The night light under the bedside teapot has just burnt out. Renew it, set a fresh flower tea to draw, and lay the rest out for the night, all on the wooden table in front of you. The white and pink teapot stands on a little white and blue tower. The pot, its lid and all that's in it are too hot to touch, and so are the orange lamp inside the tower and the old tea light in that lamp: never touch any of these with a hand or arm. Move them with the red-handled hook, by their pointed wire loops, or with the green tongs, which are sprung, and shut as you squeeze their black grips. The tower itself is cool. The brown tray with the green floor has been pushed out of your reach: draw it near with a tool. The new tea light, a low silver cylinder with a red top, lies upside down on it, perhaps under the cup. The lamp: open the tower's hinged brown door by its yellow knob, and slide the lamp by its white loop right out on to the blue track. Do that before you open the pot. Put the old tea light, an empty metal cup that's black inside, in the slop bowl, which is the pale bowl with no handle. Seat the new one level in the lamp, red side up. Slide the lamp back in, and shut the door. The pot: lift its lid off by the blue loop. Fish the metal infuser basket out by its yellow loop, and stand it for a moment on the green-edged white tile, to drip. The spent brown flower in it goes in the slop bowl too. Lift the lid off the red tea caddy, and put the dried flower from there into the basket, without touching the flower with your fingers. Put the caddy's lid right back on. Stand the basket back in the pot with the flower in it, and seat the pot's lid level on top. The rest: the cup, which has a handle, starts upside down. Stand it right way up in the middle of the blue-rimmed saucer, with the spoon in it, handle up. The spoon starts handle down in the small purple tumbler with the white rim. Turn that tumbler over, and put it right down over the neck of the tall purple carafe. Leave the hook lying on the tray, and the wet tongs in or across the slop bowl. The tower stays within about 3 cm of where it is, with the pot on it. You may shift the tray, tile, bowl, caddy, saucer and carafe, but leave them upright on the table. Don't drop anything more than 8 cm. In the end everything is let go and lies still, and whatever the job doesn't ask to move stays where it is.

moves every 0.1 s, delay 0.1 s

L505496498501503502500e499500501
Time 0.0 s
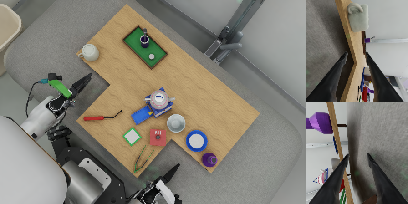C578 R519730243565540564476591467041e465689192 L444716319563523574529404505041e396689256

L516486494504509506500e496499502
L525477487507514511500e493499504
L526472481509515513500e491498504
L521474480508513511500e491498504
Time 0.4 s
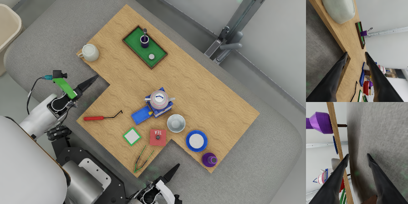C578 R519730243565540564476591467041e465689192 L452709316570526566540409493041e395688257

L513484485505508507500e494499503
L505494493502503502500e498499501
hold
hold
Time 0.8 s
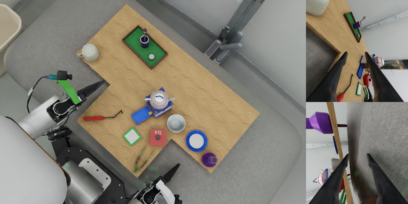C578 R519730243565540564476591467041e465689192 L457703311574528561546413483041e393688258

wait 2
L507501497501503502500e502500503
L526501487502512505500e510501509
L547499474504522510500e521501516
L558498464507528514500e529499521
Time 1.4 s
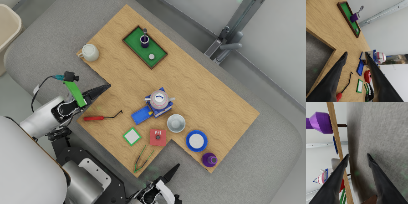C578 R519730243565540564476591467041e465689192 L464704306580532551549417475041e396688261

L559497459511531518500e533496525
L551497460516530521500e535492526
L539498467520526521500e533489524
L527499478521520519500e529487520
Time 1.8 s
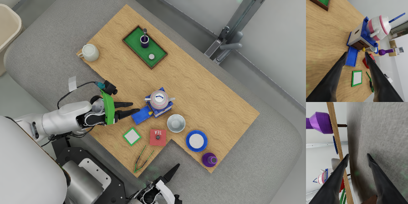C578 R519730243565540564476591467041e465689192 L486705289583551522552440439041e408686270

L517498488519514515500e522488515
L510497496512508509500e514492509
L504498499505503503500e506496503
hold
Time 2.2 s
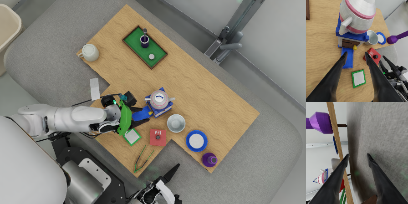C578 R519730243565540564476591467041e465689192 L493704284576561520548466419041e416682276

hold
hold
hold
L504504502501500500485
L507508503502501500485
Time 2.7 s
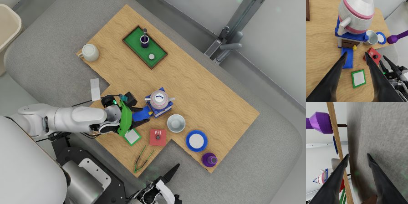C578 R519730243565540564476591467041e465689192 L493705285576561520548467419038e417682276

L509509502502501501492
L509509502502501501500
L508506502
L507505502
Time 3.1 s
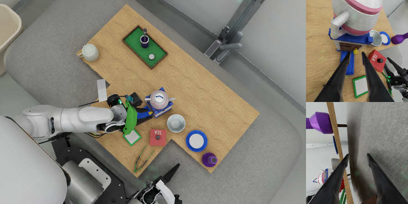C578 R519730243565540564476591467041e465689192 L496709286576561521548470417027e420681275

L504503501500501500481
L502500500500500500481
L501500500500500500492
hold
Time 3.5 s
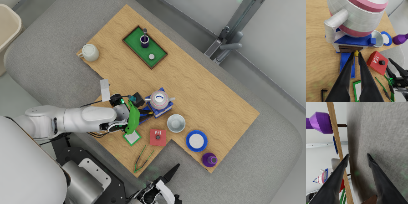C578 R519730243565540564476591467041e465689192 L497710286576562521547470417011e422680274

hold
hold
L498499499500508500500
L495499499500517500500
L493499500500519500500
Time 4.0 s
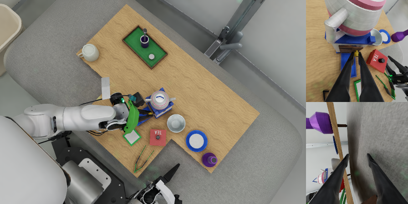C578 R519730243565540564476591467041e465689192 L497710286578562514539470413011e421680276

L493499501500518500500
L494499501500518500500
L494499501501518499500
L494499502501518499500
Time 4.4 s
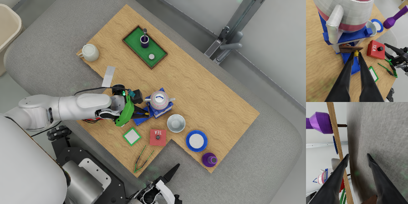C578 R519730243565540564476591467041e465689192 L494710285578561491512470406011e419678281

L494499503500518500500
L495499504500518500500
L495499504500518500500
L495499504500518500500
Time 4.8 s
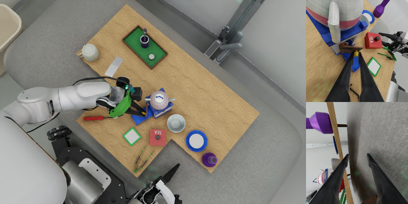C578 R519730243565540564476591467041e465689192 L491710286573561468485470406011e420674285

L495499503501518500500
L497499502501510500508
L500499502500502500508
L501500500500500500505
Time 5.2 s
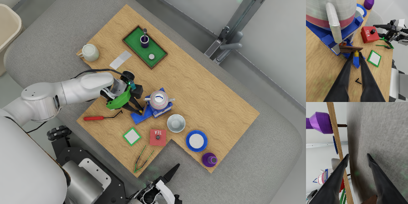C578 R519730243565540564476591467041e465689192 L490709287565561455467470411015e424670287

hold
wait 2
L498495501504501502500
L496490502508502503500
L497489502511502504483
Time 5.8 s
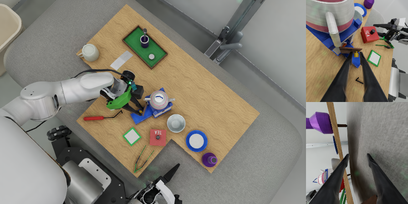C578 R519730243565540564476591467041e465689192 L489708287564564457466474410017e424670287

L499490501514502505483
L502490502516503505495e501487509
L503491502517504506500e505486508
L506492501513503504500
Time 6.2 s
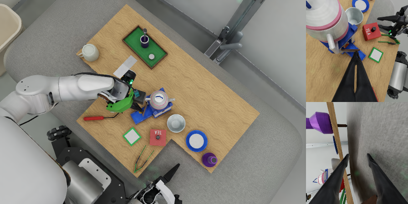C578 R519730243565540564476591467041e465689192 L489704287556577470464491407000e423667290

L509494498508502502500
L509501497504501502500
L509506497
L507509497
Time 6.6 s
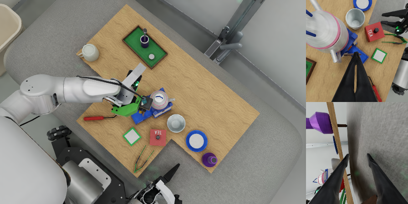C578 R519730243565540564476591467041e465689192 L493703287553582477462499407000e426665290

L507510497
L500507500500502500500
L494503502500504500500
L490502506501505500500
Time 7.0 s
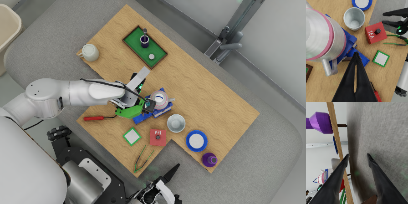C578 R519730243565540564476591467041e465689192 L494706286553581476460499408000e429665288

L489501506500506500500
L492501505500504501500
L494501505500504501500
L494500507500505500500
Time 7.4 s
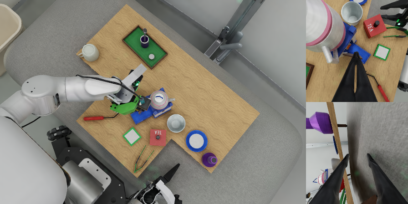C578 R519730243565540564476591467041e465689192 L491706288551582472453499412000e427664290

L494500508500504500500e500490507
L495500508501504501500e502489506
L496500511502505501500
L497500508500505500500
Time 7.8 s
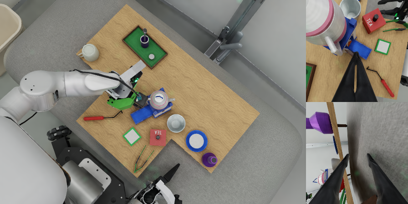C578 R519730243565540564476591467041e465689192 L489706291548582468446499416000e427661292

L498500506500503500500
L499494503500501500526
L500488502501500500526
L500486502500500500517
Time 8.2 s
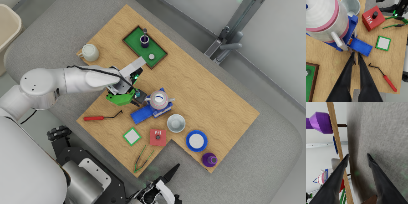C578 R519730243565540564476591467041e465689192 L488705292547582466443499418016e428659292

L500486501
L500492501e499490505
L500497501e500492503
L499499502
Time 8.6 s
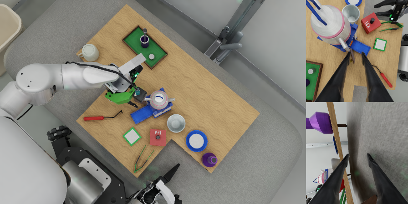C578 R519730243565540564476591467041e465689192 L488700292547581466442499418025e427656294

hold
hold
hold
L500502499e499501500
L498505493498500500500e497506499
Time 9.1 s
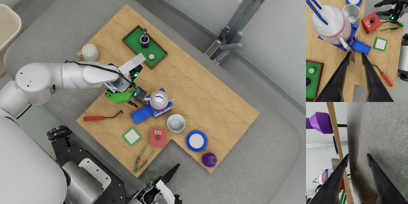C578 R519730243565540564476591467041e465689192 L488700293547582466443499418025e427656294

L496510484496502499500e494512498
L494515478494502499500e492517496
L492516474492501499500e489522494
L490516471491500498500e485525492
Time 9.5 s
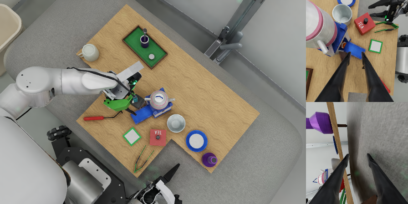C578 R519730243565540564476591467041e465689192 L487704285547579460441495420025e424661293

L489514470490498496500e482527490
L488512473490496496500e478528487
L487509477491493496500e476528484
L485507483493491495500e472526482
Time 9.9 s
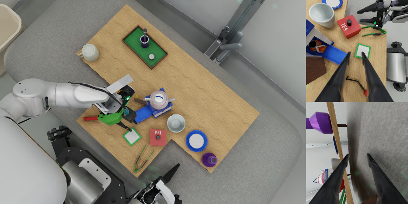C578 R519730243565540564476591467041e465689192 L482709274554570452443488418025e416672288

L483506490495489495500e470524479
L481505496496485496500e468521477
L478504503498483498500e467517476
L474504509500483499500e467513475
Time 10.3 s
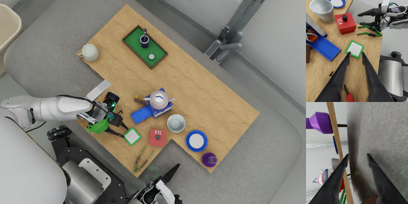C578 R519730243565540564476591467041e465689192 L475711271567563460459487410025e404682280

L471505513502482500500e468509475
L469505516504482503500e469505476
L468504516505483504500e472501477
L469504515505484504500e475499479
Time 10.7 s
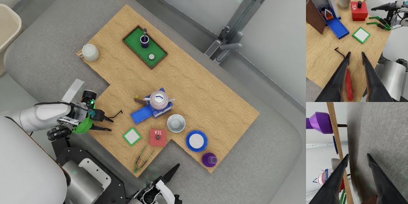C578 R519730243565540564476591467041e465689192 L464712277574565482484491402025e391685270

L471503514505487505500e479497483
L475502512504490505500e483496486
L481501508503492503500e487497489
L488501504502495502500e492498493
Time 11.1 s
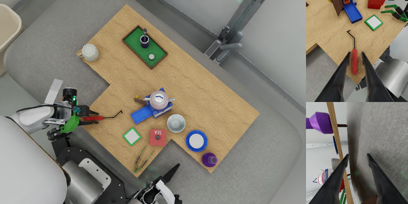C578 R519730243565540564476591467041e465689192 L452712283572570501503499400025e383684263

L495501502e497499498
L498501501
hold
hold
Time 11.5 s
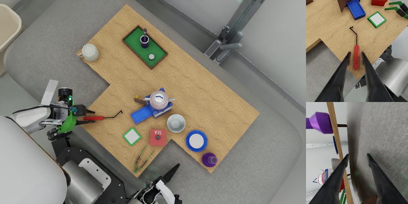C578 R519730243565540564476591467041e465689192 L451713283571570503505499400025e381684262

hold
L501505500
L503509500
L505510499
L505509500500501500500
L504506500
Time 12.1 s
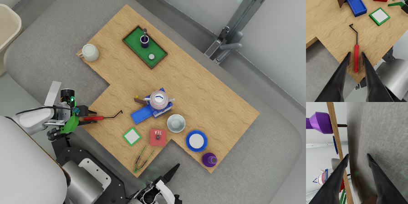C578 R519730243565540564476591467041e465689192 L452716283571571503505499400025e383684262

L504505500
L504506499
L503505499
L504504500
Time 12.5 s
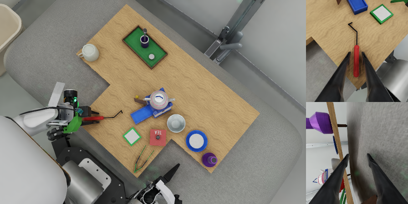C578 R519730243565540564476591467041e465689192 L453719283571571503505499400025e384685262

L505504500
L504503500
L502501500500501500475
L501500499500501500475
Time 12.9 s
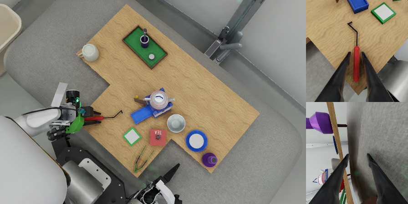C578 R519730243565540564476591467041e465689192 L454720283571571503505499400019e386685262

L501500499500501500489
L501500499500501500491
L501500500500500500491
L500500500500500500491
L500494500
L500489500
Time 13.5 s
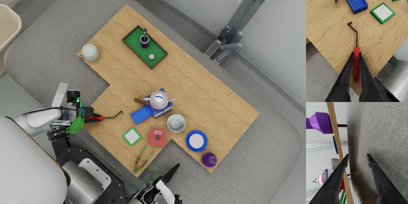C578 R519730243565540564476591467041e465689192 L454720283571571502504499400010e386685262

L500487500
L500487500
L500493500
hold
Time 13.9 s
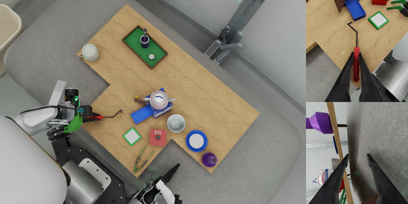C578 R519730243565540564476591467041e465689192 L454715283571571502504500400010e385685263

hold
hold
L501500501499499499491e500500500
L503500503497497498491e502501501
L507498506494495496491e506501503
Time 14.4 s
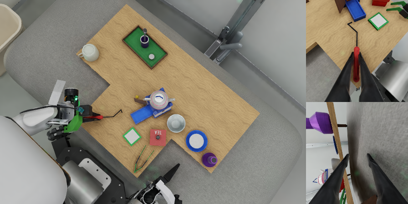C578 R519730243565540564476591467041e465689192 L455715283571570502505498400010e385685263

L512496510491492493491e509502505
L516495514489489492491e512502507
L518494518487487491491e515502508
L520492521485485489491e516502509
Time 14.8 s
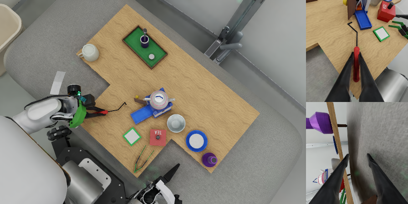C578 R519730243565540564476591467041e465689192 L460714288577563502518482403010e389686265

L520490524483484488491e518501510
L521489527481482488491e520500511
L521488529479480487491e521499512
L521487530478480487491e522498512
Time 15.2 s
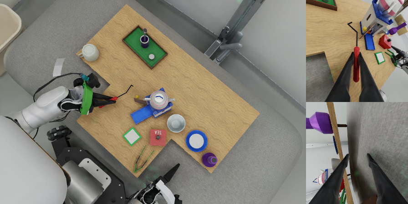C578 R519730243565540564476591467041e465689192 L468710299586550508536451420010e397686269

L520488531477480488491e523497512
L518488530477481488491e523495512
L517489528476481488491e522494511
L516490526475482489491e522493511
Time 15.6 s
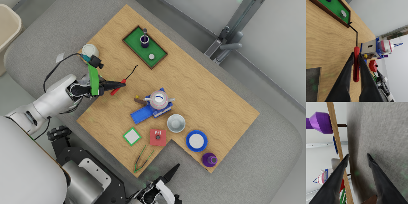C578 R519730243565540564476591467041e465689192 L476706311590539519544421457010e406685274

L515491523476484491491e521492510
L515493519477485492491e520491509
L514494515477487493491e518491508
L512494512479490494491e516491507
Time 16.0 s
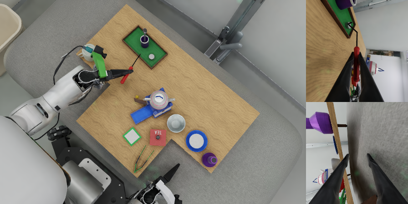C578 R519730243565540564476591467041e465689192 L481703320589537527538408500010e414681278

L512494509482491494491e514491506
L511496506484493495491e512492505
L509497503487495497491e510493504
L506497502490496498491e507495502
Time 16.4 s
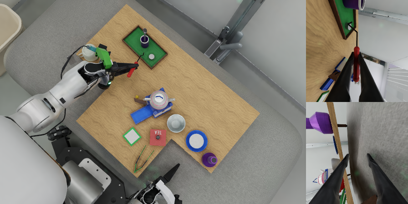C578 R519730243565540564476591467041e465689192 L486702324588538528530409530010e419678280

L504497500495499498491e504497501
L502498500e502499501
hold
L501499500
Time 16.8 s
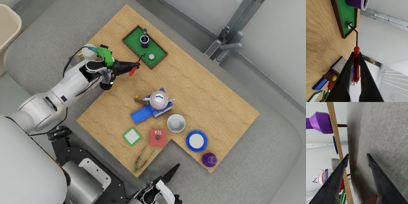C578 R519730243565540564476591467041e465689192 L487702324588539528528411536010e421677281

L502498500
L502498500
hold
hold
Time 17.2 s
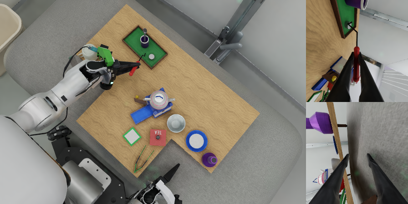C578 R519730243565540564476591467041e465689192 L487702324588539528528411536010e421677281

hold
L502504499
L503509498
L503510498
L502509499
L497506497
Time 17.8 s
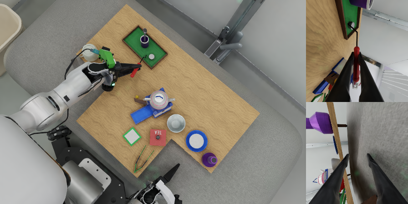C578 R519730243565540564476591467041e465689192 L487705324588538528527411537010e422676281

L493503494
L489503492
L488502492
L488502492
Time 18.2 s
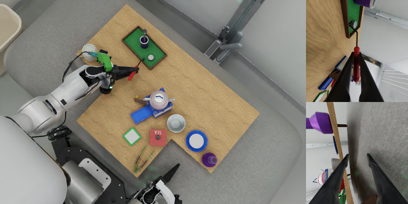C578 R519730243565540564476591467041e465689192 L485706321588538527527411536011e419679279

L488502491
L488502491
L488502492
L489502492
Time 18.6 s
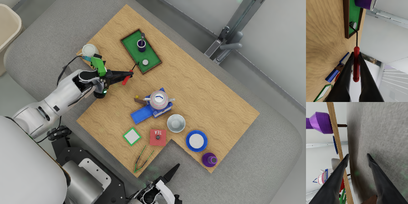C578 R519730243565540564476591467041e465689192 L480706317588538528527411536011e413683275

L489502491e484505496
L488501491e483504497
L488502491
L489502491
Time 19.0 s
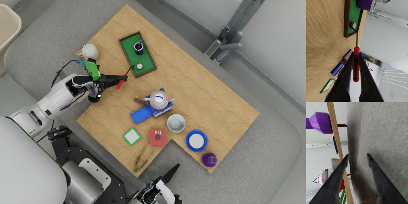C578 R519730243565540564476591467041e465689192 L476706314588538528527411536011e407685273

L488502491
L488502492
L488502492
L488501491
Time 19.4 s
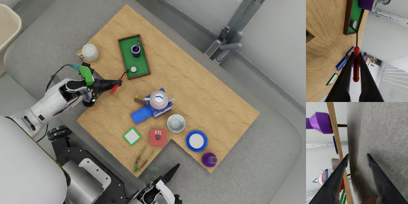C578 R519730243565540564476591467041e465689192 L471706310588538528527411536011e402687269

L489501491
L489501492
L488501492
L488502491
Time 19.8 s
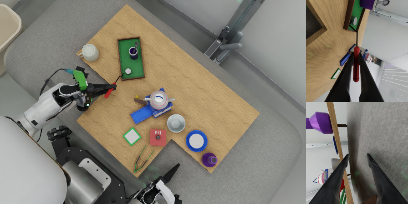C578 R519730243565540564476591467041e465689192 L467706307588538528527411536010e398687266

L489502491
L489501492
L488501492e485498497
L488501491e484497497
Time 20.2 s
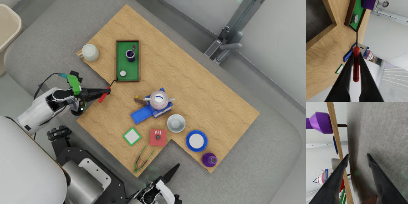C578 R519730243565540564476591467041e465689192 L462706303588538528527411536011e393687263

L490501491
L494501494
L494501495
L492501494
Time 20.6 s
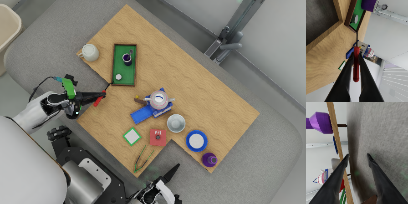C578 R519730243565540564476591467041e465689192 L459706300588538528527411536011e389687261

L492501494
L496501497
L500497501
L503493503
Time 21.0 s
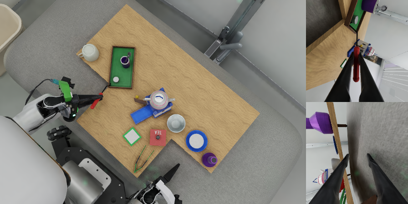C578 R519730243565540564476591467041e465689192 L457706299588538527527411536010e387686260

L503489502
L501487501
L500487500e495497508
L500487500e494496509
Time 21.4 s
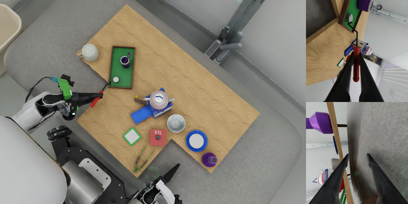C578 R519730243565540564476591467041e465689192 L458701299588538528527411537010e387686260

L500493500
L500498500
hold
hold
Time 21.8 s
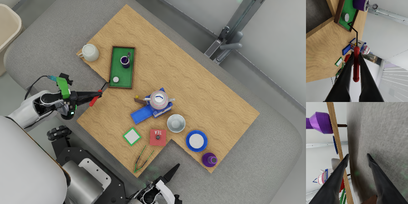C578 R519730243565540564476591467041e465689192 L458699299588538528527411536010e385685263

L508498482503510500491e499499502
L518496448507530499491e496497505
L515497441508533499491e495497506
L505499472504516500491e497498503
L501500495500503500491
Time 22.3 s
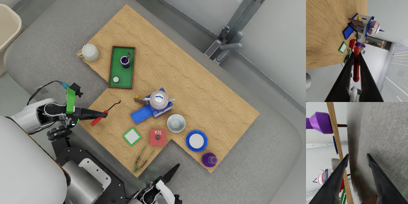C578 R519730243565540564476591467041e465689192 L463698282593536500536408518010e384684264

hold
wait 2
L503501500500501500491e502500502
L510504499501505499491e509502507
L519506497501510498491e517503512
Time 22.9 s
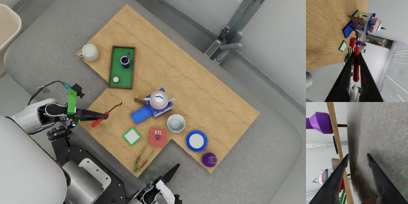C578 R519730243565540564476591467041e465689192 L464699282593536497536408517010e386685265

L525508496502513498491e524502517
L528508496503514498491e527500520
L527508497504515499491e529498520
L523506498505514500491e527496518
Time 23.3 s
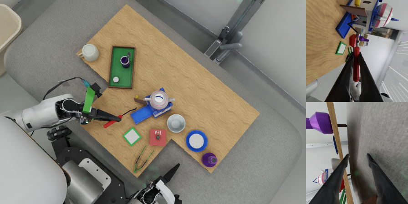C578 R519730243565540564476591467041e465689192 L475703280591535477537407506010e396685272

L518504499505511500491e521495514
L511502500503507500491e513496509
L504500500e505498503
hold
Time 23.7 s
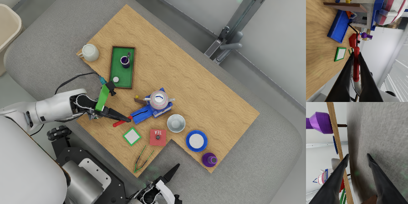C578 R519730243565540564476591467041e465689192 L480704280588536470537407498010e402684277

hold
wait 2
L504502504
L508504507500502500491
L509503507
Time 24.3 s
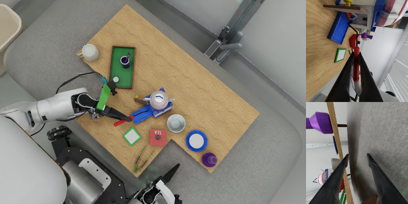C578 R519730243565540564476591467041e465689192 L481705281588536469537407498010e404683277

L509501507
L509499505
L508498504
L505495502
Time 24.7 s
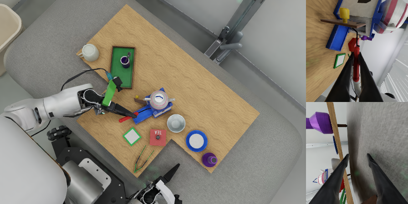C578 R519730243565540564476591467041e465689192 L485705283588536468537407497010e408682279

L502491500
L496493498
L490498497
L488501495
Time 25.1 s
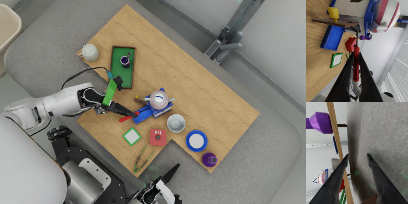C578 R519730243565540564476591467041e465689192 L485703283588536467537407497010e408682279

L488501494
L487501494
L487501494
L488501494
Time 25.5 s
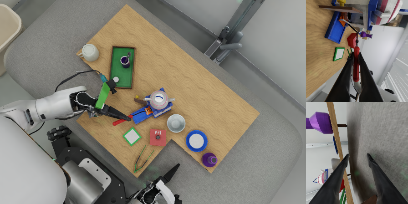C578 R519730243565540564476591467041e465689192 L480703280588536467537407497010e402683278

L488501494
L487501494
L487501494
L488501494
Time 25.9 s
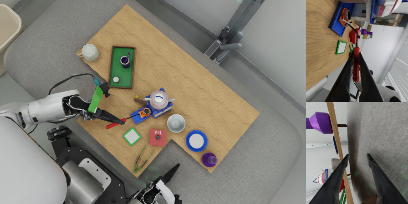C578 R519730243565540564476591467041e465689192 L475702277588536467537407497010e397683276

L489501494
L492501497
L496506499
L499509500
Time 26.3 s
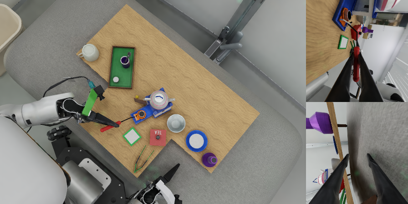C578 R519730243565540564476591467041e465689192 L471703276588536468537407497010e393683275

L499509499
L497504498
L494500496
L493499496
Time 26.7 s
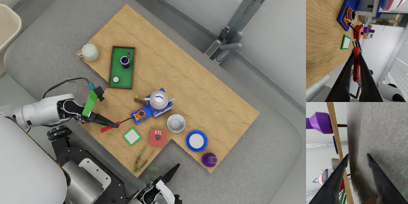C578 R519730243565540564476591467041e465689192 L470705275588536468537407497010e393684274

L495500498
L498495500
L499489500
L498487500
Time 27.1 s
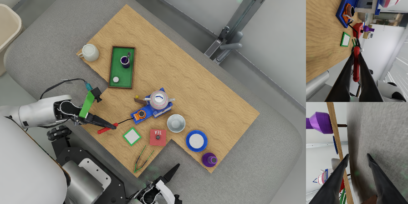C578 R519730243565540564476591467041e465689192 L469703274587536467537407497010e391683274

L498487500
L499493500
hold
hold
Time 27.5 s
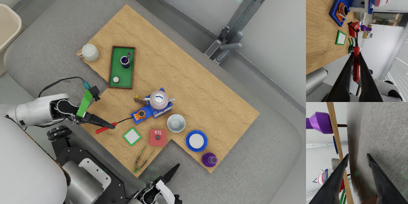C578 R519730243565540564476591467041e465689192 L469699274588536467537407497010e390683275

hold
L501499500e500500501
L505495501500497499491e502499502
L511488502500495496491e505499504
L514484501500494495491e507499506
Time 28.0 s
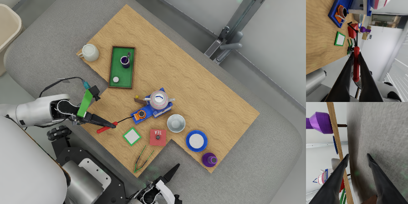C578 R519730243565540564476591467041e465689192 L470698274589535471536407498010e390683275

L515481501500492496491e509498507
L515480500499492496491e510498508
L515480499499492496491e511498508
L513481498499492498491e511497508
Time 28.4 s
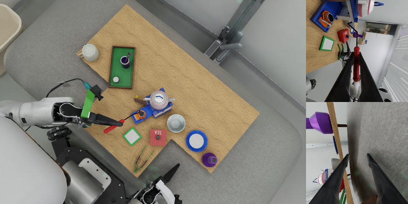C578 R519730243565540564476591467041e465689192 L476690275594529482530405504010e394682278

L510483497499493499491e510497508
L508487497500494500491e509497507
L506490497500495500491e508497506
L504492497500497500491e506497505
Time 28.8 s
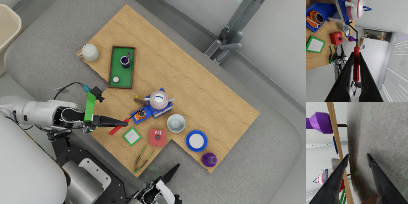C578 R519730243565540564476591467041e465689192 L480684274595529493529405509010e397681281

L502495498e504498503
L501497499e501499501
hold
hold
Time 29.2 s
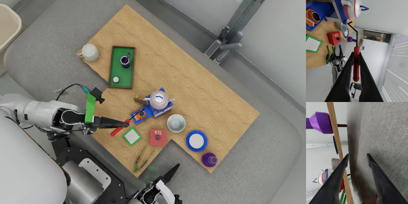C578 R519730243565540564476591467041e465689192 L481683274596529494529405509010e399680282

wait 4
L503499501500497500491e503501498
L511496502500492498491e512504495
L519491501499488496491e522506490
L523487500499485495491e528506487
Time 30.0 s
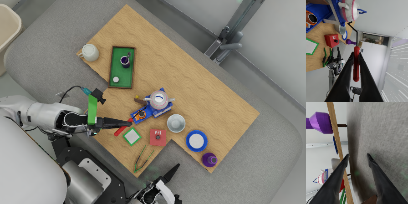C578 R519730243565540564476591467041e465689192 L484681274596527503527404512010e403681281

L522486498499484496491e529504486
L518487496498487497491e526502487
L511491497499493498491e516501491
L504497498e506500497
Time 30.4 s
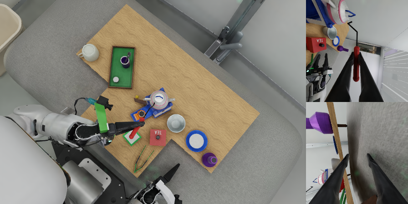C578 R519730243565540564476591467041e465689192 L492676274595523522519403518010e413683276

hold
hold
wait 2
L502504505
L504507509500501501491
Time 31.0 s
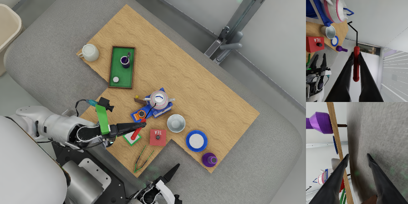C578 R519730243565540564476591467041e465689192 L493676274595522523518403518010e414683275

L503504507
L503502507
L504504508
L502503506
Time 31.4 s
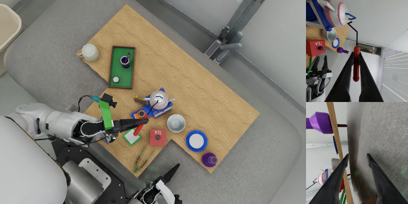C578 R519730243565540564476591467041e465689192 L494678277595523522519404518010e414682277

L502500506
L504498508e503501497
L503498506e502502495
L501496503
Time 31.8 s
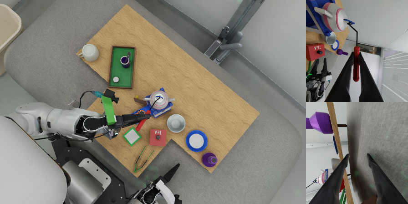C578 R519730243565540564476591467041e465689192 L496678279595523522519403518010e415682277

L502493504
L502488502
L500486500
L500485500
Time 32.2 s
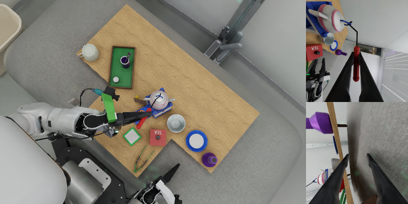C578 R519730243565540564476591467041e465689192 L496675280595524522520404518010e417681277

L500486500
L500491500
L500497500
hold
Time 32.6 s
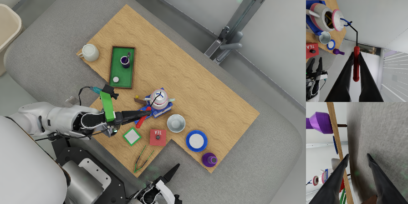C578 R519730243565540564476591467041e465689192 L496670280595523522519404518010e417681277

hold
L497499498501501500491e498500502
L490500495504503501491e491500506
L481502490507505501491e481500510
L472504484507507502491e474499513
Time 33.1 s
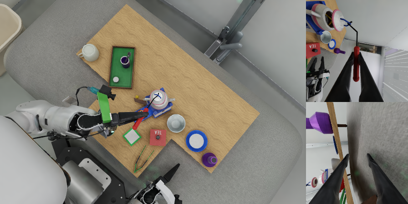C578 R519730243565540564476591467041e465689192 L493670279595522520520403513010e415680279

L467506480506509503491e469497514
L465507478505511504491e468495513
L465507479504510505491e471493511
L471506483502507505491e477493508
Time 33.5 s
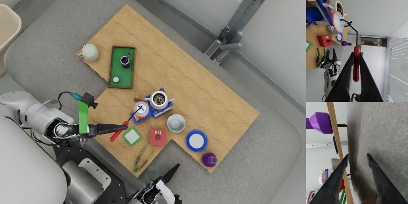C578 R519730243565540564476591467041e465689192 L479672270596525509525403502010e403679284

L482504489500505503491e486495504
L493502496e494498501
hold
hold
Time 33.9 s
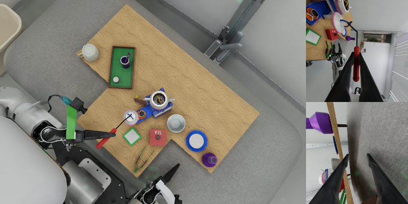C578 R519730243565540564476591467041e465689192 L473673266596528503529404499010e397677286

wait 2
L500505504499498500491e497502497
L499519512496493501491e489505492
L495537521494488502491e480507485
L487550523495487502491e473507480
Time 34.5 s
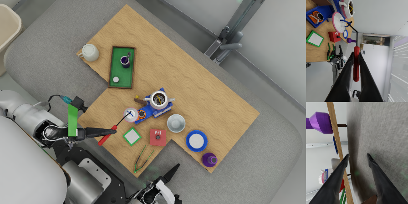C578 R519730243565540564476591467041e465689192 L472679270595529509528404505010e394678284

L479554518498489503491e471504479
L476548511500494505491e476502482
L482531504501497504491e484500488
L492512501e494500495
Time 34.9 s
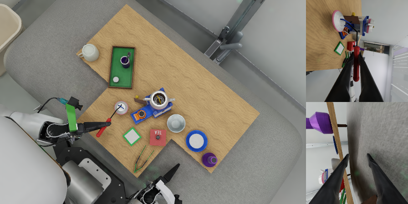C578 R519730243565540564476591467041e465689192 L464699277592532521531405510010e384680276

L499503500
hold
hold
hold
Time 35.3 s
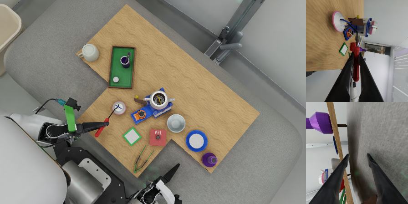C578 R519730243565540564476591467041e465689192 L464700277592533521532406510010e383680275

hold
L500505500
L500510500
L500507500
L500506499
L500507499
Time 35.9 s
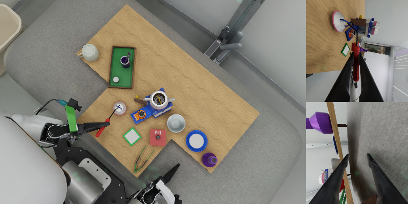C578 R519730243565540564476591467041e465689192 L464703277592533521531406510010e383680275

L498507497
L496507494
L497505495
L498501496
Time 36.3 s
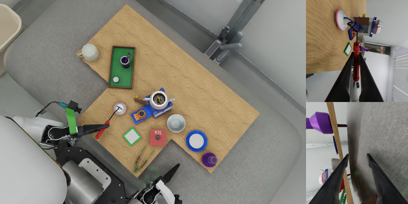C578 R519730243565540564476591467041e465689192 L463705275592533521531406510010e383681274

L497499495
L496499494
L497500496
L498495496
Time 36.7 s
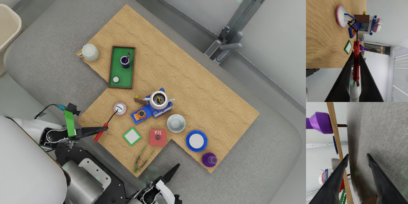C578 R519730243565540564476591467041e465689192 L462705274592532521531405510010e382681273

L497490496
L497488496
L497489496
L498494498
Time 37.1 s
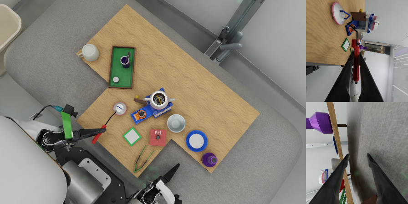C578 R519730243565540564476591467041e465689192 L461701272592533521531405510010e381680273

hold
hold
hold
L503498504500502501491e502499504
L513489512500507502491e509498514
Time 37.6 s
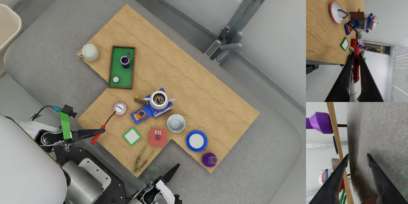C578 R519730243565540564476591467041e465689192 L461700272592533520532406510010e382680274

L524474519500513502491e518495524
L527460520499518501491e523491529
L523452515499520500491e523488529
L515454508500517499491e519487525
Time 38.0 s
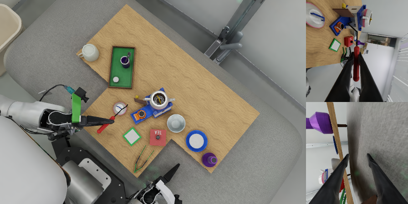C578 R519730243565540564476591467041e465689192 L470688278593538498538407505010e388677282

L508468503500511499491e512490516
L503486501501505500491e505496506
L501497501
L500499500
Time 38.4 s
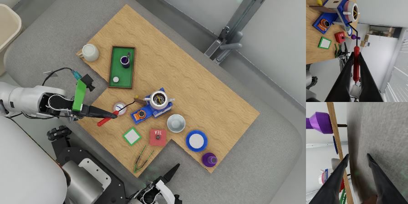C578 R519730243565540564476591467041e465689192 L473678279591538485538408500010e393674288

hold
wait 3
L502500500e501500500
L506501502499503500491e505499502
L510502504498506500491e510498505
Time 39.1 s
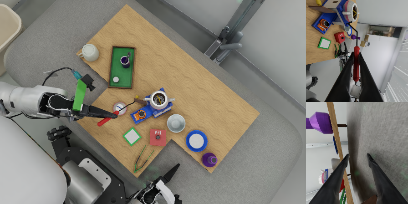C578 R519730243565540564476591467041e465689192 L473678279591537484538407500010e393674289

L513502506499508500491e513496507
L515502507499510500491e516494509
L516501508499511500491e519492509
L515500509499512501491e520490509
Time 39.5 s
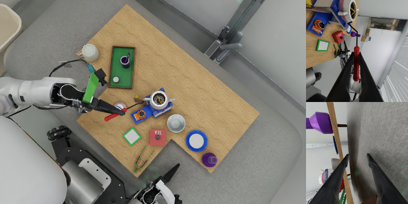C578 R519730243565540564476591467041e465689192 L479679282588537471538408497010e399672291

L513498509499511502491e519489509
L511497509500510501491e517489508
L508496508501509501491e515490506
L505496507501507501491e511492504
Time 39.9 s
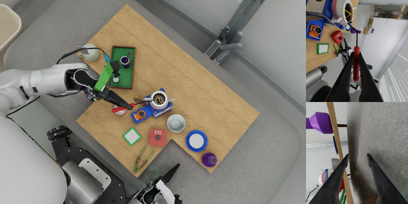C578 R519730243565540564476591467041e465689192 L483678285581539456539408492010e406668295

L503497504500504501491e507495502
L502499501e503498501
hold
hold
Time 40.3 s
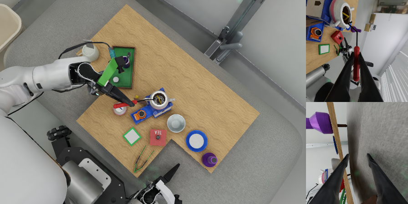C578 R519730243565540564476591467041e465689192 L485677287579540453540409490010e409666296

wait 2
L502504500
L503508501499499499491
L504509501
L504510501
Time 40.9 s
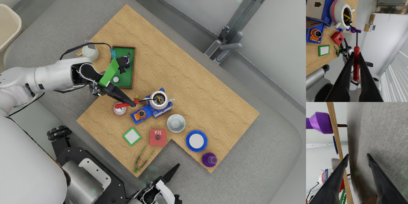C578 R519730243565540564476591467041e465689192 L486679287579539453539408491010e410666295

L504509500
L504508500500499500491
L503507501e504507494
L502507501e504507494
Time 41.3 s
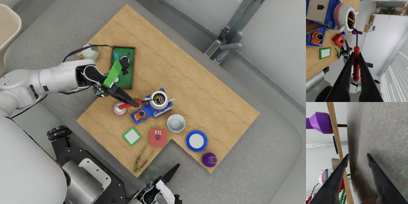C578 R519730243565540564476591467041e465689192 L487683288580539453539408491010e411668294

L503505501
L504502501
L504497501
L504494501
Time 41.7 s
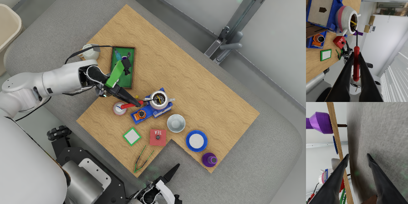C578 R519730243565540564476591467041e465689192 L489684288580539454539408492010e413669293

L503492501
L501490500
L500489500
L500489501
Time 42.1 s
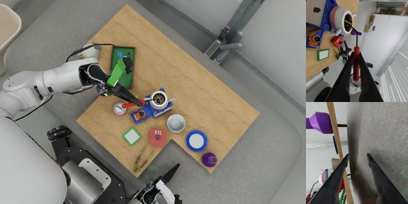C578 R519730243565540564476591467041e465689192 L490680288579539453539409491010e414668294

L500488501
L500488501
L499488501501500497491
L498488500502500494491
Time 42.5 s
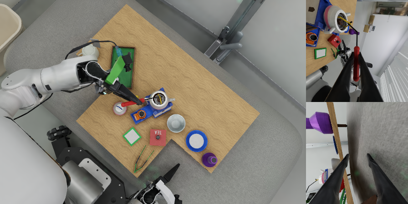C578 R519730243565540564476591467041e465689192 L490676288580538453539408491010e414667294

L496488500503500491491
L495489499503500490491
L497495500502499495491
hold
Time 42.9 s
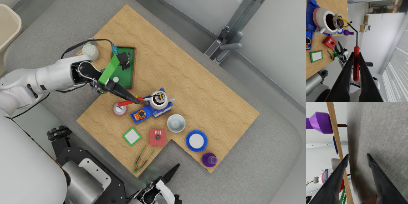C578 R519730243565540564476591467041e465689192 L489671288584530455527405487010e411667295

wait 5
Le500500500
L501500497500499499491e499501499
L502501494501497499491e498503498
L502502490501496499491e497504498
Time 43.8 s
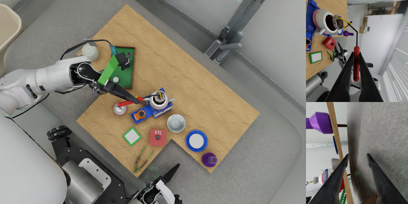C578 R519730243565540564476591467041e465689192 L489671287585530457527404487010e411668294

L501502487501495499491e496505497
L500503485501495499491e496505497
L499503483501494499491e496506496
L498502482501493499491e495506496
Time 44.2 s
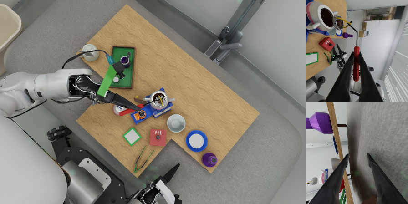C578 R519730243565540564476591467041e465689192 L489672282589529466526404487010e409670293

L496501481500494499491e495506496
L494500481500494499491e495506495
L492499482500493499491e494507495
L490499483499493499491e494506495
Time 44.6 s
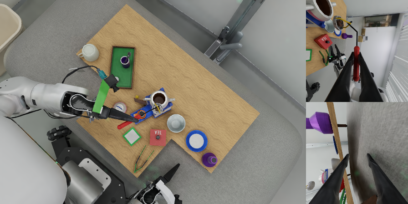C578 R519730243565540564476591467041e465689192 L487671275593527476525404489010e407672291

L490499484499494499491e494505495
L490499486500495500491e495505496
L490498488499496500491e496504496
L491498490499497499491e496503497
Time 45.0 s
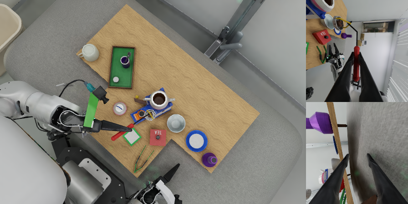C578 R519730243565540564476591467041e465689192 L483671269596526486525403492010e405674289

L493499493499497500491e497502498
L496499496e499501498
L499500498e500501499
hold
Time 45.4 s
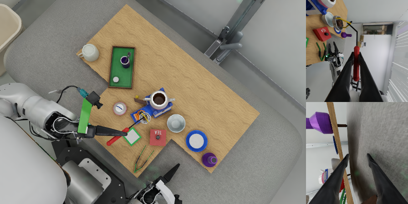C578 R519730243565540564476591467041e465689192 L481670267596525489525403493010e404676288

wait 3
L501505499499498500491e500503497
L504518499498492501491e501510489
L505534496496485502491e501517478
L502545489495480503491e500522468
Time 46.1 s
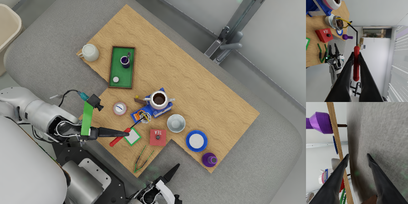C578 R519730243565540564476591467041e465689192 L482675267597526498526403497010e404678284

L495548480495479505491e499522461
L490543472496481504491e498519459
L487534469497483503491e497514461
L487522471498487502491e498509468
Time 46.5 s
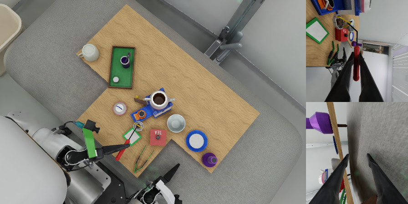C578 R519730243565540564476591467041e465689192 L480694258592530526529405511010e404686270

L491511480498493501491e498504480
L496504492e499501492
L499501498
hold
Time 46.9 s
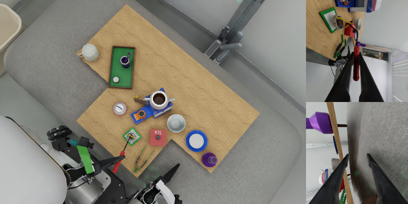C578 R519730243565540564476591467041e465689192 L477698252588533534529406516010e403688262

hold
hold
hold
L500505501
L500510502
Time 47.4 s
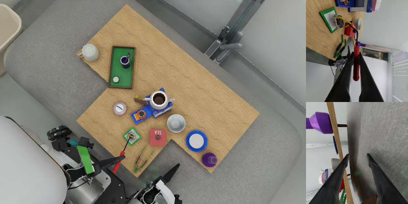C578 R519730243565540564476591467041e465689192 L477698252588532534529405516010e403688262

L499511501
L499509500
L498508498
L498508496
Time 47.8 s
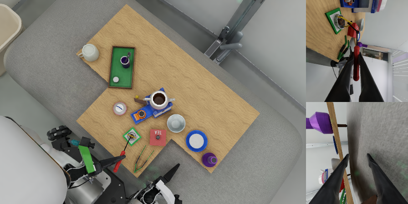C578 R519730243565540564476591467041e465689192 L476702252588532534528405516010e403688262

L497504493
L497500491
L498500493
L498495495
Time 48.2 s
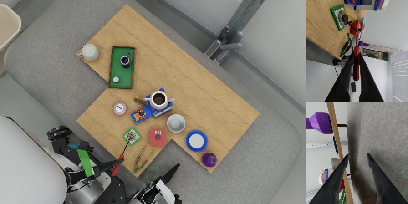C578 R519730243565540564476591467041e465689192 L475704249588532534529405516010e402689260

L498490496
L499488496
L499487496
L498487495
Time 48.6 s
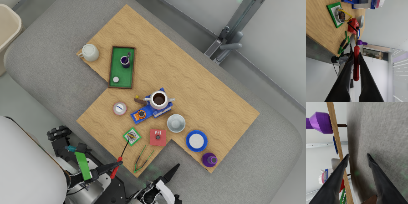C578 R519730243565540564476591467041e465689192 L475700248588533534529406516010e402689259

L498488495
L499493497
L500498499
hold
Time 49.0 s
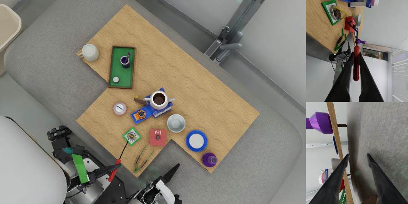C578 R519730243565540564476591467041e465689192 L474696246588532534529406516010e402689258

hold
L498501503e498500502
L494505511499500501491e491499507
L488510522497498502491e483498512
L482512530497497503491e477495517
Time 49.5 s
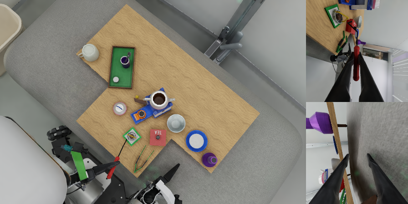C578 R519730243565540564476591467041e465689192 L472697249588534534529406517010e399688261

L478510536497498503491e472492520
L476506539498498501491e469488522
L475500539e469484522
L476494536501500500491e471481521
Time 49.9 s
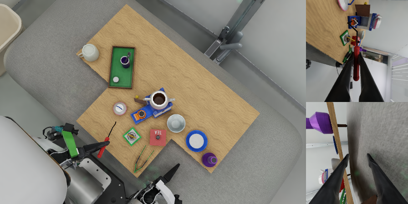C578 R519730243565540564476591467041e465689192 L462700266586537535531407522010e387683270

L479490530501502499491e474479519
L483489523502502499491e479480516
L487490517502502499491e485484512
L493493509e491490507
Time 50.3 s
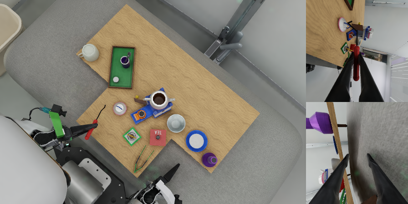C578 R519730243565540564476591467041e465689192 L455696276588535533530406519010e378677276

L497497504e497496503
hold
hold
hold
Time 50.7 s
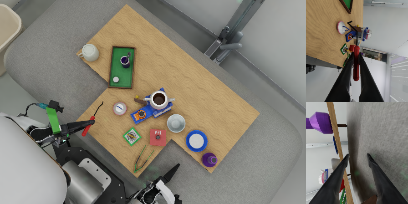C578 R519730243565540564476591467041e466689192 L454695277588534533530406519010e376675277

hold
R501496505500496498500e503500500
R501485518498486493500e509499498
R500471533495474486500e518498497
R495464540491465480500e526497496
R487463538486460476500e531494495
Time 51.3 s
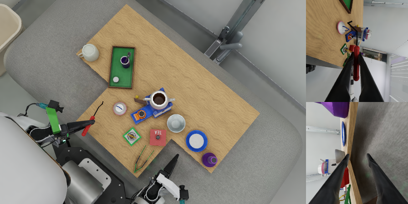C578 R519722253550536579501591458041e471688191 L454695277588534533530406519010e376675277

R481467531482459474500e534491494
R479474520479461473500e534488494
R481482508477466472500e533485494
R486488498478474474500e529484494
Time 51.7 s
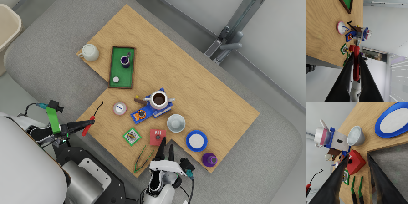C578 R510710263515549586560564453041e485684189 L454695278588534533530406519010e376675277

R491492493480480478500e523485494
R495495491485486483500e517487496
R498497494492493490500e510492497
R500499498497498497500e504497499
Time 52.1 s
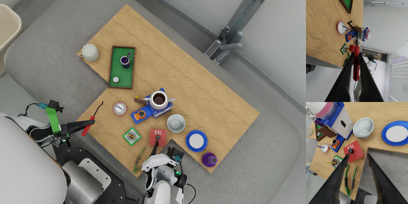C578 R507707261510567574586531460041e494679187 L454695278588534533530406519010e376675277

hold
hold
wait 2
R497500503498496498500e503499503
R491499509494487494500e509496511
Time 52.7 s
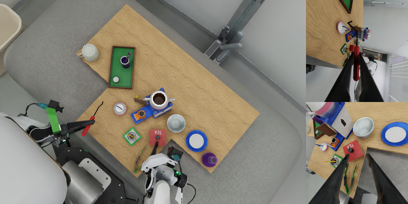C578 R507707261510568573588529461041e495678187 L454695278588534533530406519010e376675277

R488497514490478489500e516491520
R491496513487475485500e519487523
R498496509486478484500e517486521
R502497505491487488500e511490514
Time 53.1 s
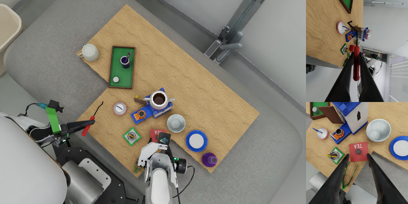C578 R502707265501579561599508487041e500675194 L454695278588534533530406519010e376675277

R502498502497495495500e504496505
hold
hold
hold
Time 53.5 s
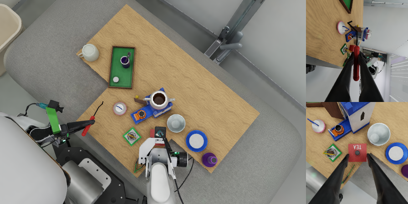C578 R503706266502582557600501495041e503673197 L454695278588534533530406519010e376675277

hold
R500505502500500500484
R499510503500501500484
R498508502500500500492
R499507502
R499508502
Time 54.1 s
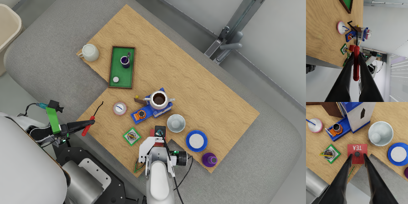C578 R503709267503582557600500495026e502674198 L454695278588534533530406519010e376675277

R499507502500501500500
R499507503
R499506504
R499504502
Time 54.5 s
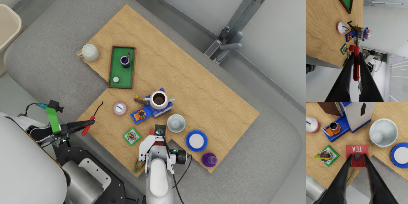C578 R503712268503583556600500494026e501675199 L454695278588534533530406519010e376675277

R499501501501499500474
R499500501501499500474
R500501500500500500488
R500501499500500500489
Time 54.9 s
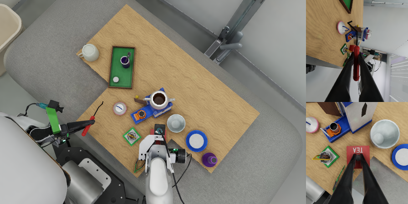C578 R503712268503582557600500494011e501675200 L454695278588534533530406519010e376675277

R500501499500500500489
hold
R500497500
R500492500
R500489500
R500489500
R500489501
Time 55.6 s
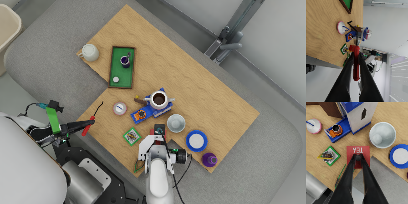C578 R503709268503582557600500494011e502674199 L454695278588534533530406519010e376675277

R500488501
R500493501
R501498501
hold
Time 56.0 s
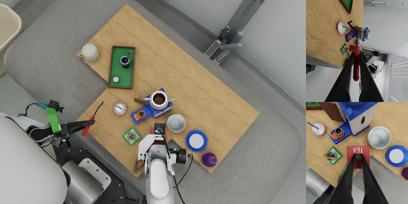C578 R503706268503582557600500494011e502673199 L454695278588534533530406519010e376675277

hold
hold
R502497503501502499490e499501502
R510494508503506497490e497503505
R520490512505511496490e493507509
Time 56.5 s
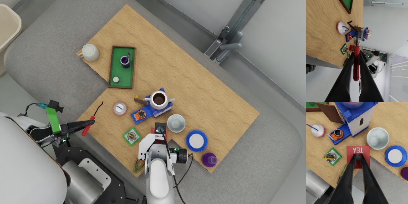C578 R504706269506581558600499492011e502674200 L454695278588534533530406519010e376675277

R528488513506516496490e490509512
R533490510505521497490e487511514
R535494504504525499490e484511516
R534500497502527502490e483511515
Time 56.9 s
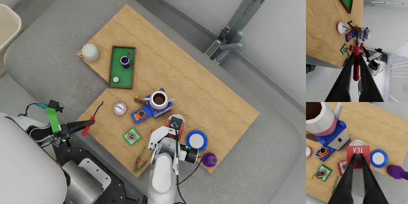C578 R517701274527576560594494465011e497677205 L454695278588534533530406519010e376675277

R529507490499526505490e482510515
R521513485498524507490e483508513
R513517484497520507490e485507510
R507517486496515506490e488505508
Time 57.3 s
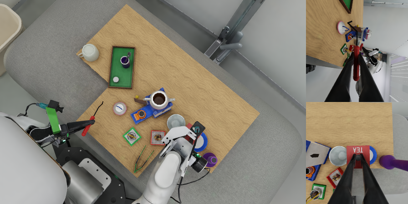C578 R529704269542579545575498433011e491681211 L454695278588534533530406519010e376675277

R502511491498509505490e493503505
R500504497499503502490e497501501
hold
hold
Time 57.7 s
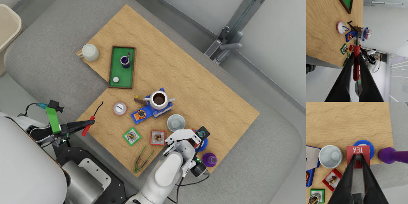C578 R530708266543582538567500426011e488682213 L454695278588534533530406519010e376675277

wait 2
R504504500
R508507499
R509507499
R510507500
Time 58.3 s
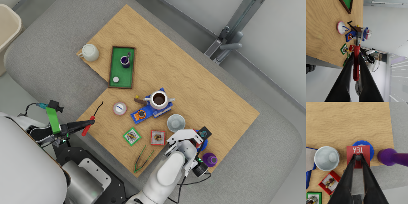C578 R533710266543582538567500426011e489681213 L454695278588534533530406519010e376675277

R508507500
R506507499
R505507499
R504506500
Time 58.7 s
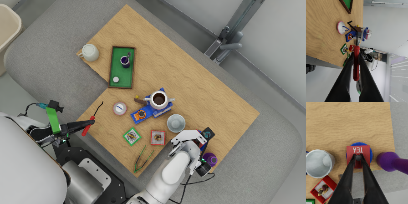C578 R535713266543582538567499426011e489680214 L454695278588534533530406519010e376675277

R502503500501500500530
R500501500501500501530
R500501500500500501522
hold
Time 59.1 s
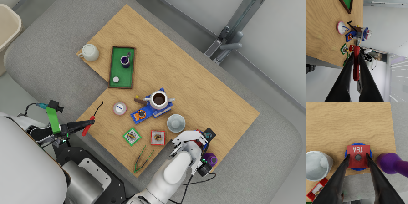C578 R536715266542582538567500425038e490680215 L454695278588534533530406519010e376675277

hold
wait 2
R499494499
R499488499
R500487498
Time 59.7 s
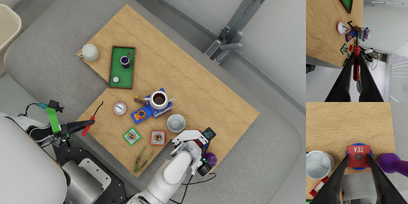C578 R535713266542582538567501426040e490680214 L454695278588534533530406519010e376675277

R499487497
R499487497
R500487498
R500493499
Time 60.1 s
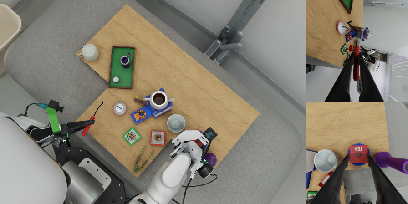C578 R535707265542583538567501426040e490680213 L454695278588534533530406519010e376675277

R501498499
hold
hold
R500500498500501498500e499501497
R497502496500500495500e497505491
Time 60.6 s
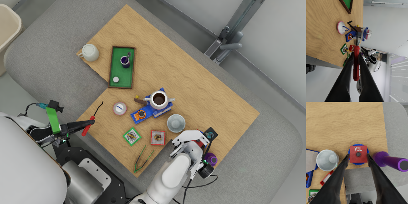C578 R535706265542582538567500425040e490681212 L454695278588534533530406519010e376675277

R491505493501498491500e495508483
R485507490501496489500e492510475
R475510489502494489500e490510470
R464510489504492489500e487509465
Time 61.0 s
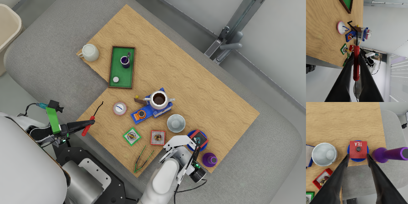C578 R530707262552574542569493428040e488683205 L454695278588534533530406519010e376675277

R454510487504490492500e486506462
R447508485505489496500e486502462
R444506484506489499500e485499463
R445503483507490502500e486496467
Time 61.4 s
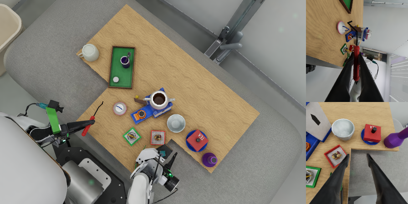C578 R510710257552565556578491438040e482685190 L454695278588534533530406519010e376675277

R452500483506492504500e489495472
R464498485504495505500e492495479
R479498491502498503500e495496488
R491500496e498499495
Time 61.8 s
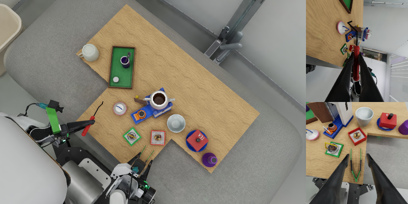C578 R492710251543562566584499445040e478684179 L454695278588534533530406519010e376675277

R498500499
hold
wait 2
R500505500
R500510501
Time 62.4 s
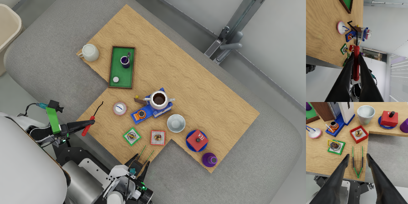C578 R491710250543562566584500446040e477684179 L454695278588534533530406519010e376675277

R499513501
R499513501e482505502
R500512501e479505502
R501512501
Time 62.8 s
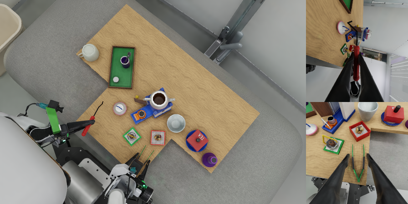C578 R491715251543562566584500446040e474685179 L454695278588534533530406519010e376675277

R502508503
R502505504
R502503503501500500482e493502503
R501501501501500501482e492501502
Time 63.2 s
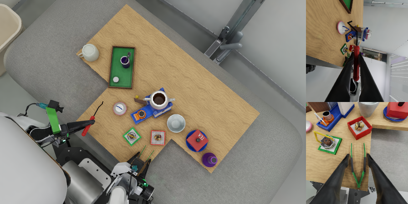C578 R492718252543562566584500446036e471686181 L454695278588534533530406519010e376675277

R500501499500500501491
hold
hold
hold
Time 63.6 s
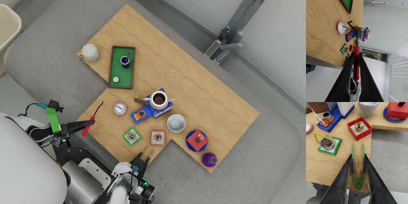C578 R492718252542561567584501446024e470686181 L454695278588534533530406519010e376675277

R499496500
R499491500
R500489500500501500493
R500490500500501500493
R500490500500500499495
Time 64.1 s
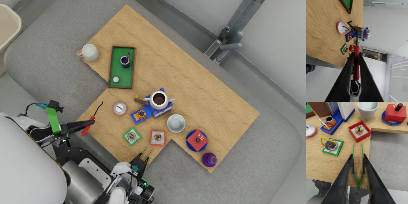C578 R492715252542562566584501445021e470686181 L454695278588534533530406519010e376675277

R500490500e492501500
R500489500e491501501
R500489500
R500494500
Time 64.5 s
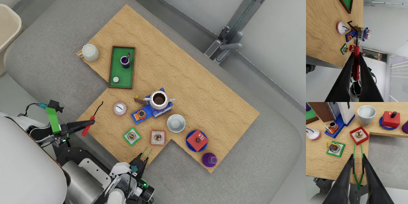C578 R492710252543562566584500446020e468686181 L454695278588534533530406519010e376675277

hold
hold
hold
R500496509501499499500e503502507
R498488528505497497500e509506522
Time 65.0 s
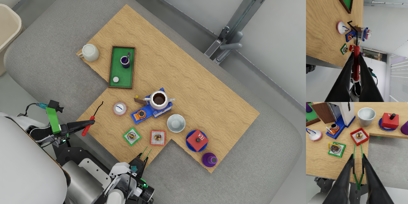C578 R492709253543562566584500446020e469686182 L454695278588534533530406519010e376675277

R494481542508495495500e513507532
R494482534506496495500e510505527
R498491515503498498500e504502513
R500498504
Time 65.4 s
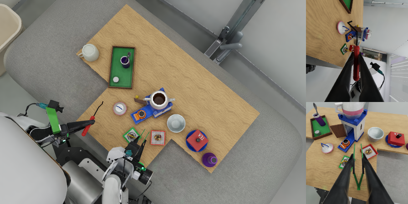C578 R490703265542554573587499450020e472688191 L454695278588534533530406519010e376675277

hold
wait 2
R499501503499500501500e502500504
R498504508495499504500e507500512
R498507515491498507500e513499521
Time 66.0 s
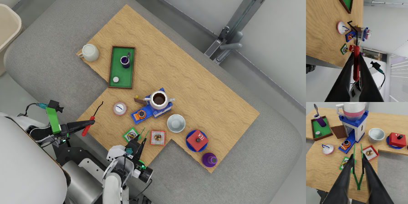C578 R490704267541556572587500451020e474688193 L454695278588534533530406519010e376675277

R498506520488497509500e519497530
R497503521485497510500e522493535
R497499520483497509500e522489537
R497495517483497507500e520485535
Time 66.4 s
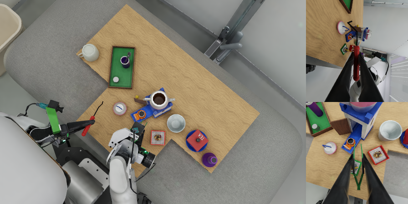C578 R489707274529575559589503454020e481686205 L454695278588534533530406519010e376675277

R498492513485498505500e518484530
R499491508489499504500e513485523
R500493504493499502500e508490513
R500497502e503496505
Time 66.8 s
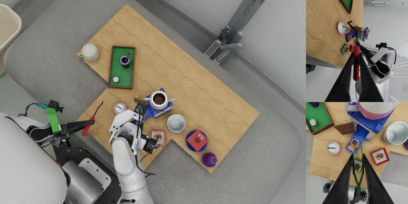C578 R488704278521588542590500456020e487681216 L454695278588534533530406519010e376675277

hold
hold
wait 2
R502505502498494501500
R504509504497487502500
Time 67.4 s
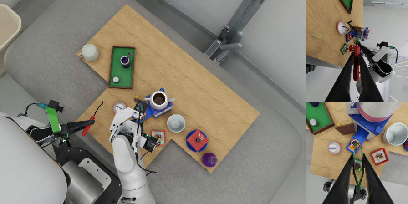C578 R488704279519589542591500458020e488680218 L454695278588534533530406519010e376675277

R506509504497487501500
R507509504496487501500
R504504502498493501500
R503503501500498500500
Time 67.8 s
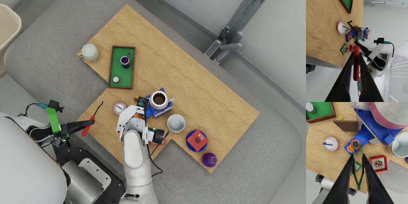C578 R490708280509591539597501476020e489678219 L454695278588534533530406519010e376675277

R502506501500498500500
R501507501
R500506501e505497500
R499504500500499500488e505496500
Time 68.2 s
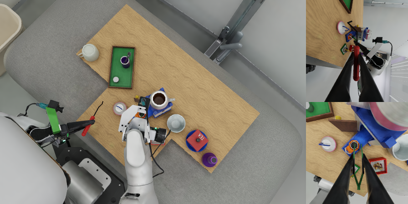C578 R490710281508591540598501478020e490678219 L454695278588534533530406519010e376675277

R502501500500500499488
R501500500500500500493
R501500500500500500495
R500500500500500500495
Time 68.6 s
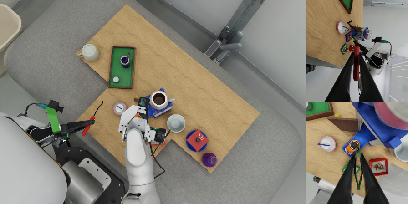C578 R490711281508592539598501478013e491677219 L454695278588534533530406519010e376675277

R500500500500500500495
R500494500
R500489499
R501487498
R501487496
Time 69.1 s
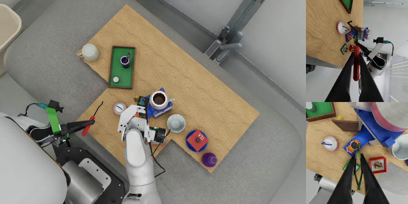C578 R490708280508592539598501479013e492677219 L454695278588534533530406519010e376675277

R500487496
R499488495e511493498
R500493497e509493498
R502498500
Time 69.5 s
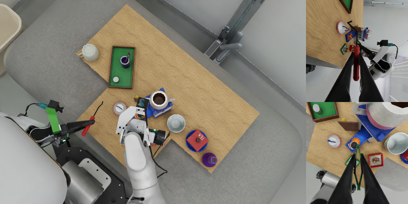C578 R490703279508592539598501478013e495675218 L454695278588534533530406519010e376675277

hold
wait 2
R504499497e505498497
R514497489499499499490e515491490
R524494479497499499490e524484482
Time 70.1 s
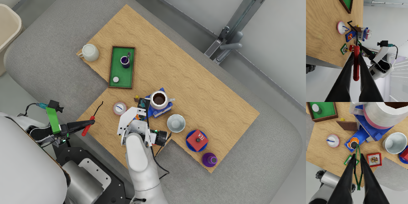C578 R491703277508592539598501479013e497673216 L454695278588534533530406519010e376675277

R528492473495500500490e527479477
R525492474496501501490e523479478
R517494482497501500490e514485484
R508497492e505494494
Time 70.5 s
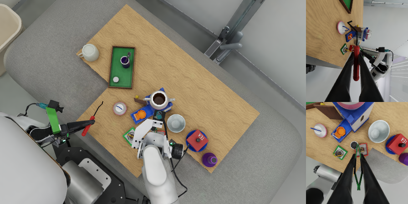C578 R501700267506594534598501479013e506666209 L454695278588534533530406519010e376675277

R501499499
hold
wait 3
R503500501e500500500
R509500505e499500503
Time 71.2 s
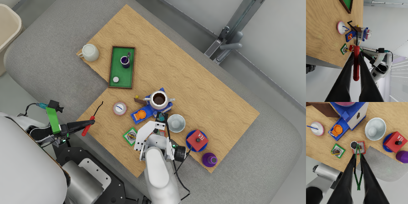C578 R502699266507594533598500479013e507665208 L454695278588534533530406519010e376675277

R516501509500500499490e498501508
R520502512499500499490e497500511
R522503512e496500514
R522504511498500500490e496500514
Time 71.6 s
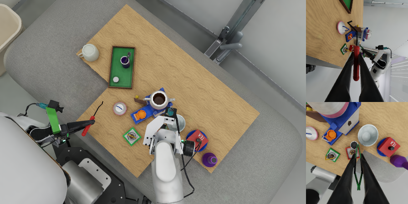C578 R509700270507595531598499480013e506665211 L454695278588534533530406519010e376675277

R520505508497500501490e495499514
R516504506498500502490e496499512
R511504503498500502490e497499509
R506503501e498499506
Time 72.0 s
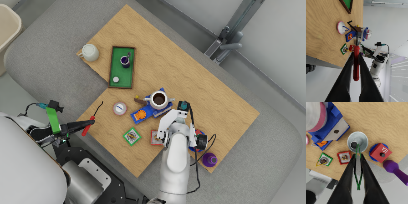C578 R517702273506596528598500480013e504665216 L454695278588534533530406519010e376675277

R502501501e499500502
hold
hold
hold
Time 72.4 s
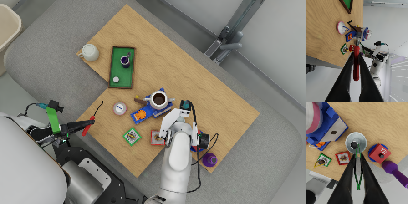C578 R518703273505596527598500480013e504665217 L454695278588534533530406519010e376675277

hold
R500504501
R500508502
R500510502
R500510502
R499510502
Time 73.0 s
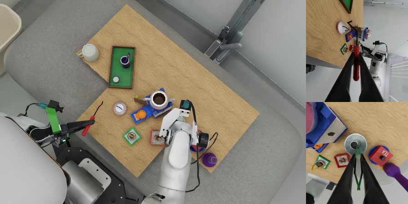C578 R518706274505596527598500480013e503666219 L454695278588534533530406519010e376675277

R499510502
R499507501
R500503500499500500514
R500502500499500500510
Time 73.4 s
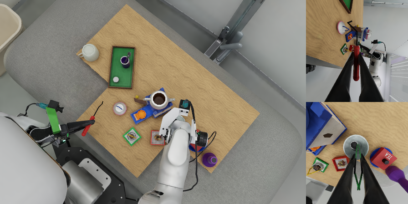C578 R518709275505596527598500480014e502666220 L454695278588534533530406519010e376675277

R500500500500500500506
hold
R500495499
R499490498
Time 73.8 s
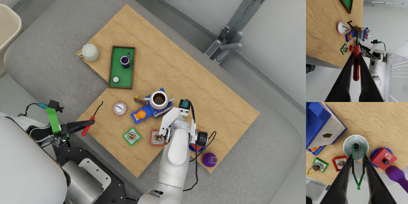C578 R518709275505596527598500480024e502666220 L454695278588534533530406519010e376675277

R500488498e508492495
R500488498e509491496
R501488497
R500488497
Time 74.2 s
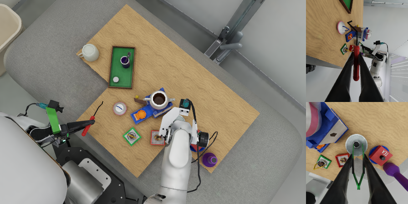C578 R518704274505596527598500480024e504664218 L454695278588534533530406519010e376675277

R501493499
R501498500
hold
hold
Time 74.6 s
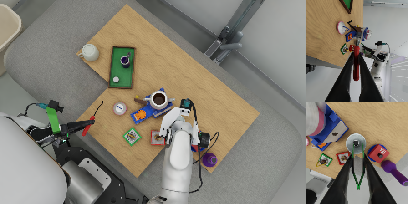C578 R518701274505596527598500480024e505663217 L454695278588534533530406519010e376675277

hold
R498499500502500500500e500501497
R496497500507500499500e501506490
R495495500513500498500e501510482
R494490498517501497500e501511476
R494486496517502496500e501510474
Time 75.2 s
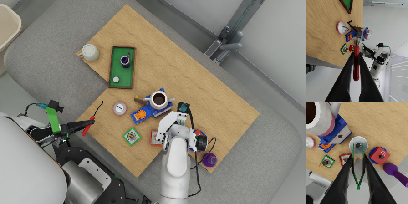C578 R516699274508591541598501480024e506665212 L454695278588534533530406519010e376675277

R495486495515501496500e500507478
R496491496510500497500e500505485
R499497497503501499500e500502494
hold
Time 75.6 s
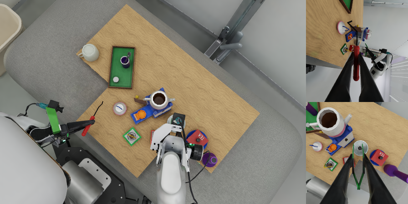C578 R514694273512581557598500479024e506668205 L454695278588534533530406519010e376675277

hold
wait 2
R497503499e499502499
R489507497500499498500e496507496
R479512494500497496500e491512493
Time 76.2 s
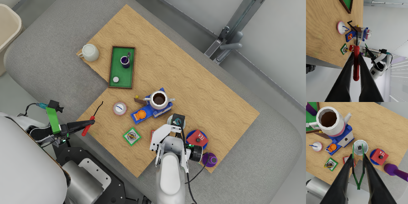C578 R513695272513581557598499478024e505669204 L454695278588534533530406519010e376675277

R470515490501497496500e487517489
R463514487503498496500e484519486
R459509486505499497500e481519483
R458502485507500500500e478518482
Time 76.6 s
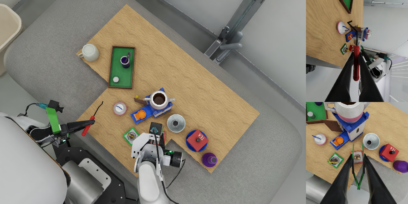C578 R500699268518577561598492481024e500676199 L454695278588534533530406519010e376675277

R461496484510502501500e477516480
R468491483511504502500e478513481
R474488485509505504500e481509483
R482489488507505504500e485506488
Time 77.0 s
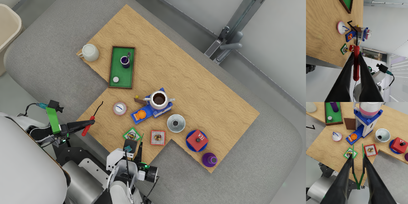C578 R486696262521568571597496475024e491682191 L454695278588534533530406519010e376675277

R489493493505502502500e491503492
R495498497e496501497
hold
hold
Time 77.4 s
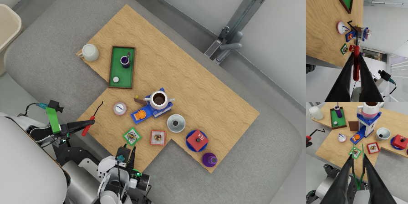C578 R482694259521564574596500472024e487683188 L454695278588534533530406519010e376675277

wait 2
R496515499492501503500e496503505
R488541495477501507500e488508513
R486542493475501508500e487508514
R492519496488500504500e494504507
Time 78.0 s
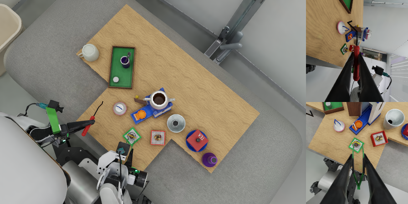C578 R479704257517579558596500471024e485685191 L454695278588534533530406519010e376675277

R498503500
hold
hold
hold
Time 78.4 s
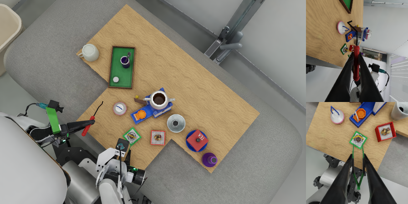C578 R478707257516583553596501471024e483686193 L454695278588534533530406519010e376675277

hold
R501504504
R503507508500501500500
R503508509
R503508509e487505505
R502507508e485505504
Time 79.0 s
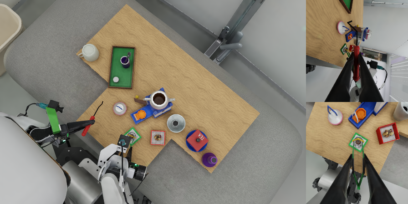C578 R479710260516583553596500470024e482686194 L454695278588534533530406519010e376675277

R501508505
R502508504
R501508503
R501504502500501500493
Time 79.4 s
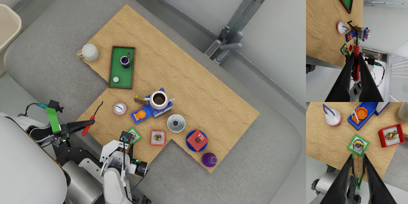C578 R479713262516583553595500470024e479688196 L454695278588534533530406519010e376675277

R500500501500501500493
R500499500501501500495
hold
hold
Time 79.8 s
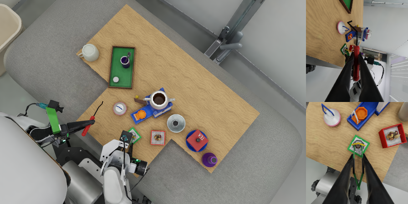C578 R479714263517583553595500469020e478688196 L454695278588534533530406519010e376675277

hold
R501500500500500500507
hold
R500496499
R500491498
R499490495
R499492493e494501494
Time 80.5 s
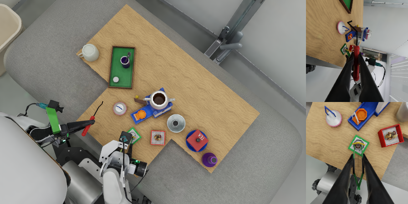C578 R479711262517583553595501469020e479688195 L454695278588534533530406519010e376675277

R498494491e493501493
R496494491
R497494491
R497494491
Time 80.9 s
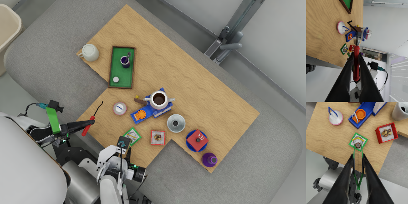C578 R478708258517583554595500469020e477688193 L454695278588534533530406519010e376675277

R498497494
hold
hold
hold
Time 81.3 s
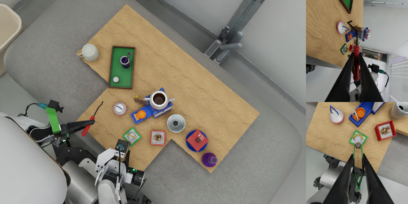C578 R477707257517583553595501469020e478687191 L454695278588534533530406519010e376675277

hold
R501500500e503499501
R505500500499498501500e510498501
R510499501498496501500e518495502
R516498500497496500500e526491503
R521496499496497500500e531487503
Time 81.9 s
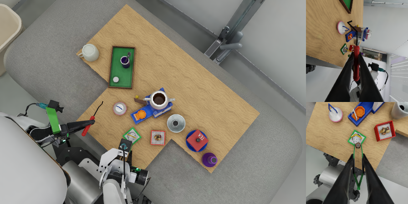C578 R480707256513585552596502473020e483685191 L454695278588534533530406519010e376675277

R525494498495498500500e533483503
R529491497495500500500e533479502
R531488495495501500500e531476501
R530486494495503500500e528474499
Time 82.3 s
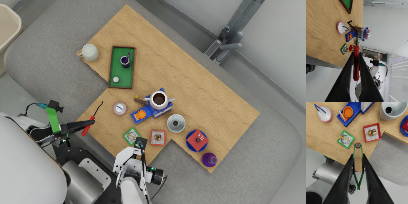C578 R490704255510589545597502475020e496678192 L454695278588534533530406519010e376675277

R528485493495505500500e523475499
R525485494496504500500e518478498
R519487495497504500500e512483498
R511492497499503500500e507490499
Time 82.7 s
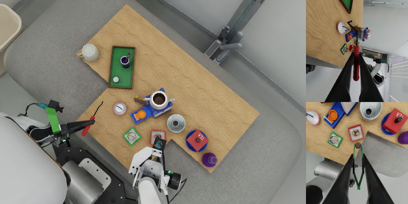C578 R502698251512592537595501468020e505668191 L454695278588534533530406519010e376675277

R504497499e502496499
hold
hold
hold
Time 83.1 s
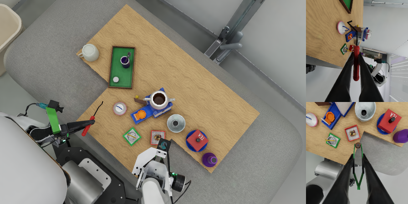C578 R503697251512592537595501468020e506667191 L454695278588534533530406519010e376675277

hold
R501500502e500500502
R504502506e500501506
R507504510499500500500e500502510
R510505514498501501500e500503515
R512506518e500502519
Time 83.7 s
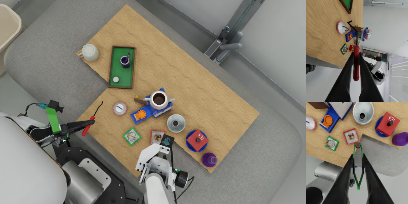C578 R505698254512592536594500467020e507667194 L454695278588534533530406519010e376675277

R513507520498501501500e500501522
R512506521497501501500e499501524
R511505522497500501500e498499526
R510505522497499502500e498497526
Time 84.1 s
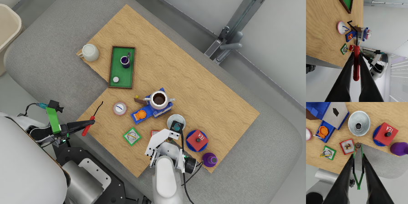C578 R511701262511594532594501465020e506668203 L454695278588534533530406519010e376675277

R509503521497499501500e497496525
R507502519497499501500e496495523
R505501516e496495520
R504500513498499500500e497495516
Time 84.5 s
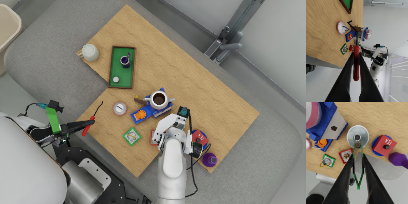C578 R515703271509596528594501466020e505666213 L454695278588534533530406519010e376675277

R503500510e497495513
R501499506e498497508
R500500502e499499503
hold
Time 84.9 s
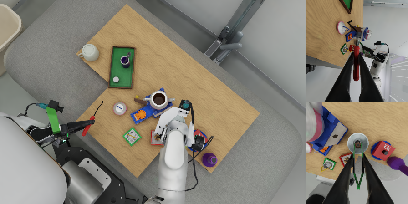C578 R516703274509596526594500466020e504665217 L454695278588534533530406519010e376675277

hold
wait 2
R500504501
R500508502
R500510502
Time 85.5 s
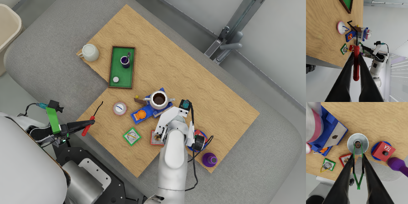C578 R516704274509596527594500467020e504665218 L454695278588534533530406519010e376675277

R500510502
R500510501
R501510501
R501506501
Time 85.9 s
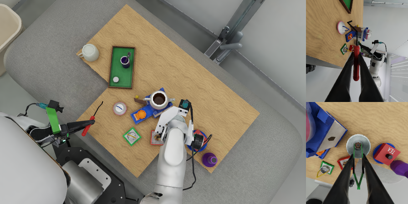C578 R516708275509596527594501467020e502666219 L454695278588534533530406519010e376675277

R500503500499500500514
R500502500499500500505
R500500500
hold
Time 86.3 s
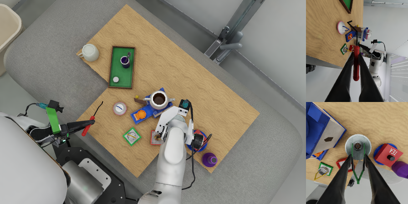C578 R516709275509596526594501467028e502666220 L454695278588534533530406519010e376675277

R500494499
R500489498
R500487498
R500488498e508491496
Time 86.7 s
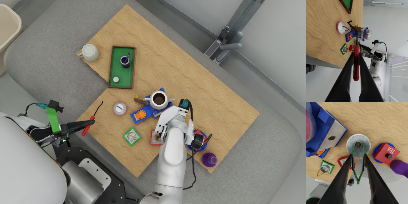C578 R516706275509596525594500467027e503665219 L454695278588534533530406519010e376675277

R500488498e508490496
R501487498
R500493499
hold
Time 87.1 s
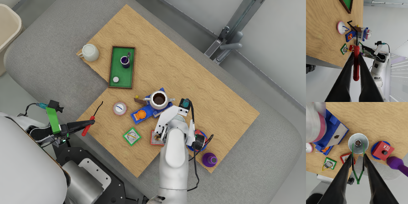C578 R516702274509596526594500467027e505662218 L454695278588534533530406519010e376675277

hold
hold
R500499500501500499500e501499498
R500498500503498497500e504498494
R498497499506495495500e507496489
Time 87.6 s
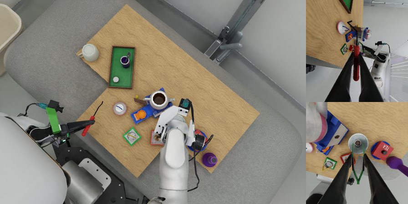C578 R516701274510596527595500467027e506662217 L454695278588534533530406519010e376675277

R496497496508493494500e509494485
R492499492508492495500e510493482
R487502487507491496500e509492480
R484504482506491498500e509491478
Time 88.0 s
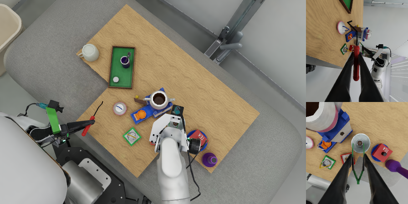C578 R513701272513591540597496478027e509659210 L454695278588534533530406519010e376675277

R482506478505493500500e508490478
R481506476504495502500e506491479
R482505477502496503500e504492482
R486504481501497503500e503494486
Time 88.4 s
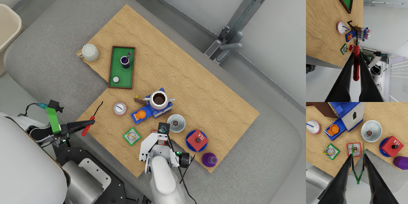C578 R505703263507588547599498487027e512656202 L454695278588534533530406519010e376675277

R492502488e501496492
R497501495e501498497
hold
hold
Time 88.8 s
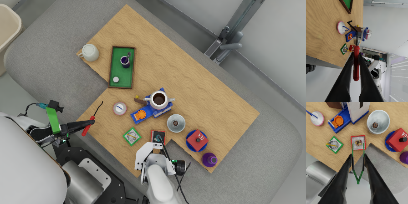C578 R502704259505588548599501489027e513654199 L454695278588534533530406519010e376675277

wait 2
R500505502
R501510503
R500512503
R500512503
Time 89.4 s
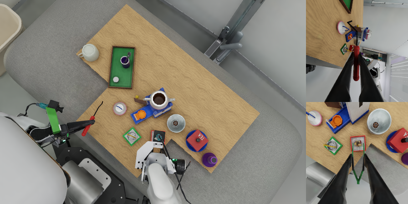C578 R502706260505588548599500489027e513655200 L454695278588534533530406519010e376675277

R499510502
R499509501
R500508501
R500508501
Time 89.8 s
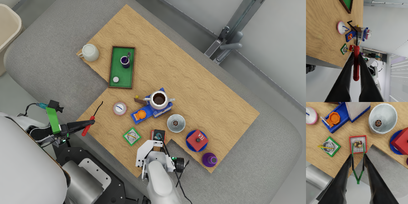C578 R502710261505588548599501489027e512657201 L454695278588534533530406519010e376675277

R499505501500500501492
R499502500500500501492
R500501500500500500495
hold
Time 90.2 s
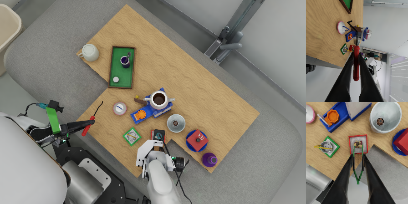C578 R502712261505588548599501489022e511658202 L454695278588534533530406519010e376675277

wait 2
R500496500500500500507
R500491500
R500488499
R500489498
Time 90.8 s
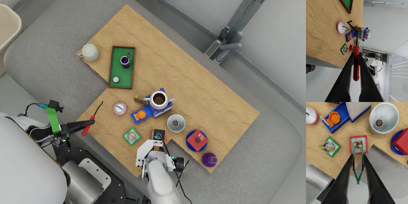C578 R502709261504588548599501489022e512657201 L454695278588534533530406519010e376675277

R500490497
R500489496
R500489496
R500490496
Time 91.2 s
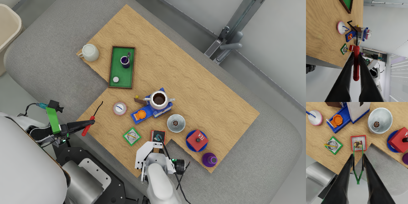C578 R501705259504588548599501489022e513655199 L454695278588534533530406519010e376675277

R500494498
R501498499
hold
hold
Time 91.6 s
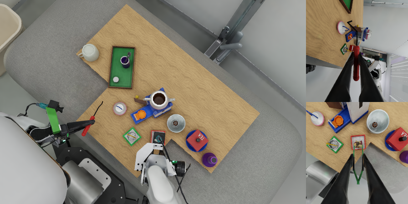C578 R502703258505588548599501489022e513654198 L454695278588534533530406519010e376675277

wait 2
R498500501501499500500e500501500
R493501503502497501500e499504501
R486503506504494502500e497509502
R479504508506492502500e495514502
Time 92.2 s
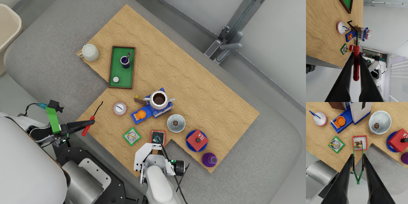C578 R500703259502586550600502492022e513655198 L454695278588534533530406519010e376675277

R473504510507491503500e493518502
R468503511509490504500e490522502
R465502510511490505500e488525500
R463500510513491506500e484527498
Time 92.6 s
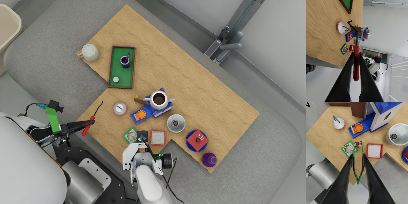C578 R488704264491579560600506506022e509663199 L454695278588534533530406519010e376675277

R464498510514493506500e481528496
R466496508515495507500e477528493
R470493506515498507500e473528490
R476492504514501506500e469527487
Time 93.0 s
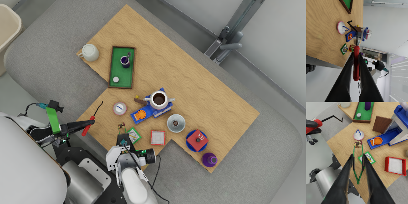C578 R474703268479563575598511518022e500674196 L454695278588534533530406519010e376675277

R483492502513504505500e467524485
R490494499512508504500e465520483
R496497496509510502500e463516482
R502501493506511501500e462512481
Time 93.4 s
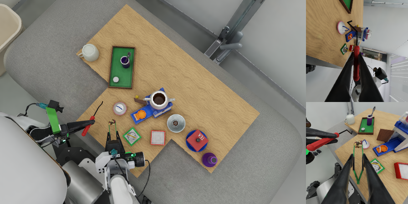C578 R468699269483545587598512513022e486684190 L454695278588534533530406519010e376675277

R507504489504513499500e462507481
R510508485501514498500e463503481
R511510482498513498500e465499483
R511512480496512497500e468497485
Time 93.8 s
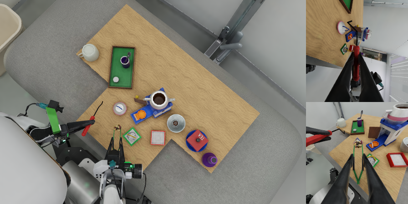C578 R472701264501542591599509495022e471686183 L454695278588534533530406519010e376675277

R510513480494511497500e472495487
R508512481494509497500e477494489
R507510483494507497500e481494491
R505508486495505498500e486495494
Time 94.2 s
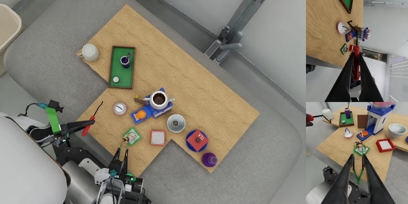C578 R476706256517548586598502480022e460685177 L454695278588534533530406519010e376675277

R502505491497503499500e492497496
R500502497e497499499
hold
hold
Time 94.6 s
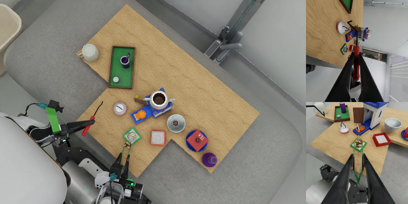C578 R477708253521551584597500476022e457684176 L454695278588534533530406519010e376675277

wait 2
R501503502
R501505505
R501504506
R501502503
R501502503
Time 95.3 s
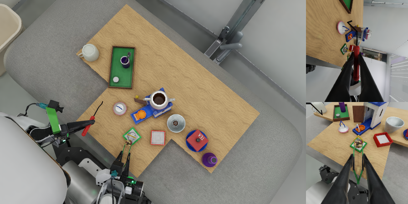C578 R477709255521551584597500476022e457684178 L454695278588534533530406519010e376675277

R501503504
R501503504
R500503504
R500502503
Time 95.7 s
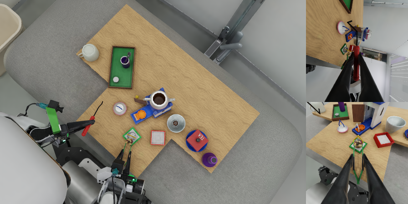C578 R478711256521551583597500476022e458685179 L454695278588534533530406519010e376675277

R500501502
R501501503
R501502503
R500502503
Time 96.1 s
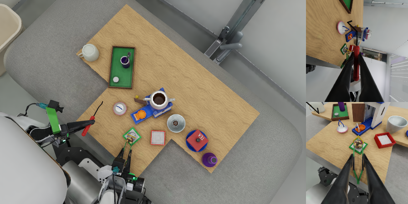C578 R478712257521551583597500476022e458686180 L454695278588534533530406519010e376675277

R500501503
hold
R500501501
R500501502
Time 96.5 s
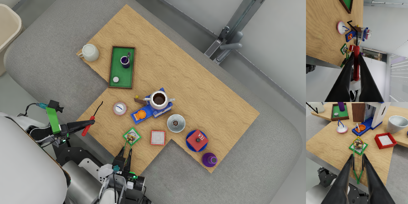C578 R478712258521551584597500476022e458686181 L454695278588534533530406519010e376675277

R500501503
R500501503
R500501502
Re506501500
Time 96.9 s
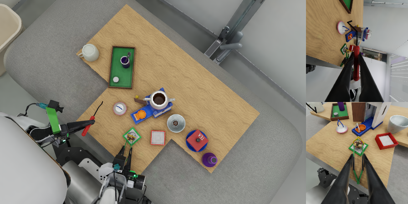C578 R478713259521551583597500476022e458686182 L454695278588534533530406519010e376675277

R500501502e506501500
R501501502
R501501503
R500501503
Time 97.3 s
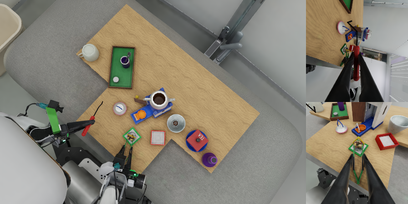C578 R479713259521551583597499476022e460687182 L454695278588534533530406519010e376675277

hold
hold
hold
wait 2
R500500500500500500514
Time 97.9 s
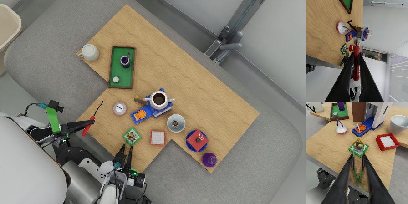C578 R479713260521551584597500476022e460687183 L454695278588534533530406519010e376675277

R500500500500500500506
hold
hold
hold
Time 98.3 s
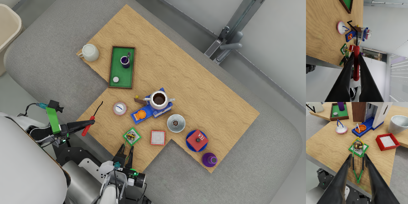C578 R479713260521551584597500476028e460687183 L454695278588534533530406519010e376675277

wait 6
R500501500
R500502500
R500502500
R500502500
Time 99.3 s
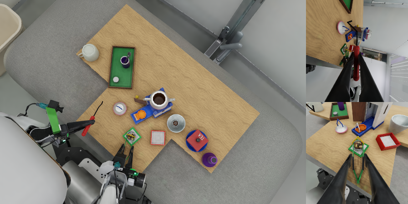C578 R479714260521551584597500476028e460687183 L454695278588534533530406519010e376675277

R500503500
R500502500
R500501500500500500493
R500500500500500500493
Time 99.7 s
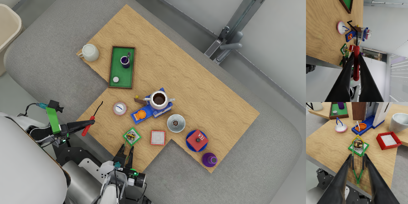C578 R479715260521551584597499476027e460687183 L454695278588534533530406519010e376675277

hold
hold
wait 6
R500499498
R499498496
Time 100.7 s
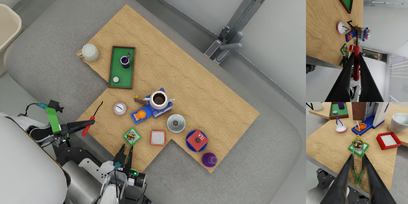C578 R479714260521551584597499476024e460687183 L454695278588534533530406519010e376675277

R499498494
R499497493
R499499495
R499497496
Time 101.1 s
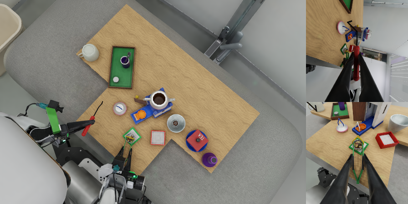C578 R478713258521551584597500476024e459686181 L454695278588534533530406519010e376675277

R499493495
R499491494
R499491494
R500491494
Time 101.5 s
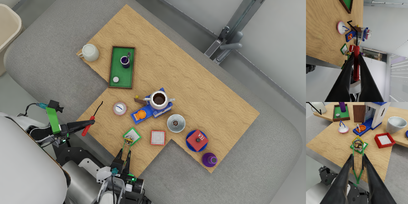C578 R477710256520551584597500476023e459685179 L454695278588534533530406519010e376675277

R500491494
R500495496
hold
hold
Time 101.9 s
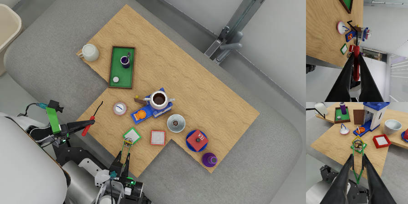C578 R477707254521551584597500476023e459684177 L454695278588534533530406519010e376675277

hold
R501504503
R502506506499501500500
R502505507
R501505506499500501500
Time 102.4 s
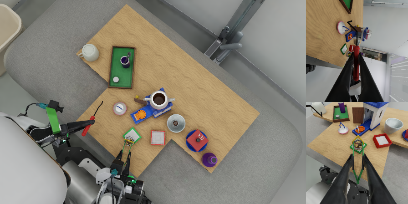C578 R478709256521552583597499475023e459685178 L454695278588534533530406519010e376675277

R501505506
R501505506499501500500
R501504505
R500503504
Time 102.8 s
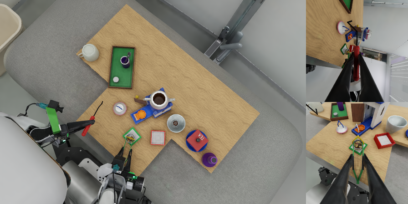C578 R478711258522553582597500474023e459686181 L454695278588534533530406519010e376675277

R500503504499501501500
R500503504499502501500
R500503504
R500503503500501500500
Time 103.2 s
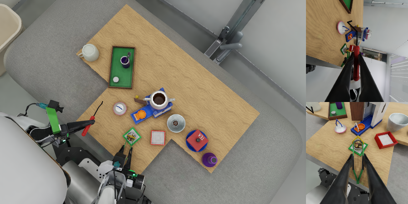C578 R478712259523554581596500473023e459687183 L454695278588534533530406519010e376675277

R500502502
R500502502
R500503502
R500502501500501500500e506501500
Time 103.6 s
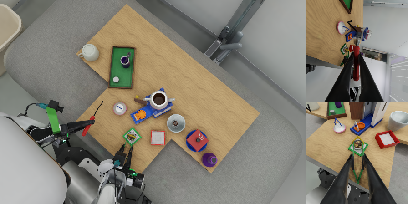C578 R479714260524555580596500472023e459687184 L454695278588534533530406519010e376675277

R499501501e507501499
R499501500
R499501498
R499500497
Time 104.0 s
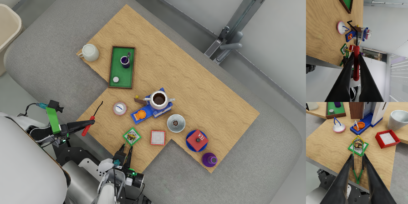C578 R478714260524555580596500471023e460687183 L454695278588534533530406519010e376675277

R499500498
R499500498
R499500498
R499499498
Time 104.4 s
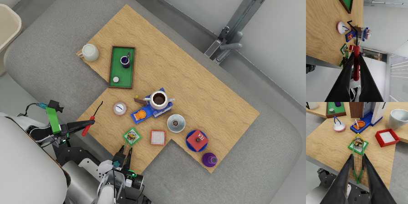C578 R478714259524555580596500471023e460687182 L454695278588534533530406519010e376675277

R499499497
hold
hold
hold
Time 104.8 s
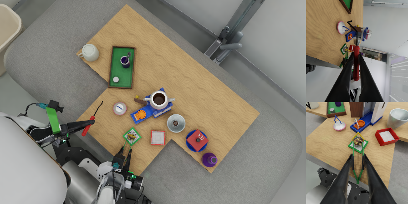C578 R478714258524555580596500471023e460686181 L454695278588534533530406519010e376675277

hold
R499496497
R498492494
R498490494
R498489495
R498489495
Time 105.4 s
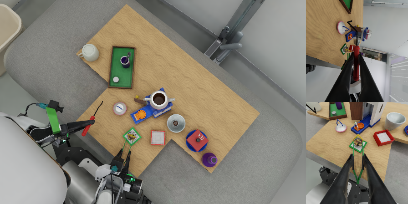C578 R477710256524554580596500471023e459685179 L454695278588534533530406519010e376675277

R498489495
R498494497
hold
hold
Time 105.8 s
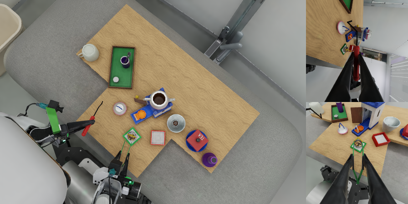C578 R477707254524554580596500471023e459685178 L454695278588534533530406519010e376675277

hold
R503498502e504501502
R509490507500501499500e515504506
R516480512e528506512
R519473514500500499500e538505516
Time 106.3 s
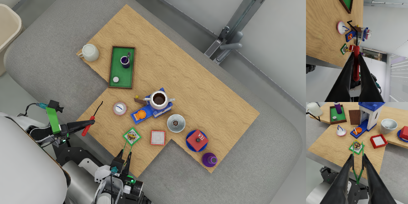C578 R479704256525555580595500470023e464685179 L454695278588534533530406519010e376675277

R519469514499500500500e543502519
R514468511498499501500e544497520
R510471507497498500500e539493518
R506478504497497500500e530492514
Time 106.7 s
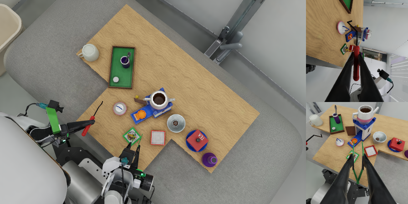C578 R486692260524559577595501470023e480686186 L454695278588534533530406519010e376675277

R503487502e519493508
R501494501e508497503
hold
hold
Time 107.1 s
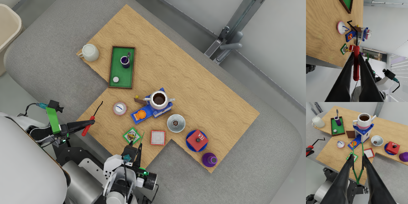C578 R487688261523560577596500472023e487683190 L454695278588534533530406519010e376675277

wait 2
R502501501e500500501
R506503504499501498500e501500504
R513505508498501496500e501501508
R519508512497501496500e501501511
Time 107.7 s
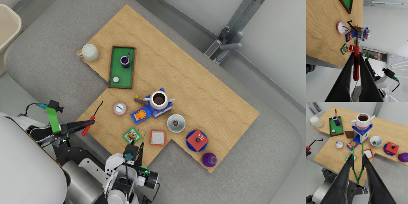C578 R489688262524561576596498471023e488683191 L454695278588534533530406519010e376675277

R524509514496502496500e502501514
R527510516496502496500e502500516
R529511517496502497500e503500518
R530511516495501498500e503499519
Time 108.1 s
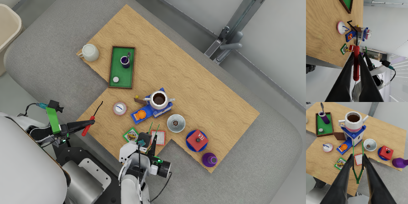C578 R499693268530564571595490469023e488684197 L454695278588534533530406519010e376675277

R529511515495501500500e503498520
R527511515496501502500e502497520
R524511514496500503500e502496520
R520511512497499505500e502496519
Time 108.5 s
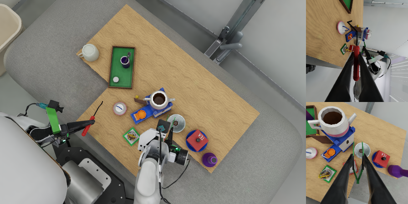C578 R511698275530569566595488470023e489683205 L454695278588534533530406519010e376675277

R516510511498498506500e501495518
R512509510498498506500e501495516
R507508509499499506500e501495514
R504507508500499506500e501496511
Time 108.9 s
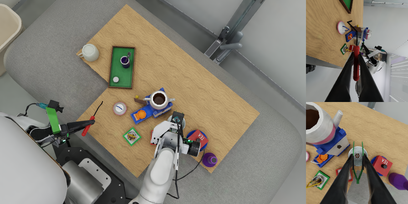C578 R517703279522574563596495472023e490681212 L454695278588534533530406519010e376675277

R503505506500498505500e501497508
R502502503e500498505
Re500500502
hold
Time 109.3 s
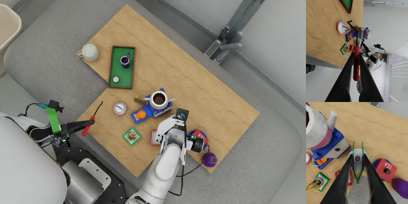C578 R518705281517575563597500474023e490680215 L454695278588534533530406519010e376675277

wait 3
R500504501
R500508501
R499510500
R499510500
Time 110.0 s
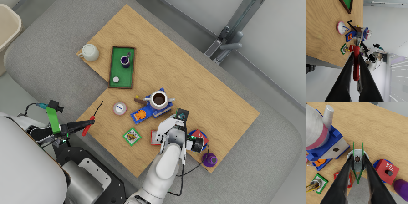C578 R518707281517575564597501474023e490680215 L454695278588534533530406519010e376675277

R499509500
R499508500
R499504500500500500512
R499501500500500500512
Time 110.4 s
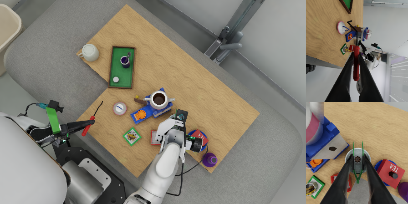C578 R518710281517575564597501474026e490680215 L454695278588534533530406519010e376675277

R499501500499500500506
hold
hold
hold
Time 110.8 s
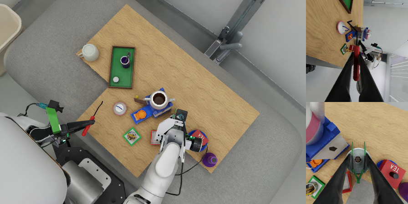C578 R518710281517575564597501474034e489680215 L454695278588534533530406519010e376675277

R500495499
R500490498
R500487498501500500506
R500488498501500500506
R500488498
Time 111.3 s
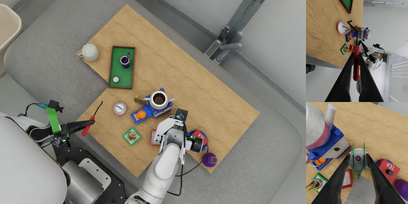C578 R518706281517575564597500474038e490680215 L454695278588534533530406519010e376675277

R500487499
R501487499
R501487499
R501487499
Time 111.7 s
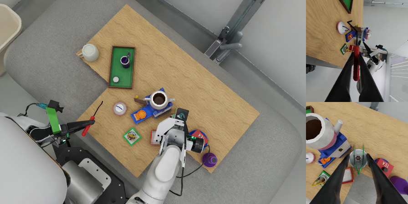C578 R518701280517575564597500474040e491680215 L454695278588534533530406519010e376675277

R501486500
R501492500
R501497500
hold
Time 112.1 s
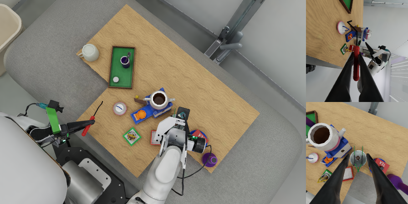C578 R518697280517575564597500474040e491679215 L454695278588534533530406519010e376675277

hold
R506503496499505501500e499500500
R521511487497518502500e497502499
R533521475495531504500e495504498
R535525466495536504500e494505497
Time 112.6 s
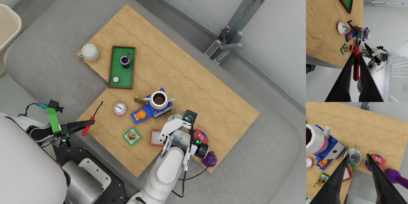C578 R524700276527577557590501456040e491680215 L454695278588534533530406519010e376675277

R529524464494532503500e494505497
R517517475496521503500e496503498
R506508490499508502500e498501499
R501502498
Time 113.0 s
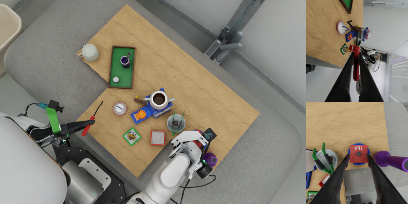C578 R535707265543582538566501425040e489681214 L454695278588534533530406519010e376675277

hold
hold
hold
R500506500499499500486
R500511501499499500486
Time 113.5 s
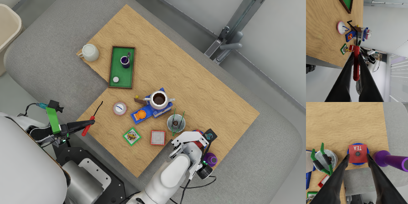C578 R535708264543582538566501425037e489681214 L454695278588534533530406519010e376675277

R500507501500499500492
R501506502
R501508502
R500506501
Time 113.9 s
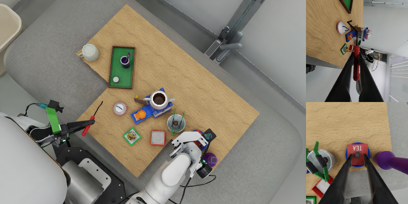C578 R535712265542582538566500425026e489681214 L454695278588534533530406519010e376675277

R501506502
R502506503
R502503503
R501501501500499500473
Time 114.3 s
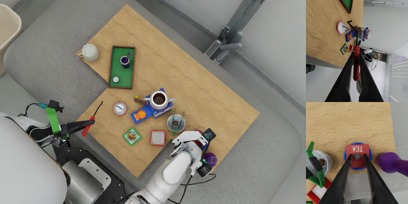C578 R536714265542582538566500425026e489680215 L454695278588534533530406519010e376675277

R500500501500500500473
R500500500500500500488
R500500500500500500489
R500500500500500500489
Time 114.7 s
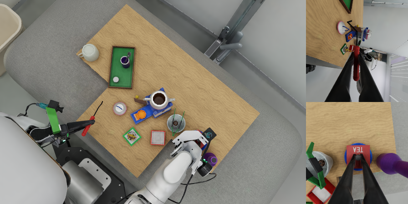C578 R536715266542582538567500425011e489680216 L454695278588534533530406519010e376675277

hold
R500495500
R500491500
R500490500
R500490500
R500490499
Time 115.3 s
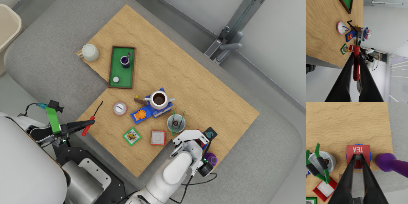C578 R536711266542582538567501426011e489680215 L454695278588534533530406519010e376675277

R501490499
R501495500
hold
hold
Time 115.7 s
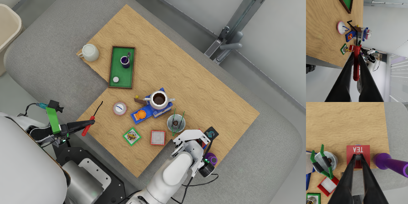C578 R536708266542582538567500426011e490680215 L454695278588534533530406519010e376675277

hold
R501496500501498498490e501501496
R501488501503493494490e506501489
R497482502504486491490e511500479
R486481502503478490490e515497472
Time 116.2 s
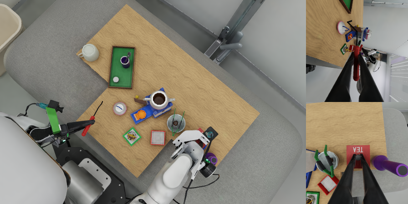C578 R535703267543577546575498433011e492679210 L454695278588534533530406519010e376675277

R471486500501472492490e516494466
R456497495498469497490e516491464
R446508487494469502490e514488465
R445514479492472506490e511487469
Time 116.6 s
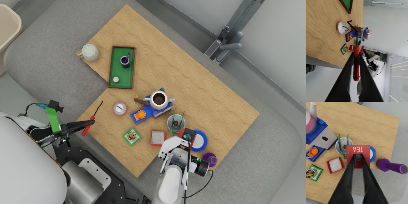C578 R518701265522577560596494472011e498677197 L454695278588534533530406519010e376675277

R454514477492478507490e508489476
R471510483494487505490e504493486
R489504493498495502490e501497494
R497501498
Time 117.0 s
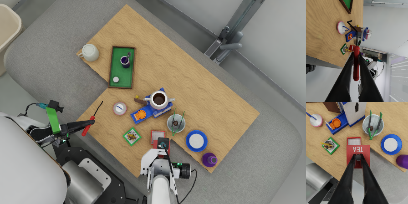C578 R505705258504582557600500493011e501673190 L454695278588534533530406519010e376675277

hold
hold
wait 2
R498502505498500499490
R497503510497500498490
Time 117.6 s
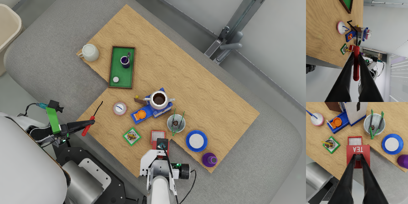C578 R504705258504582556600500494011e501673190 L454695278588534533530406519010e376675277

R498503512497499497490
R498504512497499497490
R497503512497500497490
R497503512497500497490
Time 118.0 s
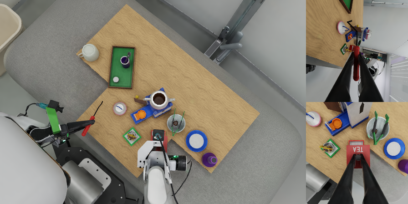C578 R503707263507585552600495495011e500675196 L454695278588534533530406519010e376675277

R498504511498500498490
R498505510498500498490
R498506508
R499507506
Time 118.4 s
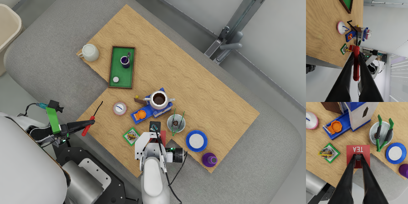C578 R502709267509586549600492495011e499676201 L454695278588534533530406519010e376675277

R500506503
R501505501
R502504500501500501490
R502503498503500503490
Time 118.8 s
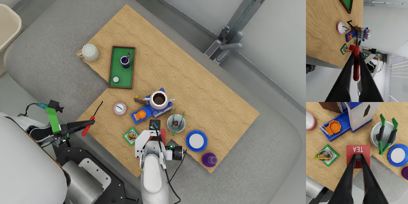C578 R502711268509586550600492495011e499677202 L454695278588534533530406519010e376675277

R502504498505500505490
R502505499507500507490
R501503499504500505515
R501501499500501501515
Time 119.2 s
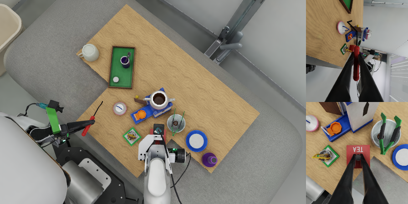C578 R503713268503582557600500495013e498677200 L454695278588534533530406519010e376675277

R501500500500501500511
hold
hold
hold
R500494499500500500516
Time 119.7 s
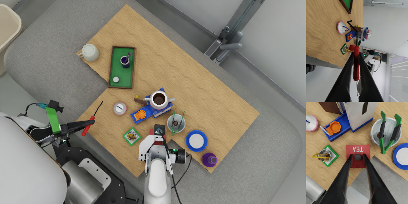C578 R503713268502582557600501495025e498677199 L454695278588534533530406519010e376675277

R500489498500500500516
R501487498500500500508
R501487499
R500486499
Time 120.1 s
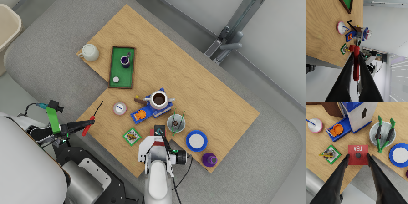C578 R503708267502582557600501495040e499676198 L454695278588534533530406519010e376675277

R500486498
R501492499
R501498500
hold
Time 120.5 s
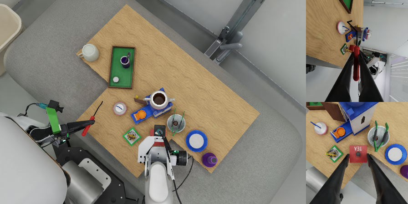C578 R503705267502582557600501495040e500675198 L454695278588534533530406519010e376675277

hold
R500500499501500500500e499501498
R500501497505501500500e497503491
R499501493510501501500e494504482
R498501487513501501500e491505475
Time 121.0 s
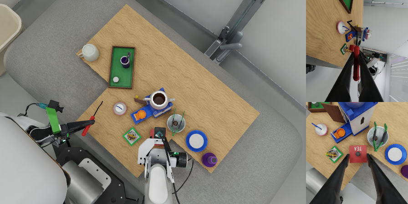C578 R503705266503579562600501494040e499676195 L454695278588534533530406519010e376675277

R498499483515502501500e488504469
R497496480517502500500e486501466
R496493477517501499500e485497465
R494490475516500499500e485494465
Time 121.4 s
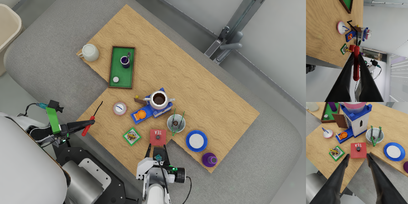C578 R502703259504560580600503492040e494677182 L454695278588534533530406519010e376675277

R492486476515499498500e486490468
R491485478514498498500e488488472
R491486481511497498500e490488478
R491489486508497498500e493490484
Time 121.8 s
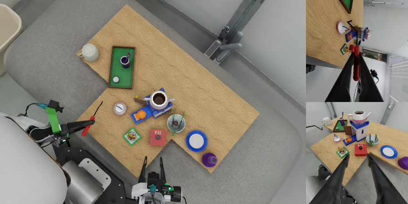C578 R499696250504540592600502495040e489673170 L454695278588534533530406519010e376675277

R494493492505498499500e496494491
R498498497e499498497
hold
hold
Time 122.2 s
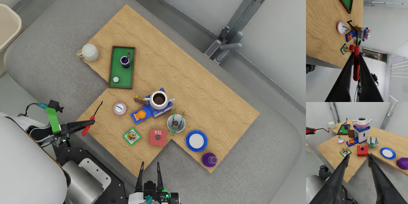C578 R497694247503535594600501497040e487671166 L454695278588534533530406519010e376675277

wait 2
L502502497e502503498
L506508490499500501491e507510492
L513514481498499502491e514518484
L519516471497499502491e521522477
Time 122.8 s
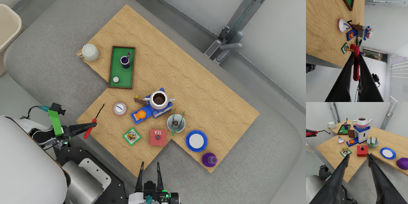C578 R497694247502534594600501497040e487671166 L456697275587536533531407520010e379677275

L524513462497501501491e525523472
L527508457498502500491e529520469
L528502455499503500491e530516469
L526496458500503499491e527511471
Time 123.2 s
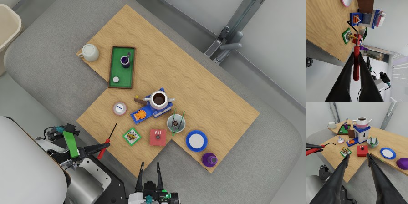C578 R497694247502534594600501497040e487671166 L466702258587538531533408521010e389686263

L520492467500503498491e522506477
L512494480e513502487
L505498492e505501495
L501500498
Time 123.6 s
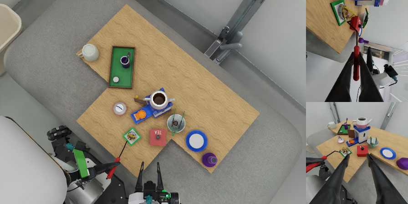C578 R497694247502534594600501497040e487671166 L473700247589537528532407521010e397689255

hold
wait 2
L502503505499499496491
L503506509497498492491
L502504507499499496491
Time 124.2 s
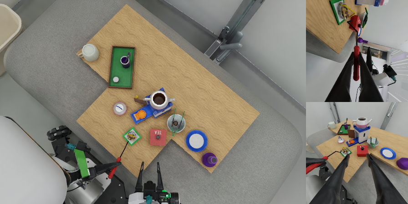C578 R497694247502534594600501497040e487671166 L474701248590533528527406523010e397689256

L502503507499499497491
L504504509498499495491
L502504507
L502500506
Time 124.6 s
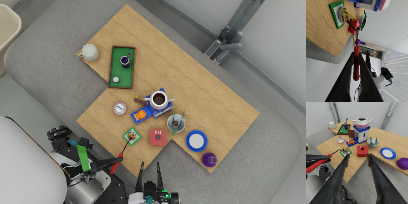C578 R497694247502534594600501497040e487671166 L475703251592528528521405525010e397689257

L503498508
L503499506
L502496504
L502492505
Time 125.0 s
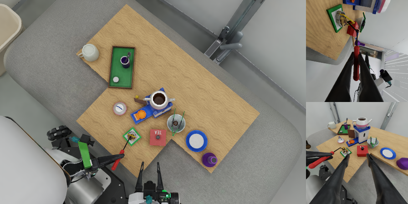C578 R497694247502534594600501497040e487671166 L476702253592528528521405525010e398689259

L501488504
L500487501
L500487500
L500486500
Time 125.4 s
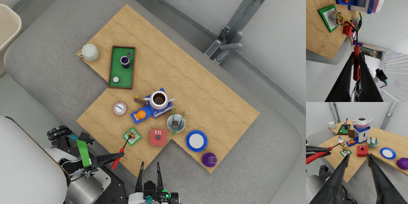C578 R497694247502534594600501497040e487671166 L476697254592528528521405524010e398689259

L501491500
L501498500
hold
hold
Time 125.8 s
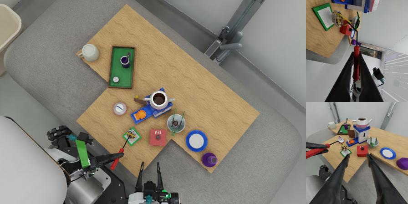C578 R497694247502534594600501497040e487671166 L476695254592528528521405525010e398689259

hold
L504495506501502499491e502500506
L513483519504508497491e508497521
L520467530507514495491e513493536
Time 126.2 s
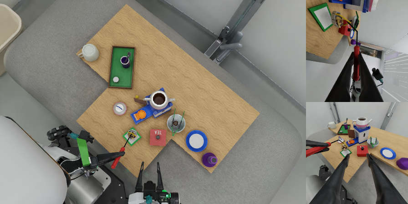C578 R497694247502534594600501497040e487671166 L478693256593527525521405523010e399688262

L520454532510517493491e516488543
L514452525510516493491e514485539
L507465514507510496491e509488525
L502485505503504498491e504495510
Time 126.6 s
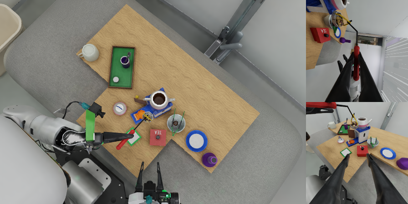C578 R497694247502534594600501497040e487671166 L485676266598517506517402507010e404684276

L500497501
hold
hold
hold
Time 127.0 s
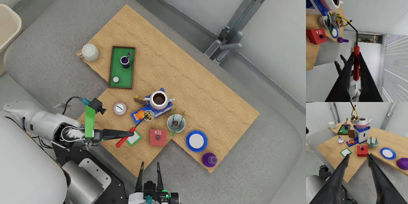C578 R497694247502534594600501497040e487671166 L485674267599516504516401506010e406683278

L506498508498498499491e504500499
L518495523493494497491e513500497
L524493534489492495491e519500495
L518493528490494495491e515500496
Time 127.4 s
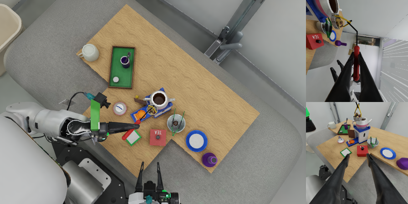C578 R497694247502534594600501497040e487671166 L490673274599514508513402513010e408683277

L508496512495497497491e507500498
L502499502
hold
hold
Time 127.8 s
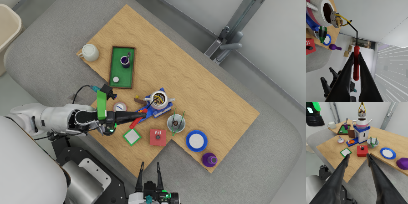C578 R497694247502534594600501497040e487671166 L493671279599511512508402520010e411683277

hold
hold
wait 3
L502503503498500501491
L503506508495499501491
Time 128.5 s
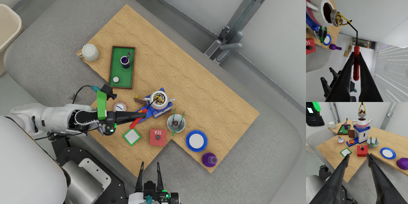C578 R497694247502534594600501497040e487671166 L493672279599511512509403521010e412683276

L503507507494499502491
L502508504494500504491
L502509503495500504491
L502511503496500503491e502503492
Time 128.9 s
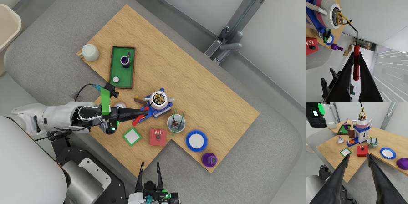C578 R497694247502534594600501497040e487671166 L494676281598517511513405529010e412683276

L501512502498500502491e500504491
L500513501
L500511501
L500510500
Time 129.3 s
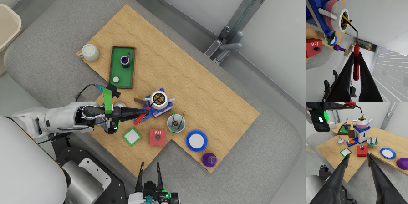C578 R497694247502534594600501497040e487671166 L495680282598518511514406531010e413684274

L499508500
L498507499
L498507498
L498506497
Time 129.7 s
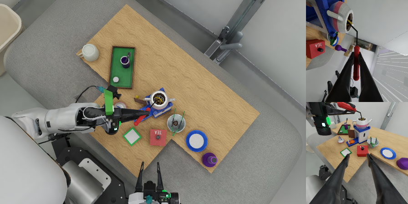C578 R497694247502534594600501497040e487671166 L495682282598518511514406531010e412684273

L497504496
L497503496
L497500497
L497498498
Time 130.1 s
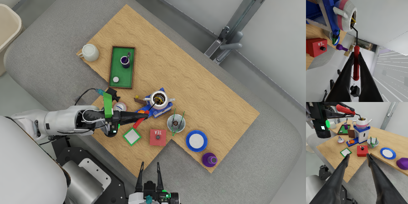C578 R497694247502534594600501497040e487671166 L494683280598519510514406531010e411685272

L497496498
L497495498e499502495
L497494498e500502495
L497493496
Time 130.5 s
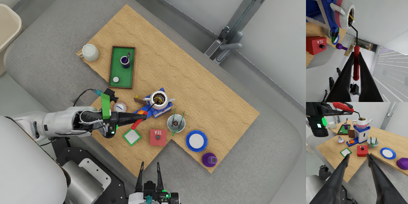C578 R497694247502534594600501497040e487671166 L493681279598519510515406531010e410685271

L497492497
L498492497
L497491497
L497490496
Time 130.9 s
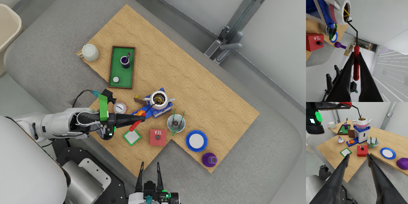C578 R497694247502534594600501497040e487671166 L492677277598519511515406531010e411686270

L497489497
L497488497
L497488497
L497487496e502498505
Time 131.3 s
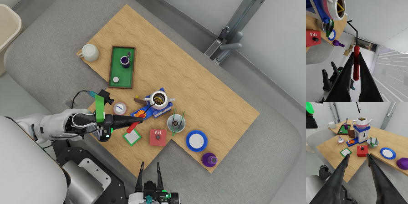C578 R497694247502534594600501497040e487671166 L491673276598519511515406531010e411686270

L498492498e501498506
L500498500
hold
hold
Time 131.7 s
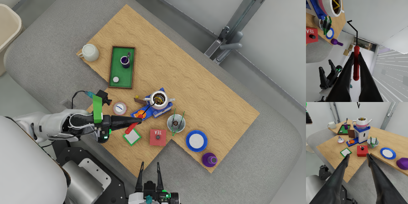C578 R497694247502534594600501497040e487671166 L490670275598519511515406531010e411685271

L497504500e496500501
L492514501501498501491e487501503
L483528501502497503491e475501506
L474538500503497504491e464499508
L466544498503497505491e459495509
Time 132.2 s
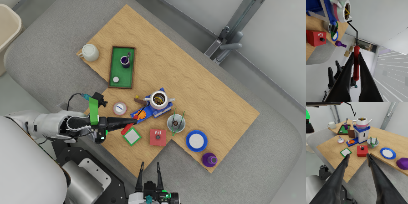C578 R497694247502534594600501497040e487671166 L485678275597520514515406530010e404685273

L459545494502498507491e457490509
L456541492501499507491e459487508
L457534492500500506491e464485506
L464525493499500505491e473486505
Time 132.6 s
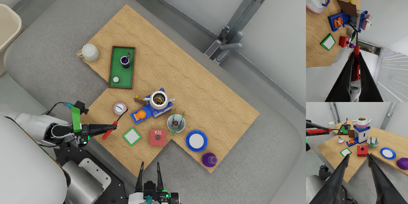C578 R497694247502534594600501497040e487671166 L468695273595526517521406528010e388681277

L477515496499500503491e484491503
L491506498e493496501
L497502499
hold
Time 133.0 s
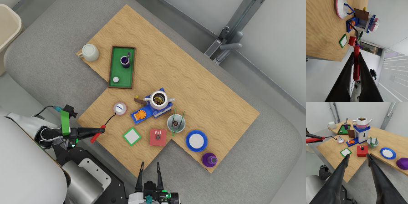C578 R497694247502534594600501497040e487671166 L461700272594530517524407529010e381678278

hold
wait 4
L502503505
L504506509
L504503507
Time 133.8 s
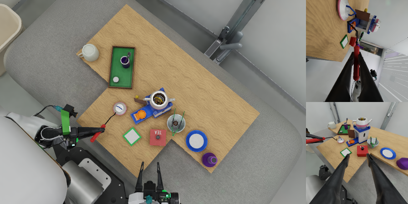C578 R497694247502534594600501497040e487671166 L461702273594530516525407529010e382678278

L504502506
L505504509499500500491
L504502507
L504499506e501503495
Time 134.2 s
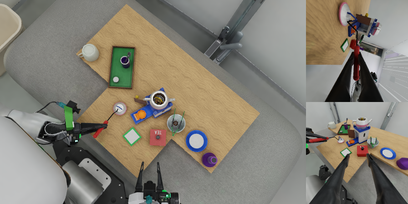C578 R497694247502534594600501497040e487671166 L462703276594531516525408529010e383678279

L505498507e501504495
L503499505
L502496504
L503492505
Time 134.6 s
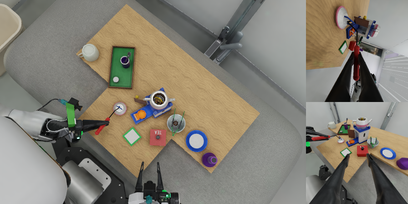C578 R497694247502534594600501497040e487671166 L463703278594530516525408529010e383678278

L502488503
L501486501
L500486501e497502494
L500486501e497503492
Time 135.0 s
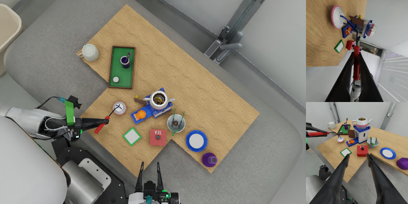C578 R497694247502534594600501497040e487671166 L464698278594531516525408529010e383678279

L500493499
L501498500
hold
hold
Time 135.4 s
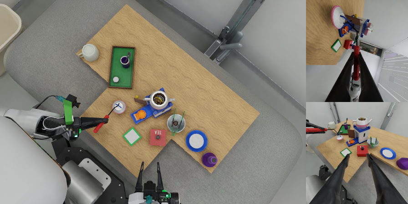C578 R497694247502534594600501497040e487671166 L464695278594530516525408529010e382678277

L506477506505504496491e502497506
L513435512516513488491e506491519
L511427510520515486491e506488521
L504463505511507493491e503494511
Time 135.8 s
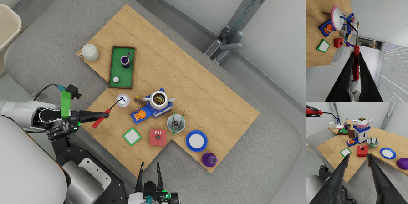C578 R497694247502534594600501497040e487671166 L467679281598519508518402513010e383677281

L500492501502501498491
hold
hold
hold
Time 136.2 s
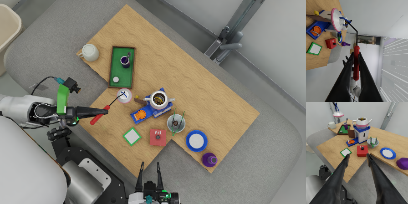C578 R497694247502534594600501497040e487671166 L467674282599514505514401507010e384675283

hold
hold
hold
L503500502e503502500
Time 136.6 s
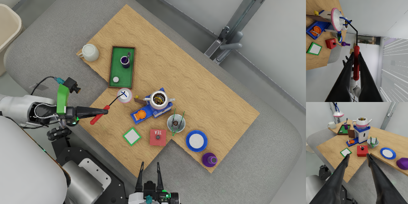C578 R497694247502534594600501497040e487671166 L467673282599514506514401507010e384676283

L512501505499499499491e512507498
L523500508497497498491e525513496
L532498507494497498491e535515494
L537496503493499498491e541514492
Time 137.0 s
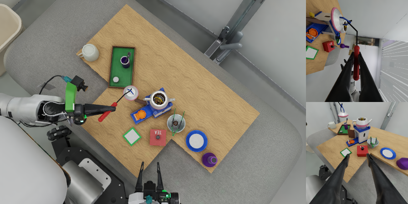C578 R497694247502534594600501497040e487671166 L474674284599514508513401511010e391679282

L539493498492501497491e543510491
L537492494493502498491e540505491
L530492492494502499491e533502492
L519494493496502499491e520500495
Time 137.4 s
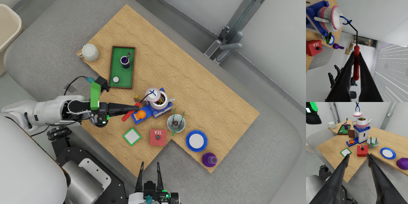C578 R497694247502534594600501497040e487671166 L489672283599512506511403522010e407683278

L507497496e508500498
L502499499
hold
hold
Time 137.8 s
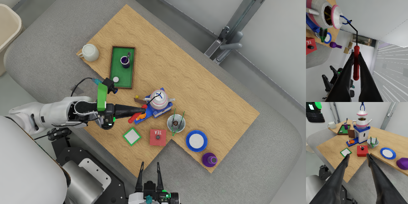C578 R497694247502534594600501497040e487671166 L493671282599512504510403524010e411683277

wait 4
L499505499
L499510499500501499491
L499513500
L499512500
L498510499
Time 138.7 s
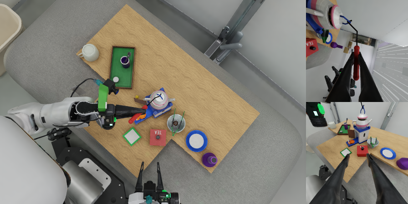C578 R497694247502534594600501497040e487671166 L493674282599510503509403524010e410683277

L498509498
L497507496
L495506495
L496504496
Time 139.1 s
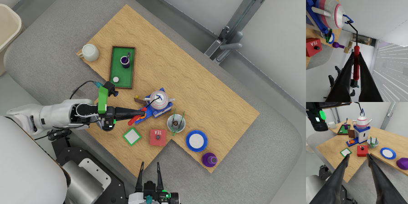C578 R497694247502534594600501497040e487671166 L492677281599510503509403524010e409684276

L496500495e497504493
L494497494e496504492
L495493495
L496491496
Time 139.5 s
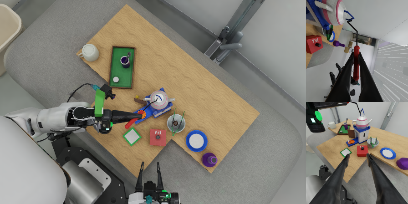C578 R497694247502534594600501497040e487671166 L490676279599511503510403523010e407685274

L497489496
L497489496
L498494498
hold
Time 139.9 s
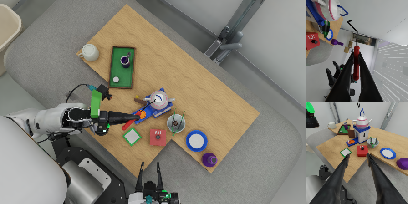C578 R497694247502534594600501497040e487671166 L489672277599511503510403523010e407685273

hold
hold
L500501499501500500491e499500500
L499503498505501501491e498499502
L499507497510503503491e496498506
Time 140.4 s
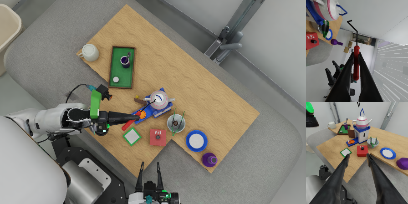C578 R497694247502534594600501497040e487671166 L488672277599511503510403522010e407685274

L498510495515504504491e495496509
L497513494520505504491e494495511
L496516494524507505491e493494513
L494520494527508507491e492492515
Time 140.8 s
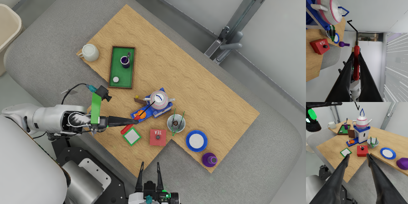C578 R497694247502534594600501497040e487671166 L487677275599516500516401496010e405683277

L491524494529509508491e490491516
L487527496530511508491e489490516
L484529499531512509491e488488516
L481532501532513511491e488487515
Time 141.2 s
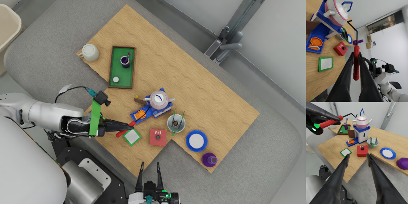C578 R497694247502534594600501497040e487671166 L483688273596528495523416451010e400679284

L477533503531514512491e488487514
L474533507530514513491e487486513
L472532510528513513491e488486512
L471530512526512513491e488486511
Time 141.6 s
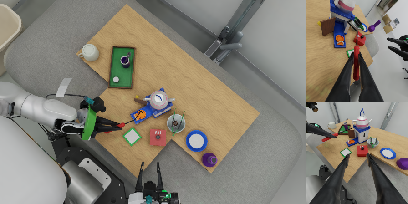C578 R497694247502534594600501497040e487671166 L473702275587548494520452415010e395674289

L470527513523512513491e489486509
L471523513520511512491e490487507
L474519513518509511491e491489506
L478515512514508509491e493491504
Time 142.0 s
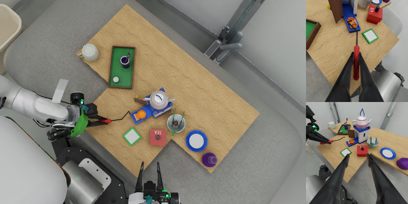C578 R497694247502534594600501497040e487671166 L460713280576565499510486401010e391668293

L484511509510506506491e495493503
L490506505506503504491e497496502
L496502502e499498501
hold
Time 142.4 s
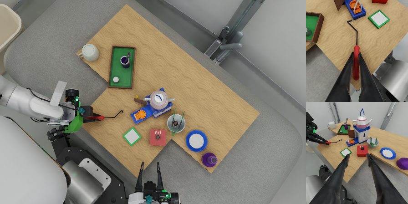C578 R497694247502534594600501497040e487671166 L454716283571571502503499400010e389666294

hold
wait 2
L500504500
L500508500
L500506499
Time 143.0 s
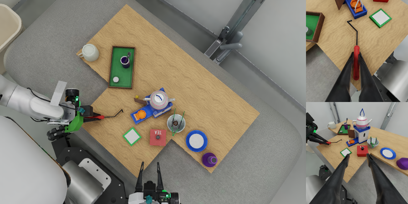C578 R497694247502534594600501497040e487671166 L454717284571571503504500400010e389666294

L499505499
L500506499
L500505498499500500515
L500502498499500500515
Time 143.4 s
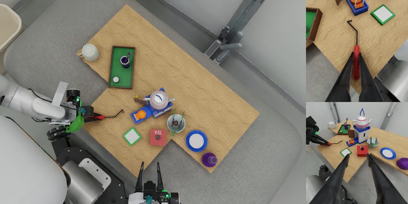C578 R497694247502534594600501497040e487671166 L454720284571571503504500400011e390667294

L499501498500500500511
L500500499
hold
hold
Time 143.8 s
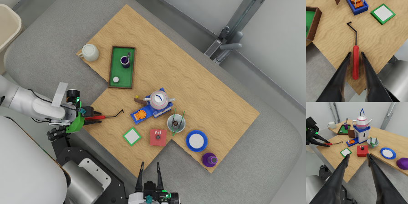C578 R497694247502534594600501497040e487671166 L454720284571571503504500400024e390667293

hold
L499495499499500500506
L498490499499500500506
L498488501
L499488501
L499488501
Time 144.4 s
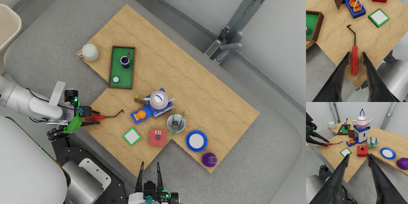C578 R497694247502534594600501497040e487671166 L454716283571571502504499400029e388665294

L499488501
L499493501
L500498501
hold
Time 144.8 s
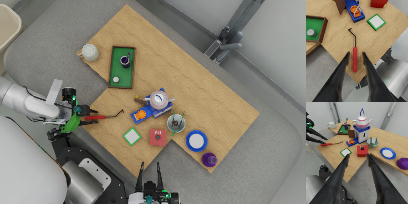C578 R497694247502534594600501497040e487671166 L453712283571571502504499400029e387663295

hold
L500501505e499500500
L500502515502499500500e498499500
L499504529502497501500e497499499
L496504542502495502500e495499499
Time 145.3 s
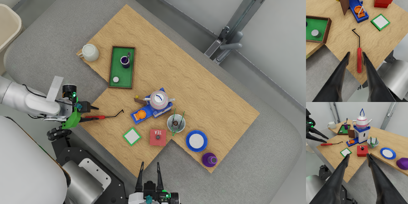C578 R497694247502534594600501497040e487671166 L454713288571571504505501400029e387663295

L491503551502492502500e494499498
L485500557502491502500e493498498
L479497560501490501500e493498498
L473494559499489500500e493497498
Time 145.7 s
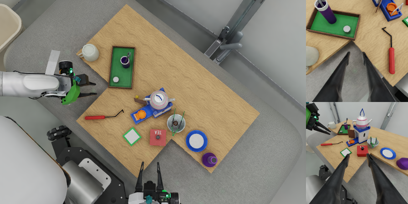C578 R497694247502534594600501497040e487671166 L449713310568572513515503401029e384662294

L468491553498490500500e493497498
L467489545499490499500e493497498
L469490535499491498500e494497498
L475491525499494498500e495498499
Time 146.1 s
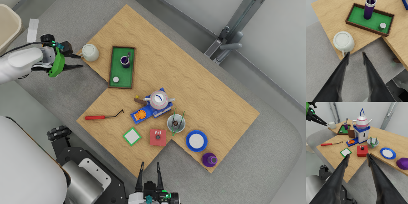C578 R497694247502534594600501497040e487671166 L437709331567571521529501404029e381661294

L485495514499496499500e497499499
L494499505e499499500
hold
hold
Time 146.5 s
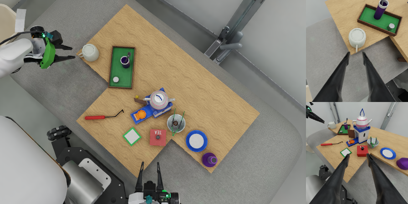C578 R497694247502534594600501497040e487671166 L431707337567570524534499406029e380661293

hold
hold
L501505500500501500493
L503510501500501500493
L506512501500502500500
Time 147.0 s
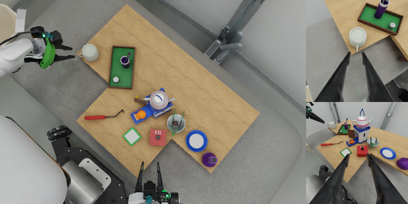C578 R497694247502534594600501497040e487671166 L431708337567570523533500406025e381661293

L506512501
L505512500
L505512500500502500500
L506512501
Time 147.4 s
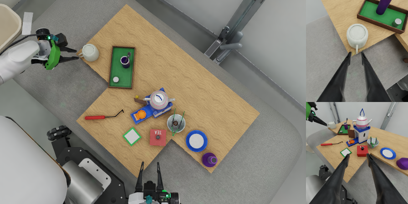C578 R497694247502534594600501497040e487671166 L433713337567570522532500405023e386665294

L506510501
L504506500
L504505500
L505506501500501500500
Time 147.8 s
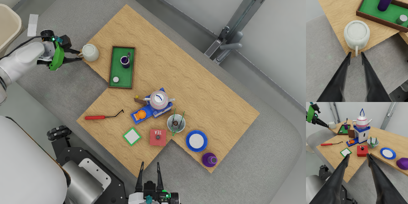C578 R497694247502534594600501497040e487671166 L435717338568570522531500405023e390667294

L504503500500501500477
L502501500500501500477
L500500500500500500492
hold
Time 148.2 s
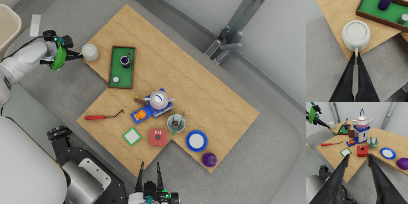C578 R497694247502534594600501497040e487671166 L436718338568570521530500405004e393668294

hold
hold
L500495499
L500490500
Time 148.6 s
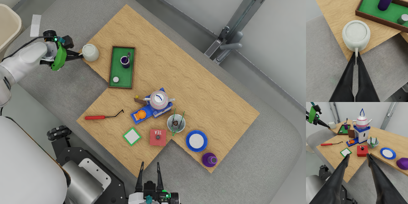C578 R497694247502534594600501497040e487671166 L436718338568570521530500405004e392667294

L499488500e491489505
L499487500e491488505
L500487501
L501487501
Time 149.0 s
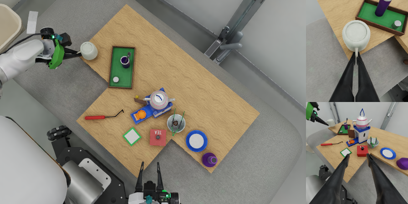C578 R497694247502534594600501497040e487671166 L436713338568571521530500405004e388664295

L500492500
L500497500
hold
hold
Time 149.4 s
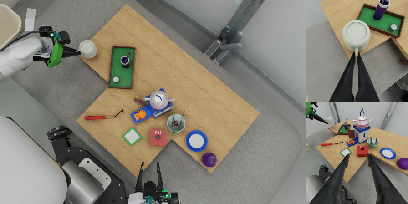C578 R497694247502534594600501497040e487671166 L436710338568570521530500405004e386662295

hold
L502500498499501499497e500500500
L508499489497503495497e499501499
L516497478494506490497e497503497
L521497467491508487497e495504496
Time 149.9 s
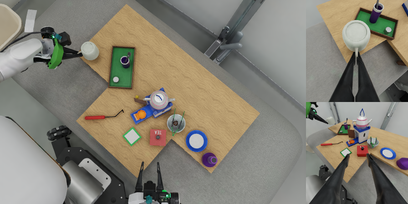C578 R497694247502534594600501497040e487671166 L439709335572567517527495404004e386662295

L525493457488508483497e494505494
L525489449485509481497e492505493
L523482445482509479497e491505492
L519477441479508477497e491505491
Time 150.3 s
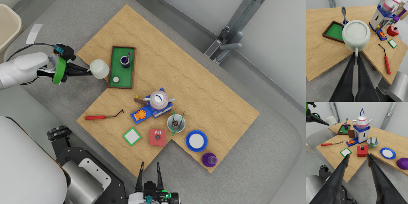C578 R497694247502534594600501497040e487671166 L450704316589546495510471405004e383664293

L515471441476507476497e490505491
L509467444474506478497e490504491
L504463449472504479497e490503491
L500462456472503481497e490503491
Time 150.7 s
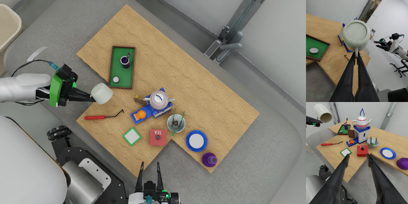C578 R497694247502534594600501497040e487671166 L456690291597506477485439422004e379666289

L496463464473502483497e491503491
L494465472474500485497e492502492
L493470479477500488497e493501493
L493476485481500491497e494501494
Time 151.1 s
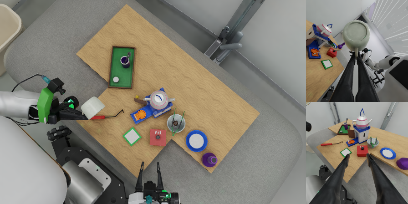C578 R497694247502534594600501497040e487671166 L454675277594473480466419451004e375667286

L495482491485500494497e495500496
L497490495491500497497e497500498
L499497498497500499497e499500499
hold
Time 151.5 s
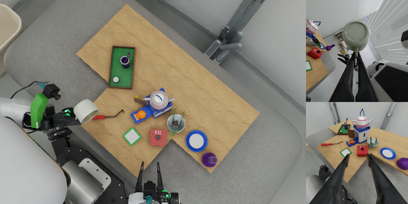C578 R497694247502534594600501497040e487671166 L453668274592462486460415466004e374667284

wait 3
R495498503503500504500e498503502
R483493514510500513500e493512507
R469483527520500523500e488522516
R458471535527500532500e483528525
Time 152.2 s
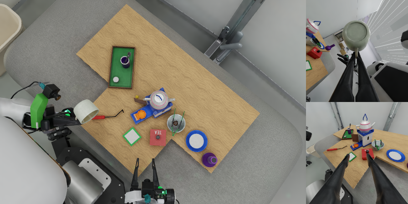C578 R491691251498523597599515498040e485674169 L453668274592462486460415466004e374667284

R452459538530497538500e480529533
R450449536531494539500e480527540
R452445530529492537500e481521542
R457448522524490532500e483515540
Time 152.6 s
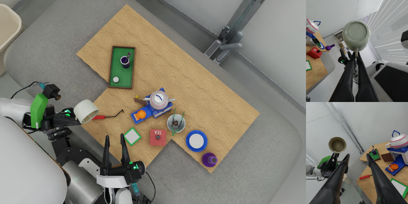C578 R471673267493476597575562521040e477685183 L453668274592462486460415466004e374667284

R466457514518491525500e486509533
R480474507510494515500e492504520
R492490502504497505500e497501507
R499498500
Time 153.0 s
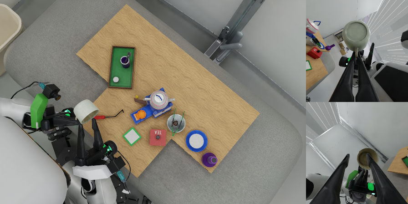C578 R459658272494453588551575543040e472689194 L453668274592462486460415467004e374667284

hold
hold
hold
R498500502500500500481
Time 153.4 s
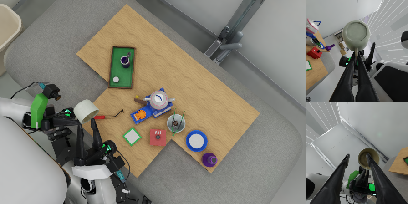C578 R459658272493453588550575544040e472689195 L453668274592462486460415467004e374667284

R497500504500500500481
R496500505500500500491
R496500504
R497499503
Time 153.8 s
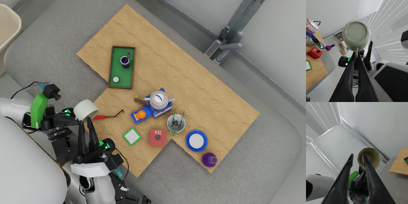C578 R458658273493453588550575544022e471689196 L453668274592462486460415467004e374667284

R497499503
R497500503
R498500503
R498500503
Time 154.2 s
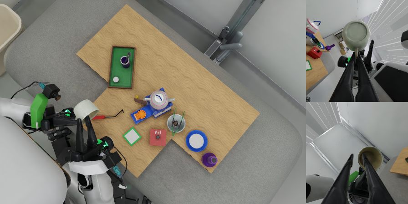C578 R457658274493453588550575544022e471689198 L453668274592462486460415467004e374667284

R498500503
R498500502
R498499502
R498499502
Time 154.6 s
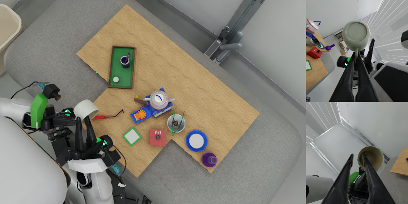C578 R456657275493453588550575544022e470689199 L453668274592462486460415467004e374667284

R498500502
R498500502
R498500502
R498500502e505499504
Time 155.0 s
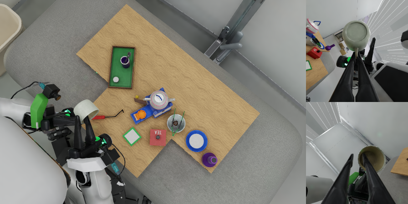C578 R456657276493453588550575544022e470689200 L453668274592462486460415467004e374667284

R498500502e506499504
R498500502
R498500501
R499500501500500500478
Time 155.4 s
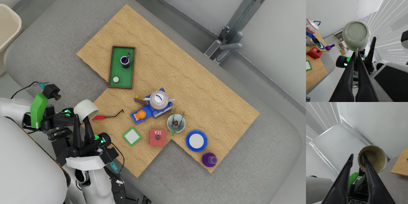C578 R455657277493453588550575544022e471689201 L453668274592462486460415467004e374667284

R500500500500500500478
R500500500500500500491
R500499500500500500495
R500499500500500500495
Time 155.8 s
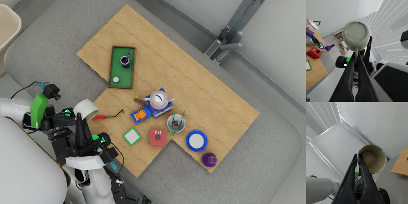C578 R455658277493453588550575543006e471689201 L453668274592462486460415467004e374667284

R500499500500500500495
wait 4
L499500500500500500523
L499500500500500500523
L500500500500500500515
hold
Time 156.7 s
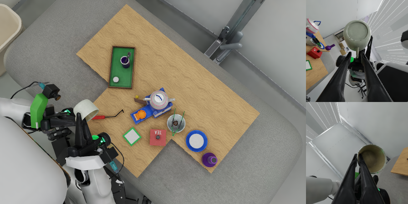C578 R455657277493453588550575544006e471689201 L452668274592463486460415467024e374667284

L496501501
L493502501
L493502502
L494502502
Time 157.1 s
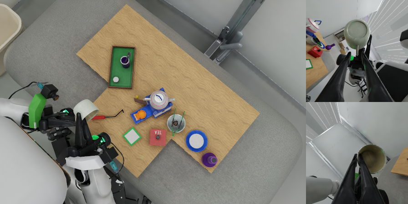C578 R455657277493453588550575544006e471689201 L451669274592463486460415467025e373666284

L495502501
L495502501
L495501502
L497501501
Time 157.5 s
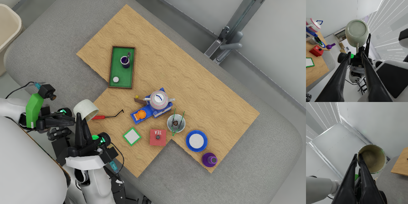C578 R455657277493453588550575544006e471689201 L449670274592463486460415467025e371665284

L497501501
L496500501
L497500501
L497500501
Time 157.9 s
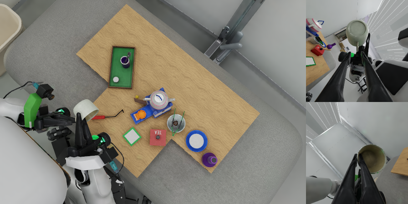C578 R455657277493453588550575544006e471689201 L447670274592463486460414467025e371664284

L497500501
L497501501
L497501501
L496497502
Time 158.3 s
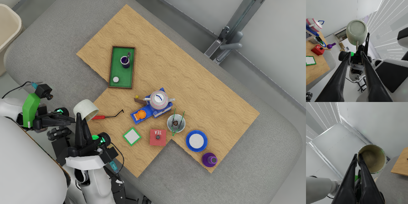C578 R455657277493453588550575544006e471689201 L446671274592463486460415467025e370663284

L495493502
L497495501
L499498501
hold
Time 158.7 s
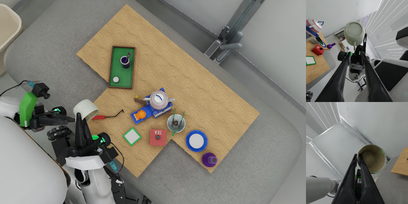C578 R455657277493453588550575544006e471689201 L445669275592463486460415466025e369661284

hold
L501501500502500500500e500501500
L506508499509501503500e503504500
L512519498517502508500e507508501
L517527501523502512500e510510503
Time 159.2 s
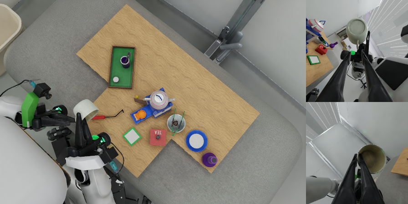C578 R455657277493453588550575544006e471689201 L447672274593469481464417459025e370662284

L522536507528502517500e514512504
L525542515531500520500e518514505
L526544525531497523500e521514506
L525544534530494525500e524513507
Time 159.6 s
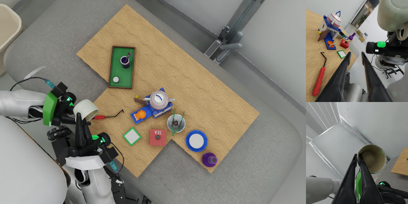C578 R455657277493453588550575544006e471689201 L456690279596507475486435426025e377667286

L523539543528491526500e527511507
L519532548525488526500e528508508
L515523550522486524500e528506508
L511515547517484522500e527504507
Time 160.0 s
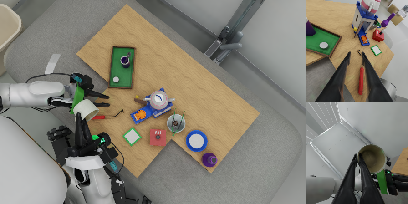C578 R455657277493453588550575544006e471689201 L464707298585552501519471406025e387672289

L508508541513484518500e525501506
L506502533510486513500e521500505
L504499524507490509500e516499503
L502498513504494505500e509499502
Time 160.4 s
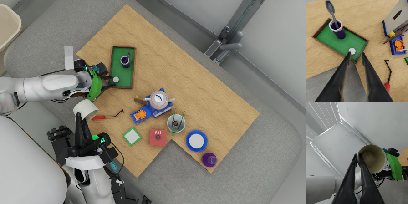C578 R455657277493453588550575544006e471689201 L466710314566569529544496410025e397672291

L502498505502498501500e504500501
hold
hold
hold
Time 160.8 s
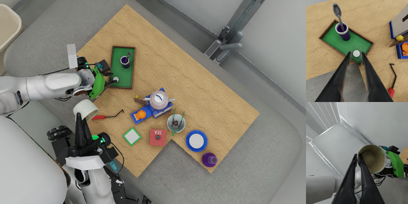C578 R455657277493453588550575544006e471689201 L466710316563570533547500412025e399672291

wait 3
R504504501498502498495e501500498
R516515504492505491495e505500495
R532528506484509484495e511499489
R549538504477513480495e515497486
R562542498473516478495e518496483
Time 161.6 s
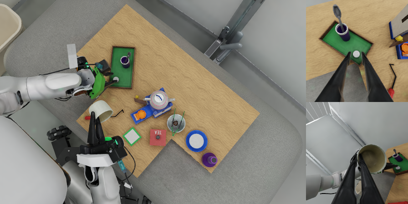C578 R465666279496470595566571525006e474689198 L467710316563570533547500412025e399672291

R571541490471518479495e519494482
R573536482471518482495e518493483
R567527476474518486495e515492484
R553517477481515490495e512493488
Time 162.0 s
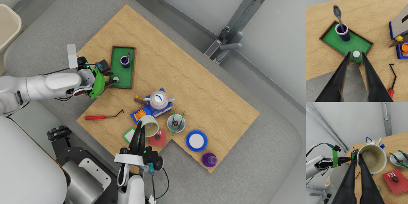C578 R498684272522516596584546473005e482686190 L467710316563570533547500412025e399672291

R532507485489509494495e507495493
R513503493495504498495e503498497
R502500498
hold
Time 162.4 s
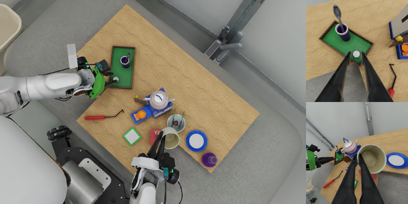C578 R506686268531524592584539462005e484685188 L467710316563570533547500412025e399672291

hold
hold
R501503501498499500495e502499501
R506512503490500499495e507498505
R512522504481501497495e513496510
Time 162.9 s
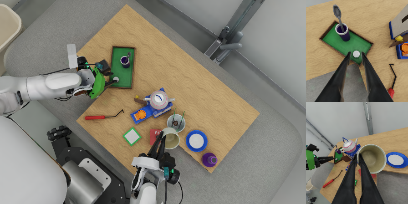C578 R507687268531528591584537460005e485684189 L467710316563570533547500412025e399672291

R518526502476502496495e517494513
R524525498474505496495e519491515
R528521493474507497495e519490515
R527515491477508497495e517489513
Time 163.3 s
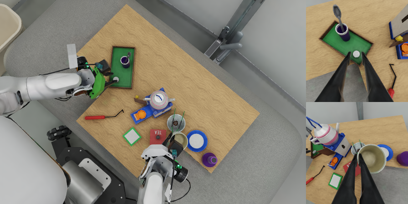C578 R515699268537558573582516445005e492682194 L467710316563570533547500412025e399672291

R523509491482508497495e514491511
R515504494489505498495e508494507
R506500498497502499495e503497502
hold
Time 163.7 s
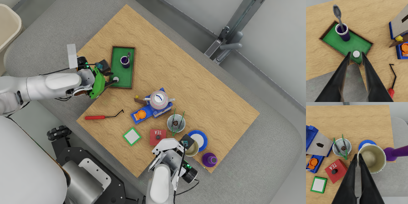C578 R523703264545571554577500436005e497678198 L467710316563570533547500412025e399672291

hold
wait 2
R504503503
R508506505
R508508506
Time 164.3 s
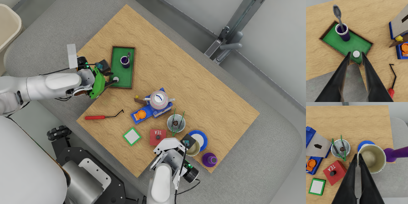C578 R524703265545571554577500436005e497678198 L467710316563570533547500412025e399672291

R508507507
R509507507
R509507507e495503511
R508507506e495503511
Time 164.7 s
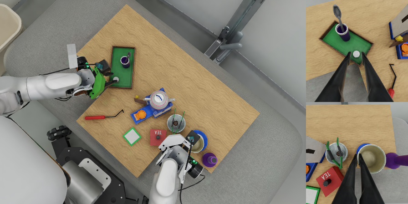C578 R528707268545571554577500436005e496678202 L467710316563570533547500412025e399672291

R507508506
R506509505
R505510504
R503510502
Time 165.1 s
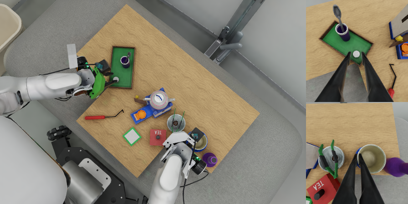C578 R531711270545571554577500436005e495679206 L467710316563570533547500412025e399672291

R501509501
R500505501500500501514
R498503499499500501511
R499501499499500500507
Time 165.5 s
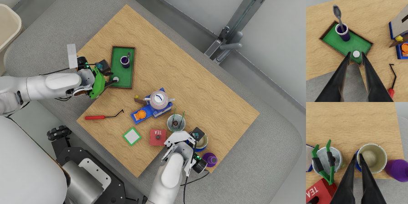C578 R531713270545570555577501436012e495679207 L467710316563570533547500412025e399672291

hold
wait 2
R500496500
R500490500
R500486500500500500514
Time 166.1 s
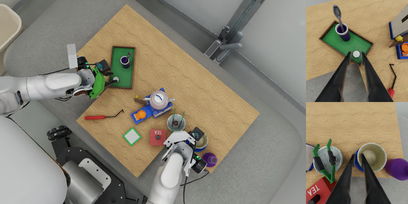C578 R531712270545571554577500436015e495679207 L467710316563570533547500412025e399672291

R500486499500500500514
R499486498501500500507
R498486497
R498488497
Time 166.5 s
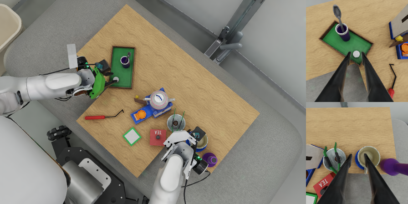C578 R531706270545571554577500436028e496678205 L467710316563570533547500412025e399672291

R498488497
R499493498
R500498499
hold
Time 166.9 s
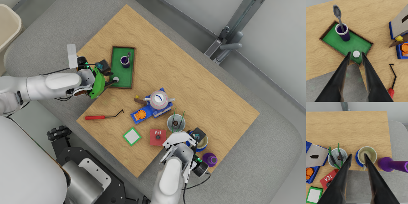C578 R530702269545571555577501436028e497678204 L467710316563570533547500412025e399672291

hold
L500506500500500500507
L501511501500500500507
L501513500
L501513499
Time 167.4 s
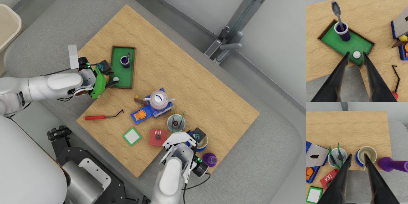C578 R530702269545571554577501436028e497678203 L467712317563570534547500412031e400673291

L501512499
L501511499
L501510500
L501509500
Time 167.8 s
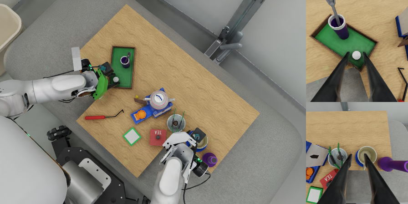C578 R530702269545571554577501436028e497678203 L468717317563570534547500412032e402674289

L500505499500500501468
L500501499500500501468
L500500500500500500482
L500500500500500500482
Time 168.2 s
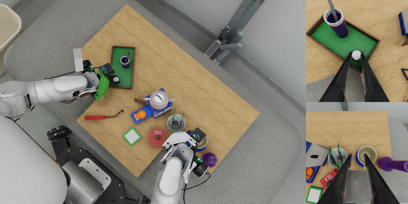C578 R530702269545571554577501436028e497678203 L468719317563570534548500412019e403675289

L500501499499500500482
L500496499
L500491500
L499489501
L499489501
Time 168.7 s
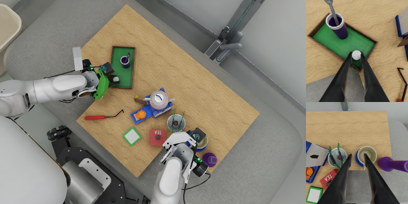C578 R530702269545571554577501436028e497678203 L468716317563571533547499412019e402674290

L499490501
L499490501
L500489500
L500489500
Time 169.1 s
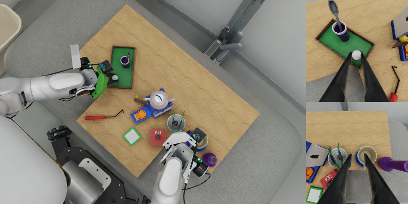C578 R530702269545571554577501436028e497678203 L468712317563571533547499412019e401673291

L499494501
L499498501
hold
hold
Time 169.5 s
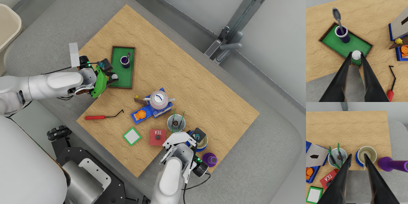C578 R530702269545571554577501436028e497678203 L468710317563571533547499412019e400672291

L501501495498501499490e499501499
L506503478493506494490e496505496
L511503455485511487490e493509491
L512499437477514480490e489513486
L510489426470515474490e486515481
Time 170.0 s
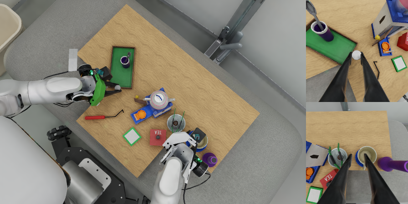C578 R530702269545571554577501436028e497678203 L472709303576564514535478409019e398675289

L505475422464512469490e483515478
L499460428459507465490e481514475
L491448443455502464490e480512473
L483442463452496465490e479509472
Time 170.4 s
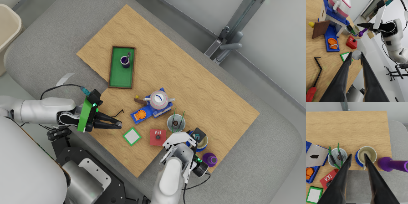C578 R530702269545571554577501436028e497678203 L473695273596514477496424435019e391680279

L477444483451491468490e479506472
L473452500453487472490e481503473
L472464512457486478490e483501476
L474477516463487483490e485499479
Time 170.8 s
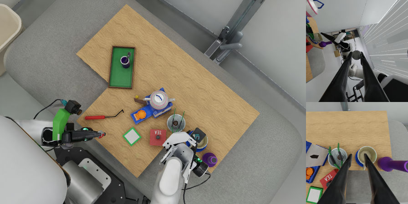C578 R530702269545571554577501436028e497678203 L464672268591458504458409494019e383683268

L479487514472489488490e489498484
L488494509484494494490e494499491
L495499503494498498490e497499496
hold
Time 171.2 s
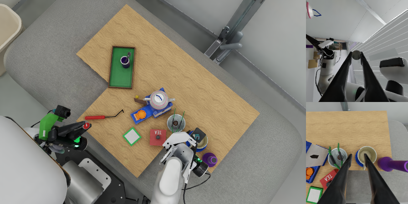C578 R530702269545571554577501436028e497678203 L456666273582451531444419518019e379682263

hold
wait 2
R495499503501497501500e500500500
R480495511505489503500e498502499
R460488521511479506500e495504497
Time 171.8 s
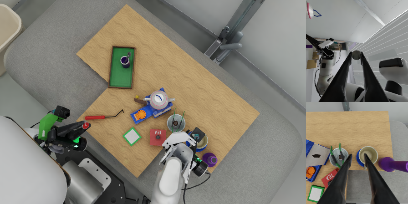C578 R528702270542570558579503439028e497678203 L456666273581451531444419519019e379682263

R442481525516472509500e493506497
R427472523521467510500e492507496
R418462516525463512500e491507495
R415453504526462513500e490507495
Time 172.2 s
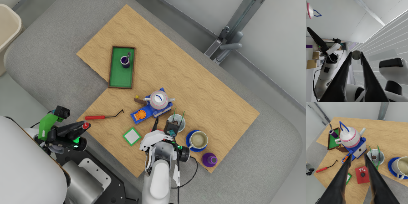C578 R501691279500553585595526484028e494680201 L456666273581451531444419519019e379682262

R420448491527464514500e490507495
R429449481526467514500e491506494
R443454475523472512500e492505495
R459464476518479510500e493504496
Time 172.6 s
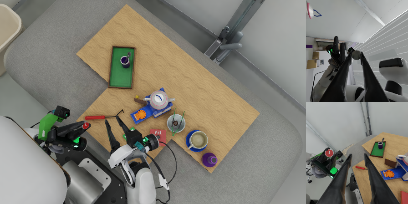C578 R469669274447513584581538545028e491683199 L456666273581451531444419519019e379682262

R477478484511488506500e496502498
R492492494504496502500e499501499
R498499499
hold
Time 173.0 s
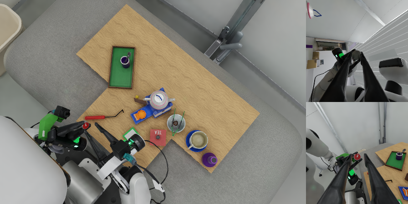C578 R460662269434498575570536562028e489684198 L456666273581451531444419519019e379682262

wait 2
R497501501
R496502502
R496503503
R497503502
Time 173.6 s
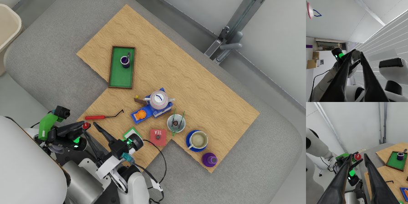C578 R459662270434497575570536562028e488684199 L456666273581451531444419519019e379682262

R497503502
R497503502
R497502502
R497502501
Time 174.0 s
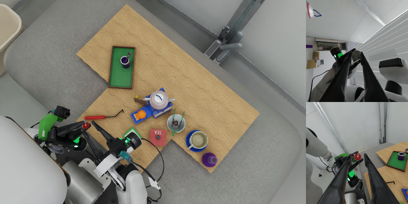C578 R458663270434498575570536562028e487684199 L456666273581451531444419519019e379682262

R497502501
R498501501
R498501501
R498502501
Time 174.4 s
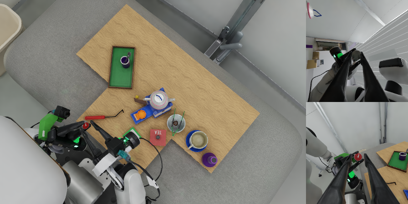C578 R457664271434497575570536562028e487685200 L456666273581451531444419519019e379682262

R498502501
R498502501
R498501502
R498501502
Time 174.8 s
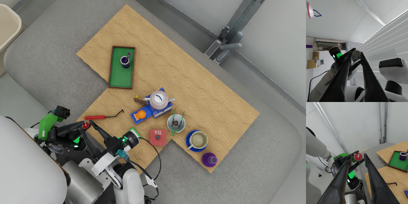C578 R456665271434497575570536562028e486685200 L456666273581451531444419519019e379682262

hold
R499501501
R499502501
R498502501
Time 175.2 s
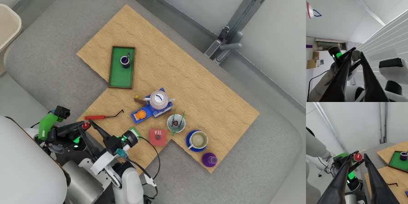C578 R456665272434497575570536562028e486685200 L456666273581451531444419519019e379682262

R498501501
R498501501
R499501501500500501471
R500501501500500501471
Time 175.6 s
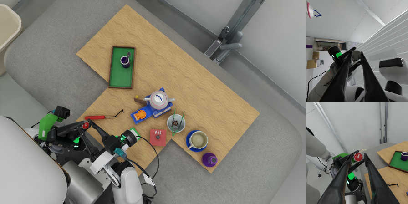C578 R455665272434497575570536562024e485685200 L456666273581451531444419519019e379682262

R500500500500500500481
R500500500500500500481
R500500500500500500481
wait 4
L500500500500500500514
L500500500500500500512
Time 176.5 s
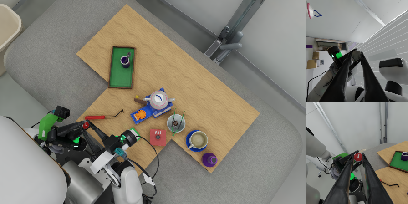C578 R455665272434497575570536562019e485685200 L456666273581451531444419519020e379682262

L500500500500500500509
hold
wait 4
L498501499
L496503498
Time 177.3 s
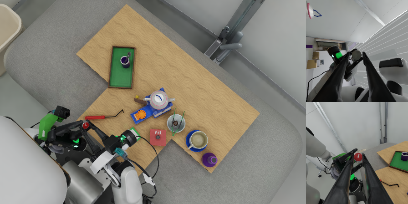C578 R455665272434497575570536562019e485685200 L456666273581451532444419519030e378682262

L495503498
L495503498
L496502499
L497502499e497499491
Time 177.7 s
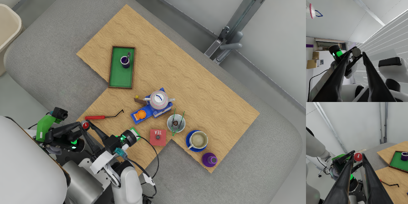C578 R455665272434497575570536562019e485685200 L454667272581451532444419519030e377681261

L497502499e497500489
L497503500
L497503500
L497502499
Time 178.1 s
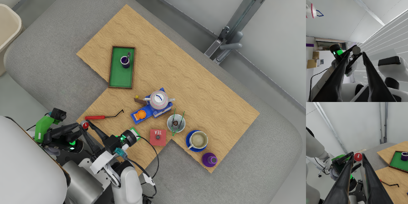C578 R455665272434497575570536562019e485685200 L453668271581451531444419519030e376681259

L497502499
L497502500
L498502500e498500490
L496498499e496498488
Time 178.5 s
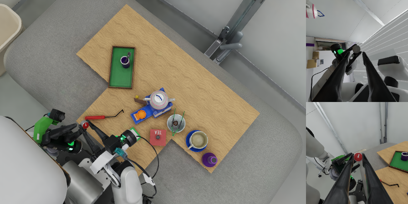C578 R455665272434497575570536562019e485685200 L452669271581451531444419519030e375680258

L494496499
L496497499
hold
hold
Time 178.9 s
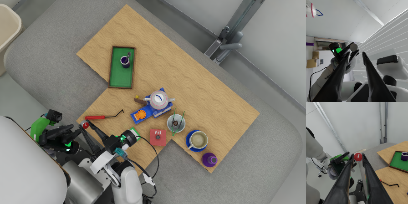C578 R455665272434497575570536562019e485685200 L450668270581451531444420519030e373679256

hold
L500501503502500502500e499499502
L501504509507501507500e498498506
L502507517511502512500e496496510
L501507524514502515500e495495514
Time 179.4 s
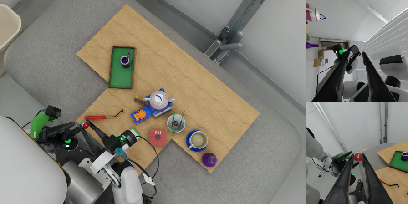C578 R455665272434497575570536562019e485685200 L451669273585455527451414514030e372679257

L499506529516502516500e495493516
L498504530516502517500e495492516
L497501528513501515500e495492515
L496498523509501511500e496493512
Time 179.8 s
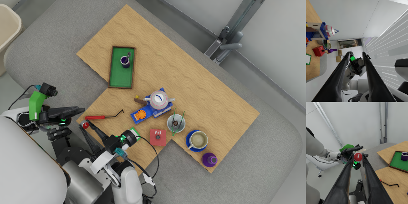C578 R455665272434497575570536562019e485685200 L450672285595473516474404494030e370676263

L497498514506501507500e498496507
L499499505503500503500e499498503
hold
hold
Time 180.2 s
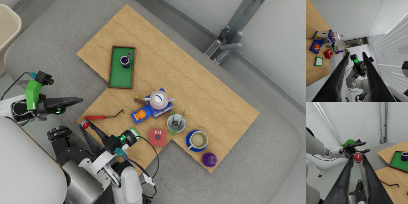C578 R455665272434497575570536562019e485685200 L449671290597481514483402488030e369674266

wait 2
L501501501e501501501
L503504503504500501500e504503502
L507508506509501504500e508506504
L511512508511501506500e512508507
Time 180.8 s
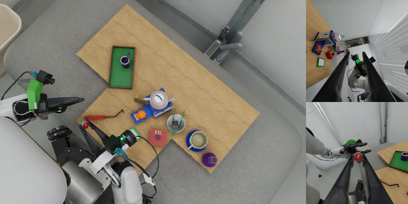C578 R455665272434497575570536562019e485685200 L450673290598482512485403483030e370675267

L515516511514501508500e516509509
L518519514517502510500e520510511
L521521517518502512500e524510513
L523523520519503514500e527509515
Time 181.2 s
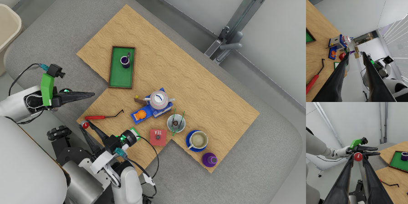C578 R455665272434497575570536562019e485685200 L457681296600495507498408461030e378679271

L525523522519503516500e530506517
L526523524519502518500e532503518
L526522526519502520500e534500518
L525520528518501521500e535497518
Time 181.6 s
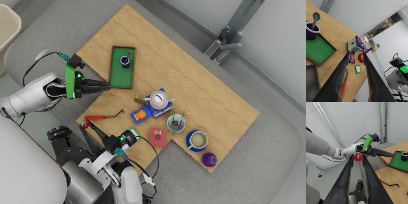C578 R455665272434497575570536562019e485685200 L467692305598521505519426435030e390681278

L523516529518501521500e535493518
L520512529517501522500e534490517
L516507529516499522500e532487515
L513502528515498521500e530485513
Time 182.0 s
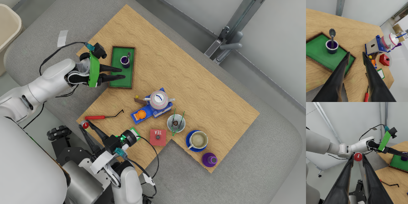C578 R455665272434497575570536562019e485685200 L475700318585551514539457419030e404678285

L510499526514498519500e528484511
L508496524512498517500e524484509
L505494520510498515500e521485507
L503492516509498512500e516487505
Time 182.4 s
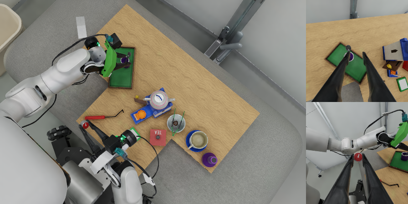C578 R455665272434497575570536562019e485685200 L478700329567569529550487415030e415672290

L502494512506498509500e511490504
L501496506503499505500e507494502
L501498502e502498500
hold
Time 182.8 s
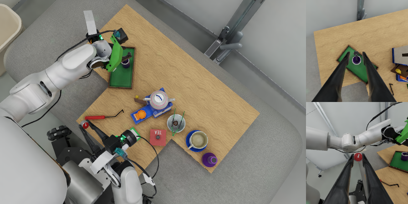C578 R455665272434497575570537562019e485685200 L479698334558573536553500415030e419668291

hold
hold
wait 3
R501504503498501498490e500500502
R506516511492506494490e500500505
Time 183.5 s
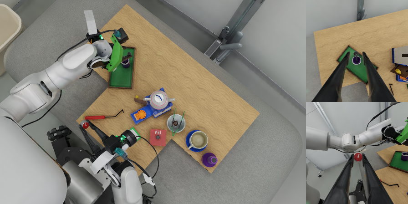C578 R455666272435498576570536561019e485685201 L479697334558573536553500415030e420668291

R513531520484512490490e500499510
R520542525478516486490e499499514
R527548525474520484490e499498518
R532549521471523483490e499497519
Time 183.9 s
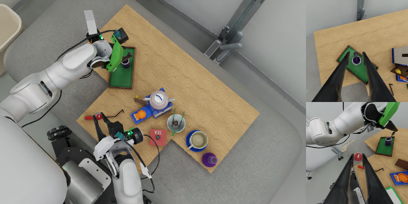C578 R462681281454530583587536535019e485685205 L479697334558573536553500415030e420668291

R535547514471525483490e499496521
R536540508473526485490e498495520
R534532502476526487490e498495519
R529522498481524488490e498495517
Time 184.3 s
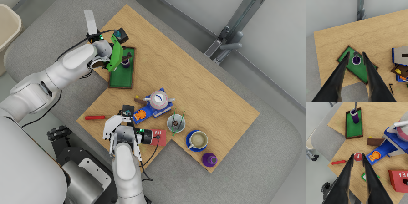C578 R478701286498571570597517485019e484684213 L479697334558573536553500415030e420668291

R523515497485520490490e498495515
R516509497490515493490e498496512
R509504498495509496490e499497507
R503501500498503499490e500499503
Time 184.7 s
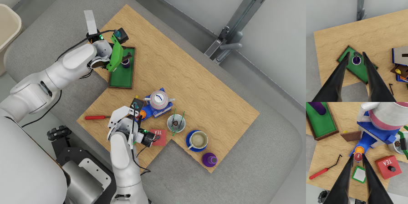C578 R487707284525582551590499457019e483682218 L479697334558573536553500415030e420668291

hold
hold
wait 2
R502501504
R505503508
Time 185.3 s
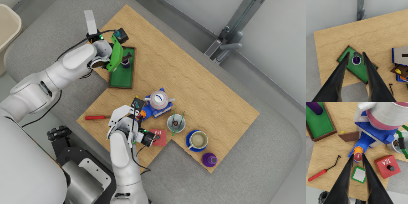C578 R488707285526583550590498456019e483681219 L479697334558573536553500415030e420668291

R505505508
R503507506
R501509503
R500510501
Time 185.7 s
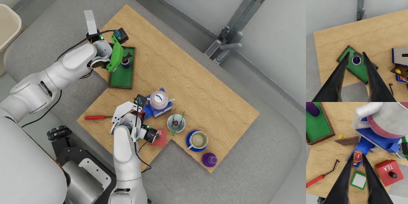C578 R489710287526583550590498456019e482681221 L479697334558573536553500415030e420668291

R500511500
R500511500
R500508500e493503500
R499506500
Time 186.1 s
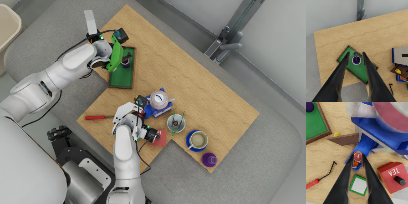C578 R490714288527583550590498456019e481681222 L479697334558573536553500415030e420668291

R499504500500501501514
R500502500500501500507
hold
hold
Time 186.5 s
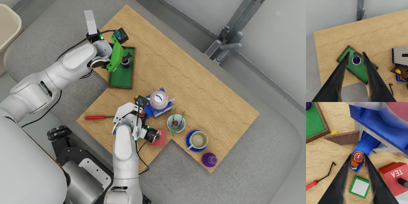C578 R490715288527583550589498455026e479682222 L479697334558573536553500415030e420668291

hold
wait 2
R499495500
R499489500
R500487499
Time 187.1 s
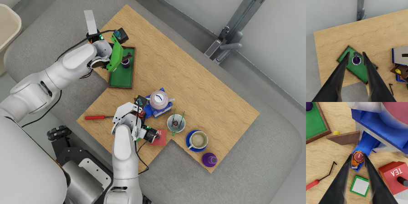C578 R489714288527583549589498455026e480682222 L479697334558573536553500415030e420668291

R500487498
R499488497
R499488496
R499488496
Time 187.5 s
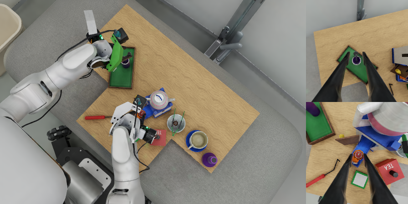C578 R489709287527583550589498455026e481681221 L479697334558573536553500415030e420668291

R499488496
R499493498
R500498500
hold
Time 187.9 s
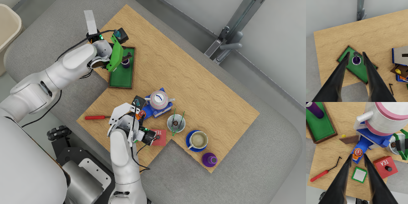C578 R488705285527583550589498455026e482681220 L479697334558573536553500415030e420668291

hold
L500504500500498500500
L501509500500497500500
L500512501500496500500
L500512501500496500500
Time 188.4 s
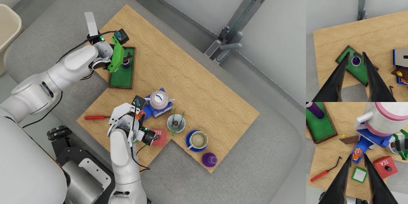C578 R488705285527583550589498455026e482681220 L479699334557573538556499417030e421668291

L500512500
L501511501500498501500
L502508502
L503505502
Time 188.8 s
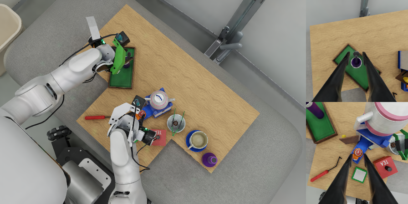C578 R488705285527583550589498455026e482681220 L480704335556573540559499419030e423668290

L502502501500500500470
L501500500500500500470
L500500500500500500485
L500500500501500500488
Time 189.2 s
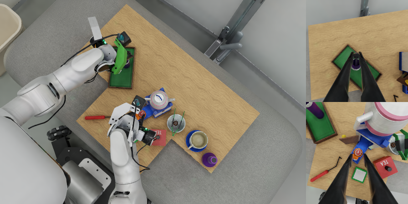C578 R488705285527583550589498455026e482681220 L480705335556573540559499420013e425667289

L500500500501500501488
L499501500500500501488
L502496502
L504490503
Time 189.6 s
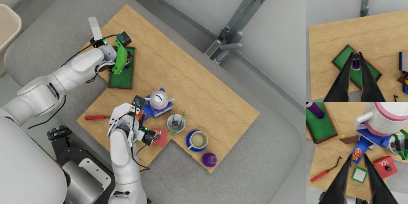C578 R488705285527583550589498455026e482681220 L480705335555573540559500420013e425666289

L505487503
L505488504
L504487503
L503486502
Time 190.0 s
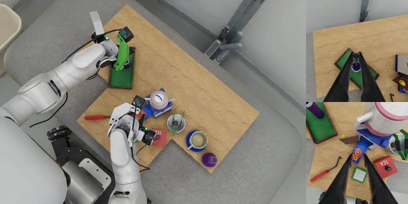C578 R488705285527583550589498455026e482681220 L482700336555573540559500419013e427664290

L500486502
L499486501
L499488501
L499488501
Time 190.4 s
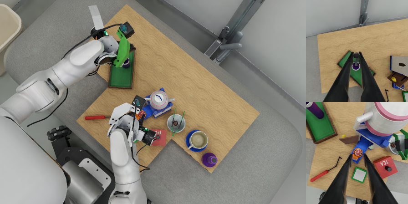C578 R488705285527583550589498455026e482681220 L483694337555573540559499419013e426663291

L499492501
L499498501
hold
hold
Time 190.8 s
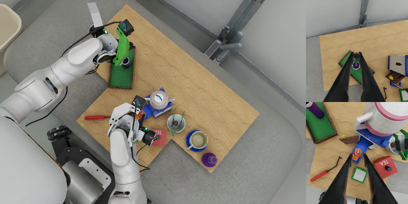C578 R488705285527583550589498455026e482681220 L483691337556573540559499419013e425663292

R499500500501499501500e500501499
R496500501503497503500e499502497
R492501503506495505500e498504494
R488501503508493507500e496505492
R485500503511491509500e495507489
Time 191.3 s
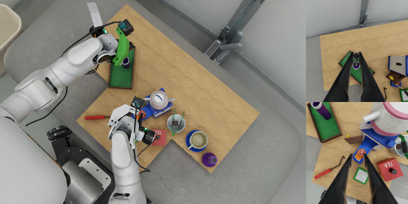C578 R485705287517580558592508462026e481683218 L483691337555573540559500419013e425663292

R483497504516491512500e493508486
R481492504519492514500e492508484
R480486502522493517500e491508483
R483480500525494519500e491508481
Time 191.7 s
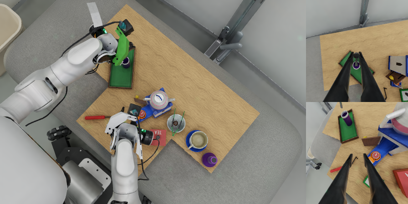C578 R478702288496564577592532479026e479686213 L483691337555573540559500419013e425663292

R487474497528497520500e490507480
R493468493530501522500e489506479
R500465488530504523500e488505478
R508463483531507523500e488504478
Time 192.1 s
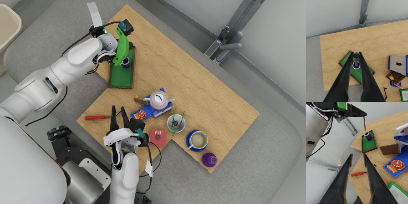C578 R473689287480520596577563503026e475688204 L483691337555573540559500419013e425663292

R515463478530510524500e488503478
R521466473528512524500e489501479
R526470469527513523500e489500480
R528475467524513522500e490499482
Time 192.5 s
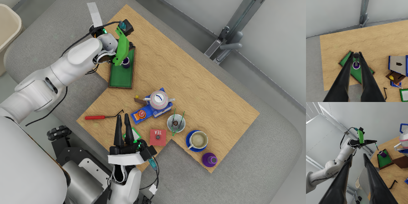C578 R480673277497469595553580528026e470689196 L483691337555573540559500419013e425663292

R527481468521513520500e491499484
R525487470518512517500e492498487
R521491474514510514500e494498489
R515495480510507510500e495498492
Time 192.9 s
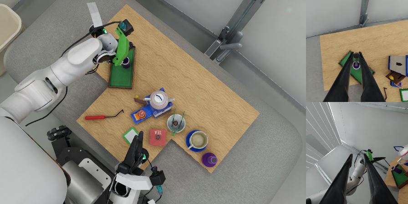C578 R491664264525445580537582545026e467689190 L483691337555573540559500419013e425663292

R509498488505504505500e497499495
R504499496501502502500e499500498
R501500499
hold
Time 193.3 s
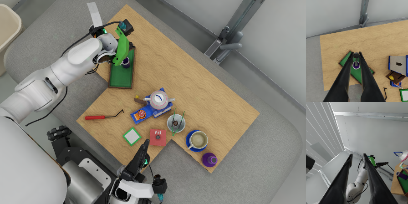C578 R494663260533442574533581548026e465688188 L483691337555573540559500419013e425663292

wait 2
L502499499500500499490e499501500
L506495498502502496490e499501500
L511489495504505492490e497502500
L516486491504507488490e496503501
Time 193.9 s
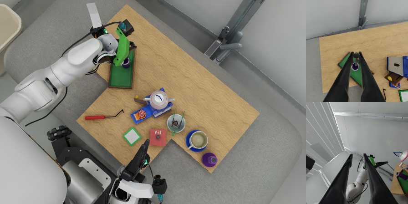C578 R494663260533442574533581548026e465688188 L485690336560569540557498418013e425663292

L520482486505509485490e495503501
L521479481505511483490e494503501
L522477475504513480490e493504501
L521475468503515478490e492504501
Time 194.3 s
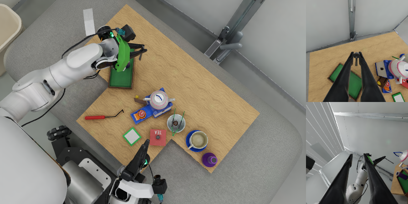C578 R494663260533442574533581548026e465688188 L494681329580549534543491410013e422664292

L518475461500515477490e491505501
L513476456497516476490e491505501
L508477453494516476490e490505501
L502478452491515477490e490505501
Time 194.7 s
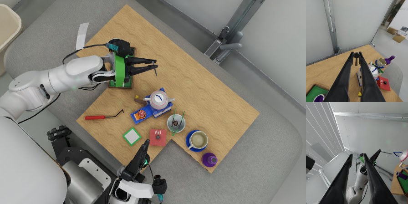C578 R494664260533442574533581548026e465688188 L501669312598516512516478404013e419666293

L496481452487515479490e490505500
L491484455484514481490e490505500
L487486460481511483490e490504500
L484489465479509485490e490503500
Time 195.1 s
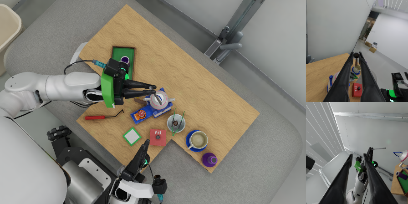C578 R494664260533442574533581548026e465688188 L499661292598483492486456411013e414668293

L483493471478508488490e490503500
L483496477478506491490e491503500
L483498483479504494490e491503500
L484500487480503496490e492502500
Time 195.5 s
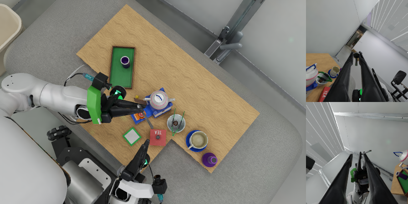C578 R494664260533442574533581548026e465688188 L491657280593464492468434432013e411669293

L487502491482501498490e493502500
L490503493486501500490e495502500
L492502496490501500490e496501500
L496501498494500500490e498500500
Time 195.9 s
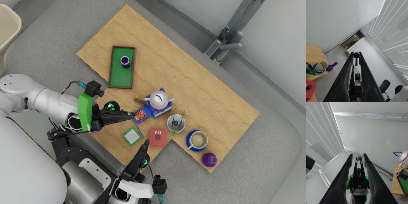C578 R494664260533442574533581548026e465688188 L486658277592460499465420451013e408670293

Le500500500
hold
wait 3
R499499502
R498498505
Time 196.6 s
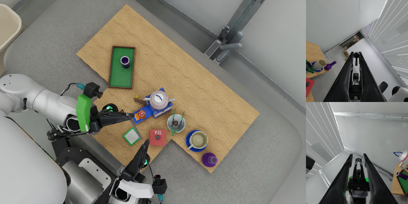C578 R494663260533442574533581548026e465688188 L485658276592461501465418454013e407670293

R498497506
R499498505
R499498504
R499498504
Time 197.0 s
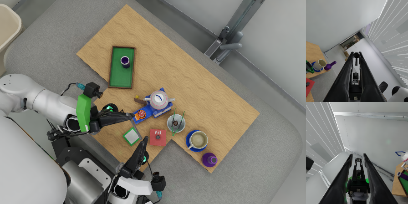C578 R494663262533442574533581548026e465689190 L485658276592460501465418454013e407670293

R499498503
R499499503e507500501
R499499503e507500501
R499498503
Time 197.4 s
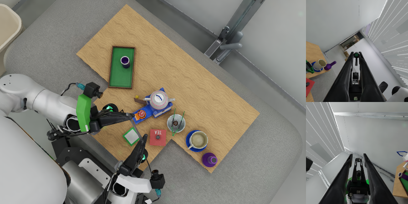C578 R493662263534442574533581549026e466689190 L485658276592460501465418454013e407670293

R499499503
R499499503
R499499502
R499499502
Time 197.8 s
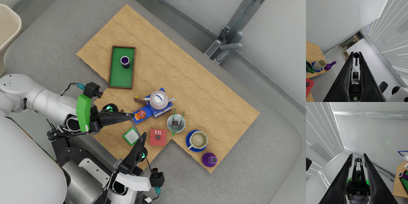C578 R493662264533442574533581548026e466689191 L485658276592460501465418454013e407670293

R499499502
R499498503
R499498503e507500501
R499499502e507500501
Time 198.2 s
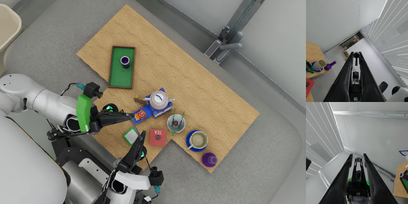C578 R492661265534442574533581548026e466689192 L485658276592460501465418454013e407670293

R499499502
R499499502
R500500501500500500474
R500500501500500500474
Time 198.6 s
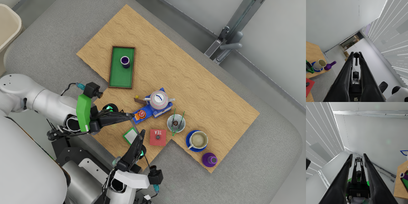C578 R492661266533442574533581548019e468689192 L485658276592460501465418454013e407670293

R500499500500500500488
R500500500500500500493
R500500500500500500493
R500500500500500500493
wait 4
L499500500500500500529
L499500500500500500529
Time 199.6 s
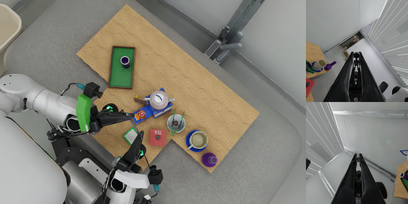C578 R492661266533442574533581549007e468689192 L485658276592460501465418454016e407670293

L500501501501500500521
hold
L498502501
L495503501
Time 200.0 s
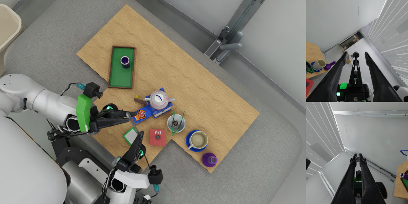C578 R492661266533442574533581549007e468689192 L485658276592460500465419454041e407670293

L494504501
L495503501
L497502501
L498502501
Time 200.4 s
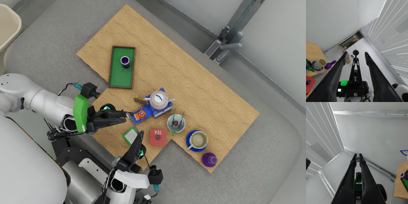C578 R492661266533442574533581549007e468689192 L483659276592460500465419453041e405670293

L497503501
L496503501
L496502501
L497502501
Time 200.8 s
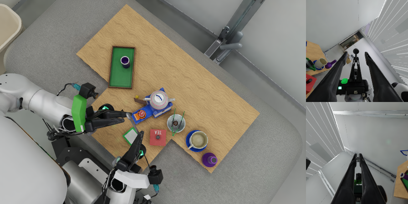C578 R492661266533442574533581549007e468689192 L482659276592460500465419453041e404670293

L497502501
L498502501
L496499501
L494495501
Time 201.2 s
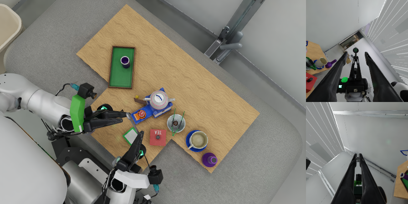C578 R492661266533442574533581549007e468689192 L481659276592460500464419454041e403670293

L497497502
hold
hold
hold
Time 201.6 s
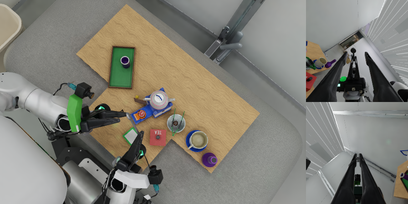C578 R492661266533442574533581549007e468689192 L480658276592460500465419454041e402669294

L502504502501499502500e500500500
L507513502506499507500e502498501
L513526504512500514500e505495503
L516537508517501520500e508493505
L516546516520500526500e509491506
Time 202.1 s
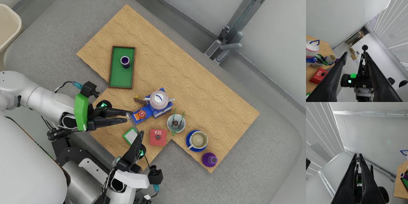C578 R492661266533442574533581549007e468689192 L484667278597475496478421443041e404668295

L513553526522498530500e511489506
L508555536523496533500e512488507
L500552547523493534500e512486506
L492545556522491534500e511486506
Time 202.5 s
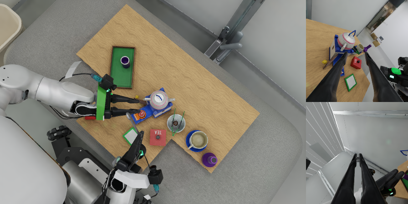C578 R492661266533442574533581549007e468689192 L488690291597524500515442420041e408663297

L485536561520489533500e511486505
L480524562517486529500e510486505
L477514558514485525500e508487504
L477505549511487520500e506489503
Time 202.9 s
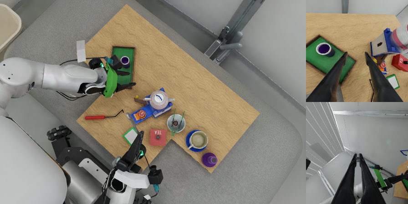C578 R492661266533442574533581549007e468689192 L480705317573563528550481415041e412658299

L481500537509490514500e504491502
L489498522506493507500e503495501
L497499508502497503500e502498500
hold
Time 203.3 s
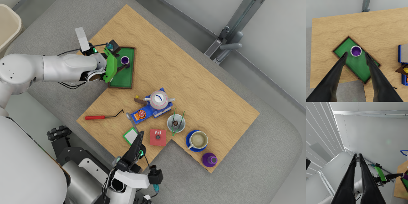C578 R492661266533442574533581549007e468689192 L474705330556570544562499422041e414655300

hold
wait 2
R500504503496500496493e504500500
R501516510486500486493e514498497
R506532515473500474493e527496495
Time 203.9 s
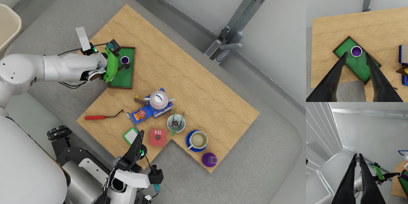C578 R492663267530445578538582543007e470689192 L474705330555571544563500422041e414655300

R518545514462503465493e536491492
R536553506457507459493e541486491
R555551495456512457493e542481490
R571540483458516458493e539477491
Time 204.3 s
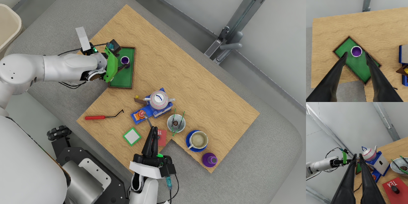C578 R503684271518486597580560494007e484684189 L474705330555571544563500422041e414655300

R574523475465517463493e533477492
R564508474475516471493e524480493
R540501483485510482493e514487496
R515499494494503493493e505495499
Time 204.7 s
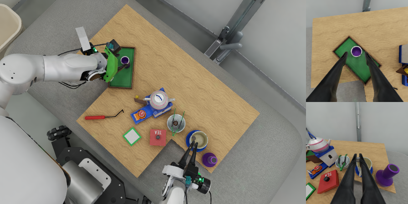C578 R532693261543517588590502456007e497676185 L474705330555571544563500422041e414655300

R503500499
hold
hold
hold
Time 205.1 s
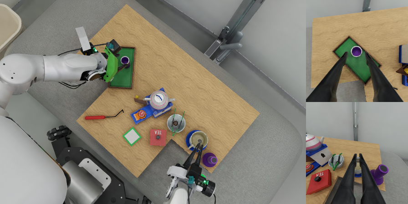C578 R533693260544518588590500456007e497675185 L474705330555571544563500422041e414655300

hold
R500504500
R500509500
R499511500
R499511500
R499512500
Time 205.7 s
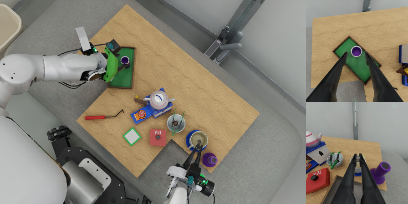C578 R533696260544518588590500455007e497676186 L474705330555571544563500422041e414655300

R499512500
R499506500
R499505500
R499508499
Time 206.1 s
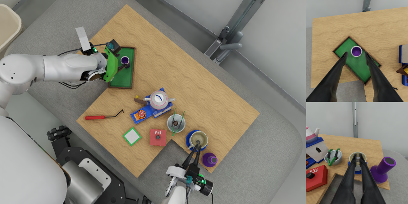C578 R533700260544518588590500455007e496677187 L474705330555571544563500422041e414655300

R499507499
R499506500
R499507500
R499504500500500500517
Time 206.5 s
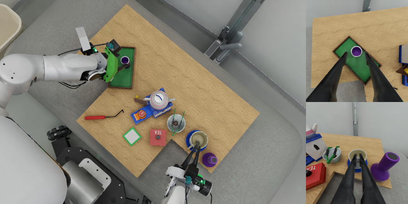C578 R533703259544518588590500455007e495678188 L474705330555571544563500422041e414655300

R499502500500500501517
R499502500500500501512
hold
hold
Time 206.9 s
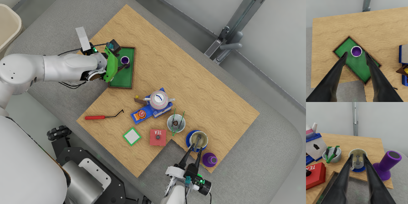C578 R533704260544517588590501455023e495678188 L474705330555571544563500422041e414655300

hold
hold
R498497496500500500518
R497494493500500500518
R498493492499501500509
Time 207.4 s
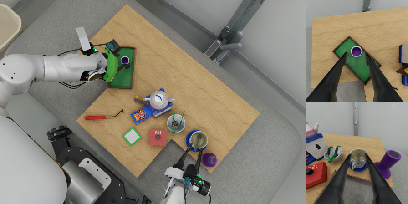C578 R532702258543517588590501456039e495678187 L474705330555571544563500422041e414655300

R497493492
R497493492
R497493492
R499496495
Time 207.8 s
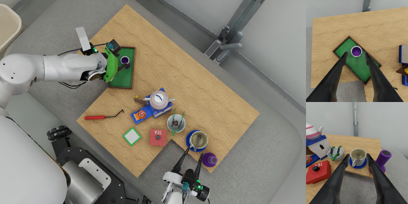C578 R530700256544518588589501455040e495677183 L474705330555571544563500422041e414655300

hold
hold
hold
L501504500
L502509501
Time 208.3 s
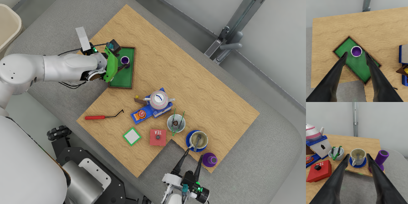C578 R530699255544518588589501455040e495676182 L474705330555571544563500422041e415655300

L502512501
L501512501
L502511501
L502510501
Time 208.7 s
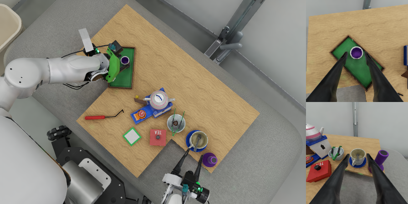C578 R530699255544518588589501455040e495676182 L475709331555571544563500422041e417657298

L503508501
L503507502
L501504500500501500460
L500502499499500500460
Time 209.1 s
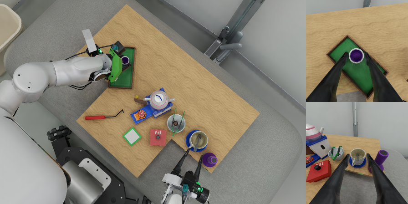C578 R530699255544518588589501455040e495676182 L476712332556570544562500422035e420660296

L499501500499500500472
L499501500500500500473
L499501500500500500473
L499496500
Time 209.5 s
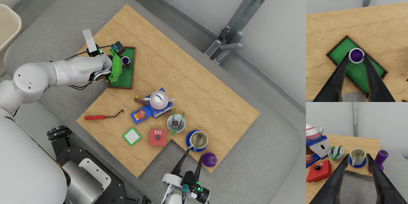C578 R530699255544518588589501455040e495676182 L476712332556570544562500422028e420660296

L499490500
L500486501
L500486501
L500486501
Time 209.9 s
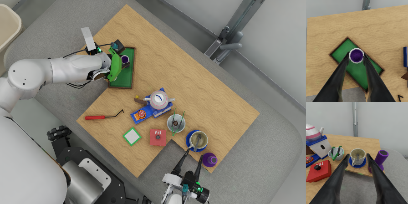C578 R530699255544518588589501455040e495676182 L476708332556571544562500421028e419657298

L499485501
L499491500
L500497501
hold
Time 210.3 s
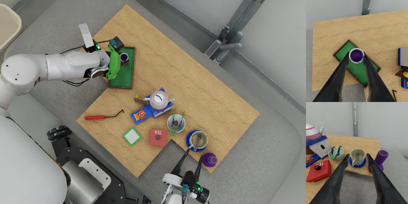C578 R530699255544518588589501455040e495676182 L476704332556571544562500421028e417654300

hold
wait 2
R491497505504496501500e500501501
R467487518513485505500e499502502
R438472528524473511500e498503504
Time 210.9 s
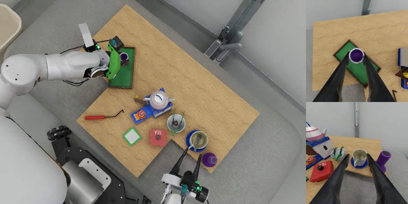C578 R527698257538514591592505461040e495676182 L476704332556571544562500422028e417654300

R420457526533466518500e497504505
R414446513538463524500e496505505
R423441498538465528500e496505505
R441445486534469530500e497504505
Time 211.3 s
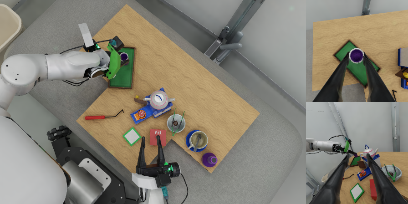C578 R494678264492468595590539520040e493678183 L476704332556571544562500422028e417654300

R461457482526477526500e498503504
R480474487515487517500e498502503
R493490495506495506500e499501502
R498498499
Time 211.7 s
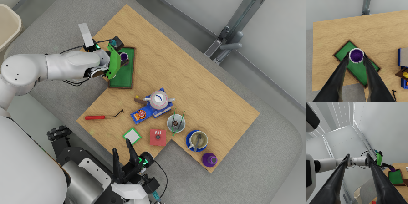C578 R479663259483436575564551557040e493679185 L476704332556571544562500422028e417654300

hold
hold
hold
L502501495499502497490e497502500
L506502483496508490490e491507500
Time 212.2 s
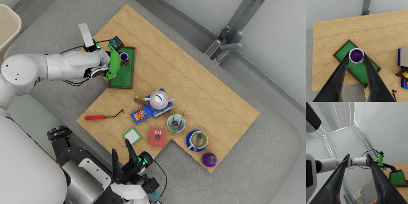C578 R479663258483436575564550558040e492679185 L476704331557570543562499421028e416655300

L509501468493514481490e482512500
L509492458490516472490e475515499
L504479454489516466490e470516498
L496466457489514462490e468514496
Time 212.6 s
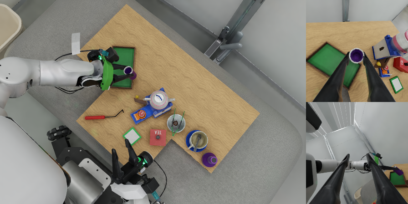C578 R479663258483436574564550558040e492679185 L481700316585548521538471412028e409659299

L489457463488512462490e469511495
L483456472490509466490e472508494
L482463481492506474490e478504495
L487478489495504485490e486502497
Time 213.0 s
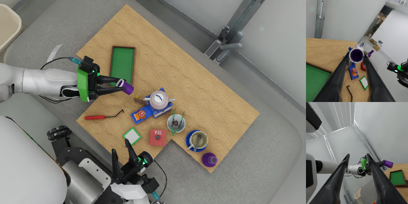C578 R479662258483435574564550558040e492679185 L477681302600497501499447415028e397663298

L494493496499501495490e495501499
L498500499
hold
hold
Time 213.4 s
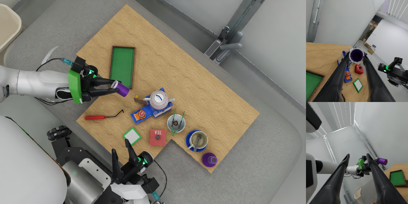C578 R479662258483435574564550558040e492679185 L475677300599488499493445417028e394664297

hold
L503494477496508493490e503505498
L503474429487524477490e510515492
L493457402479535467490e515521488
L486462427481528473490e512517489
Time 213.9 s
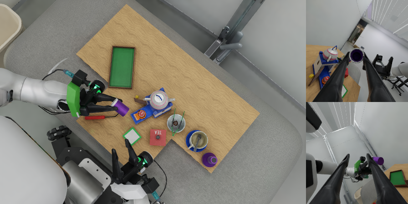C578 R479662258483435574564550558040e492679185 L475669280591464479461441430028e396667295

L492483472491511489490e506508495
L499497495498502498490
hold
hold
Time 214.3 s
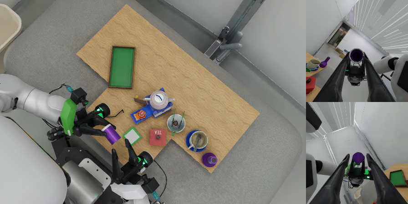C578 R479662258483435574564550558040e492679185 L472662268579447470440442445028e399671293

hold
R498500502
R497500504
R497500505
R497500505
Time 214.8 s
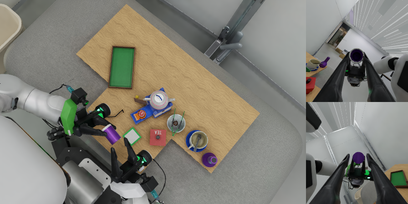C578 R478662259483435574564550559040e492680186 L472662268579447470440442445028e399671293

R497500504
R497500503
R498500503
R498500503e504498504
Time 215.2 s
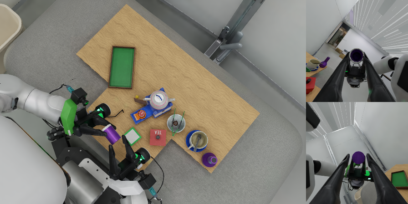C578 R477662261483435574564550559040e492681187 L472662268579447470440442445028e399671293

R498500503e504498504
R499500502
R499500502
R499501502
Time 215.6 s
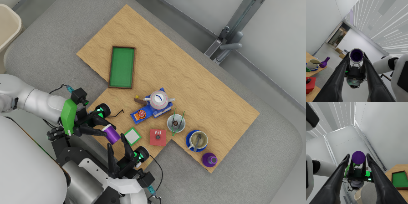C578 R476662262483435574564550559040e492680189 L472662268579447470440442445028e399671293

R499501502
R498500502
R498500502
R498500502
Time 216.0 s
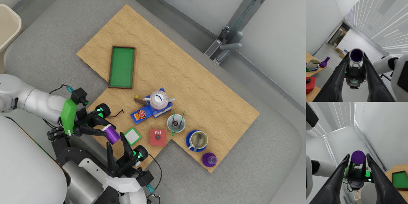C578 R476662263483435574564550559040e492681189 L472662268579447470440442445028e399671293

R498500503
R499500503
R499500502
hold
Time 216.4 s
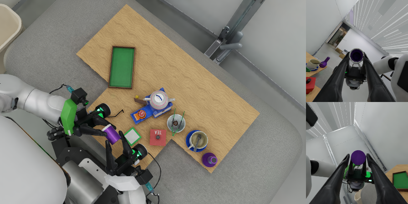C578 R475662264483435574564550559040e492681190 L472662268579447470440442445028e399671293

R499501501500500500460
R499501501500500500460
R500500500499500500472
R500500500499500500472
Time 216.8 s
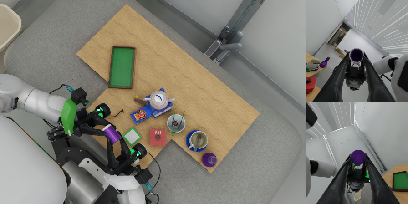C578 R475662264483435574564550558029e491681191 L472662268579447470440442445028e399671293

R500500500500500500472
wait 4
L500500500500500500514
L500500500500500500514
L500500500500500500511
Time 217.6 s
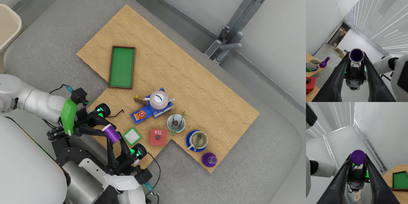C578 R475662264483435574564550558029e491681191 L472662268579447470440442445035e399671293

hold
hold
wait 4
L497502501
L494504502
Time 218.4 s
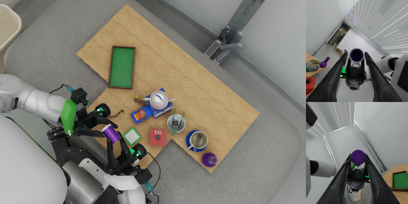C578 R475662264483435574564550558029e491681191 L472662268579447470440442445041e399671293

L494504503
L495504502
L495504502
L496503502
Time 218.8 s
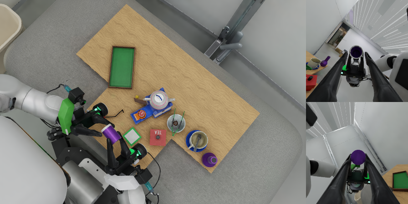C578 R475662264483435574564550558029e491681191 L470664268579446470439442445041e397670293

L496503502
L497502502
L498502502
L497502502
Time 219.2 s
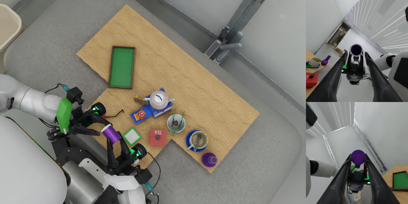C578 R475662264483435574564550558029e491681191 L468664269579446470439442445041e396670293

L497503502
L497503501
L497502501
L498502502e500495504
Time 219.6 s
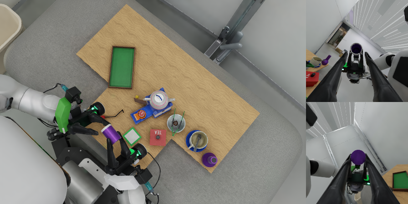C578 R475662264483435574564550558029e491681191 L467665269579446470440442445041e395670293

L498501501e501495504
L497497502
L495495503
L497497502
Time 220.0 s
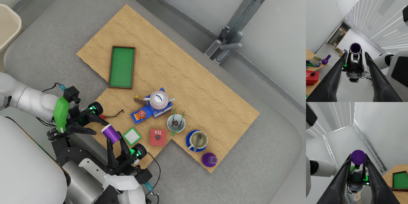C578 R475662264483435574564550558029e491681191 L466665270579446470439442446041e395669294

hold
hold
hold
L501502500502499502500e499499501
L502508496507499506500e498498501
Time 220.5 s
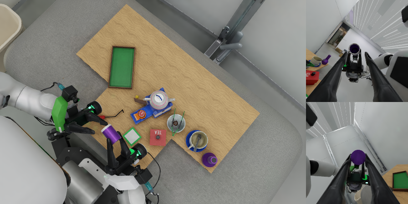C578 R475662264483435574564550558029e491681191 L465665270579447470440442445041e394668294

L503518492514500511500e497498501
L503528491521499515500e496497501
L502537493525498519500e495496502
L499543497527497523500e495495502
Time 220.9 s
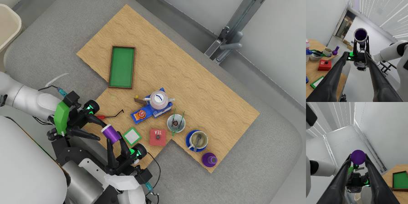C578 R475662264483435574564550558029e491681191 L467675267588473461452447430041e392667294

L495547503528496526500e494494502
L491549510528495527500e494494502
L486548517526493527500e494495501
L482543522524491527500e493495501
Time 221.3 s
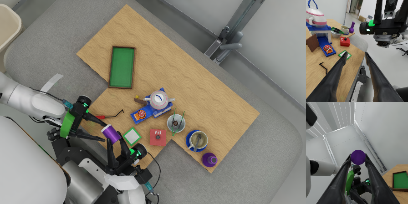C578 R475662264483435574564550558029e491681191 L464695269591526467476468408041e390665295

L479536525521490525500e494495501
L478529524517490522500e495495501
L480521521514491518500e496496501
L484514516510493513500e497497501
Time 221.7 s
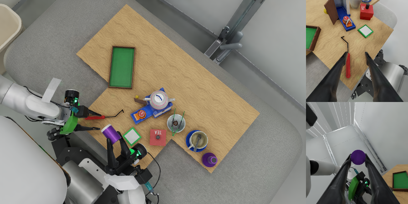C578 R475662264483435574564550558029e491681191 L455710280577563493498492400041e388663296

L490508510506496507500e498498500
L497502504502498502500e499499500
hold
hold
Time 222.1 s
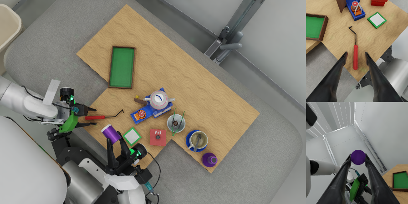C578 R475662264483435574564550558029e492681190 L452713283571570502504499400041e387662296

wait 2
R504504501497501498490e502498497
R515515502489507493490e505495491
R532528501479514487490e509489482
R548538497471519483490e512483476
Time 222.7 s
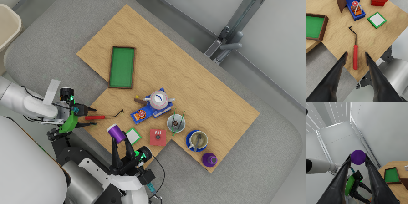C578 R479667264484446583572551547029e493679187 L452713283571570502504499400041e387662296

R561543489465522481490e513477473
R571542478461524480490e513472472
R576535468460525481490e513468474
R574525461462525483490e512465478
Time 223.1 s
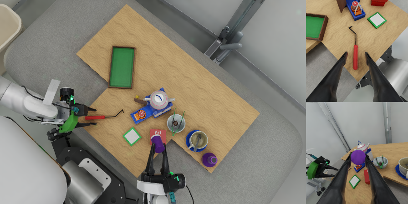C578 R507684258508500600592538493029e499669177 L452713283571570502504499400041e387662296

R567513458466523486490e510466483
R556503461472519489490e508469488
R540497470480514492490e506476493
R523496482489509495490e503486497
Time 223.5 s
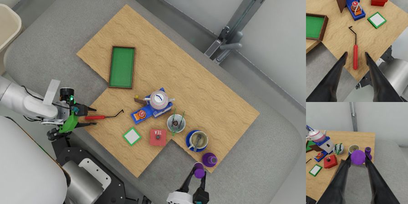C578 R533689242542539582588506452029e503656170 L452713283571570502504499400041e387662296

R508498494496503498490e501495499
hold
hold
hold
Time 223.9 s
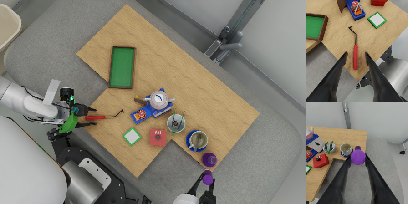C578 R537688239547543577585501448029e503654170 L452713283571570502504499400041e387662296

hold
R503502504501500499490
R505504508
R505506511502500500490
R505505511
R504504511502500500490
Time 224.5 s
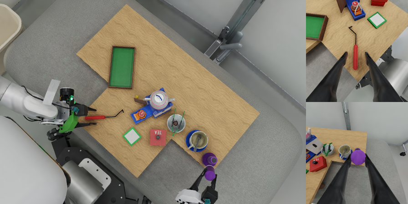C578 R539690242548541578585500448029e503658172 L452713283571570502504499400041e387662296

R505503510
R505503509
R504502509
R504501509
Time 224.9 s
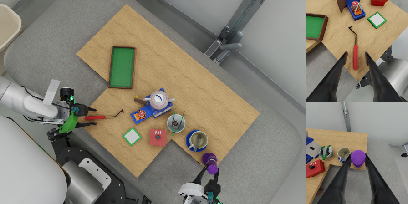C578 R542691246548540578585501448029e503662176 L452713283571570502504499400041e387662296

R504500508
R503500506
R502501505
R502502504494500503490
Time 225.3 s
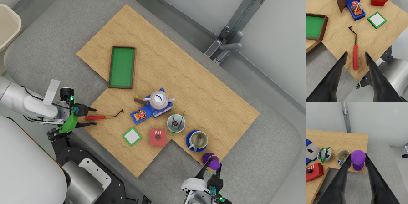C578 R543692249548540578585501448029e504663179 L452713283571570502504499400041e387662296

R501502504488500507490
R502501504487500508490
R502502504486500508490
R502503504487500508490
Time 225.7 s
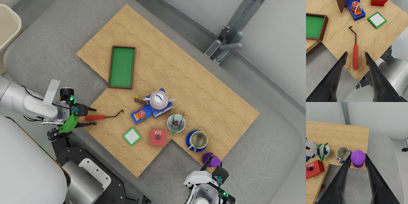C578 R544693250543558569585500448029e506663182 L452713283571570502504499400041e387662296

R502504505489500507490
R501508504494500504490
R500511502
R499513501499500501490
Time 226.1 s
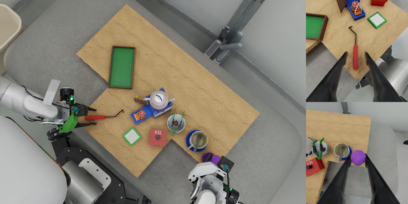C578 R545696251538570561585500447029e508662187 L452713283571570502504499400041e387662296

R499514500
R500511501
R499509500
R499504500500500501514
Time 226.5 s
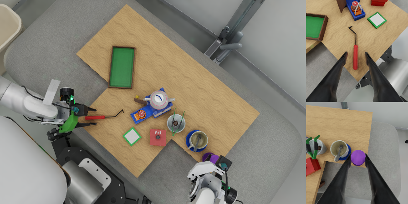C578 R545700251537571560585500447029e507664188 L452713283571570502504499400041e387662296

R499502500499500501513
R499501500500500500510
hold
hold
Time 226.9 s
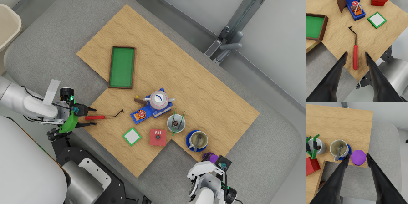C578 R545701251537571560585500447040e507664188 L452713283571570502504499400041e387662296

hold
R499496498
R498491496
R497489496
R497489496
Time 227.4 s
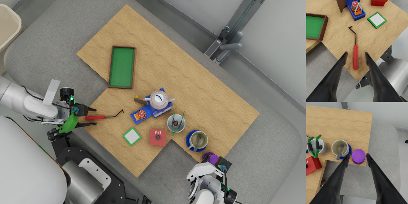C578 R544698250537571560585500447040e507663187 L452713283571570502504499400041e387662296

R497490495
R498490495
R498489496499500500460
R498489496500500500460
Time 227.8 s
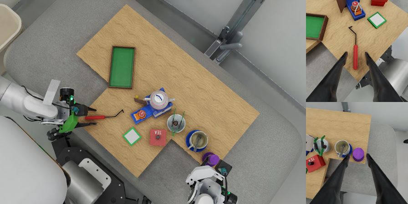C578 R543694248537571560585500447032e508661184 L452713283571570502504499400041e387662296

R498489496500500501475
R498489496500500501495
R499493499
hold
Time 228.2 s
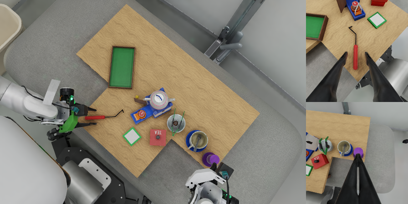C578 R542689247537571560585501448000e508658182 L452713283571570502504499400041e387662296

hold
hold
L501505500500501500485
L503509501500501500485
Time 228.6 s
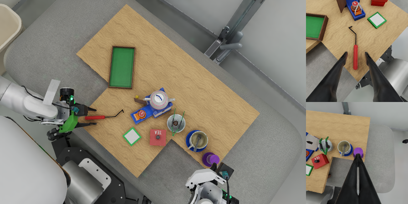C578 R542689247537571560585501448000e508658181 L452713283571570502504499400037e387662296

L504510501500500501493
L504510500
L502507499
L502506499
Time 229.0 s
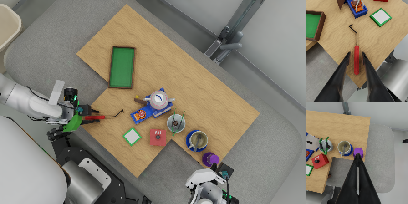C578 R542689247537571560585501448000e508658181 L453717284571571503504500400027e389664295

L503507500
L503506499
L503505499
L503505499
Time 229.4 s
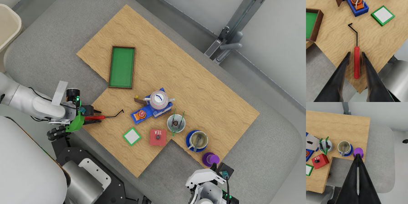C578 R542689247537571560585501448000e508658181 L455719284571571503504500400027e391666295

L502504499
L501502499500501500473
L500501499500501500473
L500500499500500500488
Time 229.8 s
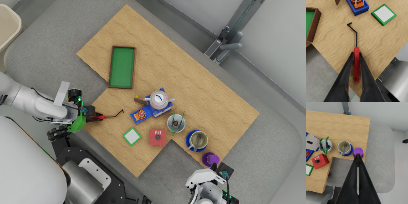C578 R542689247537571560585501448000e508658181 L455720284571571502503500400011e392666294

L500500500500500500491
L500500500500500500491
L500500500500500500491
L500495500
L500489500
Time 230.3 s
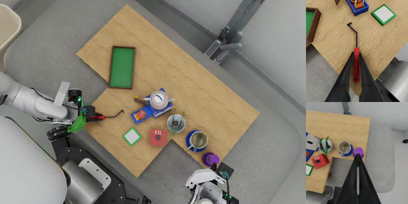C578 R542689247537571560585501448000e508658181 L455720284571571502503500400010e392666295

L500487501
L500487501
L501492501
L501498501
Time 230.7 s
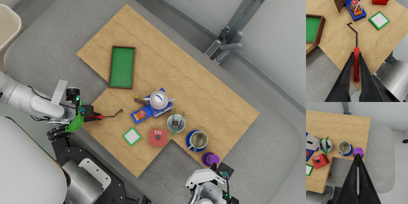C578 R542689247537571560585501448000e508658181 L455715284570571502503500400010e390664296

hold
hold
L501500500499499500491e500501500
L502499498495497500491e500502499
L504500495490494500491e500505497
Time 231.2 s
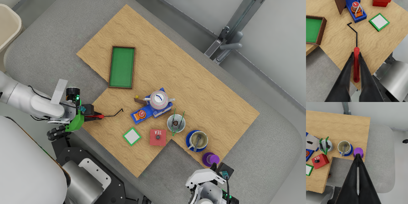C578 R542689247537571560585501448000e508658181 L456715284571571502505498400010e390664296

L506499493486491500491e500507495
L506498491481489501491e500509494
L507497490478488501491e500510493
L509496488475487500491e500511492
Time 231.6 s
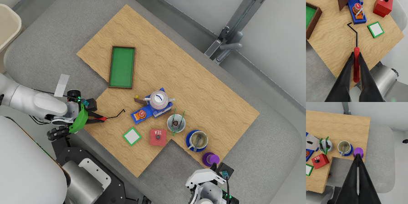C578 R542689247537571560585501448000e508658181 L458714281570571495519474405010e390667294

L509494487472486500491e500512490
L509492488471485500491e499512489
L509490489470485499491e498512489
L508488491469486498491e498511488
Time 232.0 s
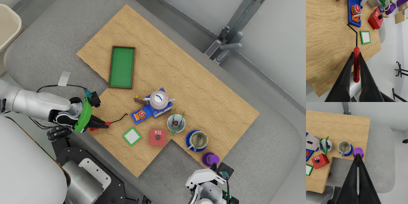C578 R542689247537571560585501448000e508658181 L462711276573566481538438431010e390672290

L507487493470487498491e497510488
L507486495472488497491e497510488
L505486498474490497491e497508489
L504487500478491497491e497507490
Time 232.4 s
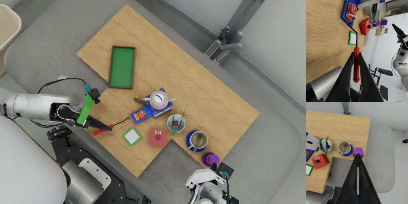C578 R542689247537571560585501448000e508658181 L465704273580552469544415472010e389676285

L503489501482492497491e497506491
L501492501486494497491e497504493
L500496501492497498491e498502496
Le500501499
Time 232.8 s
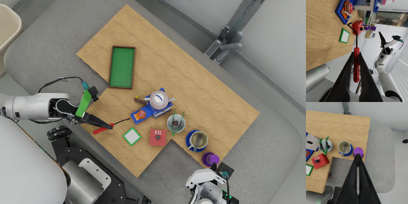C578 R542689247537571560585501448000e508658181 L467700274585540466542409498010e388678282

hold
hold
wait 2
L503505501501500501491
L506509502
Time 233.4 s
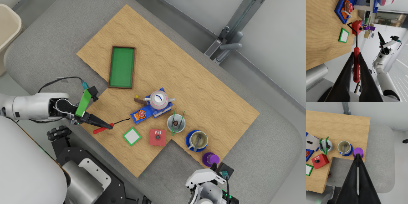C578 R542689247537571560585501448000e508658181 L467700274585540466542409499010e388678282

L508509502
L508509502
L508506503
L508503504
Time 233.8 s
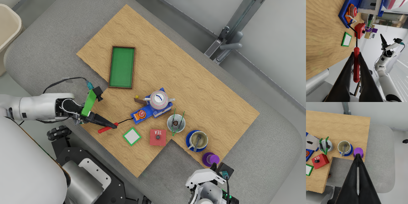C578 R542689247537571560585501448000e508658181 L470704275585540466543410499010e392679281

L509501504
L510500505
L510499506
L511499506
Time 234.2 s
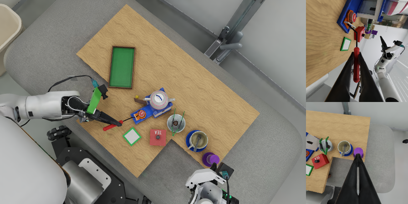C578 R542689247537571560585501448000e508658181 L473705277585541466543410499010e396680282

L512499505
L512499505
L512499506
L512499506
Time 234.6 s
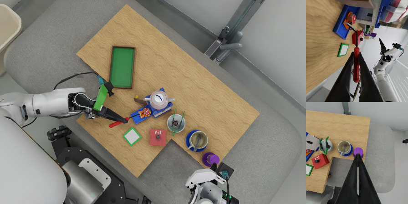C578 R542689247537571560585501448000e508658181 L478705279585540466543410499010e401680283

L512499506
L512499506
L512498506
L512498506
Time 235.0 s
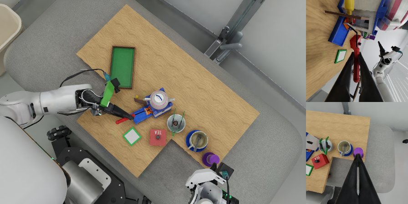C578 R542689247537571560585501448000e508658181 L483705282585540466543410499010e406679284

L510499505
L509499504
L508499504
L507499503
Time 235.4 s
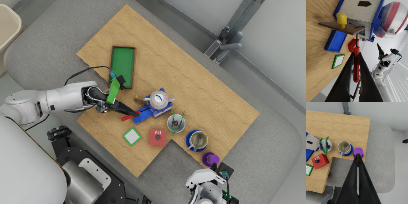C578 R542689247537571560585501448000e508658181 L487705284585540466543410499010e410678284

L499499499
L492499495
L488501495
L489500495
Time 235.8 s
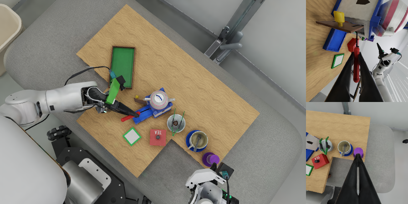C578 R542689247537571560585501448000e508658181 L486705283585540466542409498010e409678284

L489498495
L489498495
L493499497
L494498497
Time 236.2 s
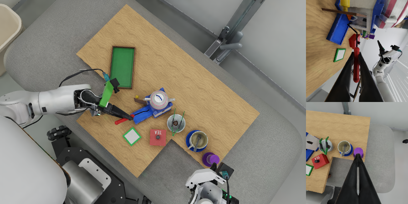C578 R542689247537571560585501448000e508658181 L481704281585540466542409498010e404679284

L493497497
L494498497
L493496497
L491494496
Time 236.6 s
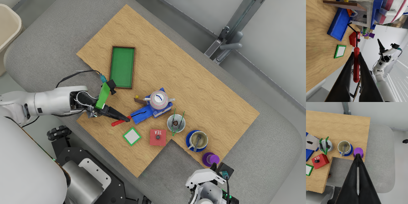C578 R542689247537571560585501448000e508658181 L479703280585540466542409499010e401679284

L491493496
L492492496
L492491496
L492492496
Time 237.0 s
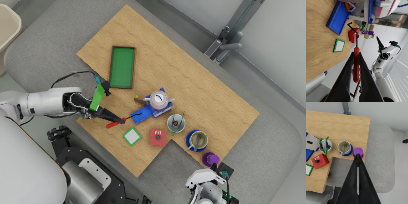C578 R542689247537571560585501448000e508658181 L475699278585540466542409499010e397679284

L495496498
hold
hold
hold
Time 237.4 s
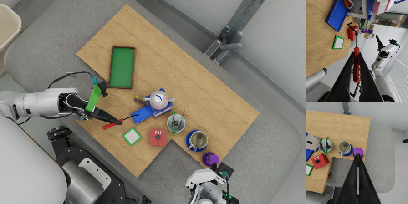C578 R542689247537571560585501448000e508658181 L474698277585540466542409499010e395679283

L500500501502500500491e500500500
L500502500505499500491e499501498
L499504499508499501491e498503496
L498506499511499501491e498504494
L498506500515499499491e497505492
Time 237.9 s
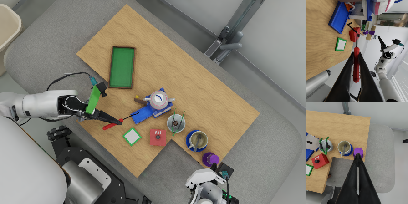C578 R542689247537571560585501448000e508658181 L473699277585544471543410490010e395680282

L498505501517498499491e496505490
L497503502518497499491e496505490
L497502503519496499491e495505489
L497500505519495498491e495505488
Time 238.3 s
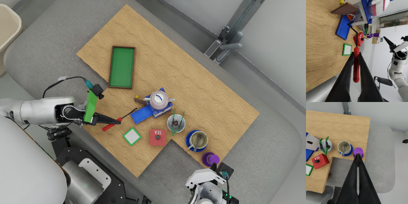C578 R542689247537571560585501448000e508658181 L472701278586549487543416468010e393682278

L497497506519495498491e495505488
L496496506518494498491e495504488
L496494506517494498491e495504489
L496494506515495498491e496503490
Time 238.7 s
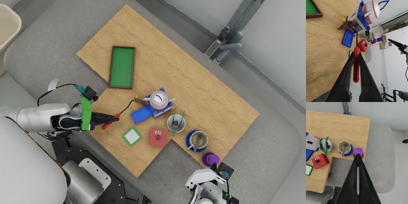C578 R542689247537571560585501448000e508658181 L471700281588547509544427448010e391683274

L497494506512495498491e497502492
L497495504509496498491e498502494
L498496502505498499491e498501496
Le500500499
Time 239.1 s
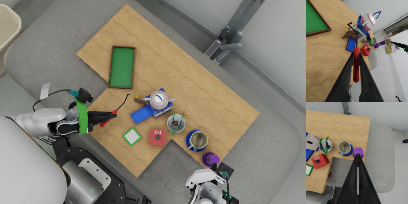C578 R542689247537571560585501448000e508658181 L469697283588542522546435439010e389684271

hold
hold
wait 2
L501501502501500501491e502500501
L503506509503499503491e505501502
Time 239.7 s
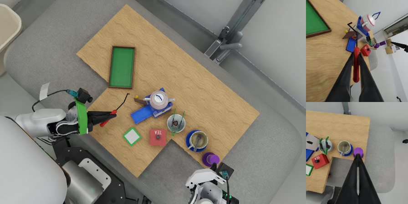C578 R542689247537571560585501448000e508658181 L469697284588542523547436439010e390684271

L506511518506497506491e510501504
L507514526509496509491e515501507
L508516533510495511491e518500509
L508517538510494513491e522499510
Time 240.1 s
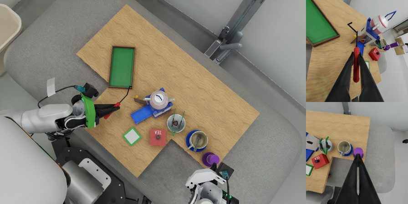C578 R542689247537571560585501448000e508658181 L471703292581549531556448436010e394685273

L506516540510494515491e524497511
L504513541509493515491e524496511
L503511540508492515491e525494511
L501509536507493516491e525493510
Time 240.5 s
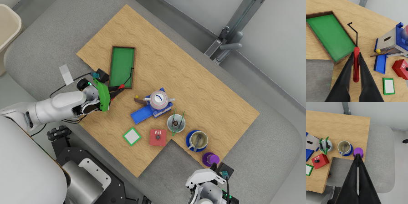C578 R542689247537571560585501448000e508658181 L473710309564561546572472436010e404683277

L499506532506493515491e523492509
L499504527504494512491e520492507
L498502521503495511491e517492506
L498501515502496508491e512494504
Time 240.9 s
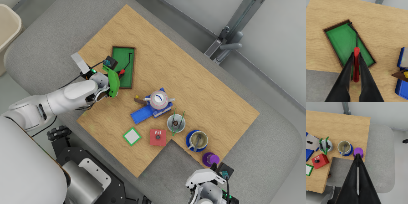C578 R542689247537571560585501448000e508658181 L472713322545569557582494443010e413680280

L499500509501498504491e507496502
L500499503e503498501
hold
hold
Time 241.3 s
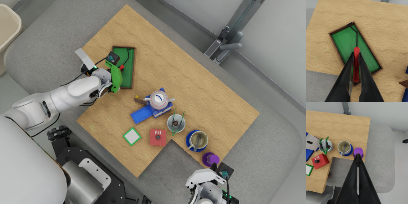C578 R542689247537571560585501448000e508658181 L471714325540571559583499445010e416679281

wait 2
L501504500
L501509500
L501510500500501500491
L501510500
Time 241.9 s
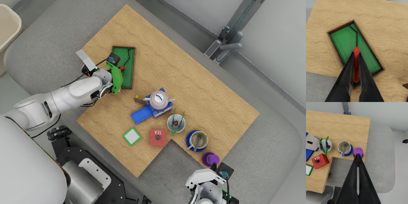C578 R542689247537571560585501448000e508658181 L472716325540570559583500444010e417679281

L501508500
L501506499
L500503500500501500515
L500501500500501500515
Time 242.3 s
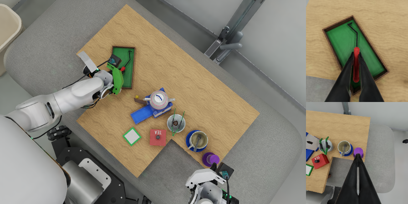C578 R542689247537571560585501448000e508658181 L472719325540570558582500443013e418679280

L500501500500500500510
hold
hold
hold
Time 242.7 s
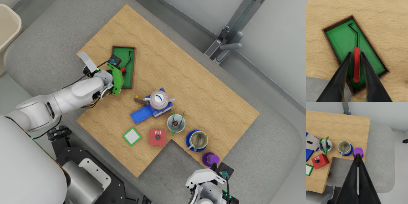C578 R542689247537571560585501448000e508658181 L472719326540570559583500443023e418679280

L500494499
L499488498
L497488499
L497489499e496504496
L499488498500502500489e497504495
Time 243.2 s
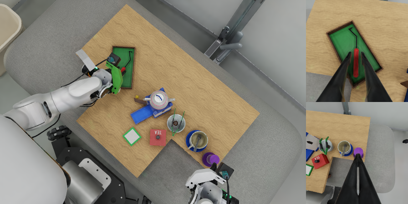C578 R542689247537571560585501448000e508658181 L472714325541570559582500443023e416679281

L502489495499503500489
L503489496500505500494
L504489496500507500500
L504489496500507500500
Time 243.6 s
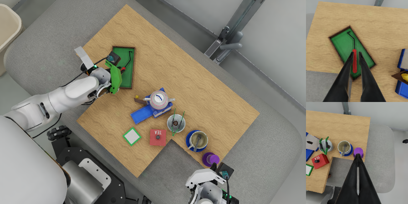C578 R542689247537571560585501448000e508658181 L473709323544571555579499438013e415680281

L505488497501507500500
L503493498500504500500
L500498500
hold
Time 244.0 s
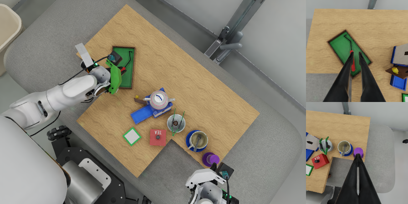C578 R542689247537571560585501448000e508658181 L475705322548570552574499433013e414679282

hold
L504499498501504500500e501499502
L513496492502512500500e502495506
L523493484503522500500e504491510
L528492478503530500500e505488513
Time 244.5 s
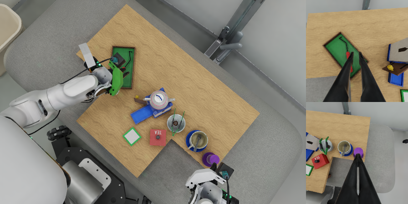C578 R542689247537571560585501448000e508658181 L479704319555570546564500423013e414677284

L526493473503534500500e505485515
L519495472502533501500e504483516
L511498475500530502500e503483515
L505499480499526502500e503484512
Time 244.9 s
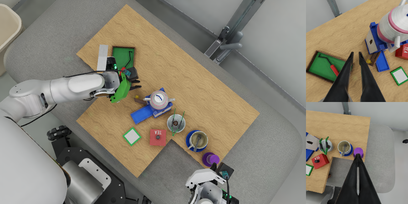C578 R542689247537571560585501448000e508658181 L489702307571569515519501402013e416671290

L500499486499519502500e501487509
L499499493499510501500e500492506
L499500499500503500500e500497502
hold
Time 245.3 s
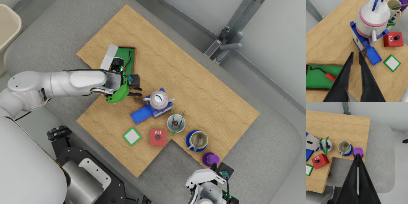C578 R542689247537571560585501448000e508658181 L489702302571570496495499400013e417667293

hold
hold
hold
L500506498500501501487
L500511497500502501487
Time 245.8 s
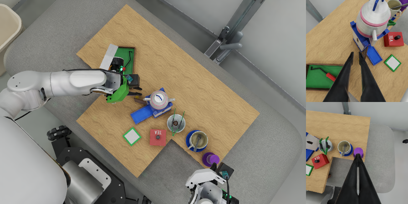C578 R542689247537571560585501448000e508658181 L489702302571570496495500400002e417667293

L500513496
L499512496
L498508493
L497504490
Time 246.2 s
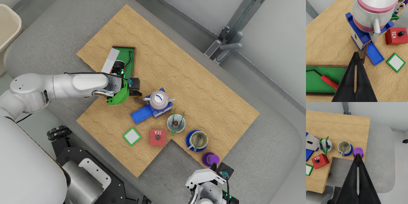C578 R542689247537571560585501448000e508658181 L489706300571571495493500400000e417668292

L496502488500498500500
L495502488499496500500
L497502488499494500500
L499501488500493500500
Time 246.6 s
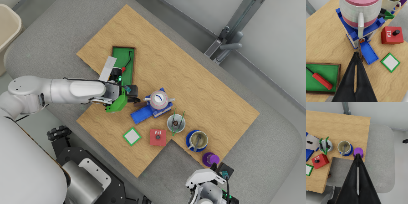C578 R542689247537571560585501448000e508658181 L488707295571570498498500400000e415670291

L503500488500493500500
L505501488500493500500
L507501488499493500500
L508501489499493501500
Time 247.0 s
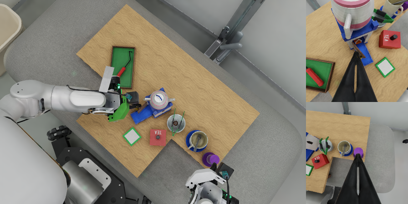C578 R542689247537571560585501448000e508658181 L489707291571570507510500400000e416673289

L510500492500493500500
L511500494500493500500
L511500496500493500500
L512499498500494500500
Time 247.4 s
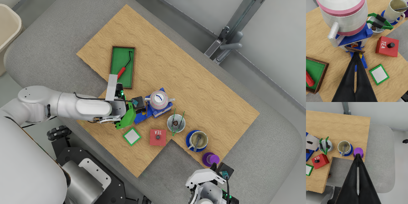C578 R542689247537571560585501448000e508658181 L493708288569571514521500402000e420674285

L510499500500496500500
L508499501500497500500
L500499499
L494499496
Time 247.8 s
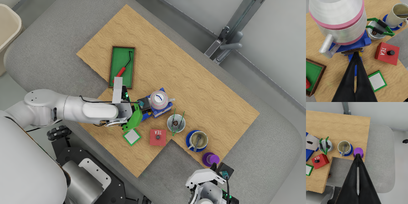C578 R542689247537571560585501448000e508658181 L496707288568571518526500403000e423674283

L494501497
L494499497500500500540
L493497497500500500540
L494498498500499500529
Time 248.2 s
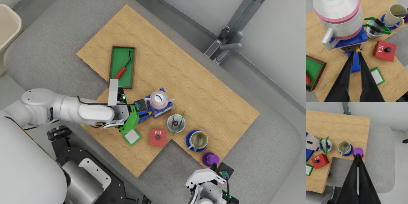C578 R542689247537571560585501448000e508658181 L494706286569570518526500403021e421674284

L494496498500499500510
L493493496
L493492496
L493492497e493504498
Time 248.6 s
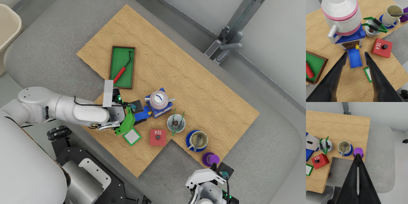C578 R542689247537571560585501448000e508658181 L491704285569570519527500404041e419675285

L493492497e493505497
L493492496
L496495498
hold
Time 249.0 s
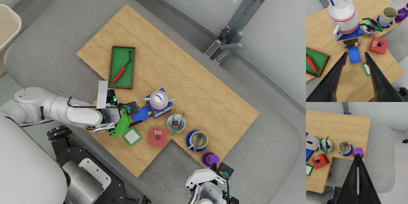C578 R542689247537571560585501448000e508658181 L488701284569570519526500404041e416675285

hold
hold
R500500500500500500540
R500500500500500500540
R500500500500500500529
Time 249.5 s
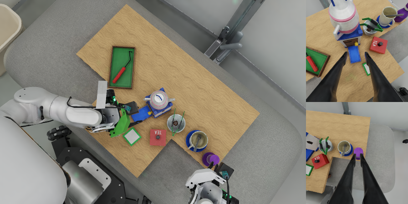C578 R542689247537571560585501448021e508658181 L488700284569570519527500404041e416675286

R500500500500500500510
hold
hold
hold
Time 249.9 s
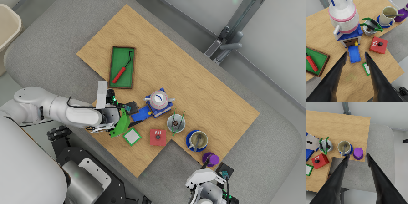C578 R542689247537571560585501448040e508658181 L488700284569570519527500404041e416675286

hold
hold
hold
hold
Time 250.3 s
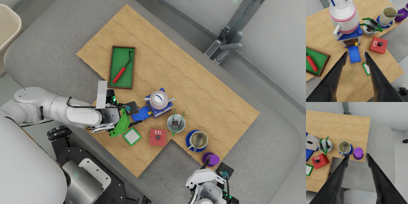C578 R542689247537571560585501448040e508658181 L488700284569570519527500404041e416675286

hold
hold
hold
hold
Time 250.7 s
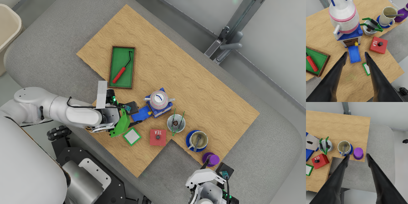C578 R542689247537571560585501448040e508658181 L488700284569570519527500404041e416675286

hold
hold
hold
hold
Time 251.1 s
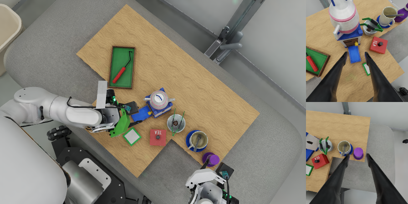C578 R542689247537571560585501448040e508658181 L488700284569570519527500404041e416675286

done
